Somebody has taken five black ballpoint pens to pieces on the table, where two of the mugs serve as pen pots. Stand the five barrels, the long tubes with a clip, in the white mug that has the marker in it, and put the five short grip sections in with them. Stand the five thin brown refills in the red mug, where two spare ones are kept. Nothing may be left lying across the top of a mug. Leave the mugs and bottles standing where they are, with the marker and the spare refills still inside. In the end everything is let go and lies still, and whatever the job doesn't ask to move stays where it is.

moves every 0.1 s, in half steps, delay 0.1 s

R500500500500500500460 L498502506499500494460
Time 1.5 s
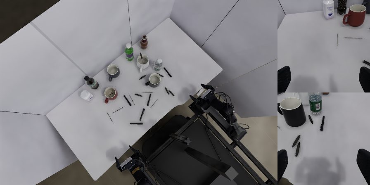C580 R592803306443555562574500568100 L475800210443552564578509562099

R500500500500500500460 L493504512500498490460
R500500500500500500460 L487508525499496479460
R500500500500500500460 L482508537500494469460
R500500500500500500470 L479510553501490462470
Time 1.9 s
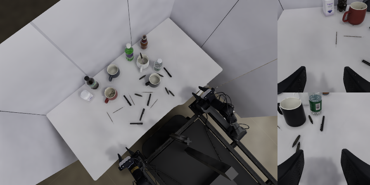C580 R592803306443555562574500568036 L473802212448559562578503563037

R500500500500500500487 L477508562502488457487
L480506571502486457500
L484506578504484454500
L491508583501484454500
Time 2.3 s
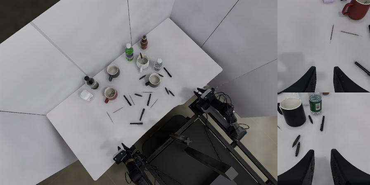C580 R592803306443555562574500568023 L470805222460572556572486568024

L496510590501482454500
L499510592502480457500
L500508594500480459500
L502502569503484471500
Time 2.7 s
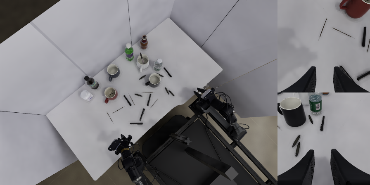C580 R592803306443555562574500568023 L469809235474582551558471576024

L506504570502486473500
L513510578501484470500
L513510576500486472500
R497502503498500499500 L514510580500484472500
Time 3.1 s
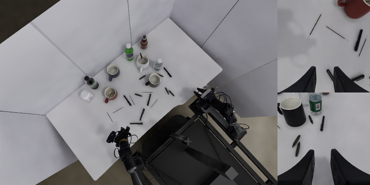C580 R592803306443555562574500568023 L470811245483586548547464581024

R494504508496498499500 L519512583500482469500
R491504508 L519512581499484470500
R487506513491498498500 L522514583499482470500
R485508518491500495500 L525514586499482470500
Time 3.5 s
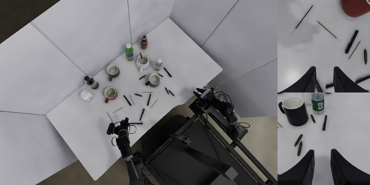C580 R590803306442557558572502569023 L473815259494590544532460586024

R483510520491500495500 L523512584499482470500
R481512520489500494500 L526514587499482470500
R476516522489498494500 L528514588497482469500
R476518522488498493500 L531516585496482471500
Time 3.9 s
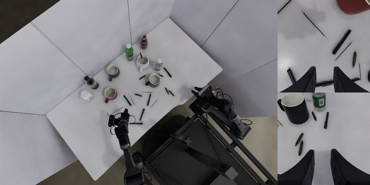C580 R588805308443562554571505570023 L476818270503591542519459589024

R472524521488500493500 L531518585496480471500
R471528520486500491500 L535520583494482469500
R469530518486500491500 L536520582494482469500
R464534515484500492500 L539520582494482469500
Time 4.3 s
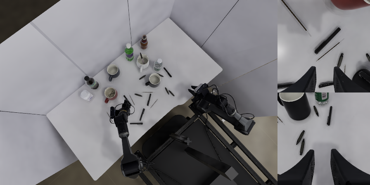C580 R583810310445569547570508571023 L480821284513591540503459591024

R464538512485502490500 L539520582493482468500
R464540509486502491500 L537520580492482470500
R465542505488500490500 L540522580492482470500
R463544501489500491500 L540522580493482468500
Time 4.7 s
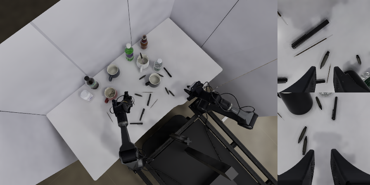C580 R578816311449576540571511570023 L485825297522589539487463592024

R464544499491502490500 L540520577493482468500
R466544497492504491500 L543520577493482468500
R465546495492504491500 L544520578493482468500
R468544494492504491500 L544520573494482469500
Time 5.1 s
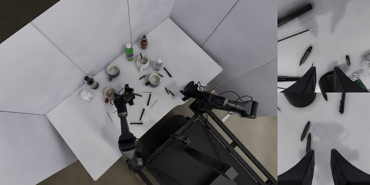C580 R572824310454582535572511569023 L490829311532586540472469591024

R468542492494502492500 L542520571493482468500
R468540489492502494500 L544520573491482467500
R471536489494502495500 L540518567493484468500
R475532490495502496500 L540516559493486471500
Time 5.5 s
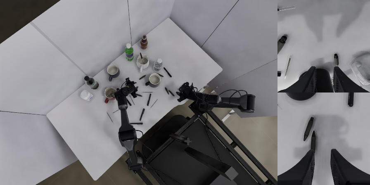C580 R567830308458585532574511567023 L495834323541582541458477588024

R481526492497502495500 L536514548495488475500
R485522493 L534510541495490478500
R488518495 L530508533497492482500
R490516497500500497500 L525506526497494485500
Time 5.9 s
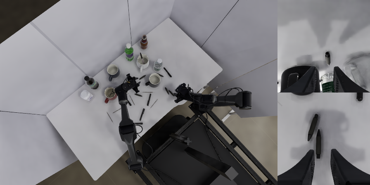C580 R564833306460587531575511565023 L498836330546578543450483585024

R491516498 L525504520497494487500
R494514498499498494500 L522502518496496489500
R494514498 L523502516496496489500
R494514498 L521504515496498489500
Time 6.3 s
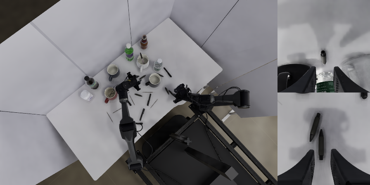C580 R564835306462588530575511565023 L500837334548576544446486583024

R493512496500500497500 L523504514498498490500
R494510498 L519502511498498490500
R497508500 L516500506498498493500
R497504500 L514498502
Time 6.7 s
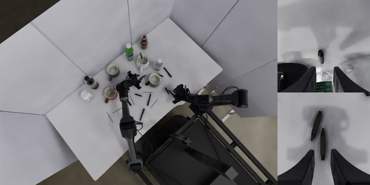C580 R563837305463588529576511564023 L501838336550575544444489582024

L513498500
L513498500
L513498500
L510498500
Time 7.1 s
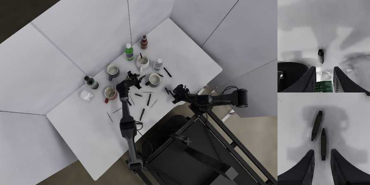C580 R562837305463588530576510565023 L502838336550574544444489582024

L508500499
hold
hold
hold
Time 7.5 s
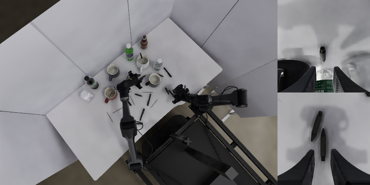C580 R562837305463588530575510565023 L503838336551574544444490582024

hold
R500516500 L506506502
R501532498 L512512505500502500500
R500538497 L512520505
R500536497 L506522505
R498528499 L501524506
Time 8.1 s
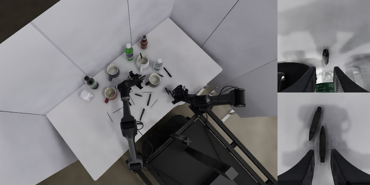C580 R562842305463588530575509565023 L505841336552574542445492583024

R498524499 L498528506
R500516500500500500477 L495530506
R502510501500500500477 L495530506
R506508502500500497490 L496522505502500501476
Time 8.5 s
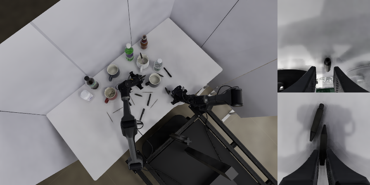C580 R561844305462587530575511565010 L505844336553574542445492583024

R507506501500502497491 L495512503502500501476
R509490502500502497491 L493512502502500501490
R510474503 L493510502502500501491
R510458503 L493496502502498501491
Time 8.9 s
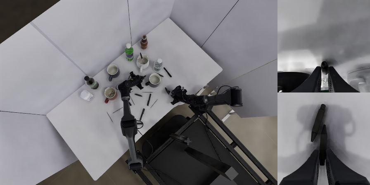C580 R562844304463588529574510566010 L505845336553573542445492583009

R506444505 L493480499500498503491
R503454505 L493474499
R502472504 L494470498
R500486503 L496464499
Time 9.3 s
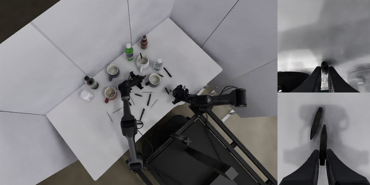C580 R563839304465589529575508566010 L505844336553574542444493583009

R497488503 L496460499
R496488505 L497458500
R496488505 L497458500
R497490503 L497464500
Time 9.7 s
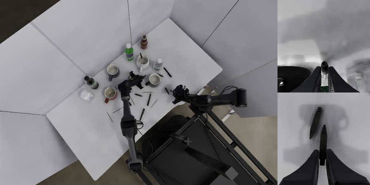C580 R563838305464589529575508566010 L505841336553574542444493583009

R499494502 L497472500
L497476500
L497478500
L497478500
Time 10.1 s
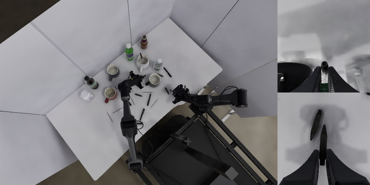C580 R563837305464588529575509565010 L505841336553574542444493583009

L497478500
L497480500
L500488500
L500494500
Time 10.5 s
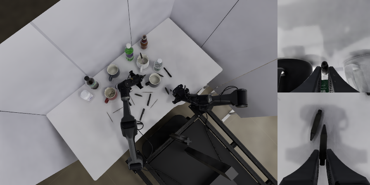C580 R563837305464588529575509565010 L504838336552574543444491583009

hold
hold
hold
R492494501501496498491
R486490501504490495491
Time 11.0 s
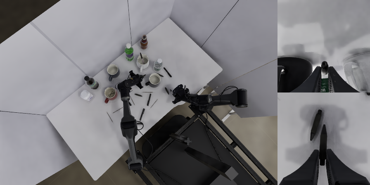C580 R562837305464588529575509566010 L504838336552574543444491583009

R471482504510482491491
R462478505514474486491
R449474505520466483491
R442470507521460481491
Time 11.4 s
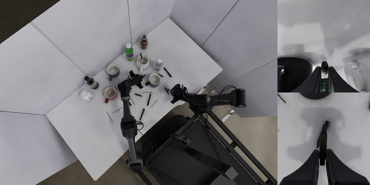C580 R556832306463588531567502574010 L505838336552574543444491583009

R438470506524458481491 L497498495
R435470506525456479491 L493494489
R432472506526456478491 L485488480500500503491
R430472509526456478491 L479484475499498504491
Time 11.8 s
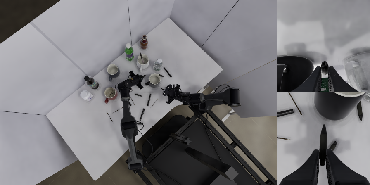C580 R545827307465587534548486586010 L505836334552574542445491583009

R427472512529458477491 L470480467501498506491
R426472514529458477491 L464478462499496507491
R425474518529458477491 L457478454501496508491
R427476522529458477491 L454476449501496508491
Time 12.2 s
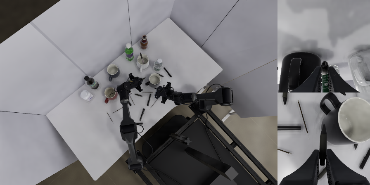C580 R533821309466586539525469592010 L502832328550576541445492583009

R430480531529460475491 L454480443501498508492
R432480537530460473491 L456482440501498506492
R439482551530464473491 L459488437502498504508
R445484561531464472491 L460490436
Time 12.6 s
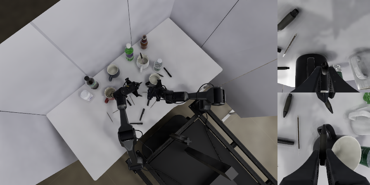C580 R521817314468584544500454589010 L496827317548578540445491583009

R452486570531466472491 L466494435
R459486575531468469491 L468494435500498500500
R474492554522478477491 L478496458
R480490556522480477491 L478500458
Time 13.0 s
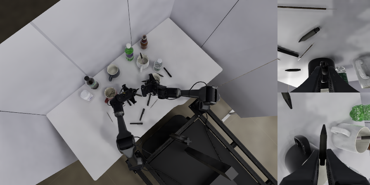C580 R514814325471581551478443579010 L491825306547578540445490583009

R482488566523478475491 L480502449
R485492555519482480491 L483504458
R489488561520482475491 L480504455503498497500
R489486569523480472491 L478504448
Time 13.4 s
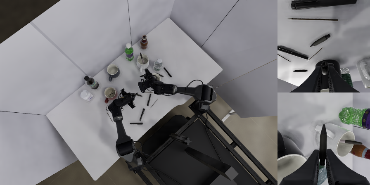C580 R511811334474579556464438570010 L490825299548578540446491583009

R491488558519482477491 L483506458
R496486564519482474491 L481508453503498497500
R497482570521480471491 L481510448
R498486556518484476491 L486508457
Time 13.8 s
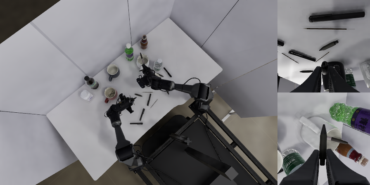C580 R510808345478576561448437558010 L488826290549577540446491584009

R500484560520482473491 L483510455501498498500
R499480567521482468491 L481514445503498497500
R497476576524476462508 L480520434
R497476576525476458500 L481524429501500496500
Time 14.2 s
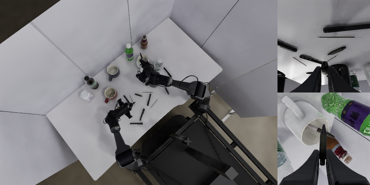C580 R510803357483571568431442543010 L485827279549577541445491583009

R496484567521474455500 L484528435
R494492560519474456500 L490532440502500494500
R491514545514476455500 L493534450502500494500
R489532532511478455500 L495536459502500494500
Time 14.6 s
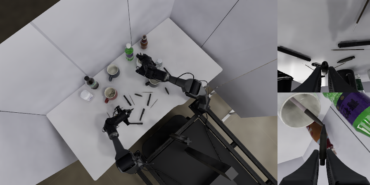C580 R509801366487568572416454528010 L483831271551576541445492583009

R486560514506484461500 L495542475
R486574501504488470500 L493546486504498495500
R490560497503494481500 L494540495
R489556494502496488500 L493540499
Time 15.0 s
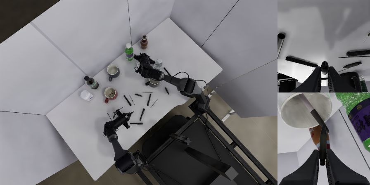C580 R509810368495568573407470522010 L483836268552574542446490584009

R485552490501496496500 L494540501
R482552490 L493540499
R484548492 L494536498
R486542491 L495530496
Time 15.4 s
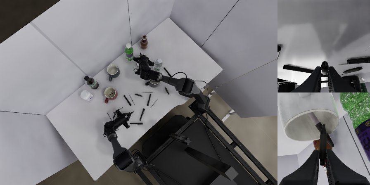C580 R508816367496568573407471521010 L482840268552574543446490584009

R486536491 L497528497
R488534493 L497526497
R488532493 L497526497
R489532491 L498524496
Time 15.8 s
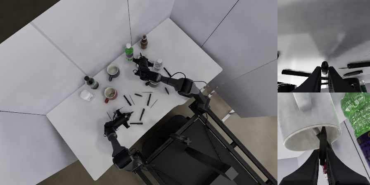C580 R507820367496568573407471521010 L482842268552574543446490584009

R489532491 L498524496
R489528491 L497522495
R491522492 L497520495
R492518494 L499518494
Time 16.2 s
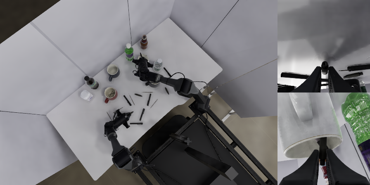C580 R506822367495568573407471521010 L482843268552574543446490584009

R494514495 L498518496
R494514495 L498516496
R494514495 L498512496
R494512495 L498508496
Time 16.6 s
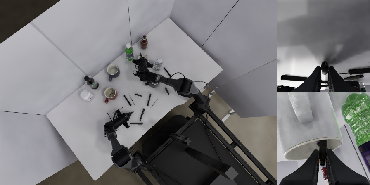C580 R506823366495568573406471521010 L482845268552574543445491583009

R495508496 L498504499
R498504499
hold
hold
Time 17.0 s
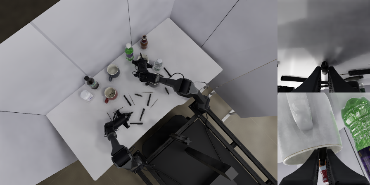C580 R506824366495568573406472520010 L482845268552574543445491583009

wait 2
R500498500500500500514 L498502499499500502514
L498500499
R501490496500500500496 L501486498500500500496
R501484493500500500490 L504470495500502500492
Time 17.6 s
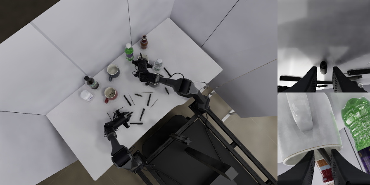C580 R506824366495568573406472520018 L482845268552574543444491583017

R503462484501498498505 L505446494502506504500
R501442477502496501510 L507418495505512509500
R501430470506488499505 L504416495509520518500
R500428466508480499500 L501426493511528525500
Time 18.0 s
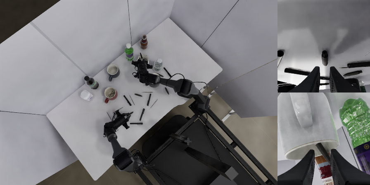C580 R505819363493567574405472516022 L481837267550576542448488584013

R496444458509472495500 L498448490510534529500
R493460455510466491500 L493464489510536532500
R487476450512462489500 L489480491509536533500
R484484448512460489500 L484490492509538536500
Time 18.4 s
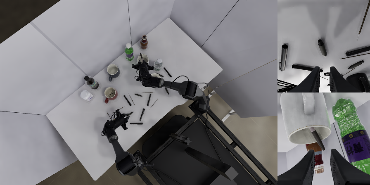C580 R505813356483564575403476499022 L479833265545582536465479591013

R481492445509460489500 L480498493509540536500
R479496447509462489500 L474504497511538537500
R481502445507462488500 L470506499512538539500
R479504444507462488500 L467508499512538539500
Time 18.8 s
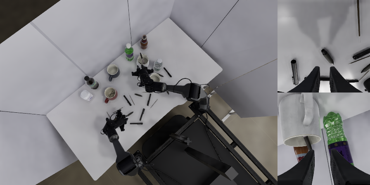C580 R502814347472563573404483477022 L475836263536589529489473596013

R480508442506460489500 L467506496511538537500
R482510441506460489500 L468504494508538538500
R483514439505460488500 L468500494508538538500
R483514439506462487500 L467496493508538538500
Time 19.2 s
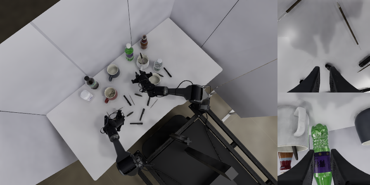C580 R499818337461564567410490457022 L470839262525594526514471595013

R487516437507462488500 L465490495511538537500
R490518437507462488500 L464486496511538537500
R491520438506460489500 L466484497511538537500
R494522438506460489500 L466482497509538539500
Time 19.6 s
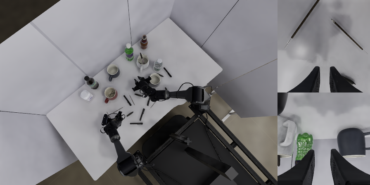C580 R497824326452566558423499436022 L463839260511596525540473588013

R497524438507460488500 L466480497509538539500
R500524438507462488500 L464478499509538539500
R503526440507462488500 L464480499508538538500
R505526441507462488500 L464480499508538538500
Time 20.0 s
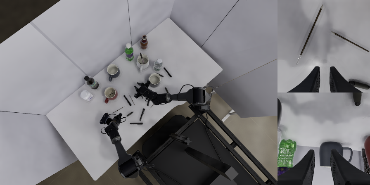C580 R497829317446568550436505423022 L458839259499597526558479579013

R508526447507462488500 L467484499508538538500
R510524454506466489500 L470484501507534535500
R508516465506474492500 L476484504508528528500
R506510471505478494500 L479484506506522524500
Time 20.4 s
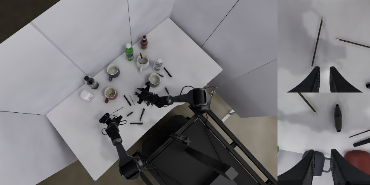C580 R499835309442571540453511413022 L454839258489595528575489566013

R506506477504482495500 L481486505506520521500
R507506480504484495500 L483486504507516519500
R507504482504486498500 L485486503507516516500
R506500487504490498500 L488484505507512514500
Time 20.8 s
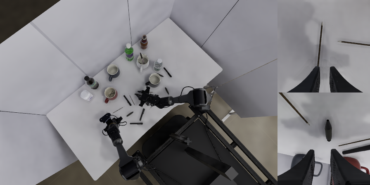C580 R500837306441572536461514409022 L452840258484594530581495558013

R505498488503490500500 L488484505507510514500
R505498488501492498500 L488484505507510514500
R503500487501492498500 L486486504507510514500
R503500490501492498500 L488484505505508512500
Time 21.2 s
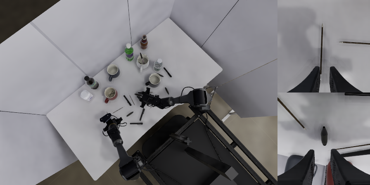C580 R501839304440573534466515407022 L451840258482593532584498554013

R502496494 L491482505505504509500
R503494497 L495482506505502507500
R500492500 L495482506506502505500
R500492500 L496482507507500504500
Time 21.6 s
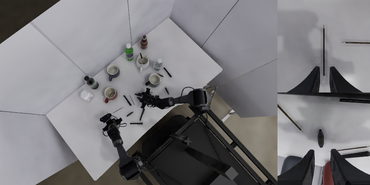C580 R501839303440573533468515407022 L450840258480593532585500552013

R500492500 L498482506507500504500
R502492501 L498484506
R502494501 L499490504
L500496503
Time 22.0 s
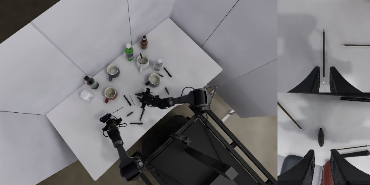C580 R501838303440573533468515407022 L450839259479591534585500552013

hold
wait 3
R502512504 L500514500
R502524507 L500528500
R501532508 L498538499
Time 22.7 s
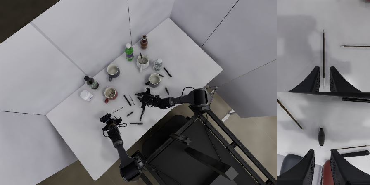C580 R501839303439572532469516406022 L450839259478591536585500552013

R501538508 L500544497
R502540510 L500548497
R504538508 L500550497
R502530507501504498477 L501538496496500499486
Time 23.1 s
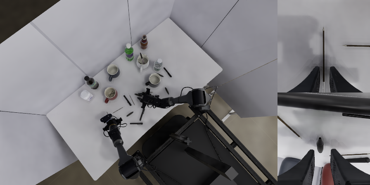C580 R501843303439572532470516406022 L450845259478591536586500552013

R502522507501504498477 L501526496496500499486
R501514506500504497491 L505524491493500496500
R503514505500502497491 L506524489491500495500
R503498503500502497491 L506504487491500495500
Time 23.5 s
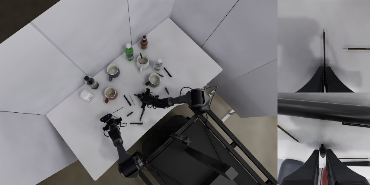C580 R501844303438572532470516406009 L449845260477589538585500552001

R504482501 L506482487491500495500
R503464497 L507462488491500495499
R498446496 L505440491
R493452499 L500448500
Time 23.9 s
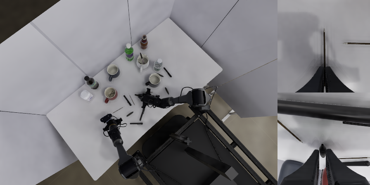C580 R502841303440574532469516406009 L450841258479592534585500552001

R493468499 L496466502
R496484499 L497484500
R494488501 L497490503
R494486501 L497488503
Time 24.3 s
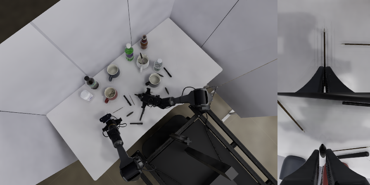C580 R502839303440574532469516406009 L450839258479592534585500552001

R494488501 L497488503
R497492500 L497490503
L499494502
hold
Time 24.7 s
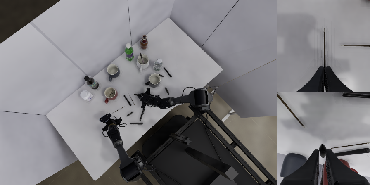C580 R501837303440573533468516406009 L450837259479592534585500552001

hold
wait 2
R500498503497504500491 L499496504501498498499
R498494506493508502491 L500490510504494495499
R498488512488516505491 L499482517505488491499
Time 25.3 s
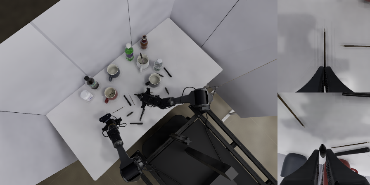C580 R501836303440573532466513407009 L449836259479591534585500553001

R497484516484522507491 L501478521506482487499
R498480524480530509491 L503470528509476479499
R497478532475536511491 L506470531510474475499
R497476534471540513491 L506470531510472472499
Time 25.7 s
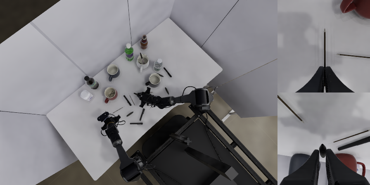C580 R500834305441573533454504411009 L449830264482591537579491561001

R497476534471540513491 L506472531510470472499
R497476534469542513491 L507476529510470469499
R499476536469540513491 L507478529510470469499
R499474538469540513491 L507478526508472468499
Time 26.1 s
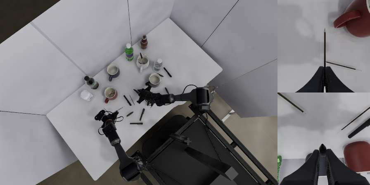C580 R499829310444575534434484426009 L449823269489590542564475572001

R499474538470540511491 L508480525508472468499
R500474541470540511491 L510480526507472467499
R498474543467540512491 L511482527508472465499
R500474544467538512491 L513482529508474465499
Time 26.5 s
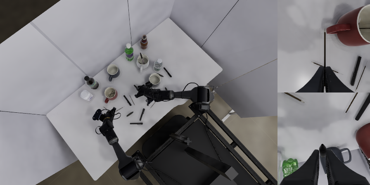C580 R499825315447577535422471444009 L450819273495589545550463579001

R498472543467538512491 L517482530508474465499
R500472544468536510491 L520480532508476465499
R500472544468536510491 L522480536507476464499
R500476544467536512491 L526478540508478462499
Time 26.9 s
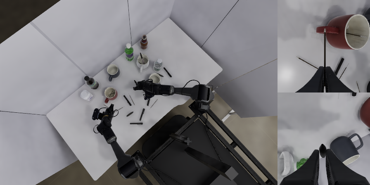C580 R498819321448580532415458468009 L452814277503587549531452582001

R501478543467536512491 L528476541506480461499
R501480543467536512491 L531474541506480461499
R503482544465538510491 L532474542506480461499
R501482545465538510491 L537472543506480461499
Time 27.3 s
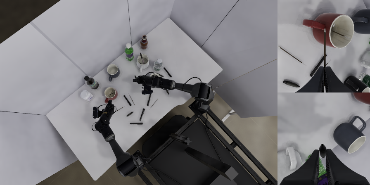C580 R498813328448581528415448492009 L455808283513583554511444582001

R501482545465538510491 L538470545506482461499
R503482547464538512491 L538470545505482460499
R503484547463536511491 L538470545505482460499
R504484548461536512491 L535470545505482460499
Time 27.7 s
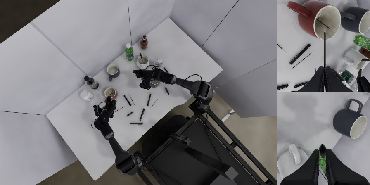C580 R498807334448582524419444519009 L460802290521577560490441580001

R504486548461536512491 L534472544505482460499
R504488548461536512491 L530474543502484460499
R504488548461536512491 L528476541500484459499
R504490548461534512491 L525482542500486459499
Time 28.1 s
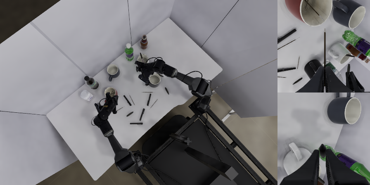C580 R499802342446583517430445545009 L463796296529571565470443576001

R504490548461534512491 L522486539500486459499
R504494548460534514508 L516498537498486459499
R504496548460534514500 L509506536496486458499
R504500548460534514500 L500520531495488462499
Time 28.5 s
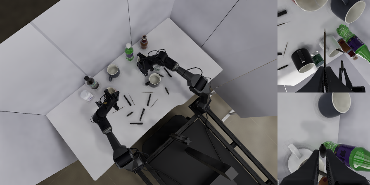C580 R499799349443581511444451567009 L465794302536564568452451572001

R503504547460534511500 L492532525494490464499
R504516545458532510500 L482550516495492472499
R504526542457532508500 L473564514494494479499
R505546538455528504500 L470572511497496487499
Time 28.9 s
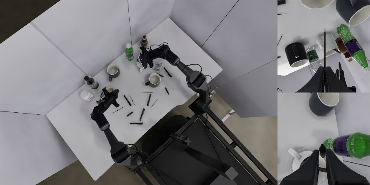C580 R500799355440580504459465584009 L463800305542560568441461571001

R504560532455526501500 L471578510498500493499
R507578526463520498500 L471576510
R506584521474514497500 L471568510
R506568515484510497500 L480550509
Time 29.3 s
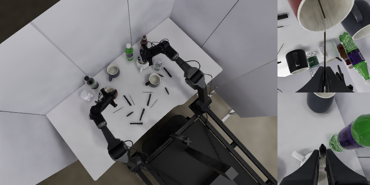C580 R501808359440580495468483593009 L459810306544560567441463572001

R503562515490506500500 L484544507
R503558518496506502500 L485540506
R503556518 L485540506
R503552518 L486538504
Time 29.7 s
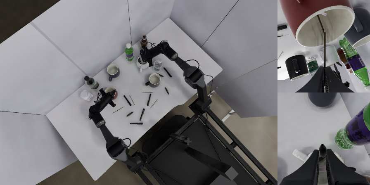C580 R502815359441580493470486594009 L457815306544560567441463572001

R503544518 L489534504
R503538515 L491530505
R503536515 L492528504
R504536514 L492528504
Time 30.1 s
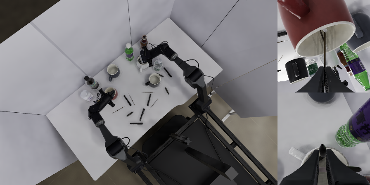C580 R502819360440580493470486594009 L456818307544560567441463572001

R504536514 L492528504
R504536514 L492528504
R504530514 L493524502
R504524511 L495520503
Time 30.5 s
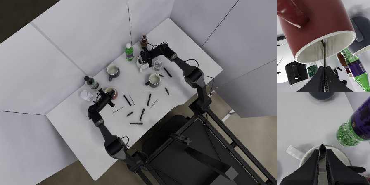C580 R502822360440580493470486594009 L455819307544560567441463572001

R504520511 L496518502
R504518511 L496516502
R504518511 L497516503
R504518511 L499516502
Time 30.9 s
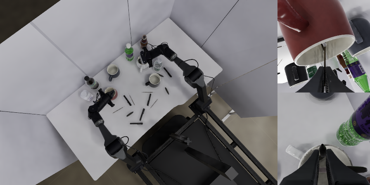C580 R502823361440580493470486594009 L454820307544560567441463572001

R504516508 L499514502
R502510504 L499508502
R500504503 L498504499
hold
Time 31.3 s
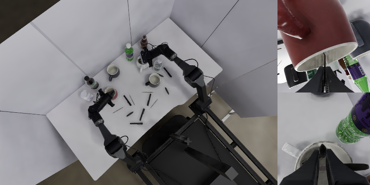C580 R503825362440580493472487595009 L454822307544559567440464571001

hold
hold
hold
R500498500500498500514 L500498500500500500514
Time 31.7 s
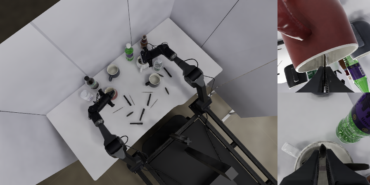C580 R503825362440580493472487595009 L454822307544559567440464571001

L500498500500500500508
R506482499500500500496
R508466499500500500491
R518442500504502498505
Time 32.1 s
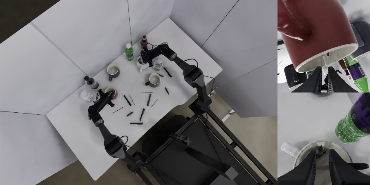C580 R503824362440580494472486595013 L454822307544559567440464571008

R526422500509502495509 L500496500
R525416492519502493505 L498488496
R520422485529500490500 L495480493
R512442463536490491500 L493470486500500503506
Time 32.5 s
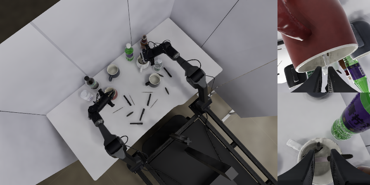C580 R507813363442582501472480594022 L454822307544559568439464571008

R505460444539482494500 L494456482499504507506
R506482427541476495500 L500454482497506513500
R510494422542472493500 L507460485496508515500
R518498419542474493500 L515472489494510513500
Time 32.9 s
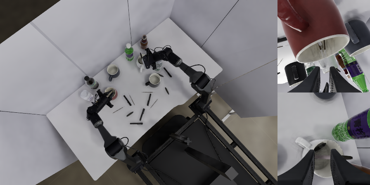C580 R508810352445583511461463584022 L452817305541562567441462572013

R524500418541474495500 L520480491494510513500
R521498437531480497500 L524486494494510511500
R523498438530480499500 L531488497493512512500
R527500434529480496500 L535492498493512512500
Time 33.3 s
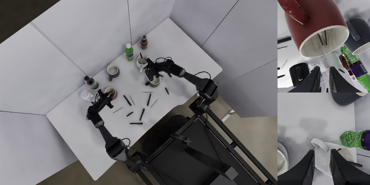C580 R512811339445582517450451571022 L454816304540567563446462575013

R527502436529480496500 L535492498493512512500
R526504431528478495500 L543496499493514512500
R528506429526476493500 L546500501491516514500
R525504435522478495500 L543500502493514512500
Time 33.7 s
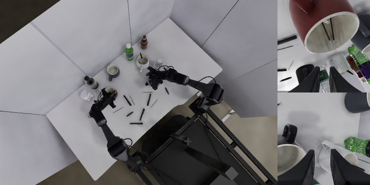C580 R517813328446581522439444556022 L460817304541572557454463580013

R527508436522476492500 L547504503490516512500
R529510431523472488500 L554510504488516514500
R522508448519478490500 L544506503491514511500
R526510454520478485500 L550514502490514512500
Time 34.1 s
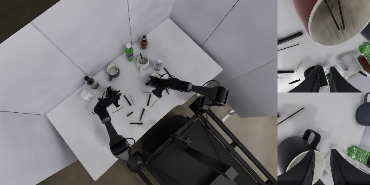C580 R522815316448582524427443538022 L468819305541577548463465586013

R531516453523476482500 L556518505488516514500
R540526455528472476500 L565526507486518514500
R545532462529470475500 L570532509486520514500
R549538476532472474500 L569538508486518514500
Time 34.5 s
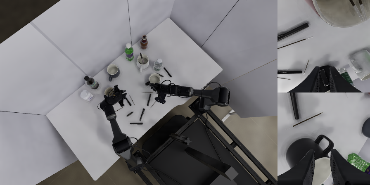C580 R527819310453584526417448521022 L477822306540582540473468591013

R550540484532472474500 L569540508486518514500
R553544492532470474500 L568540509487518515500
R554544495530470476500 L566538511488516514500
R557542500530468476500 L565538510490516515500
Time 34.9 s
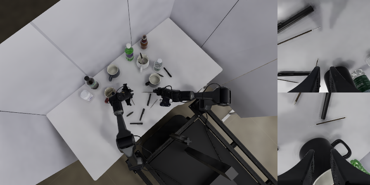C580 R535827308461586533409459499022 L489828306538588529485475596013

R557538503533468476500 L565538510490516515500
R559534507532468477500 L561534511490514515500
R555528509531472479500 L552530509491512514500
R543518507524478484500 L538522508494510511500
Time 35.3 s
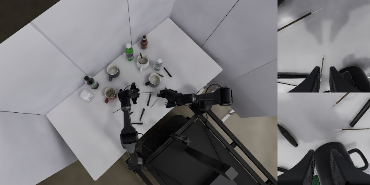C580 R546834309466585540406474475022 L501835308534592521495479598013

R535514508521482487500 L527518505495508509500
R532510508519486490500 L522514502495506506500
R531510510516488490500 L520512501495506506500
R526508509515490492500 L518510500495504506500
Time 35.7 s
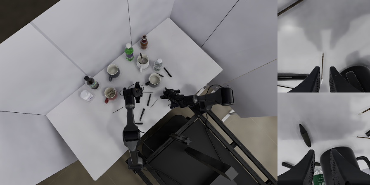C580 R550837309468584544407482467022 L504837309533593519498480598013

R522504508512492495500 L514508499495504506500
R519504505511492496500 L514508499496504505500
R518504507511492496500 L514508499496504505500
R518504507512492495500 L516510500496504505500
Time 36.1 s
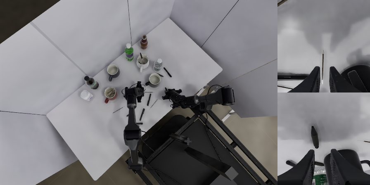C580 R553838310469583546408486462022 L506838309532593517500482598013

R518504507511492496500 L514508499495504506500
R513500506508496496500 L510506498496504505500
R509498505507498498500 L505504497
R505496504 L504502498
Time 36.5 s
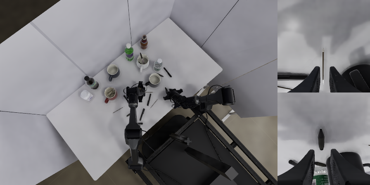C580 R554839310469582548409489459022 L507838309531594516501483599013

R505496504 L503502497
R505496504 L503502497
R505496504
R505498504
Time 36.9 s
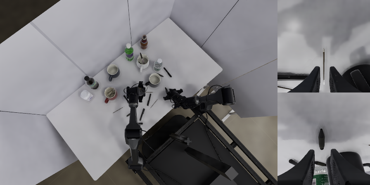C580 R555839311469582549409490459022 L508839309530594515502483599013

R503498503
hold
hold
hold
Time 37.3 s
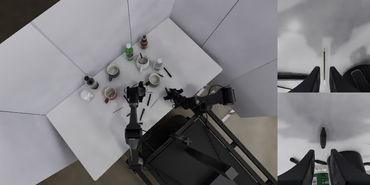C580 R555838311469581550409490459022 L508839309530594515502484599013

hold
R497514500 L500516503
R496528499 L502534504
R494536498 L502540507
R494538495 L502542507
R494534495 L501540506
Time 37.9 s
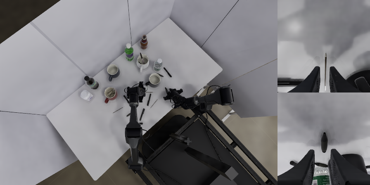C580 R555842311469581551409491459022 L508844309529595514502485599013

R495532496 L502538504
R495524496497498500477 L503526503503500500487
R498516496497498500477 L502526501500500500487
R499512494496498499491 L501526498
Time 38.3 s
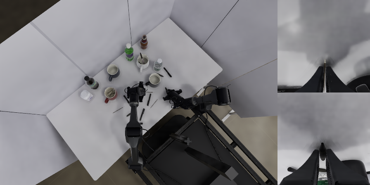C580 R554845311468580551410490459009 L508845310529594515502483599001

R499512494497500497491 L501524496
R502496494495500496491 L499506494
R504480495 L501488493
R504462495 L500466490
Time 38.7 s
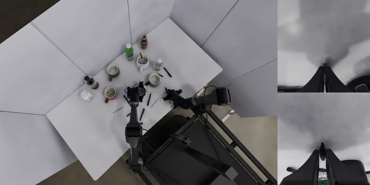C580 R555844311468581549410490458009 L508845310529594515502483599001

R502446501 L500444487
R499458504 L499448492
R500476503 L500456497
R499488502 L499468502
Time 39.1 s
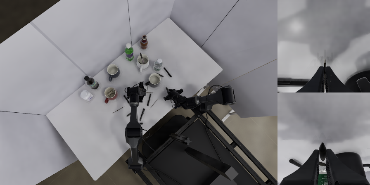C580 R555839311469582549410491458009 L508842309529595513502486599001

R496490502 L499476502
R496490502 L499476502
R493490502 L499476502
R496492502 L499480502
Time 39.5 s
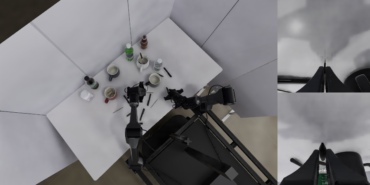C580 R555838311469582549410491458009 L508840308529595513502485599001

R499496502 L499486502
L500494500
hold
hold
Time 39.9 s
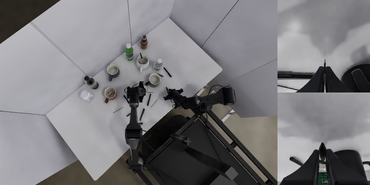C580 R555838311469581549409490459009 L508838309529595515502484599001

hold
R496498499500502503491 L496496502503502503500
R493496499499506507491 L492492504506504502500
R487490497497516513491 L486486507511510506500
R481484495496522517491 L481484510514514509500
R474478494492528522491 L470478511517518514500
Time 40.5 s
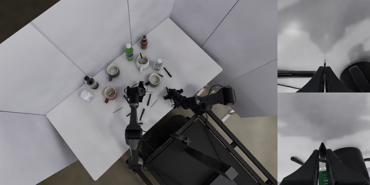C580 R554836311468581550407484466009 L507836309528595516506481598001

R471474491490532525491 L462474515522520518500
R470472493487536525491 L453470519526522519500
R469472490484538526491 L451468519526524519500
R469472490484540526491 L448468516525524520500
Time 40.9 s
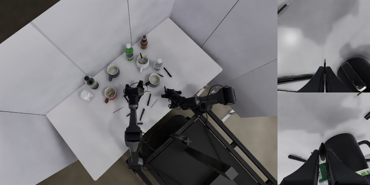C580 R547830310465578552407466489009 L501829312521594526522469593001

R466470490484540526491 L447468513523524522500
R465468492485540524491 L444466511525524523500
R464466491486540523491 L441464511525524523500
R464466491486542523491 L443462510525524523500
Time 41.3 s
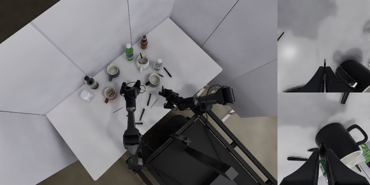C580 R542824309466577553412454510009 L494823313516593534536462585001

R461466491488542524491 L440462510525524523500
R460466492488544524491 L440462507524524525500
R457468493489542522491 L440460507524524525500
R454468496488542524491 L440460507524524525500
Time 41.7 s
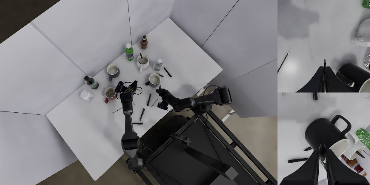C580 R535817308468576556424444533009 L486816314510589544552458574001

R453470500488542524491 L440460507524524525500
R449472505487542525491 L441460505524524525500
R447474511487540525491 L442460507524524525500
R445478522485540524491 L445458506524522525500
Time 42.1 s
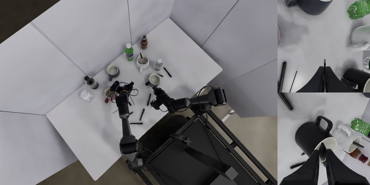C580 R525810309470576558445437555009 L476808315505584554569458559001

R445478532484540526491 L448458506525522523500
R447480542484540526491 L448458506525522523500
R449482549483540527491 L448460506526522525500
R453484557483540527491 L449460505525522526500
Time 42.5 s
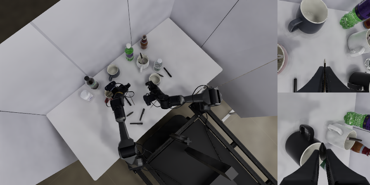C580 R516805316472577558469436570009 L468801315502577564581461544001

R458486564483540527491 L449462505525520526500
R464488571484538526491 L452462504524520525500
R470488574482538524491 L452464504524520525500
R477490577482540524491 L455468504522520526500
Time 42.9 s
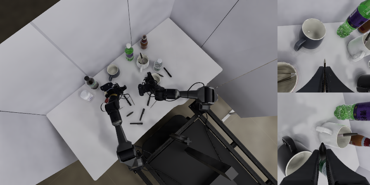C580 R510801329474578557495440580009 L461794315501569572590469529001

R482490578483540527491 L456472503524520528500
R489494582484540526491 L457478501524518528500
R491496583484540526491 L459484500523518529500
R493498583483538527491 L463494498521518528500
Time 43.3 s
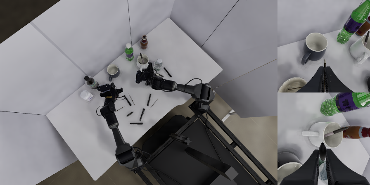C580 R509799341476579556519448583009 L457791315501562579596479516001

R495498581483538527491 L466502497520518529500
R494502579483538527508 L473520495517514527500
R491504576483538527500 L478532492514512524500
R492516572481538526500 L483548489509508518500
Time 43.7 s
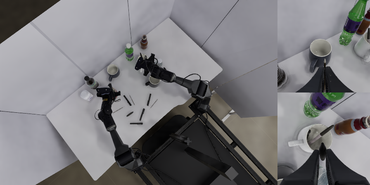C580 R509798355477581553544460580010 L454794313502555584600492503001

R493526567480540525500 L487560487507504514500
R495544553478540521500 L489564485505500507500
R494558542475538518500 L487566484
R494576523479532513500 L487564484
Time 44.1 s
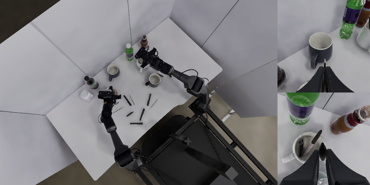C580 R509802366479585549565475571010 L455803311503553585600497498001

R492584509482524509500 L486562486
R490566502489516504500 L488548490
R489562501495508503500 L486546491
R492556501 L486546491497494497500
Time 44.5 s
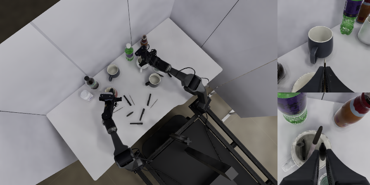C580 R509814366482588544574483565010 L455809309502551586600498499001

R493554502 L486548491497496497500
R492546504 L488546493497496497500
R492538506 L489540494
R495532506 L491536492497496497500
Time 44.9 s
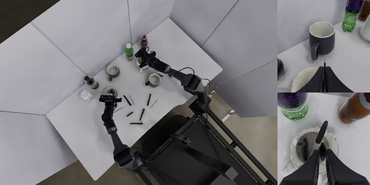C580 R508819366481588544574484565010 L454813308501550586600499499001

R495532506 L491534492497496497500
R496530505 L491534492495496496500
R496530505 L491534492495496496500
R496530505 L492532494495496496500
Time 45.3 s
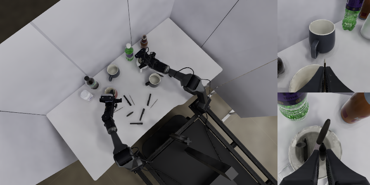C580 R508822366481588544574484565010 L454815308501551586600499499001

R496526505 L492530494497496497500
R496520505 L491528495497496497500
R496516505 L491526495495496496500
R496514505 L491524495495496496500
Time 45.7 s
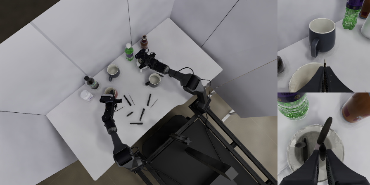C580 R508824366481588544575484565010 L454815308501550586600499499001

R497514503 L491524495495496496500
R497512503 L493524496494496498500
R499508502 L493520496
L495512496
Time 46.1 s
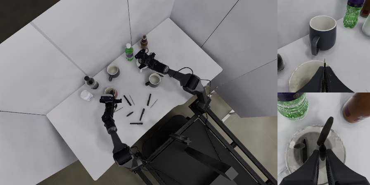C580 R508826367481588544574483565010 L453818307501552586600498500001

L497506497
hold
hold
hold
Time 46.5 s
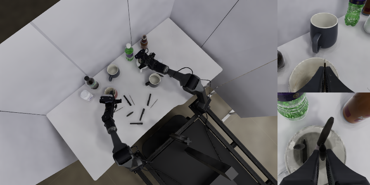C580 R508826367481588544574483565010 L453818307500552585600498501001

hold
R500498500500498500514 L500500500500502500514
L500500500500502500509
R502482494500500500496
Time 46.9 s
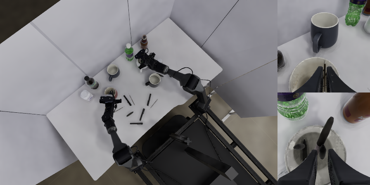C580 R508826367481588545574483565022 L453819307500553585600498502010

R505466491500500500491 L503498503
R509446486496498502500 L503496503
R508426484492498506500 L503496503
R504424480483492517500 L503496503
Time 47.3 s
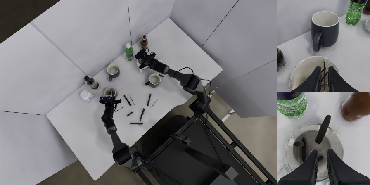C580 R509821366481588543574484565013 L453819307500553585600498501009

R503430481475490524500 L503496503
R493432474471482528500 L502496501
R482430462470476533500 L500496503
R469436440473474529500
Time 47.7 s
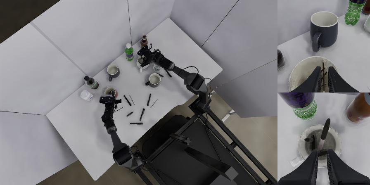C580 R508812363467590528570504571013 L453819307501553585600497501009

R460444426473474527500
R467458439480480517500
R473470433477490512500
R473478423474498510500
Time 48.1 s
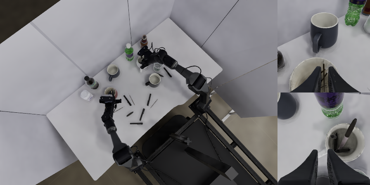C580 R504807354456589512563521575013 L453818307500552585600498501009

R481482422467512509500
R488482427462522508500
R502482444462530508500
R509482455462532508500
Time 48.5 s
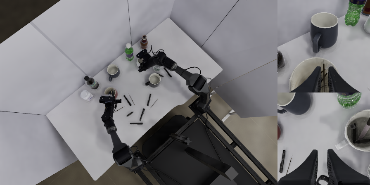C580 R502806344454589502569535563013 L453818307501552585600498501009

R512480463464534506500
R514480470464536506500
R518480476465538507500
R519480480466538506500
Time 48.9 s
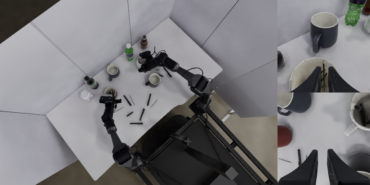C580 R504805341451587495579546540013 L453818307501552585600498501009

R518480481466540506500
R517478486468540507500
R516478487468540507500
R516480490470540508500
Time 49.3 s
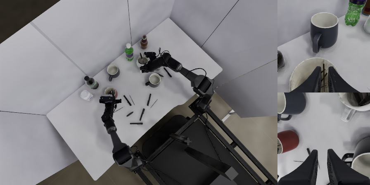C580 R507804339449586492585551512013 L453818307501552585600498501009

R515480492471542507500
R516482493471542507500
R516482493471542507500 L500498497
R516484493474542507500 L500498497
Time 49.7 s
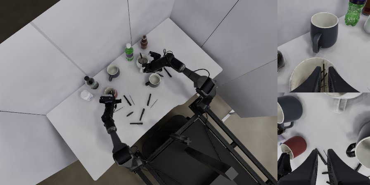C580 R511803339446584491584552484013 L453818307501552585600498501009

R515486494474544507500 L500488490
R517490496475544505500 L502478486
R518494497475546505500 L505464478500502503505
R518498497478546505500 L507454472502506504500
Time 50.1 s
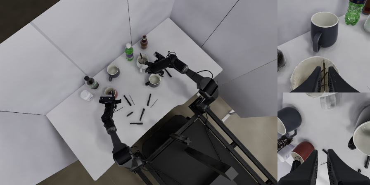C580 R514804338444583494576548456013 L453817306501553585600498501011

R517504498483548504500 L518460468499512504500
R517510501487548503500 L527470468496514505500
R517516501497548503500 L541484469493516505500
R516520500505546507500 L548492470491516505500
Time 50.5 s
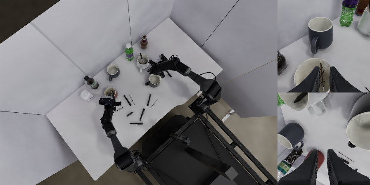C580 R518807339444583504560544433013 L455811302505554584600501494013

R517512496514542514500 L563504471488520505500
R517502496523536522500 L578510471488522505500
R529490493521532531500 L585516472486524504500
R539482494516530537500 L587520474486522504500
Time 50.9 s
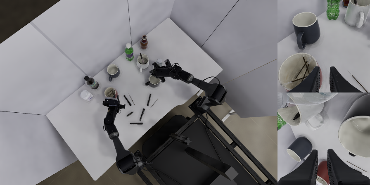C580 R524810338439575526537556426013 L467813298514560579598504480013

R551490498503532537500 L586522475486522504500
R560500506493534533500 L583526475488520505500
R564516514482538524500 L582528477488520505500
R566528518476540519500 L579528477488518505500
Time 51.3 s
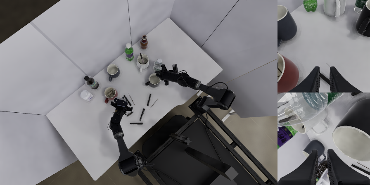C580 R533812339435567536516558420013 L480817295522566572595503469013

R559536520471538513500 L578528479491518505500
R553540518467536509500 L575528479491516505500
R545540514465532507500 L573530480491516505500
R540544508461530506500 L572530482492514506500
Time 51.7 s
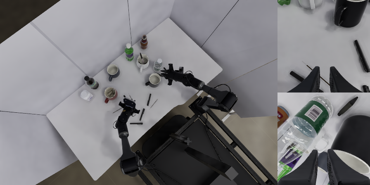C580 R543819342439570538494544410013 L494823291529571564590502457013

R533548504458526507500 L572532482491516508500
R526550500455526507500 L571534481489516507500
R518548497454524509500 L572538479489516507500
R509544495454522511500 L572544479488514505500
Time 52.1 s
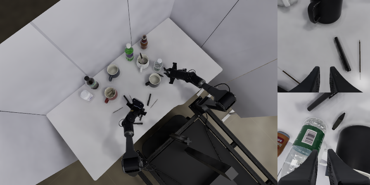C580 R548826344443575532477523405013 L506827289533575557585502447013

R501538496454520514500 L568544481491514505500
R494532495459518515500 L558538483491512505500
R490520497469514513500 L540530486493508505500
R481516497473512514500 L533524488495506503500
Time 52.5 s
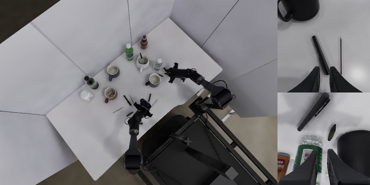C580 R550832344442578523464501407013 L517832286537578550580501440013

R476514498476510514500 L528522492496504505500
R474512500477510512500 L526520490496504505500
R477506499484506510500 L518516494
R478504498488504508500 L512512495
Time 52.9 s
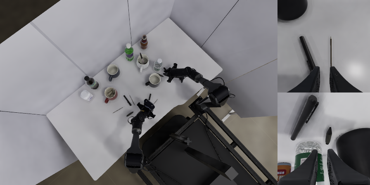C580 R547836344440577519459489410013 L522835285538580547578500437013

R480504496489502507500 L508512496499500502500
R478506495491502505500 L508512496
R477506494492500504500 L508512496499502502500
R475506492492502504500 L511510496
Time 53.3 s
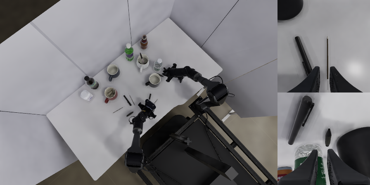C580 R546838343439578516457485411013 L523836284538580546577500436013

R478502495492502504500 L508508496
R483498499495502503500 L505506497
R487496500 L501506498
R490496500 L501506498
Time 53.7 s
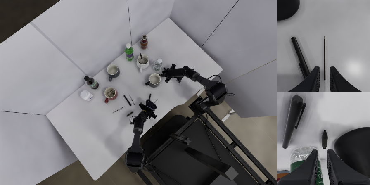C580 R545839343439578516456483412013 L524836284538580545577500436013

R490496500 L501506498
R488496498 L501506498
R490496500 L501506498
R493496499 L500504500
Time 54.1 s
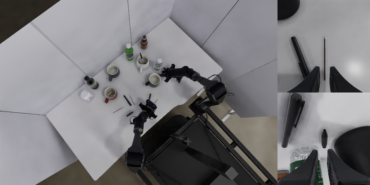C580 R544838343439578515456483412013 L524837284538581546577500437013

R497498497
hold
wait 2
R498514493499498502500 L500516500499500502500
R496528492 L500532500
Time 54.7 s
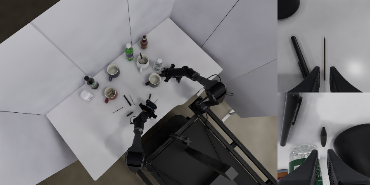C580 R543838343438577515456482412013 L524837284537581546577500437013

R498536490 L500540500
R502540491 L500536500
R505536497 L500532500
R507534498 L500530500
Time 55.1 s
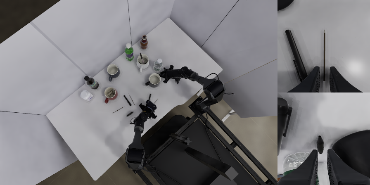C580 R542843342437576514457480412013 L524844284537581545577500437013

R507524498501498498486 L500522500500502500486
R507518498500498497486 L498518499499502502486
R508512496501498496491 L497516495
R509512495499498494491 L495516493
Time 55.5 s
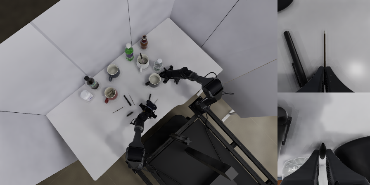C580 R541844342436576514457480412009 L525844285538580547577501436001

R512496495499498494491 L495498493
R517480496 L494478495
R528462495 L495456496
R534446497 L497436497
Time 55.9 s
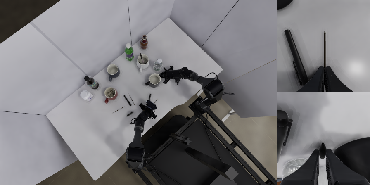C580 R543843341438578513457480412009 L524844284536582545577501437001

R524456502 L502442501
R513472503 L502456504
R505484504 L502470504
R502486504 L505476504
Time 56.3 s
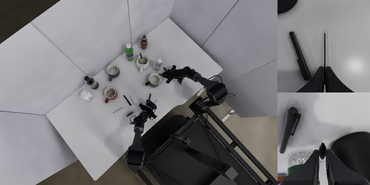C580 R546839340438578512458480412009 L523840283536583544577500436001

R501486506 L503474505
R501488506 L503474505505500497499
R501490506 L503480505
R502494504 L500488503
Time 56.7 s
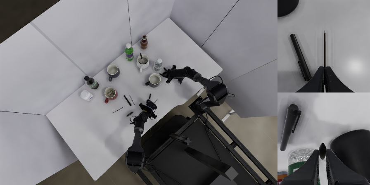C580 R546838341438577513457481412009 L524837284536582545577501436001

R500496503 L500494503
hold
hold
hold
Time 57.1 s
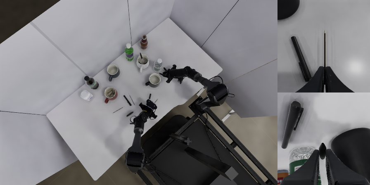C580 R546837341438577513457481411009 L524837284537581545577501436001

hold
R510486498 L492496501500500503499
R519470495 L483492502501502506499
R533450491507496498491 L470488501501506508499
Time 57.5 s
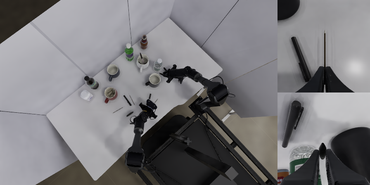C580 R547835341438577514457481411009 L524836284537581545577501436001

R542438490513490497491 L460486501498506512499
R532454493511490496491 L469490500498506509499
R521450497518484494491 L459486500498506514499
R513440497526478493491 L446482499499508517499
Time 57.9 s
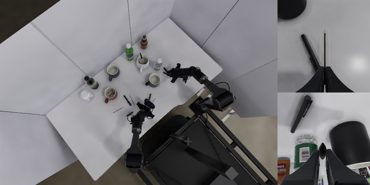C580 R552824340438576516464490407009 L517833285534583544574506433001

R500428503532474493491 L429474501499510523499
R489426507535472493491 L421470502498510527499
R474428510536470494491 L416468501497510529499
R464430509536468494491 L416466501496510530499
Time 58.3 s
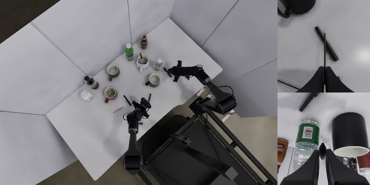C580 R550812342437575521479510403009 L505827286525587542568515428001

R458436510536466494491 L415466499496508530499
R457440511536466494491 L416466498496508530499
R454448514536464494491 L416466498496508530499
R452456514535464493491 L416464501494508532499
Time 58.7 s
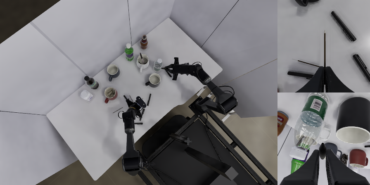C580 R544801344435572524495528404009 L494822286514591540563523425001

R448466516535462490491 L416462501496510533499
R448472516535462490491 L415462499496510533499
R448478519534462487491 L415466499494510532499
R448482519534462487491 L415466499493510533499
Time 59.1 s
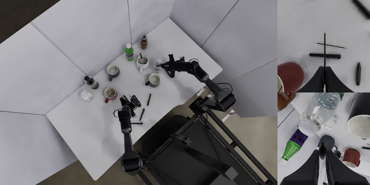C580 R536794347432570524515545412009 L481814287501592539555532423001

R449488520533462486491 L416468501493510533499
R451494522532462483491 L415472502490508534499
R452498523532464480491 L417474503490508534499
R452502523531464479491 L417476503490508534499
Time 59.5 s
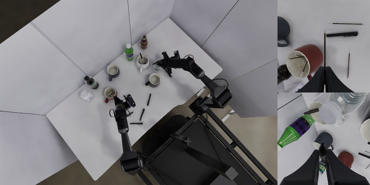C580 R528791351433571523535557426009 L468806287487592538544540420001

R455504525532464477491 L419476503492508532499
R458506525530462476491 L421476504492508532499
R461508525530462476491 L424478507490508534499
R461512525530462476491 L425478508489508532499
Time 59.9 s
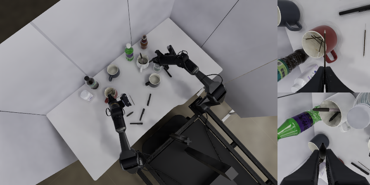C580 R522790355437575522555563445009 L456800288473589537533545417001

R462514523530462476491 L427482510489508532499
R464514525530462476491 L430484509489508532499
R467512524529462477491 L436488512486508533499
R468512523529462477491 L440492513486508533499
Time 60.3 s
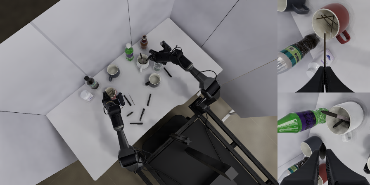C580 R516790359443579522573562470009 L444795290459584535520546414001

R469514521529460477491 L449500515486506530499
R469516521529460477491 L456506515484506528499
R472520521529460477491 L468514517484504526499
R473520519528460479491 L477520518484506523499
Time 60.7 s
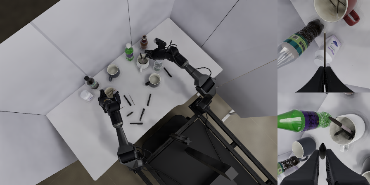C580 R512791363447581523582556492009 L438795292449580532513543411001

R473522519528458479508 L492534522483506520499
R473524519528458479500 L502544525483506517499
R475528518529458477500 L510554526488504511499
R476532516529458477500 L515562528494502508499
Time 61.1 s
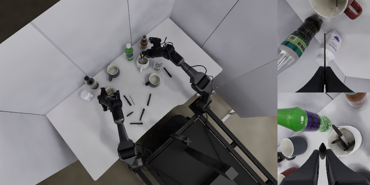C580 R509794366450584523587546518009 L437799294443578527507537408001

R477540515526458478500 L515566528
R480546512523458475500 L517566530
R484558507520460473500 L517562530
R486566501516460472500 L518560528
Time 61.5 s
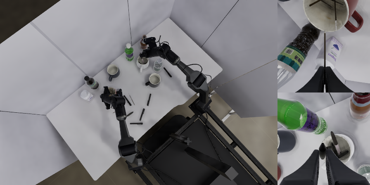C580 R506802368457587523585530544009 L440808298442577526507537407001

R490578497512468476500 L517558527
R492580491507476482500 L515556526
R492562494505486488500 L510544519
R491558495504490495500 L510538516
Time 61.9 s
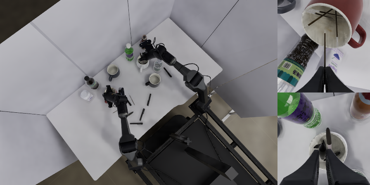C580 R507811366463591521582521553009 L442814300442577526507537407001

R491554495504494498500 L510534516
R491552495503494500500 L510536516
R491540495504496501500 L510534513
R490530497506496502500 L508532512
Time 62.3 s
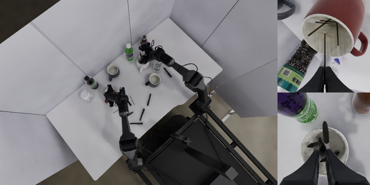C580 R507819366465591520582519554009 L443817302442577526507537407001

R490524497503496503500 L507528511
R490518497503496503500 L507528511
R490516497503496503500 L508526509
R491520495 L508526509
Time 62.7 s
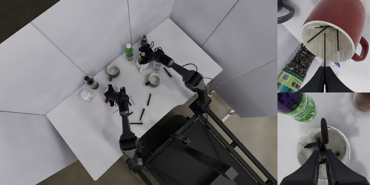C580 R507823366465591521582519554009 L444818302442577526507537407001

R491522495 L508528509
R491518495 L508526509
R491510495503496503500 L506524508
R489506494 L505522507
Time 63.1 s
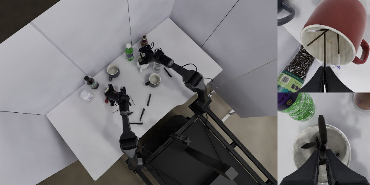C580 R507825365465591521582519554009 L444819303442577526507537407001

R488504495 L505520507
R490502497 L505520507
R490502497 L503518505
R493504496 L503516505
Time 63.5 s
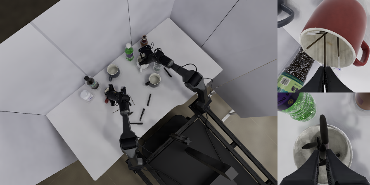C580 R507825365464591521581519555009 L444821303442577526506537407001

R495502496 L502508501
L502504501
hold
hold
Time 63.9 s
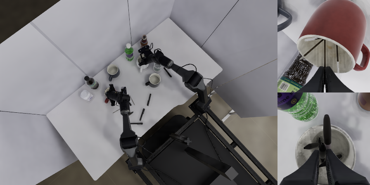C580 R506825365464591522581519556009 L445822304442577526505536407001

hold
hold
R500500500500500500514 L500500500498500499514
R502498501 L500498500498500499508
R504482498500500500496 L505480497501498498509
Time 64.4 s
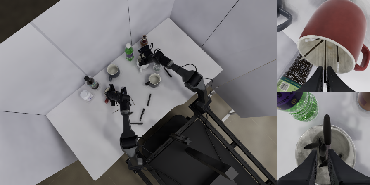C580 R506825365464591522581519556022 L445822304442577526505536407010

R508466496500500500491 L511460493504496498500
R514438493496500502506 L519442487512486492500
R516416490492498504510 L523426482519478487500
R503418484487500510505 L520430475525470479500
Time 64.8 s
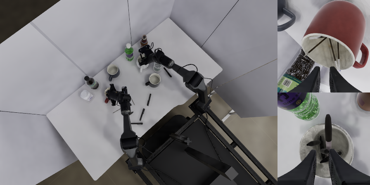C580 R507819363463591520580520557022 L447817303442577527510539408013

R488430483483502517500 L517440470528464476500
R463458472476510522500 L515458466527462473500
R445476462473514527500 L509468464526460472500
R440496447468522523500 L505478463525462474500
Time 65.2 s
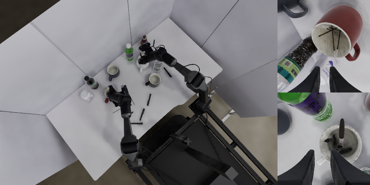C580 R502809360453588512579535551022 L450810300447580527532549418013

R437512438465526517500 L504486461522462474500
R451516449470522511500 L500492466517470480500
R461524444471522504500 L500494469517472480500
R466528435470522501500 L500496466517472480500
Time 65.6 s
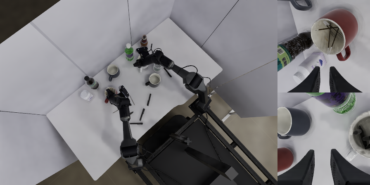C580 R494809350447585505580548536022 L451809295451583526550551430013

R473526441472522500500 L500496472515474482500
R473528433470522499500 L500496474518474481500
R474526429470524499500 L500498474521472481500
R475526433472522500500 L500498474521474481500
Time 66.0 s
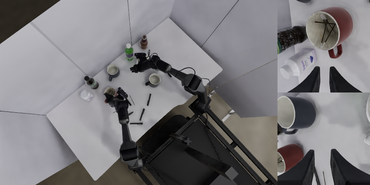C580 R490813340448585499584552518022 L451810291455586526563551442013

R478526427472522500500 L499498476521474481500
R477524424472524503500 L501498477519474480500
R479520425473524504500 L501498477518474481500
R480518424473524504500 L501498477519472480500
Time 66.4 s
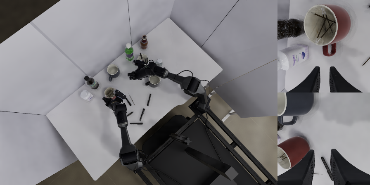C580 R486819326447585492585553498022 L451811287460588527577548457013

R480518424472526505500 L499500476521472481500
R482516428473524504500 L501498477520472483500
R485520425471524504500 L501500477521472481500
R489522423469526503500 L499500476522470479500
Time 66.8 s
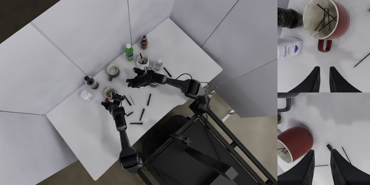C580 R483823313445582487583552480022 L451813283464589529586544473013

R491518433472524503500 L499500479520474483500
R491520430470524501500 L499500479521472481500
R490522427467524499500 L501500477522470479500
R493518440472520500500 L503498481520474483500
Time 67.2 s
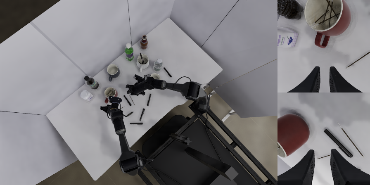C580 R482827303443580482580549464022 L451815279468589531592538488013

R496522436468522497500 L501500477521470481500
R498528431465524495500 L500502474522466479500
R498522446471520494500 L500498482517474483500
R500522443470522493500 L500500482520472483500
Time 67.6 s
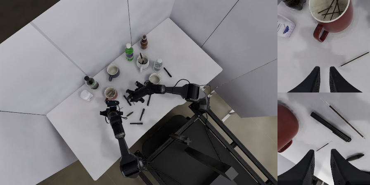C580 R482830292442578476575540448022 L451816275471590533596529505013

R503526437465524492500 L501500480522468479500
R505532431462530489500 L502504476525462476500
R508530431463528488500 L501502477525464476500
R507524448472524490500 L501498483520472483500
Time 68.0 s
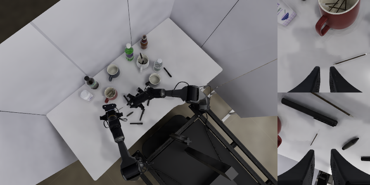C580 R483833282441575471568528432022 L451818271475589537596517524013

R508522460476520491500 L500496487519476487500
R507518467478518492500 L499496489517478488500
R506516471481516492500 L499496489515480489500
R506514474484514492500 L499494492513482490500
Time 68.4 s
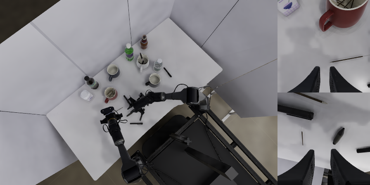C580 R484835275441574468562517423022 L451820268476589540593508536013

R507512480487512494500 L499492494512486492500
R507514482489510494500 L498492496511488493500
R506512484489510494500 L498492496511488493500
R505510481488510495500 L498492496511488493500
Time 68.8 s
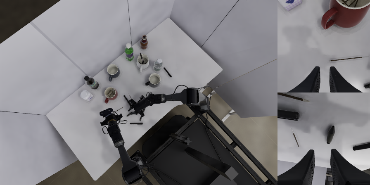C580 R485836273440574468558513420022 L451820267477588541591505541013

R505510481488510495500 L499492494511488496500
R503508487491506495500 L498490496510492498500
R502504491495504496500 L496490499507494498500
R503504497 L496488502506496499500
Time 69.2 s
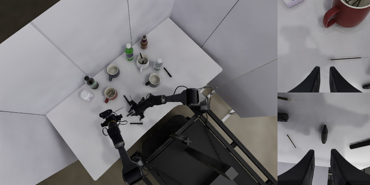C580 R485837271440573468555509417022 L451821266477588542590502544013

R503504497 L496488502506496499500
R501504498 L497488503506496499500
R501504498 L496488502506496499500
R501504498 L499490502
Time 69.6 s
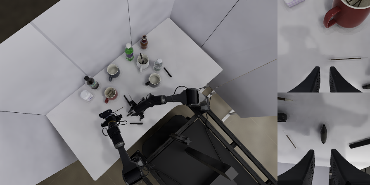C580 R485837271440573468555508417022 L451820266477588542589501545013

R501504498 L499492502
L499496502
hold
hold
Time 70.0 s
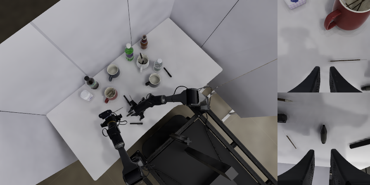C580 R485837271440573468555508417022 L451819266477587544589501546013

hold
R503518500
R503532503498496499500
R502538504
R501538506
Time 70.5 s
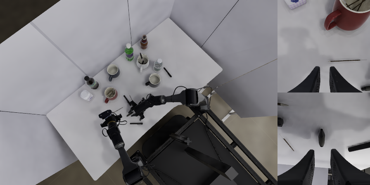C580 R486841269442574465557507418022 L451819266477587544589501546013

R501532508
R498526512
R498518512502504501477
R498512512502504501477
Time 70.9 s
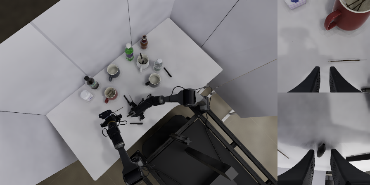C580 R485845269442573465558506419010 L451819266477587544589501546013

R500508513500504500490
R501506511501504498491
R502492510501504498491
R502476510
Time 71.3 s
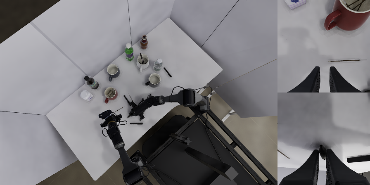C580 R486845270442574465557506418010 L451819266477587544589501546013

R504458508
R502440504
R497444503
R496460499
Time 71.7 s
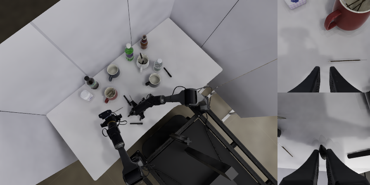C580 R486840271442575467555507417010 L451819266477587544589501546013

R497476500
R497482500
R497482500
R496480499
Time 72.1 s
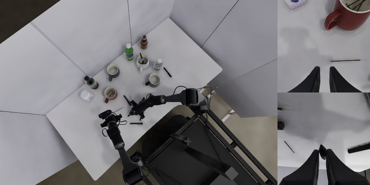C580 R486839271442575467555507417010 L451819266477587544589501546013

R496484499
R497488500
R499494502
hold
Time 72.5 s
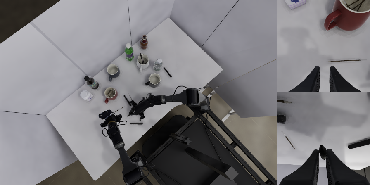C580 R486837271441574467556507417010 L451819266477587544589501546013

hold
hold
R497496510503496503491
R495492519507492504491
R491486539516484508491
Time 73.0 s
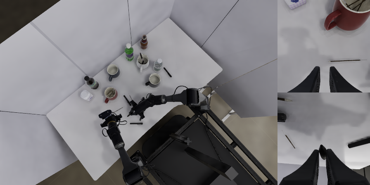C580 R485836271441573466557508418010 L451819266477587544589501546013

R488482555524478509491
R487478569531472513491
R487474575535468514491
R490476580537468512491
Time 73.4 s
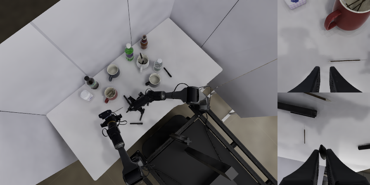C580 R483832281440574469566523429010 L451819266477587544589501546013

R492476585538468511491
R497486560528478507491
R501488561526478506491
R503488568529478506491
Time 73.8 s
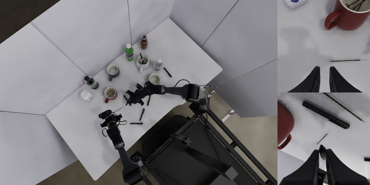C580 R481827292440575472574538444010 L451819266477587544589501546013

R503488559526480506491
R503486568529482506491
R507482573530480504491
R506482568527482505491
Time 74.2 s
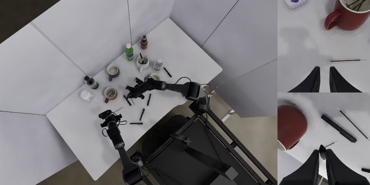C580 R482824302441577477578547459010 L451819266477587544589501546013

R510480573529480503491
R513478576532480503491
R514480571530482501491
R518480575531482500491
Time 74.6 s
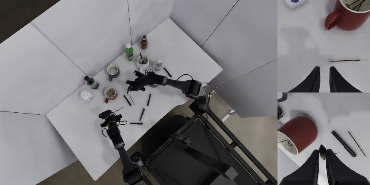C580 R483819314441579483580554475010 L451819266477587544589501546013

R521476578531482500491
R521474575531482500491
R524472577531482500491
R526468579533482498491
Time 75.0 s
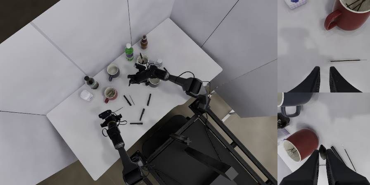C580 R486815326442581490582557491010 L451819266477587544589501546013

R527468577533482498491
R530468577533482498491
R533470579532482496491
R533470577532484496491
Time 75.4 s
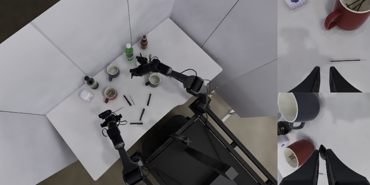C580 R491809340444583499582556510010 L451819266477587544589501546013

R535472576532482493508
R538476576533482491500
R535480571530482492500
R538490573529480487500
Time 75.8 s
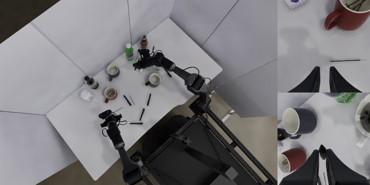C580 R496804350446584507582551525010 L451819266477587544589501546013

R541496576531478484500
R535504561526482485500
R531524554521480481500
R526538547521478478500
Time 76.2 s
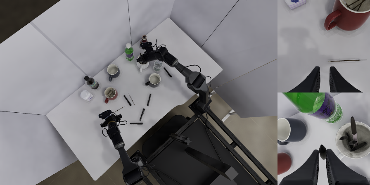C580 R502802361451586514582539542010 L451819266477587544589501546013

R517562535516478477500
R509578523512480479500
R503566513506488487500
R499566507502492491500
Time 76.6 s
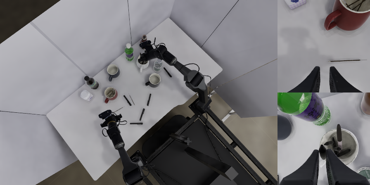C580 R505811364458590515581529552010 L451819266477587544589501546013

R496562507
R495558506
R495554506
R496548505
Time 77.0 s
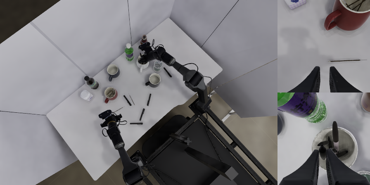C580 R505817364459590515580528553010 L451819266477587544589501546013

R496542505
R496538505
R495536503
R495534503
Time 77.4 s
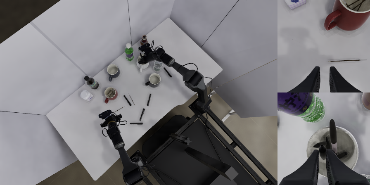C580 R505820364459590516580527553010 L451819266477587544589501546013

R496536502
R496532502
R496526502
R496522502
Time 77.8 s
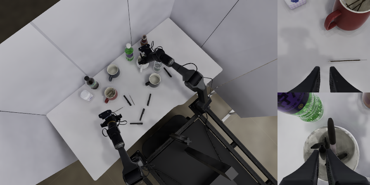C580 R505823364459590516580527553010 L451819266477587544589501546013

R496518502
R497518500
R497516500
R499510502
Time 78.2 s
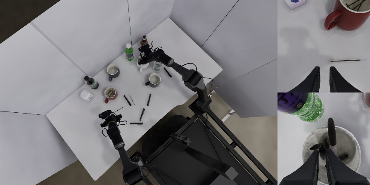C580 R504825364459590515580527553010 L451819266477587544589501546013

R499504502
hold
hold
hold
R502498501500500500514
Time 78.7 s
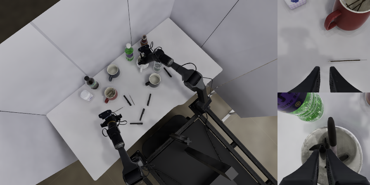C580 R504825364459590515580527553010 L451819266477587544589501546013

hold
R504482498500500500496
R508464496500500500490
R514438493504496501507
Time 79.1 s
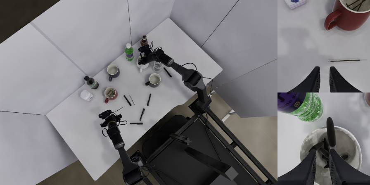C580 R505824364460590514580527553016 L451819266477587544589501546013

R519412493512492502512
R515422494512492502506
R512432492517482501500
R513442487520472501500
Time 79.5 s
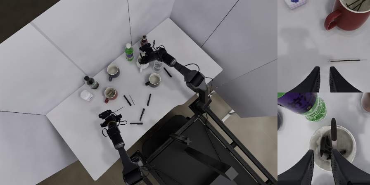C580 R506815363457589516577526558024 L451819266477587544589501546013

R509452479523462501500
R506464474523456501500
R500480472521454499500
R496488471520452501500
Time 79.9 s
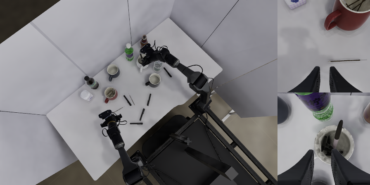C580 R507810359453587516559517579024 L451819266477587544589501546013

R494494469520452501500
R493498465520452501500
R495500462518452500500
R496502458520452498500
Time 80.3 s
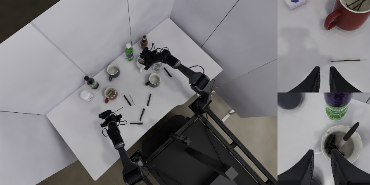C580 R507811355451586511539510592024 L451819266477587544589501546013

R504504451521452494500
R509504448520454491500
R520502444521456484500
R529502446522458479500
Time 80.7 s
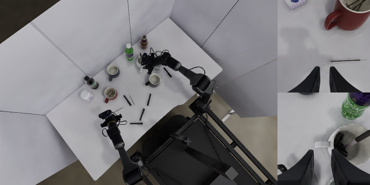C580 R509814347452587507515500599024 L451819266477587544589501546013

R544500451523460475500
R553500455524460471500
R560498462524462471500
R565494468524462471500
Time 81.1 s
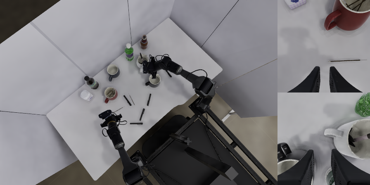C580 R516815340463592509492487599024 L451819266477587544589501546013

R566494474524462471500
R566492477523460472500
R565494481523460472500
R565494484523460472500
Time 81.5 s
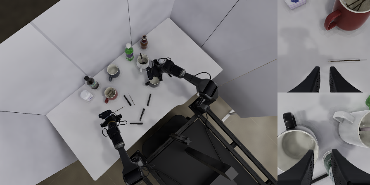C580 R526814337473595514469478592024 L451819266477587544589501546013

R564496488521460471500
R562498491521458471500
R559502495520458473500
R558504496520458473500
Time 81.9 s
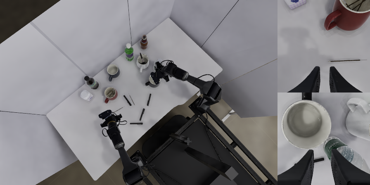C580 R536815336483597520445474580024 L451819266477587544589501546013

R554506498520460473500
R550510500521460471500
R543514505521460471500
R538516508523460472500
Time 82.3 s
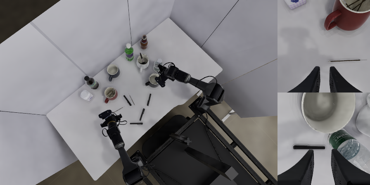C580 R544817336492596527425476562024 L451819266477587544589501546013

R528518510523458475500 L506502505
R521520512525458476500 L514504509
R517520514526458478500 L521508515
R514520514525458479500 L530514520500500503500
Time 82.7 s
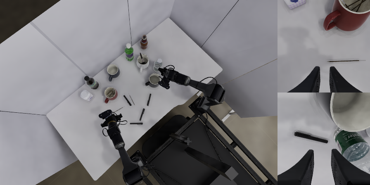C580 R549822338498593537411482541024 L452819267477587544588500547013

R513518513524458481500 L539520525
R511518512524456481500 L545526530
R512516510523454482500 L552530535500500503500
R512514507523454482500 L556534539
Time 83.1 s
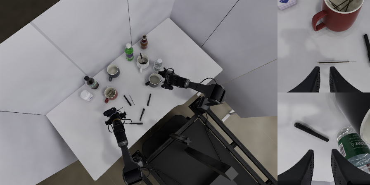C580 R552827341497588547401490513024 L461822273475586545588501547013

R515512504521454484500 L560536540502500501500
R516510503521452484500 L562536541
R520508501520452483500 L562536538503500503500
R521508499520452483500 L562536538
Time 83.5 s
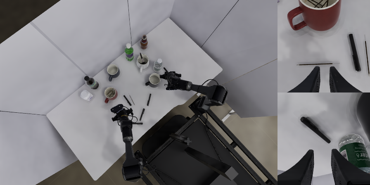C580 R555830341493584553400498490024 L469826278475585547588500547013

R520510498517452483500 L562536538503500503500
R518512497517454483500 L562536538503502503500
R510506498513466487500 L541524529
R510508498513470487500 L535520527
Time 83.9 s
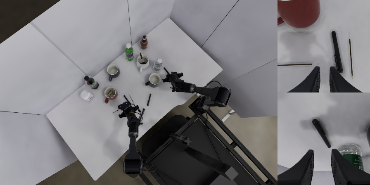C580 R558833340486581557406508466024 L479832284474584548588501547013

R508508499512470486500 L534518525503500503500
R510510498512472486500 L535518527
R506510499510474488500 L532516524505500504500
R503508503509480489500 L526512522
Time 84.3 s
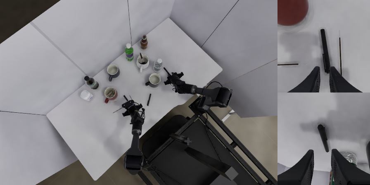C580 R559835340483580558413515453024 L484834286473583549588501547013

R502506504506482489500 L523510519
R503508503506484489500 L519508518
R506508502505488491500 L514506514
R503508503505492491500 L513506513503502503500
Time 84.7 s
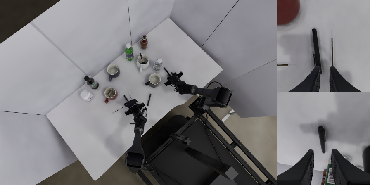C580 R559836340480579558418519446024 L487836288473582550588500547013

R502510504505492491500 L514508512
R502512504503492490500 L515510513
R500510503504492493500 L512510510
R502506501502496494500 L509508508
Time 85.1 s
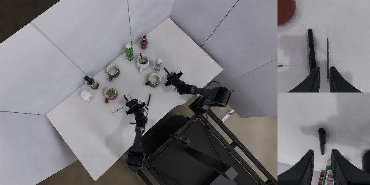C580 R558837341480579558421522443024 L488837289473582551588500547013

R504504501502498494500 L506504508
R504504501 L505502507
R504502501 L505502507
R504502501 L505502507
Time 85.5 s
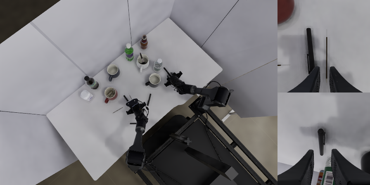C580 R558838340481579558421523443024 L489837290473582551588500547013

R504500501 L503502505
R503500503
hold
hold
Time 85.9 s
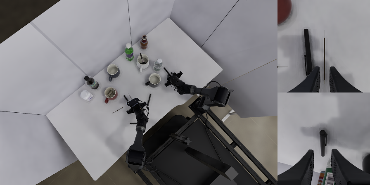C580 R559838341482579559421525443024 L489837290473581552589501546013

hold
hold
R503512503 L497516500
R505524504 L496532499
R505534504 L496540499
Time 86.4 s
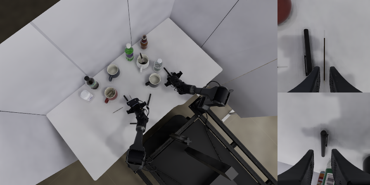C580 R559839341483579559423526442024 L489838291472581552589501546013

R505536504 L498542496
R505532504 L498540493
R504530501 L498540493
R501522498499502504475 L495530493498498499487
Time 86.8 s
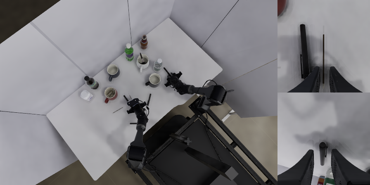C580 R560844342482578560422526443018 L490844291472580553589501546008

R503518497497502503475 L495520493498498499487
R507514495496502502489 L496518489
R506514492494502501489 L496516486
R506498489493502499489 L496498486
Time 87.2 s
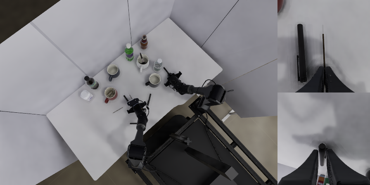C580 R559844343481577561422526443012 L490844292473580554589500546001

R505480488493502499490 L497480487
R499462486494502501490 L497458487
R491448490 L496438492
R488454495 L496444499
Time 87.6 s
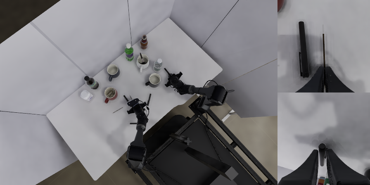C580 R560840341483579558422526442012 L490840290473582551589501546001

R492468501 L497462500
R494480501 L497478500
R495482503 L497482500
R493484502 L497482500
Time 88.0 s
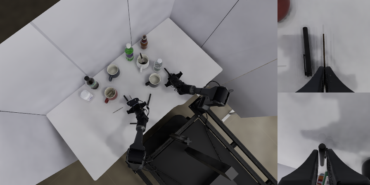C580 R560839340483580558423526442012 L490838290473582550589501546001

R495484503501502506490 L499482502
R495486503 L499486502
R496492502 L499492502
R497496500
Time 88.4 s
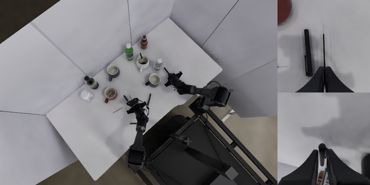C580 R559837340482579558422524443012 L489837290473581551588500547001

hold
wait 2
R503484490 L497496500500502503499
R507468480 L494494501498504506499
R510448469501508508490 L487490503495508509499
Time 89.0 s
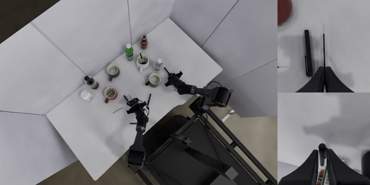C580 R559835339482579559421524443012 L489836290472581551589501546001

R511440462500518516490 L483488502493510512499
R504438467498530524490 L477484502490514518499
R499440473494538529490 L472482503488516521499
R490444484493540530490 L469478503486518523499
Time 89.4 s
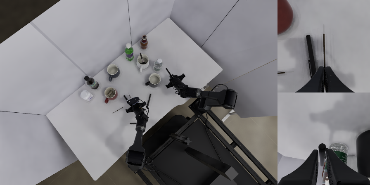C580 R559824334481577561413515453012 L487833291469581550592511538001

R482448490493540530490 L466476503485518524499
R477452499493540533490 L467476502485520524499
R472456505493542533490 L465476502485520524499
R471460510493540533490 L465474502485520524499
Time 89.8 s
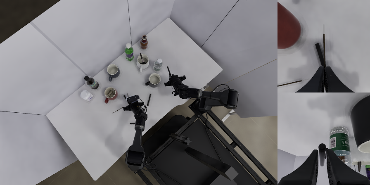C580 R556815333480575563404497474012 L482829292464580548593526526001

R470464511492540532490 L465472502485520524499
R473468514492538532490 L465470502485520524499
R475470518490536534490 L465470502484520523499
R478470521489536535490 L463468501484520523499
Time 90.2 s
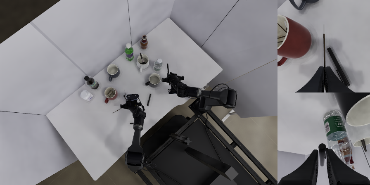C580 R550808335479573565403477494012 L477824293459579546591540512001

R480470525489536535490 L463468501484520523499
R483470527491536536490 L462468499484520523499
R484472528489534538490 L462466499481520523499
R482472532489534538490 L460464498481520523499
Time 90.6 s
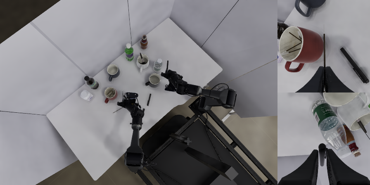C580 R548802339477572565410459514012 L472819293454578543585552496001

R479472532489534538490 L460464498482520522499
R470472533488534539490 L461466496482520522499
R466472532488532539490 L461464496482520522499
R462476533488532539490 L460464495481520520499
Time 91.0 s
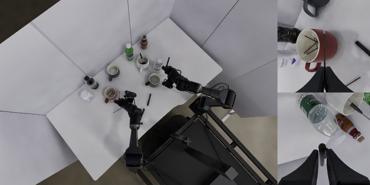C580 R545796343475571566425443533012 L465813293450576541577561481001

R459478534488534539490 L458464494479520522499
R456480534486534538490 L458464494479520522499
R455482535485534540490 L458464491479518522499
R455486535485534540490 L456464490479518519499
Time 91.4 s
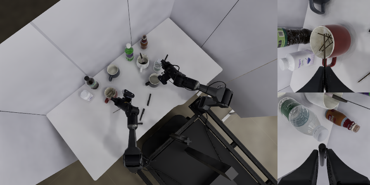C580 R538791349473570566448432552012 L459806292445575538565567463001

R453490534485534540490 L456464490479518519499
R451492534485534540490 L456466490479520519499
R451492534485534540490 L458468491477520518499
R452494533485534540490 L458472491477520518499
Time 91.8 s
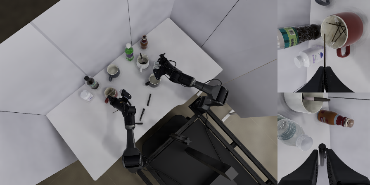C580 R532789353472570566470429563012 L453801291442573536554567450001

R453494534485532540490 L458472491476518516499
R455494533484532541490 L461476491475518518499
R455494533484532541490 L462480492473518517499
R456494531484532541490 L464488496473518517499
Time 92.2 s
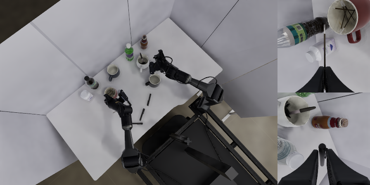C580 R525788357470570565497431572012 L447795289439572534541565436001

R459496531484532541490 L466494497472520515499
R459496531483530543490 L467502502472518515499
R460496529483530543490 L471504504470518514499
R459496531483530543490 L475512508470518514499
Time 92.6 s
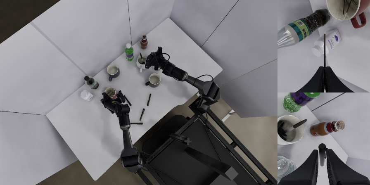C580 R519786362467569564524440576012 L442793289437571531529558424001

R460498529484532541490 L477518509470520514499
R462500531484532541490 L484528513470518511499
R462502531484532541490 L487536518470518511499
R462506531482532540506 L495548522474514510500
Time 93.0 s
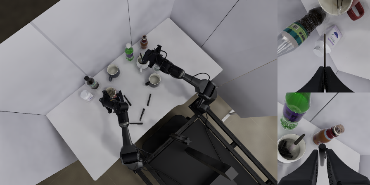C580 R513786366465568564551457574012 L440796291436572527516546413001

R462512531482532540500 L499556523478512508499
R464522527481534539500 L505562528486506504499
R467532527481534539500 L512568533492504504499
R474548522479532535500 L513570534
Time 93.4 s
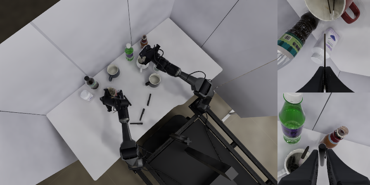C580 R509788369464568564569474567012 L441803293435573523513540409001

R478562521479532532500 L513570534
R486578517484524523500 L513566531
R491588511489516517500 L513560529
R494574511495508509500 L511548522
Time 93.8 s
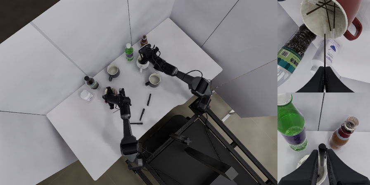C580 R507798370464570562581491557012 L443811297435573523512540409001

R494562511499504504500 L507544519
R495554509 L506542518
R497550510 L507540516
R496546507 L507538514
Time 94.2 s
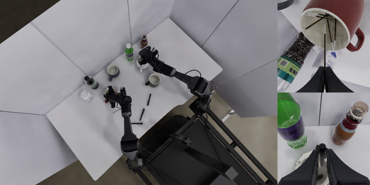C580 R507807371465570562583492556012 L443815299435572523513540409001

R496538507 L507534514
R496534507 L505532512
R496530507 L505530512
R496530507 L504528511
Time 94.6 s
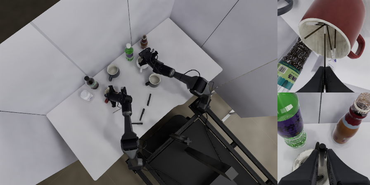C580 R507811371465570562583492556012 L444818300435572523513540409001

R498530506 L505528509
R498532506 L505526509
R498528506 L505526509
R498520506 L504524508
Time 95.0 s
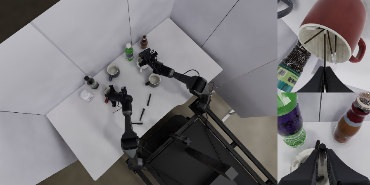C580 R506814371465570563583492555012 L444819301435572523513540409001

R499516504 L502522507
R499514504 L503518505
R499512504 L503518505
R499512504 L503518505
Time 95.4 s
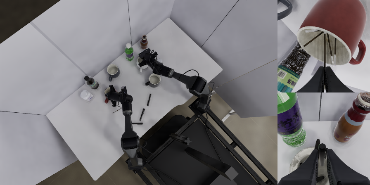C580 R506814371465569563583492555012 L445820301435572523512540409001

R499510504 L502516504
R500508503 L502510501
R500504503 L500504500
hold
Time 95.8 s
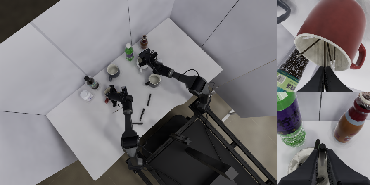C580 R506816371464569563583492556012 L445822302435572523511540409001

hold
hold
hold
R500500500500500500514 L500500500500500500514
R500500500500500500505 L500500500500500500508
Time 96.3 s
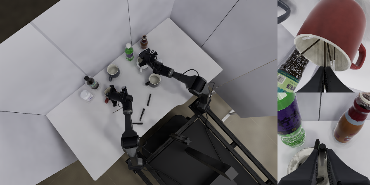C580 R506816372464569563583492556017 L445822302435572523511540409004

R501496498 L507480498503498500509
R503492497 L514462496504498498500
R505476491501498498507 L522444489514490493500
R509460486504496498508 L524428484523482485500
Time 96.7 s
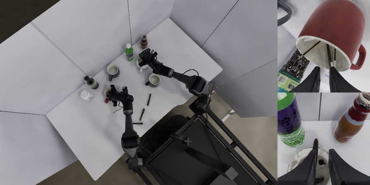C580 R506816371464570562582492556020 L447820302435572524511541409013

R511448478507492495500 L523438472526472478500
R511440471509486492500 L522456464527466473500
R511450462512482489500 L520482454523462469500
R507460454512478486500 L517500449520460467500
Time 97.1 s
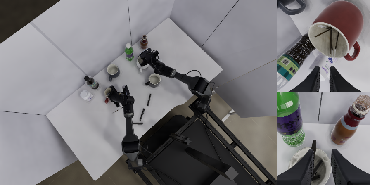C580 R508808369463568564579486560024 L450812299440576525530551419013

R502476450511476483500 L512516445515458466500
R501484449513474482500 L508526447513456466500
R498490449511472481500 L504530449510456466500
R498494449511472481500 L504534451510456466500
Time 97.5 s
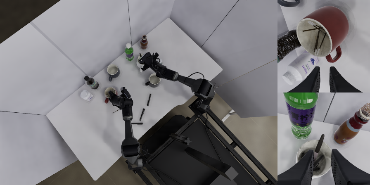C580 R508806361460568562566474571024 L453817291450585518558548434013

R497498448511472481500 L503534456510454466500
R495502444510474482500 L504534461510454469500
R493506442508472481500 L503534466509454471500
R493506442508472481500 L503536468507454472500
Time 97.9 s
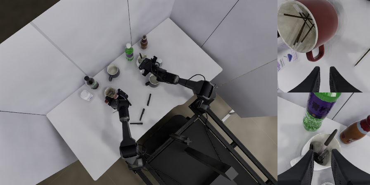C580 R507808353458569559553466578024 L452823286459591512576541450013

R495506444509474479500 L503536474506452471500
R495508444507474480500 L501540477506452471500
R495510444507474480500 L501542480505452473500
R495510444507474480500 L500540482505452473500
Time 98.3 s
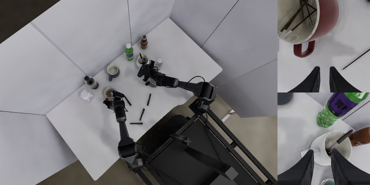C580 R505811345457571555536457583024 L452828283470595507591531473013

R493512442507476480500 L503536481505452473500
R493512442505476478500 L504532483505452473500
R493514442505476478500 L506526484505452473500
R494516445505474478500 L506524484506452474500
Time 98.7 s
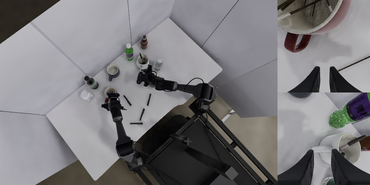C580 R504813336457574552518451585024 L451833281481598504598519498013

R491518445505474478500 L507518485506452474500
R489520447505476475500 L509514486506452474500
R491520445505476475500 L510510488506452474500
R489516447504476477500 L512508489506452474500
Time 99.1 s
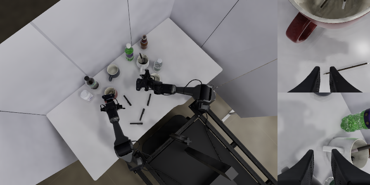C580 R503816328460578549499447585024 L451836279491600505597507525013

R491514448504476477500 L512506489506452474500
R491514448504476477500 L512504489505452473500
R495516449504476477500 L513500490505452473500
R498516449504476477500 L513498490505452473500
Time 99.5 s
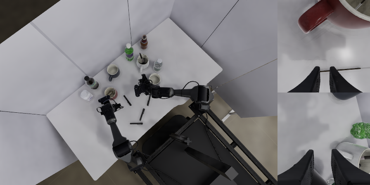C580 R501819320463581545480446582024 L452837278502600507587495549013

R502518450504474477500 L515498492505452473500
R504518451504474477500 L515496492505452473500
R508518452504476477500 L514492493505452473500
R510518454504476477500 L512490495505452473500
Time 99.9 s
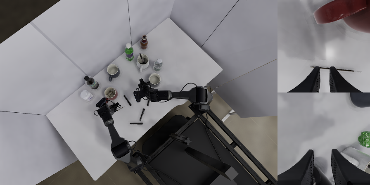C580 R502823313468585542460447575024 L454838276514598511567482572013

R514520455504476477500 L511488496505452473500
R516520456504476477500 L511488496503454474500
R519522456504476477500 L511486496503454474500
R523526457503476474500 L511486496503454474500
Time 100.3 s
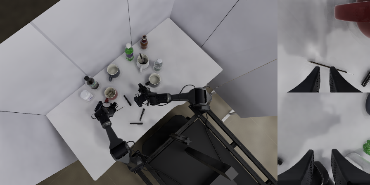C580 R504826307471587541447450568024 L455839275522596515547476585013

R527528458503476474500 L510484498502454473500
R530530457505476473500 L507484498502454473500
R532530459505476473500 L506484499502454473500
R532530459503474471500 L507484498500454472500
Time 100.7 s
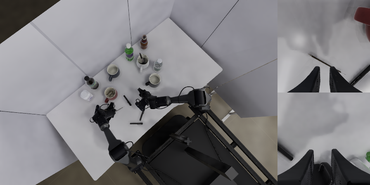C580 R507829302476589539432455558024 L455839274530593521520472594013

R532528459503474471500 L506482499500454472500
R533528457503476471500 L504482498500454472500
R533528457503476471500 L504484498500454472500
R535528458503476474500 L504484498500456472500
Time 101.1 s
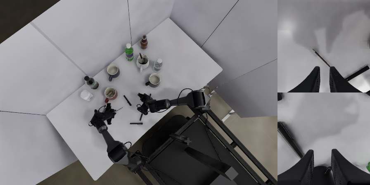C580 R511833296482591538419464547024 L456839273537589527492474596013

R528520469501484480500 L502484501501470480500
R526518472503486481500 L499484502500472482500
R525516474501486483500 L499486502500474482500
R525516474501486483500 L500488500498472480500
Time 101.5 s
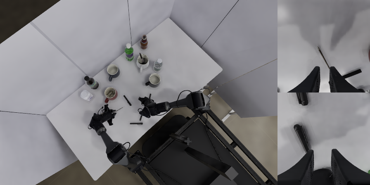C580 R514835292486591538412470538024 L455838272540586532473477594013

R525514476501488483500 L503492500500476482500
R524514478501490483500 L503494500500478482500
R522512479500490484500 L503496500500480482500
R520510483500492487500 L500494500500484484500
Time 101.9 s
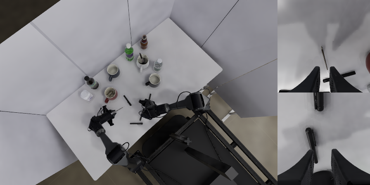C580 R516837289489592538408476532024 L455838272542583536459482589013

R520508483499492489500 L500498500499486486500
R520510483500492487500 L503500500499486486500
R519508487500494490500 L506500499499490489500
R516506490499498492500 L506498499500494490500
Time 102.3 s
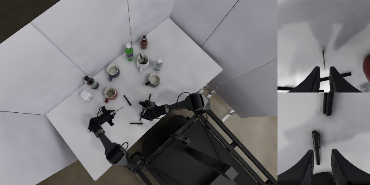C580 R517838288490592538406479528024 L455839272544582538453485587013

R515504492501500493500 L503496500501496493500
R512504492499500494500 L502496501502498494500
R512504492 L503496500502498494500
R511504493 L504496501502498494500
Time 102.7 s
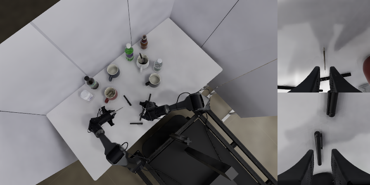C580 R518838287491592538406479528024 L455839272544581539452485586013

R509504495 L503496500
R507502498
R504502498
hold
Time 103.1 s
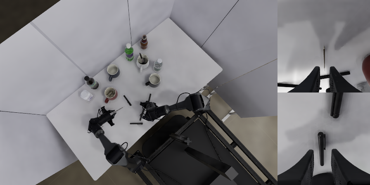C580 R519838287493592538406481528024 L455838272545580539451486586013

hold
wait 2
R497514500 L500516503
R496528502501498498500 L499532504
R492534501 L498540506
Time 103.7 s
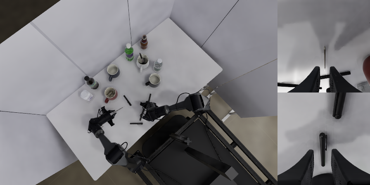C580 R520841287495592538405484528024 L456841271547580539451487586013

R489532501 L494540508
R487526503 L492536506
R489524504 L492534506
R489514504501500506475 L493526505499498504487
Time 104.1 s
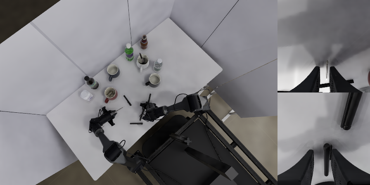C580 R520845287495592538405484527024 L456845272547579539451486586013

R489512504501500506475 L495524503497498503487
R490510502499500504489 L494524501
R493510502499500504491 L494522501
R494494501499500504491 L494504498
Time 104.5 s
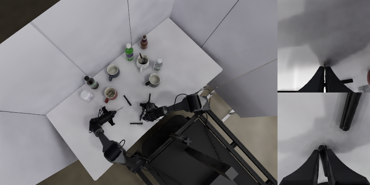C580 R519845287495592539405483527010 L456845272548578540451486586001

R497478500499500504491 L494486498496498505500
R500460500 L497464495
R503444500 L498444493498500506500
R500452500 L498450496501500506500
R496464499 L497464500502500507500
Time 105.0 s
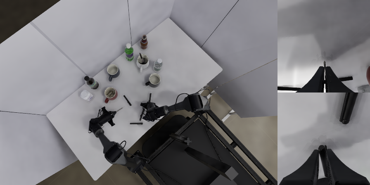C580 R521840287495592539405483527010 L456840271547579539450488586001

R491478498 L493482502
R491482498 L493488502
R490482500 L493488502
R490482500 L495488503
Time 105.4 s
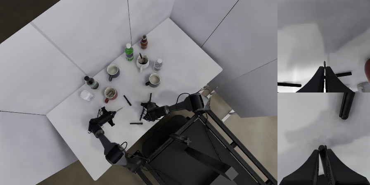C580 R521840287495592539405483527010 L456839271547579539450487586001

R491486498 L495490503
R496492499 L497494503
R497496500 L499496502
hold
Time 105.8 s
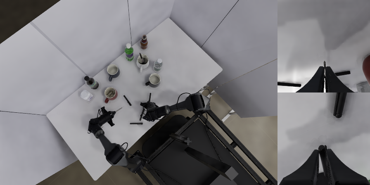C580 R520838287493592538406481527010 L455838271545580539450486586001

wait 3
R493498502500504503491 L497496503500502503500
R487496503501508506491 L496492505501502506500
R474492507503516513491 L496486507500504510500
R464490512503522518491 L495482509498506514500
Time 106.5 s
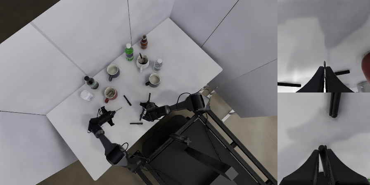C580 R517836287490592538408477531010 L455836272543582538453484587001

R452488517504528524491 L493476512499508520500
R442488522505532528491 L490472515501510524500
R438488524504536532491 L489470517500510528500
R438486531503538534491 L487468518501510530500
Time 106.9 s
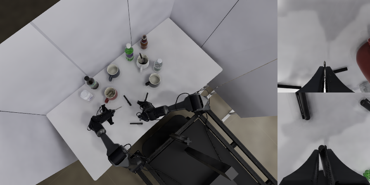C580 R509833288483589542417464544010 L454832274536586536460479589001

R438484537503536534491 L485466518500510531500
R439482543502536535491 L483464520500510531500
R442478548501534537491 L485462518500510531500
R444476555501534537491 L485462518500512531500
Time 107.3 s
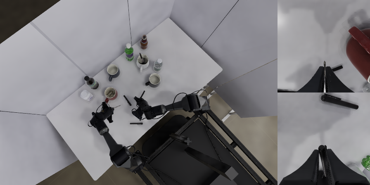C580 R500829293476585546436450559010 L452826278523591534470474592001

R449474562501534537491 L486462520502512533500
R451472566501534537491 L486460520502512533500
R458470569501534537491 L486460520502510533500
R463466573499534538491 L485458521500510531500
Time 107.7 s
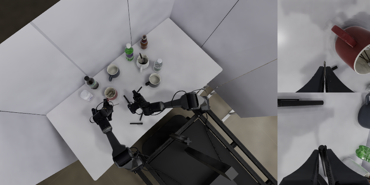C580 R492823303469580552460440569010 L451819281509594533482469593001

R471464575501534537491 L485458521500510531500
R477462575501534537491 L486458520500510531500
R485460571499536536491 L489458517500510531500
R491456568498536537491 L489458517500510531500
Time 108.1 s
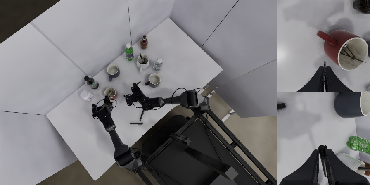C580 R489817314466574558486435575010 L449812285494594534494466594001

R495452566498538537491 L489458517499512530500
R500450565498538537491 L489458517499512530500
R503450565499538536491 L489460517497510532500
R510452566500538534491 L490464515497510532500
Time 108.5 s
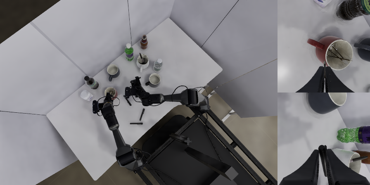C580 R488811323465569564514437576010 L448804289481592535507465594001

R513452566500540534491 L492464516497508532500
R518452567500540534491 L490466518497508532500
R519452568499540536491 L490468518497508532500
R521454569499538536491 L490472518494508532500
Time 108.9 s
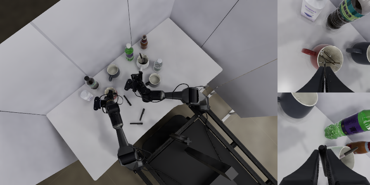C580 R490804333468563570541442571010 L447797293467587537518467593001

R519454571501538537491 L490478518494508532500
R519454571502538535491 L492482519492508532499
R519456571502538535491 L493490520492508532500
R521458569502538535491 L493492520492508532500
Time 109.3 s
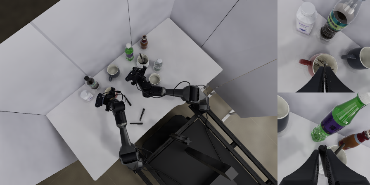C580 R493796345472558577568455559010 L447791296452579538530474592001

R521466572502536535491 L495500519489506532500
R521472572502536535491 L495504519489506532500
R518478572502536535508 L496516517486504530500
R516482571502534535500 L496526515485502527500
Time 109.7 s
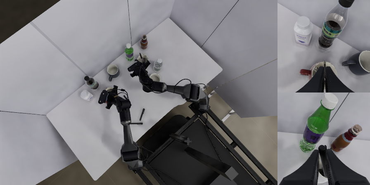C580 R496790354475553581584470545010 L447789299442572538537482591001

R513490568502534535500 L498544509482500524500
R515498567502534535500 L500560503481500520500
R513514560500536534500 L502572501484500513500
R511526556499536533500 L504580501489500507500
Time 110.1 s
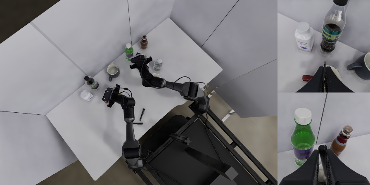C580 R498788364481549585595489528010 L447795300434568533539493592001

R506550539497534529500 L505578504495500503500
R505570528495532525500 L505576507
R503584515497524516500 L505570507
R505590509499514507500 L505564504
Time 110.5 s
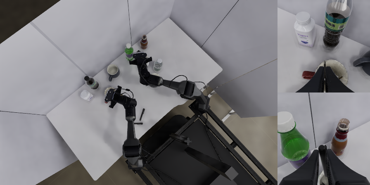C580 R499796368488550586599505511010 L448805300434568532538494592001

R505576507500506500500 L503550503
R501566506 L503546503
R496556505 L502542501
R498552506 L502542501
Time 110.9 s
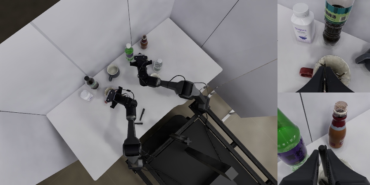C580 R501806368491550586600506507010 L449810300433567532538494592001

R498548506 L502540501493502502500
R498542506 L502536501493502502500
R498536506 L502532501
R498534506 L501530498
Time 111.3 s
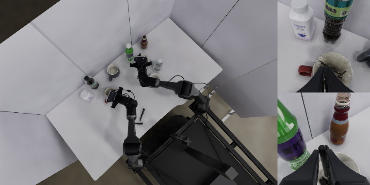C580 R500811368490550586600507507010 L449813300433567532538494592001

R498534506 L501530498
R499534504 L501532498
R499534504 L500530500
R499528504 L500528500
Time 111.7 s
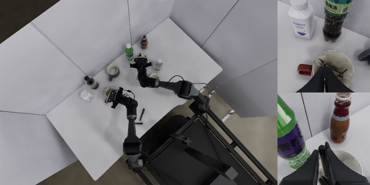C580 R500814368490550586600507507010 L450815300433567532538494592001

R499522504 L500524500
R499518504 L501522498
R499516504 L500520497
R499518504 L500520497
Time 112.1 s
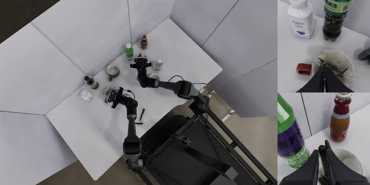C580 R500814368490550586600507507010 L450815300433567532538494592001

R499518504 L498520499
R499514504 L498516499
R502508504 L500510500
R502502504 L498504499
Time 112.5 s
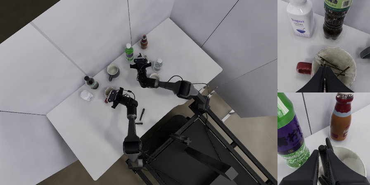C580 R500817368490550586600505508010 L450818300433568531539497592001

hold
hold
hold
hold
R500500500500500500514 L500498500500498500514
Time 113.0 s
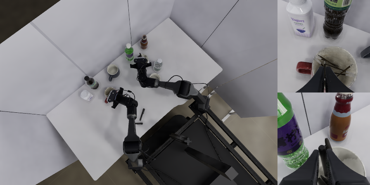C580 R500817368490550586600505508013 L450818300433568531539497592003

R500498500500500500507 L500500500500498500509
R500484490500500500509 L501496498
R503468481499500502505 L504492501
R504452461489502507500 L510478498501502498500
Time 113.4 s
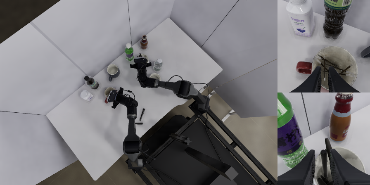C580 R500816368490550586600505508024 L450818300433568531539497592010

R506438443479502513500 L515464494501504498500
R504450420468502517500 L517452486501508496500
R503468409463502519500 L517442473501510496500
R502486429471500513500 L513454475501508496500
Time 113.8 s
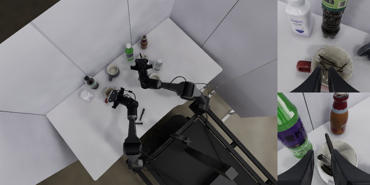C580 R501810359488561579599513505024 L452813299435568534542495590009

R498502428470500511500 L509466461497508495500
R497514422465502510500 L508472450495510493500
R499512432470502508500 L504478454495510493500
R495516425465502507500 L499478445496510492500
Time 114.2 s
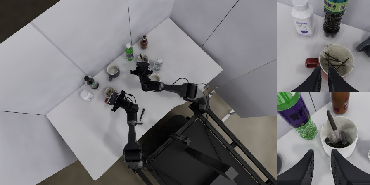C580 R500812348485572568598520501024 L453808293439571535547497588009

R491518420462500508500 L495480434496512492500
R492512434468500507500 L496484445498510493500
R489514429467498509500 L496488439498510493540
R487516422464498509500 L497490432499510492540
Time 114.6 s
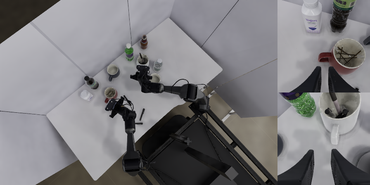C580 R500818337483584552597522495024 L452806281444574537552497585033

R490510434470498508500 L498492443499510494536
R492514425467498509500 L496492439499508494517
R492518418461496509500 L495494431499510494506
R495512431468496507500 L498494443499508494500
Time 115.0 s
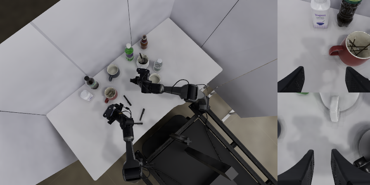C580 R499821328482590538597524490024 L451806272447576538555497583059

R496518427465494507500 L497496441499508494500
R500520419461494509500 L497498432499510494500
R498514433470496508500 L499498448501508496500
R499514429467496509500 L499500442500508497500
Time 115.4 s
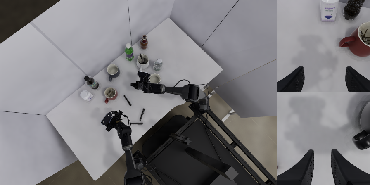C580 R500826317479596519596524486024 L450807260451578538559497581059

R501516423463496511500 L499502432500508497500
R503510437470496508500 L501500446500508497500
R504510433465496510500 L502502442501508498500
R506512427463496511500 L501504436501508498500
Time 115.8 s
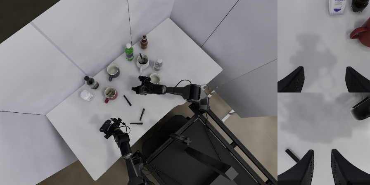C580 R501830308477597504596524484024 L450807252453579539561498579059

R505506441468496510500 L501502449501506498500
R507506435465498510500 L504504446501506498500
R509508430463498511500 L504506436502506501500
R506504443468498510500 L504504449502506501500
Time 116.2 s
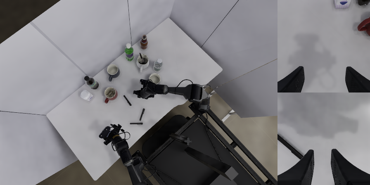C580 R503834298474595485595523480024 L449809241454580539563499578059

R508504434465500510500 L507506448502506501500
R511502431464500512500 L507506448502506501500
R510500441468502510500 L505504457
R508498447471502510500 L506502468
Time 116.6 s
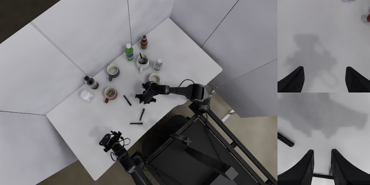C580 R506837287471590467595521475024 L450811231454580539564500576059

R507496454477502509500 L506500477503504503500
R505496457478502511500 L507500480
R504494461481502507500 L506500484
R501492470485502508500 L505498488
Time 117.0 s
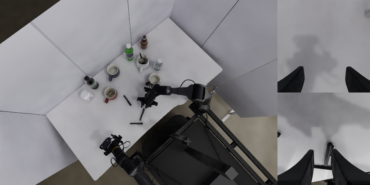C580 R508838281469586458594520472024 L450812227454580539565501576059

R500490474486502507500 L506498492
R501490477489500507500 L505498494502500501500
R501490477489500507500 L506500492
R501490477491502505500 L505500491
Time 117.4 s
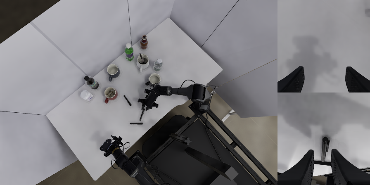C580 R509839278468583454594520471024 L450812226454579539565501576059

R501492477491502505500 L503500490
R501490480492502506500 L504498493
R499490486495500506500 L505498497
R496488489496500505500 L506498499
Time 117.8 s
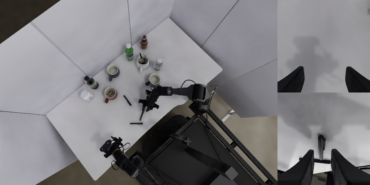C580 R510840277467581451593519469024 L450812224453579539565502576059

R495486491 L506498499
R496488492 L506498499
R495488493 L507498501
R495490493 L504498501
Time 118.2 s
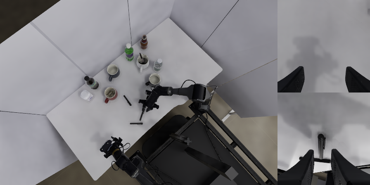C580 R509839276466580451593520469024 L450812224453579539565501576059

R498492493
R498496496
hold
hold
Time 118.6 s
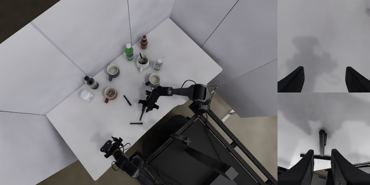C580 R509838276466580451593520469024 L451812224454579540565500576059

hold
R496512502
R493526502
R492534504
R495542503
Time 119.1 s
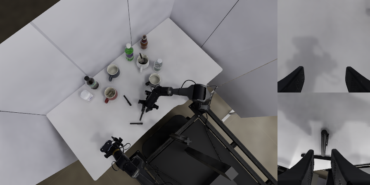C580 R508839276464579451592522469024 L451812224454579540565500576059

R499544502
R500542503
R503532503500502497476
R503524503500500497476
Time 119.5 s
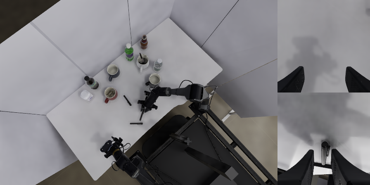C580 R507844276464579451592523469012 L451812224453579540565500576059

R504516501500500497489
R506516502498500496489
R509500502498502496489
R511482499
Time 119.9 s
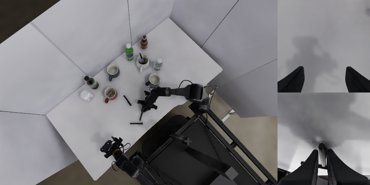C580 R507844276463579451592523469012 L451812224453579540565500576059

R515466497
R518450497
R515462497
R508478499
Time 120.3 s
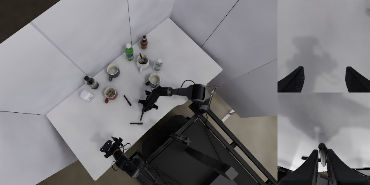C580 R509839276464579451592522467012 L451812224453579540565500576059

R503488500
R502492501
R500492500
R500492500
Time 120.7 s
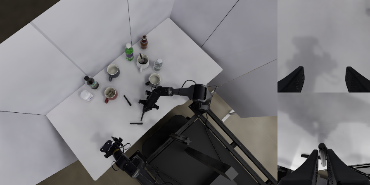C580 R509838276464579451592521468012 L451812224453579540565500576059

R500492500
R500494500
hold
hold
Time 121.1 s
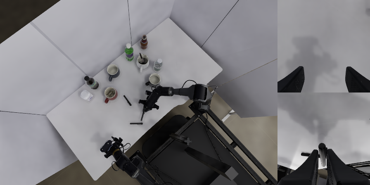C580 R509837276464579451592522468012 L451812224453579540565500576059

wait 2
R494494513507496501490
R488488524512494502490
R479480545523490504490
R474478559530486504490
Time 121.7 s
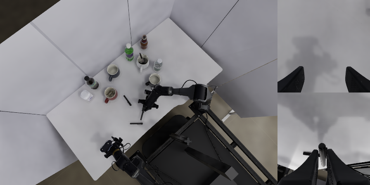C580 R507835278465581454593525473012 L451812224453579540565500576059

R473482576536486504490
R475488586539486504490
R484500570531488500490
R488502571528490497490
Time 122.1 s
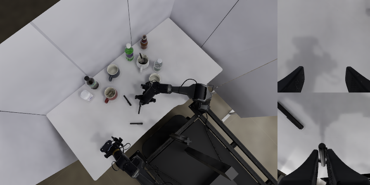C580 R502829290464588468593534487012 L451812224453579540565500576059

R489502576528488497490
R489502579528490500490
R492498585530488499490
R495494587531486500490
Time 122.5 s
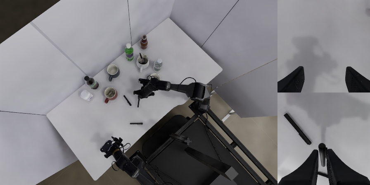C580 R500827301465591479594535497012 L451812224453579540565500576059

R497490591533486498490
R501484592531486497490
R504480589531486497490
R505476588531488497490
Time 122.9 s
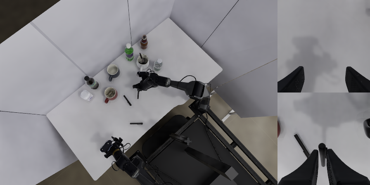C580 R500822317466594494593535512012 L451812224453579540565500576059

R504488564523490498490
R507476579528490497490
R512460598534486497490
R517444621542486496490
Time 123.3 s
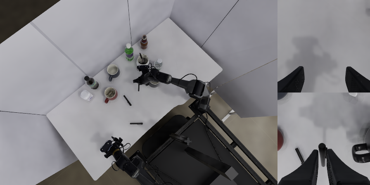C580 R500816328465594505592533521012 L451812224453579540565500576059

R519436627546486494490
R520436626548486493506
R520438626549484491500
R521442622549484488500
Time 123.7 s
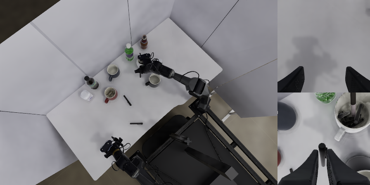C580 R503803348465590527590525535012 L451812224453579540565500576059

R519446618549486488500
R517458605546486486500
R514470595545486483500
R507494576540486484500
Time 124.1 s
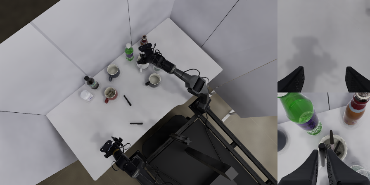C580 R506794365467583546588509546012 L451812224453579540565500576059

R501514558534488484500
R497550534524490486500
R497576519516492487500
R496568507509492492500
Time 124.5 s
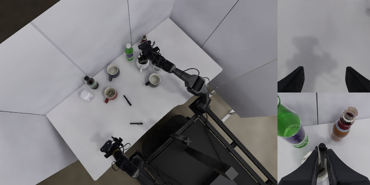C580 R508799372472578556586494551012 L451812224453579540565500576059

R495554503505494497500
R493542502
R494538501
R494534501
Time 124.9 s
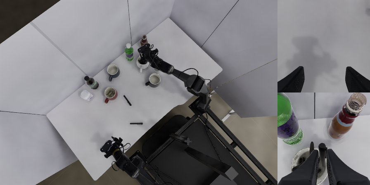C580 R508809372473578557585492552012 L451812224453579540565500576059

R496528499
R496522499
R494520501
R494518501
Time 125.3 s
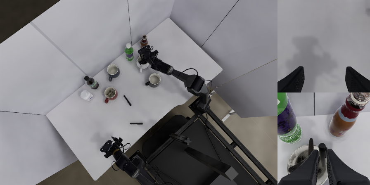C580 R509812372473578557585492552012 L451812224453579540565500576059

R496518499
R496520499
R496516499
R494510501
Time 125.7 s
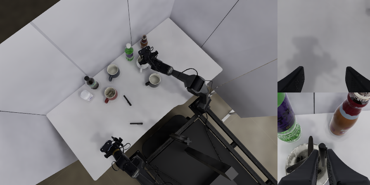C580 R509815372473577557585492552012 L451812224454579540565500576059

R494506501
R496504499
R494506498
R494506498
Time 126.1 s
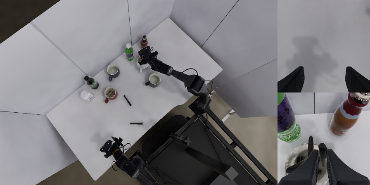C580 R509815372473577557585492552012 L451812224454579540565500576059

R496502499
hold
hold
hold
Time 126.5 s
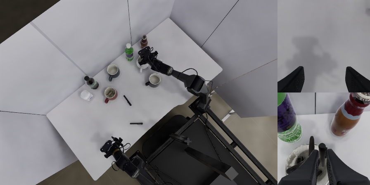C580 R508815372472577557585492553012 L451812224454579540565500576059

hold
R500500500500500500514
R500500500500500500505
R504482495500500500507
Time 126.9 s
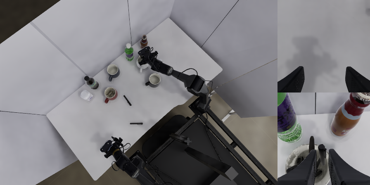C580 R508815372472577557585492553020 L451812224454579540565500576059

R506464489502498501500
R508448468502490501500
R508438450502484501500
R503458427500478497500
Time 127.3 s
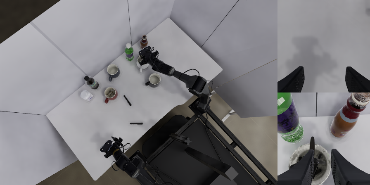C580 R509808368468575558583492556024 L451812224454579540565500576059

R499480416498476496500
R498496418497478495500
R494506417495478496500
R491510414497478497500
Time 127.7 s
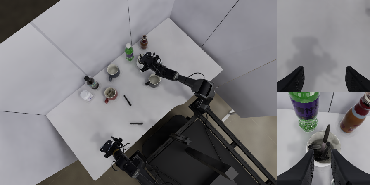C580 R509805355463576553575491566024 L451812224454579540565500576059

R489512410496478499500
R490508437497484500500
R491510438497486500500
R491514430497484500500
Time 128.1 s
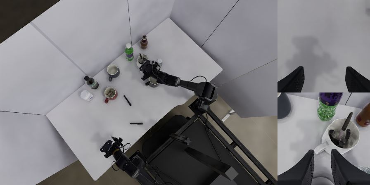C580 R507808343458577548567491574024 L451812224454579540565500576059

R490518419496482499500
R490512440497486500500
R492514441497486500500
R491516433497486500500
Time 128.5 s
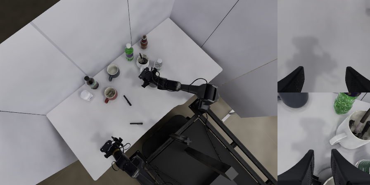C580 R506811330454579541559492581024 L451812224454579540565500576059

R493520421497484500500
R493514440497488500500
R492514441497486500500
R492518434497484500500
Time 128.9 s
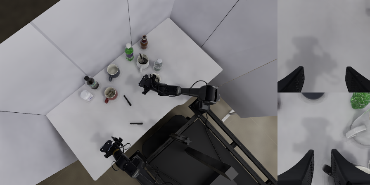C580 R505814320452580537552492585024 L451812224454579540565500576059

R493524421496482499500
R493516440497488500500
R495516441497488500500
R492520434497486500500
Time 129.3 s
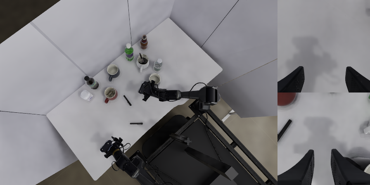C580 R504817309449580531545493589024 L451812224454579540565500576059

R494526422496484499500
R495518441497488500500
R495522441497488500500
R495528434497486497500
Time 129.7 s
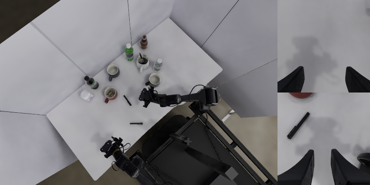C580 R503820298446580526537495593024 L451812224454579540565500576059

R494534422497482497500
R495530441497486497500
R496532439497486497500
R497534432498486496500
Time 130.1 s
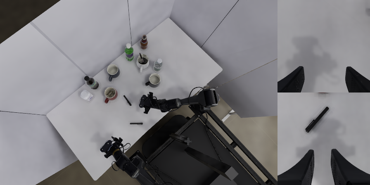C580 R503823287444581520529496596024 L451812224454579540565500576059

R497540419498482496500
R497532441498486496500
R497532441497486497500
R498534433497486497500
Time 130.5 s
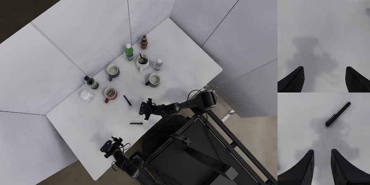C580 R502827276443581514520497598024 L451812224454579540565500576059

R498540421497482497500
R500532440498486496500
R501530446498488496500
R500528450498490496500
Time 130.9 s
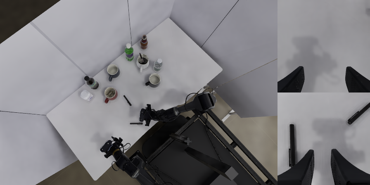C580 R502831265443582508511499599024 L451812224454579540565500576059

R498528449498490499500
R497522453498490499500
R497516463498492499500
R496514471498494499500
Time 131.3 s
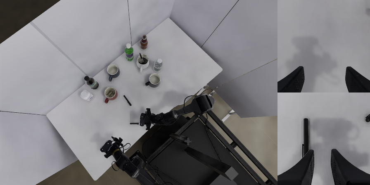C580 R503835258443582504505499600024 L451812224454579540565500576059

R495512475
R494510476497496500500
R495510478
R494508479500496500500
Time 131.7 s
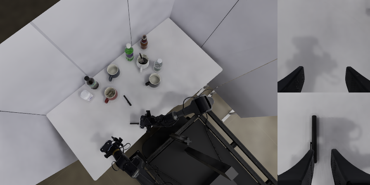C580 R503836254443582501503500600024 L451812224454579540565500576059

R494508479
R494508482
R495506491
R495504496
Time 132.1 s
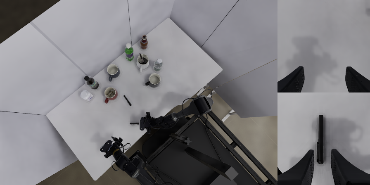C580 R503837252443582501501500600024 L451812224454579540565500576059

R496502499
R496502499
R496504499
R496504499
hold
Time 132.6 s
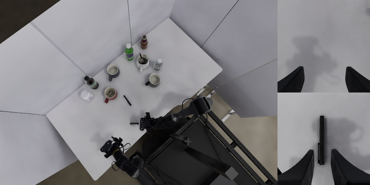C580 R502837251443582501501500600024 L451812224454579540565500576059

hold
hold
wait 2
R503514500
R504528501
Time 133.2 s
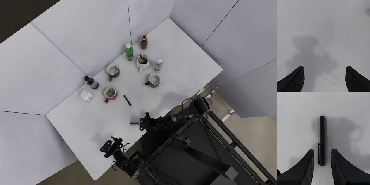C580 R502838252443582501502500600024 L451812224454579540565500576059

R503536500
R504538498
R505534497
R504528498
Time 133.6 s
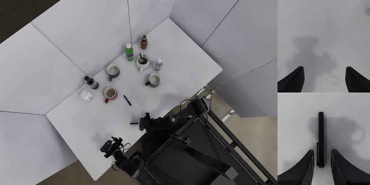C580 R502842252443582502502499600024 L451812224454579540565500576059

R504520498498498499476
R506514499498498499476
R506510499498498499489
R507508501498498499489
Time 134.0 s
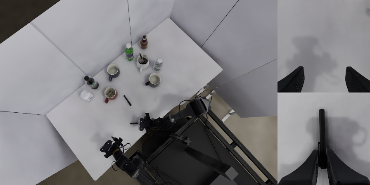C580 R501844251442582501502500600012 L451812224454579540565500576059

R507494501498498499489
R507478501
R507462501
R505444504
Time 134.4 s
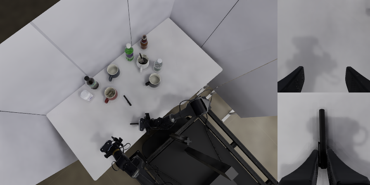C580 R502843251443582500501501600012 L451812224454579540565500576059

R499452504
R497466503
R499480502
R499484502
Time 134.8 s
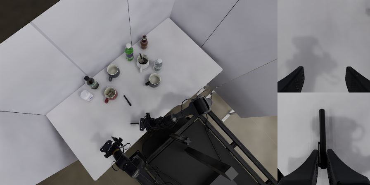C580 R503839251444583501501500600012 L451812224454579540565500576059

R499484502
R499486502
R497488500
R497492500
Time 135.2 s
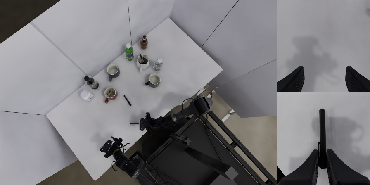C580 R503837251443582500501500600012 L451812224454579540565500576059

R499496502
hold
hold
hold
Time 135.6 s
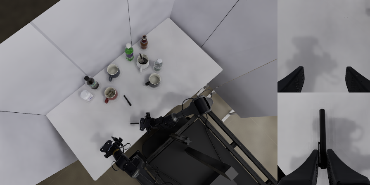C580 R502837251443582500501500600012 L451812224454579540565500576059

hold
R500498510507498498490
R498496522511496496490
R497490541521490494490
R493486559526488493490
R491482576536484491490
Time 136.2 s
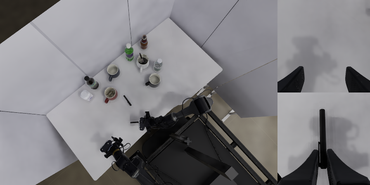C580 R502836256445584505496491600012 L451812224454579540565500576059

R492480585540482489490
R496486561529486490490
R497484563529486490490
R495480569530484489490
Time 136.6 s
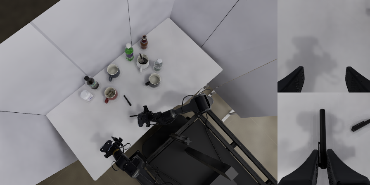C580 R501833267449585516486474596012 L451812224454579540565500576059

R495482559526488490490
R496478564527488489490
R495476571529486487490
R496478564526488488490
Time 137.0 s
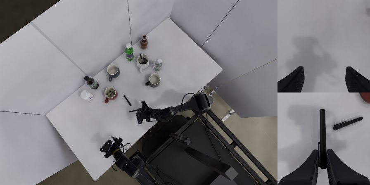C580 R500830277452584525476460589012 L451812224454579540565500576059

R496476567527486486490
R497472573528486485490
R498476566526486488490
R498474571527486486490
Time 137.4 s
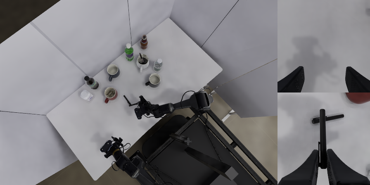C580 R499825289457583534464449578012 L451812224454579540565500576059

R497472576528486485490
R497470573527486486490
R498470574528486482490
R499470580529486480490
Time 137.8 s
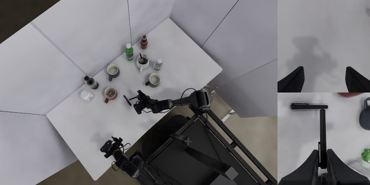C580 R499819301460581542454442568012 L451812224454579540565500576059

R498472574528486482490
R501476577528486479490
R502476579528486479490
R501478574525486479490
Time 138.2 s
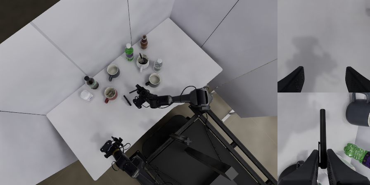C580 R499814311463579549445439556012 L451812224454579540565500576059

R501474577526486478490
R502472579528486476490
R503474575526488478490
R506474578528488476490
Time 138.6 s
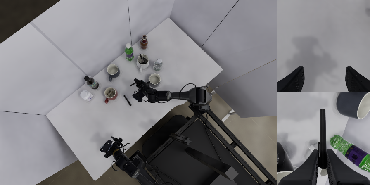C580 R499807324467575557433439541012 L451812224454579540565500576059

R506472580527488473490
R505474575526488475490
R509474577525488474490
R509472580526486472490
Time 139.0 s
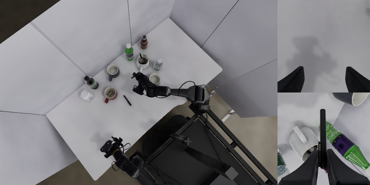C580 R500802335470571564424442530012 L451812224454579540565500576059

R506478570523488475490
R508478572526488472506
R510476576526486469500
R509484562522488474500
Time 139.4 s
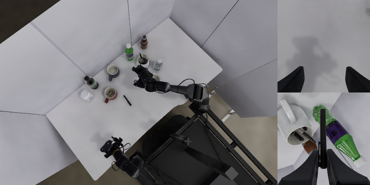C580 R501797346474566570415450516012 L451812224454579540565500576059

R509486565521488471500
R509486567525486466500
R508494572528486461500
R511502571529486456500
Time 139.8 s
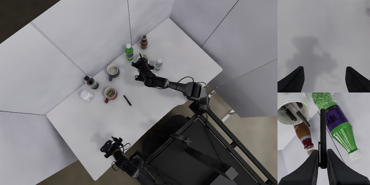C580 R503793356477561576407462502012 L451812224454579540565500576059

R507524558527490455500
R503542547526492454500
R500564531519496461500
R499576520514500470500
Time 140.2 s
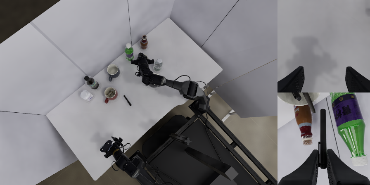C580 R503797364485554583402484493012 L451812224454579540565500576059

R500564510508500481500
R498562506506500489500
R496556505
R495556506
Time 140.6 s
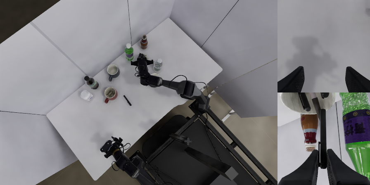C580 R505805366490552585401492494012 L451812224454579540565500576059

R493550505
R493544505
R493538502
R495536503
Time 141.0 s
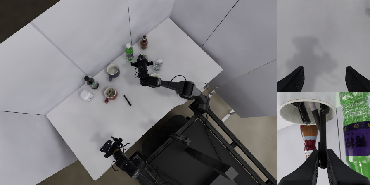C580 R504811366490552585401492493012 L451812224454579540565500576059

R497536503
R497536503
R497536503
R496532505
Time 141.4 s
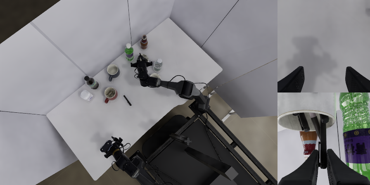C580 R504813366489552585401492493012 L451812224454579540565500576059

R497526503
R499520504
R500518503
R500516503
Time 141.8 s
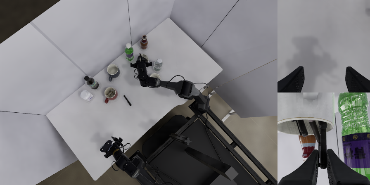C580 R503814366489552585401491492012 L451812224454579540565500576059

R500516503
R500514503
R500510503
R500504503
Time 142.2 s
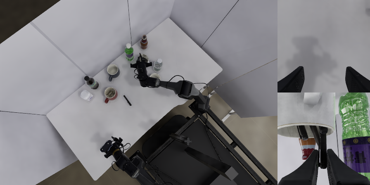C580 R503816366489552585401493492012 L451812224454579540565500576059

hold
hold
hold
R500500500500500500514
R500498500500500500505
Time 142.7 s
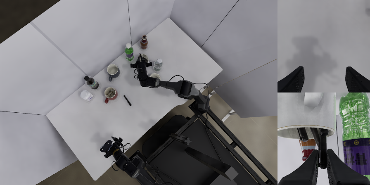C580 R503817366489552585401493492016 L451812224454579540565500576059

R501484493500500500508
R503472484500500500505
R499456463497496497500
R499442445495492496500
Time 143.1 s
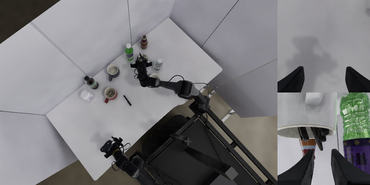C580 R504814364490552585401495491024 L451812224454579540565500576059

R490450421495486496500
R483468411494484495500
R485486418494486495500
R487504419492486494500
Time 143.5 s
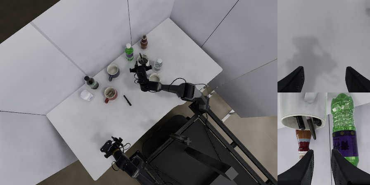C580 R501810353484554583401496483024 L451812224454579540565500576059

R487512416491486495500
R483516413491484495500
R483520411491484495500
R482522412490484497500
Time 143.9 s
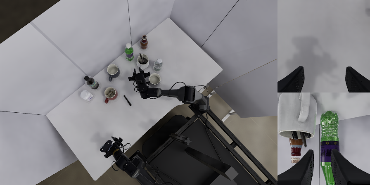C580 R497814339478558578404499473024 L451812224454579540565500576059

R483524413490484497500
R481528414491484498500
R479532412491484498500
R476534413490484500500
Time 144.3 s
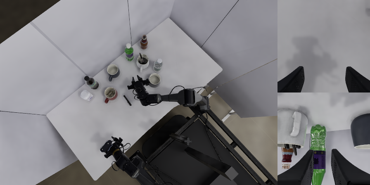C580 R494817328473561575406500466024 L451812224454579540565500576059

R476540413490484500500
R479546412490484497500
R481548414490484497500
R481548414490482497500
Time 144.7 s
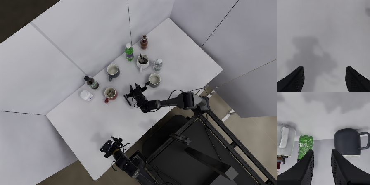C580 R491823315467564569409499458024 L451812224454579540565500576059

R481548414490482497500
R481546414491482498500
R489532439494488498500
R492530444494490498500
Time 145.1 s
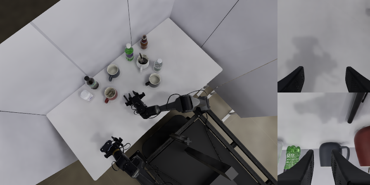C580 R487830303461567563414498449024 L451812224454579540565500576059

R492528447494492498500
R491530445494492498500
R491526448493492499500
R490518458494492501500
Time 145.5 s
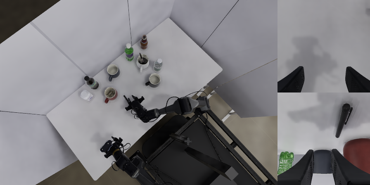C580 R487835296460568561416499445024 L451812224454579540565500576059

R491510464494494501500
R493508468494496501500
R493508471494496501500
R493508471496496502500
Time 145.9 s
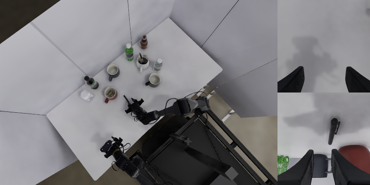C580 R486836293458569559418499443024 L451812224454579540565500576059

R493508471496496502500
R493506471496496502500
R494502476
R494500482
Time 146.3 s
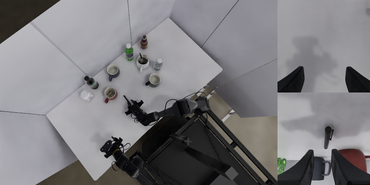C580 R485838290457570558419499442024 L451812224454579540565500576059

R496498486
R497498487
R497498487
R497498487
R496498489
R498498493
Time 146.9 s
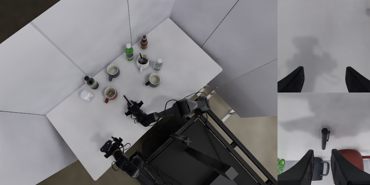C580 R485838289457570557419498441024 L451812224454579540565500576059

hold
hold
hold
hold
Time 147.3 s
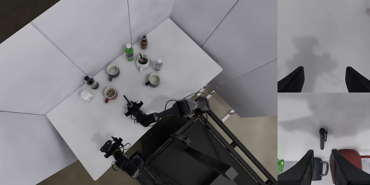C580 R485838288457570556419497441024 L451812224454579540565500576059

R500514500
R500530500
R500536500
R502536501
R502532504
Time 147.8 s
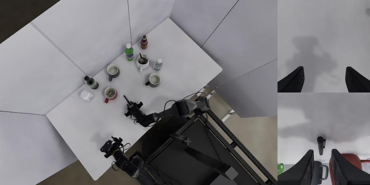C580 R484842288457571556419496442024 L451812224454579540565500576059

R503528505
R503518505501498498475
R503512505503500497475
R503508505503500497489
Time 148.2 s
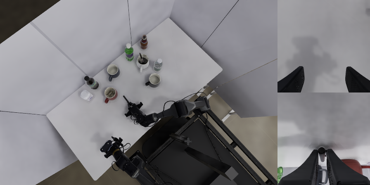C580 R484845288456571556419496442012 L451812224454579540565500576059

R505506507503500497489
R505492507503500497489
R505478507
R506460508
R506442508
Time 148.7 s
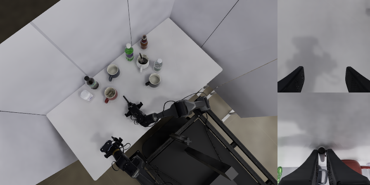C580 R485844288457571556419497441012 L451812224454579540565500576059

R503448505
R503462505
R503478505
R503484505
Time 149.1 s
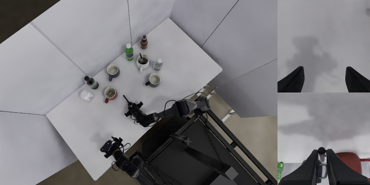C580 R485840288457571556419497441012 L451812224454579540565500576059

R502484504
R502482504
R502486504
R500490503
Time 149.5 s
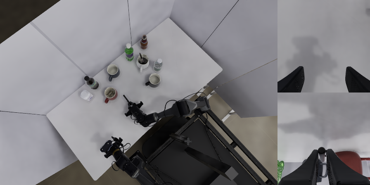C580 R485838288457571556419498441012 L451812224454579540565500576059

R499494502
R500498500
hold
hold
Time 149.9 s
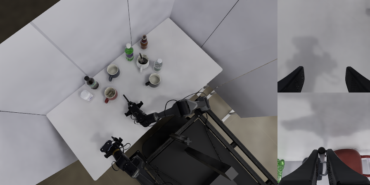C580 R485837288457570556419497441012 L451812224454579540565500576059

hold
R501496506497504503490
R502492510495506506490
R503486518491514511490
R505482525487520515490
R506480539483530520490
R510476547481534523490
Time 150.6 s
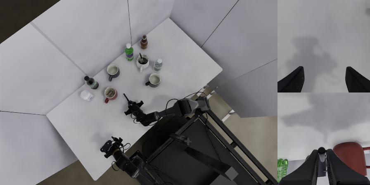C580 R485833291456570556415488449012 L451812224454579540565500576059

R512474551480538525490
R512472551478538526490
R512472551478538526490
R513472550478538526490
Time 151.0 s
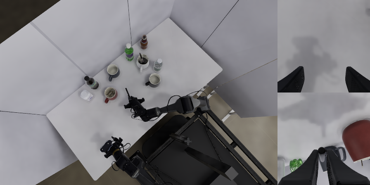C580 R486827298458570557409470470012 L451812224454579540565500576059

R513472550478538526490
R515470551478538526490
R513470553478538526490
R513468553478540526490
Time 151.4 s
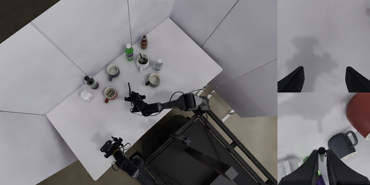C580 R487821307460571558412453496012 L451812224454579540565500576059

R512466554477540528490
R512462554479540529490
R512462554479540529490
R513462553480540530490
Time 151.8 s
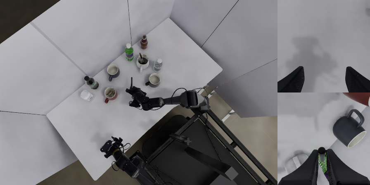C580 R489816315462572559420443518012 L451812224454579540565500576059

R513464553480538530490
R513464553479538532490
R513462553477538531490
R513462553477540531490
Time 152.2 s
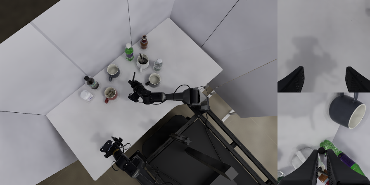C580 R491810323464572559436435540012 L451812224454579540565500576059

R515462551479540529490
R515464551480540530490
R516466552480540530490
R516466552480538530490
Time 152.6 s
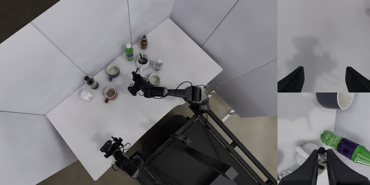C580 R494803332466573559460432561012 L451812224454579540565500576059

R516464552480538530490
R517464551479538532490
R517466551479540532490
R517466551480540530490
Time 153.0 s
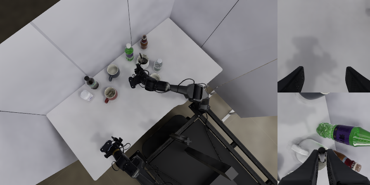C580 R496798339467574558482434573012 L451812224454579540565500576059

R516468552480540530490
R516470552482540532490
R516474552482540532490
R516478550480538530490
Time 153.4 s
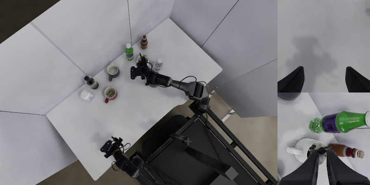C580 R499792348467574558509441580012 L451812224454579540565500576059

R516482550480538530490
R515486551481538529490
R515492551483538530490
R513496550483538530490
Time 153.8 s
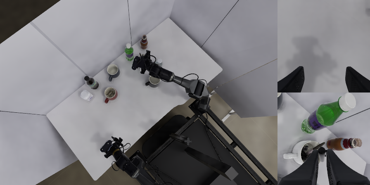C580 R502787356467575558535453581012 L451812224454579540565500576059

R512502549483538533490
R510502550483536536490
R507506550485536537506
R507510548485534537500
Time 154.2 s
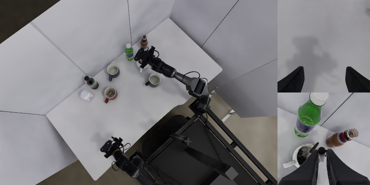C580 R505786364467574558559468574012 L451812224454579540565500576059

R507520542485534537500
R505528538485534537500
R502544533485534537500
R500558526485534534500
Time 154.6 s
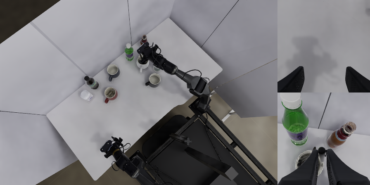C580 R507790370466573558577486562012 L451812224454579540565500576059

R497572516488526527500
R495576512492518519500
R495558509497510513500
R497550510501504508500
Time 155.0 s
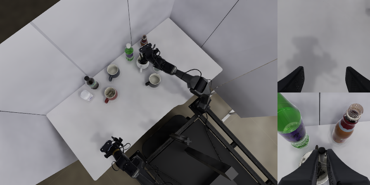C580 R507802370465574557585499552012 L451812224454579540565500576059

R497544510
R501548508
R499544507
R496536507
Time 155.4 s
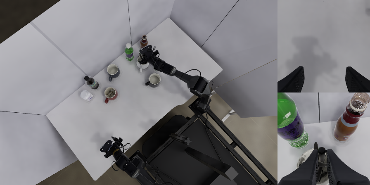C580 R507808371464573558586500552012 L451812224454579540565500576059

R496532507
R496534507
R498534506
R498534506
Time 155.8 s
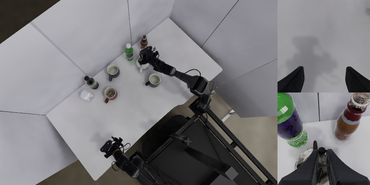C580 R507811371464573559586501552012 L451812224454579540565500576059

R498534506
R498530506
R498524506
R498520506
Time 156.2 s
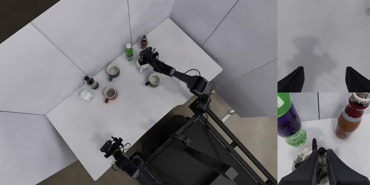C580 R507813371464572559586501552012 L451812224454579540565500576059

R498518506
R498518506
R498516506
R499514504
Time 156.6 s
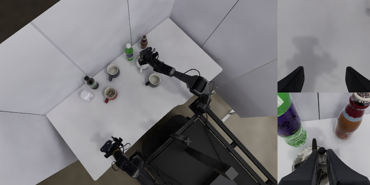C580 R507814371464572559586501552012 L451812224454579540565500576059

R499508502
hold
hold
hold
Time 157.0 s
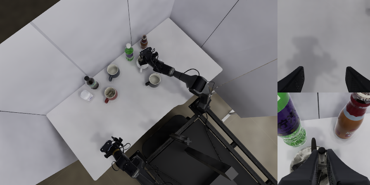C580 R507815371464572559585500552012 L451812224454579540565500576059

hold
R500500500500500500514
R500500500500500500505
R504482495
R509466489498502499500
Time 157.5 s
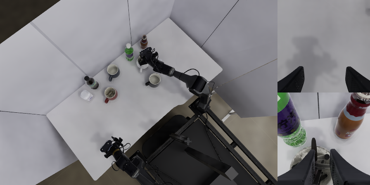C580 R507815371464573559586500552017 L451812224454579540565500576059

R527438486496506502500
R543410486496510505500
R571400489495512509500
R596404497495514509500
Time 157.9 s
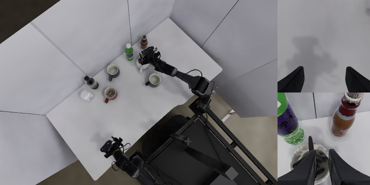C580 R513806370466573559588502548017 L451812224454579540565500576059

R606432497495514506500
R601462491493512505500
R594478487493510502500
R561486489494506501500
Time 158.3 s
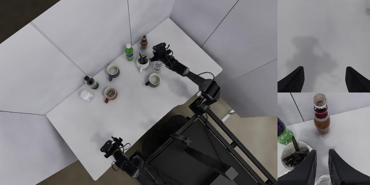C580 R530797370468574560591507541017 L451812224454579540565500576059

R559494482493504502500
R567504473492506504500
R581510466492506504500
R555502475496504505500
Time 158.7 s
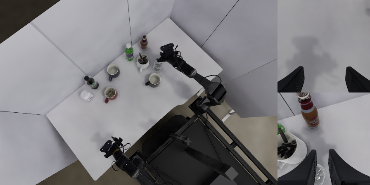C580 R541798367470576558593509536017 L451812224454579540565500576059

R543506473496502505540
R537510471496502505540
R538514467495502503528
R533512470495502503509
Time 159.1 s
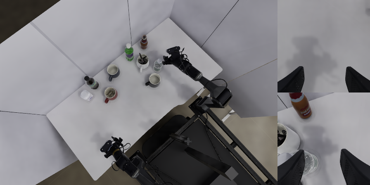C580 R549801363471578556593510534057 L451812224454579540565500576059

R525506476
R520504483
R516502484499500504500
R513502485
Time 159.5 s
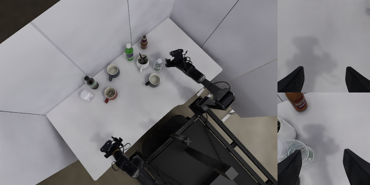C580 R553803360471579555594511533059 L451812224454579540565500576059

R512500486
R510500488499500504500
R510500488
R507500488
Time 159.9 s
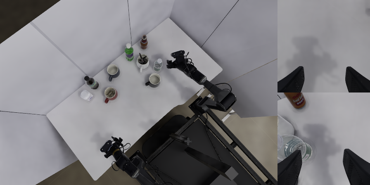C580 R555804358471579554594512532059 L451812224454579540565500576059

R505496491
R499494494
R498492496
R498492496
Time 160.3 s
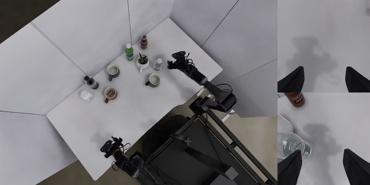C580 R556805358471579554594513532059 L451812224454579540565500576059

R498492496
R500494497
hold
hold
hold
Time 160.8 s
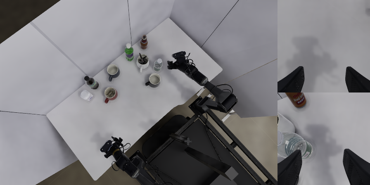C580 R556804357470578554594514533059 L451812224454579540565500576059

hold
hold
hold
hold
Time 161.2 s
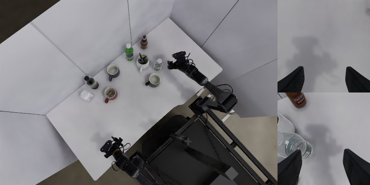C580 R556804357470578554594514532059 L451812224454579540565500576059

hold
hold
hold
hold
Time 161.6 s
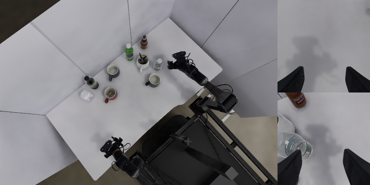C580 R556804357470578554594514532059 L451812224454579540565500576059

hold
hold
hold
hold
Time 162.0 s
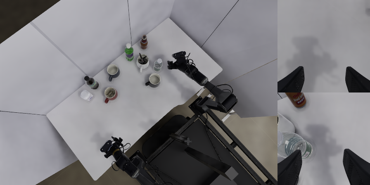C580 R556804357470578554594514532059 L451812224454579540565500576059

done
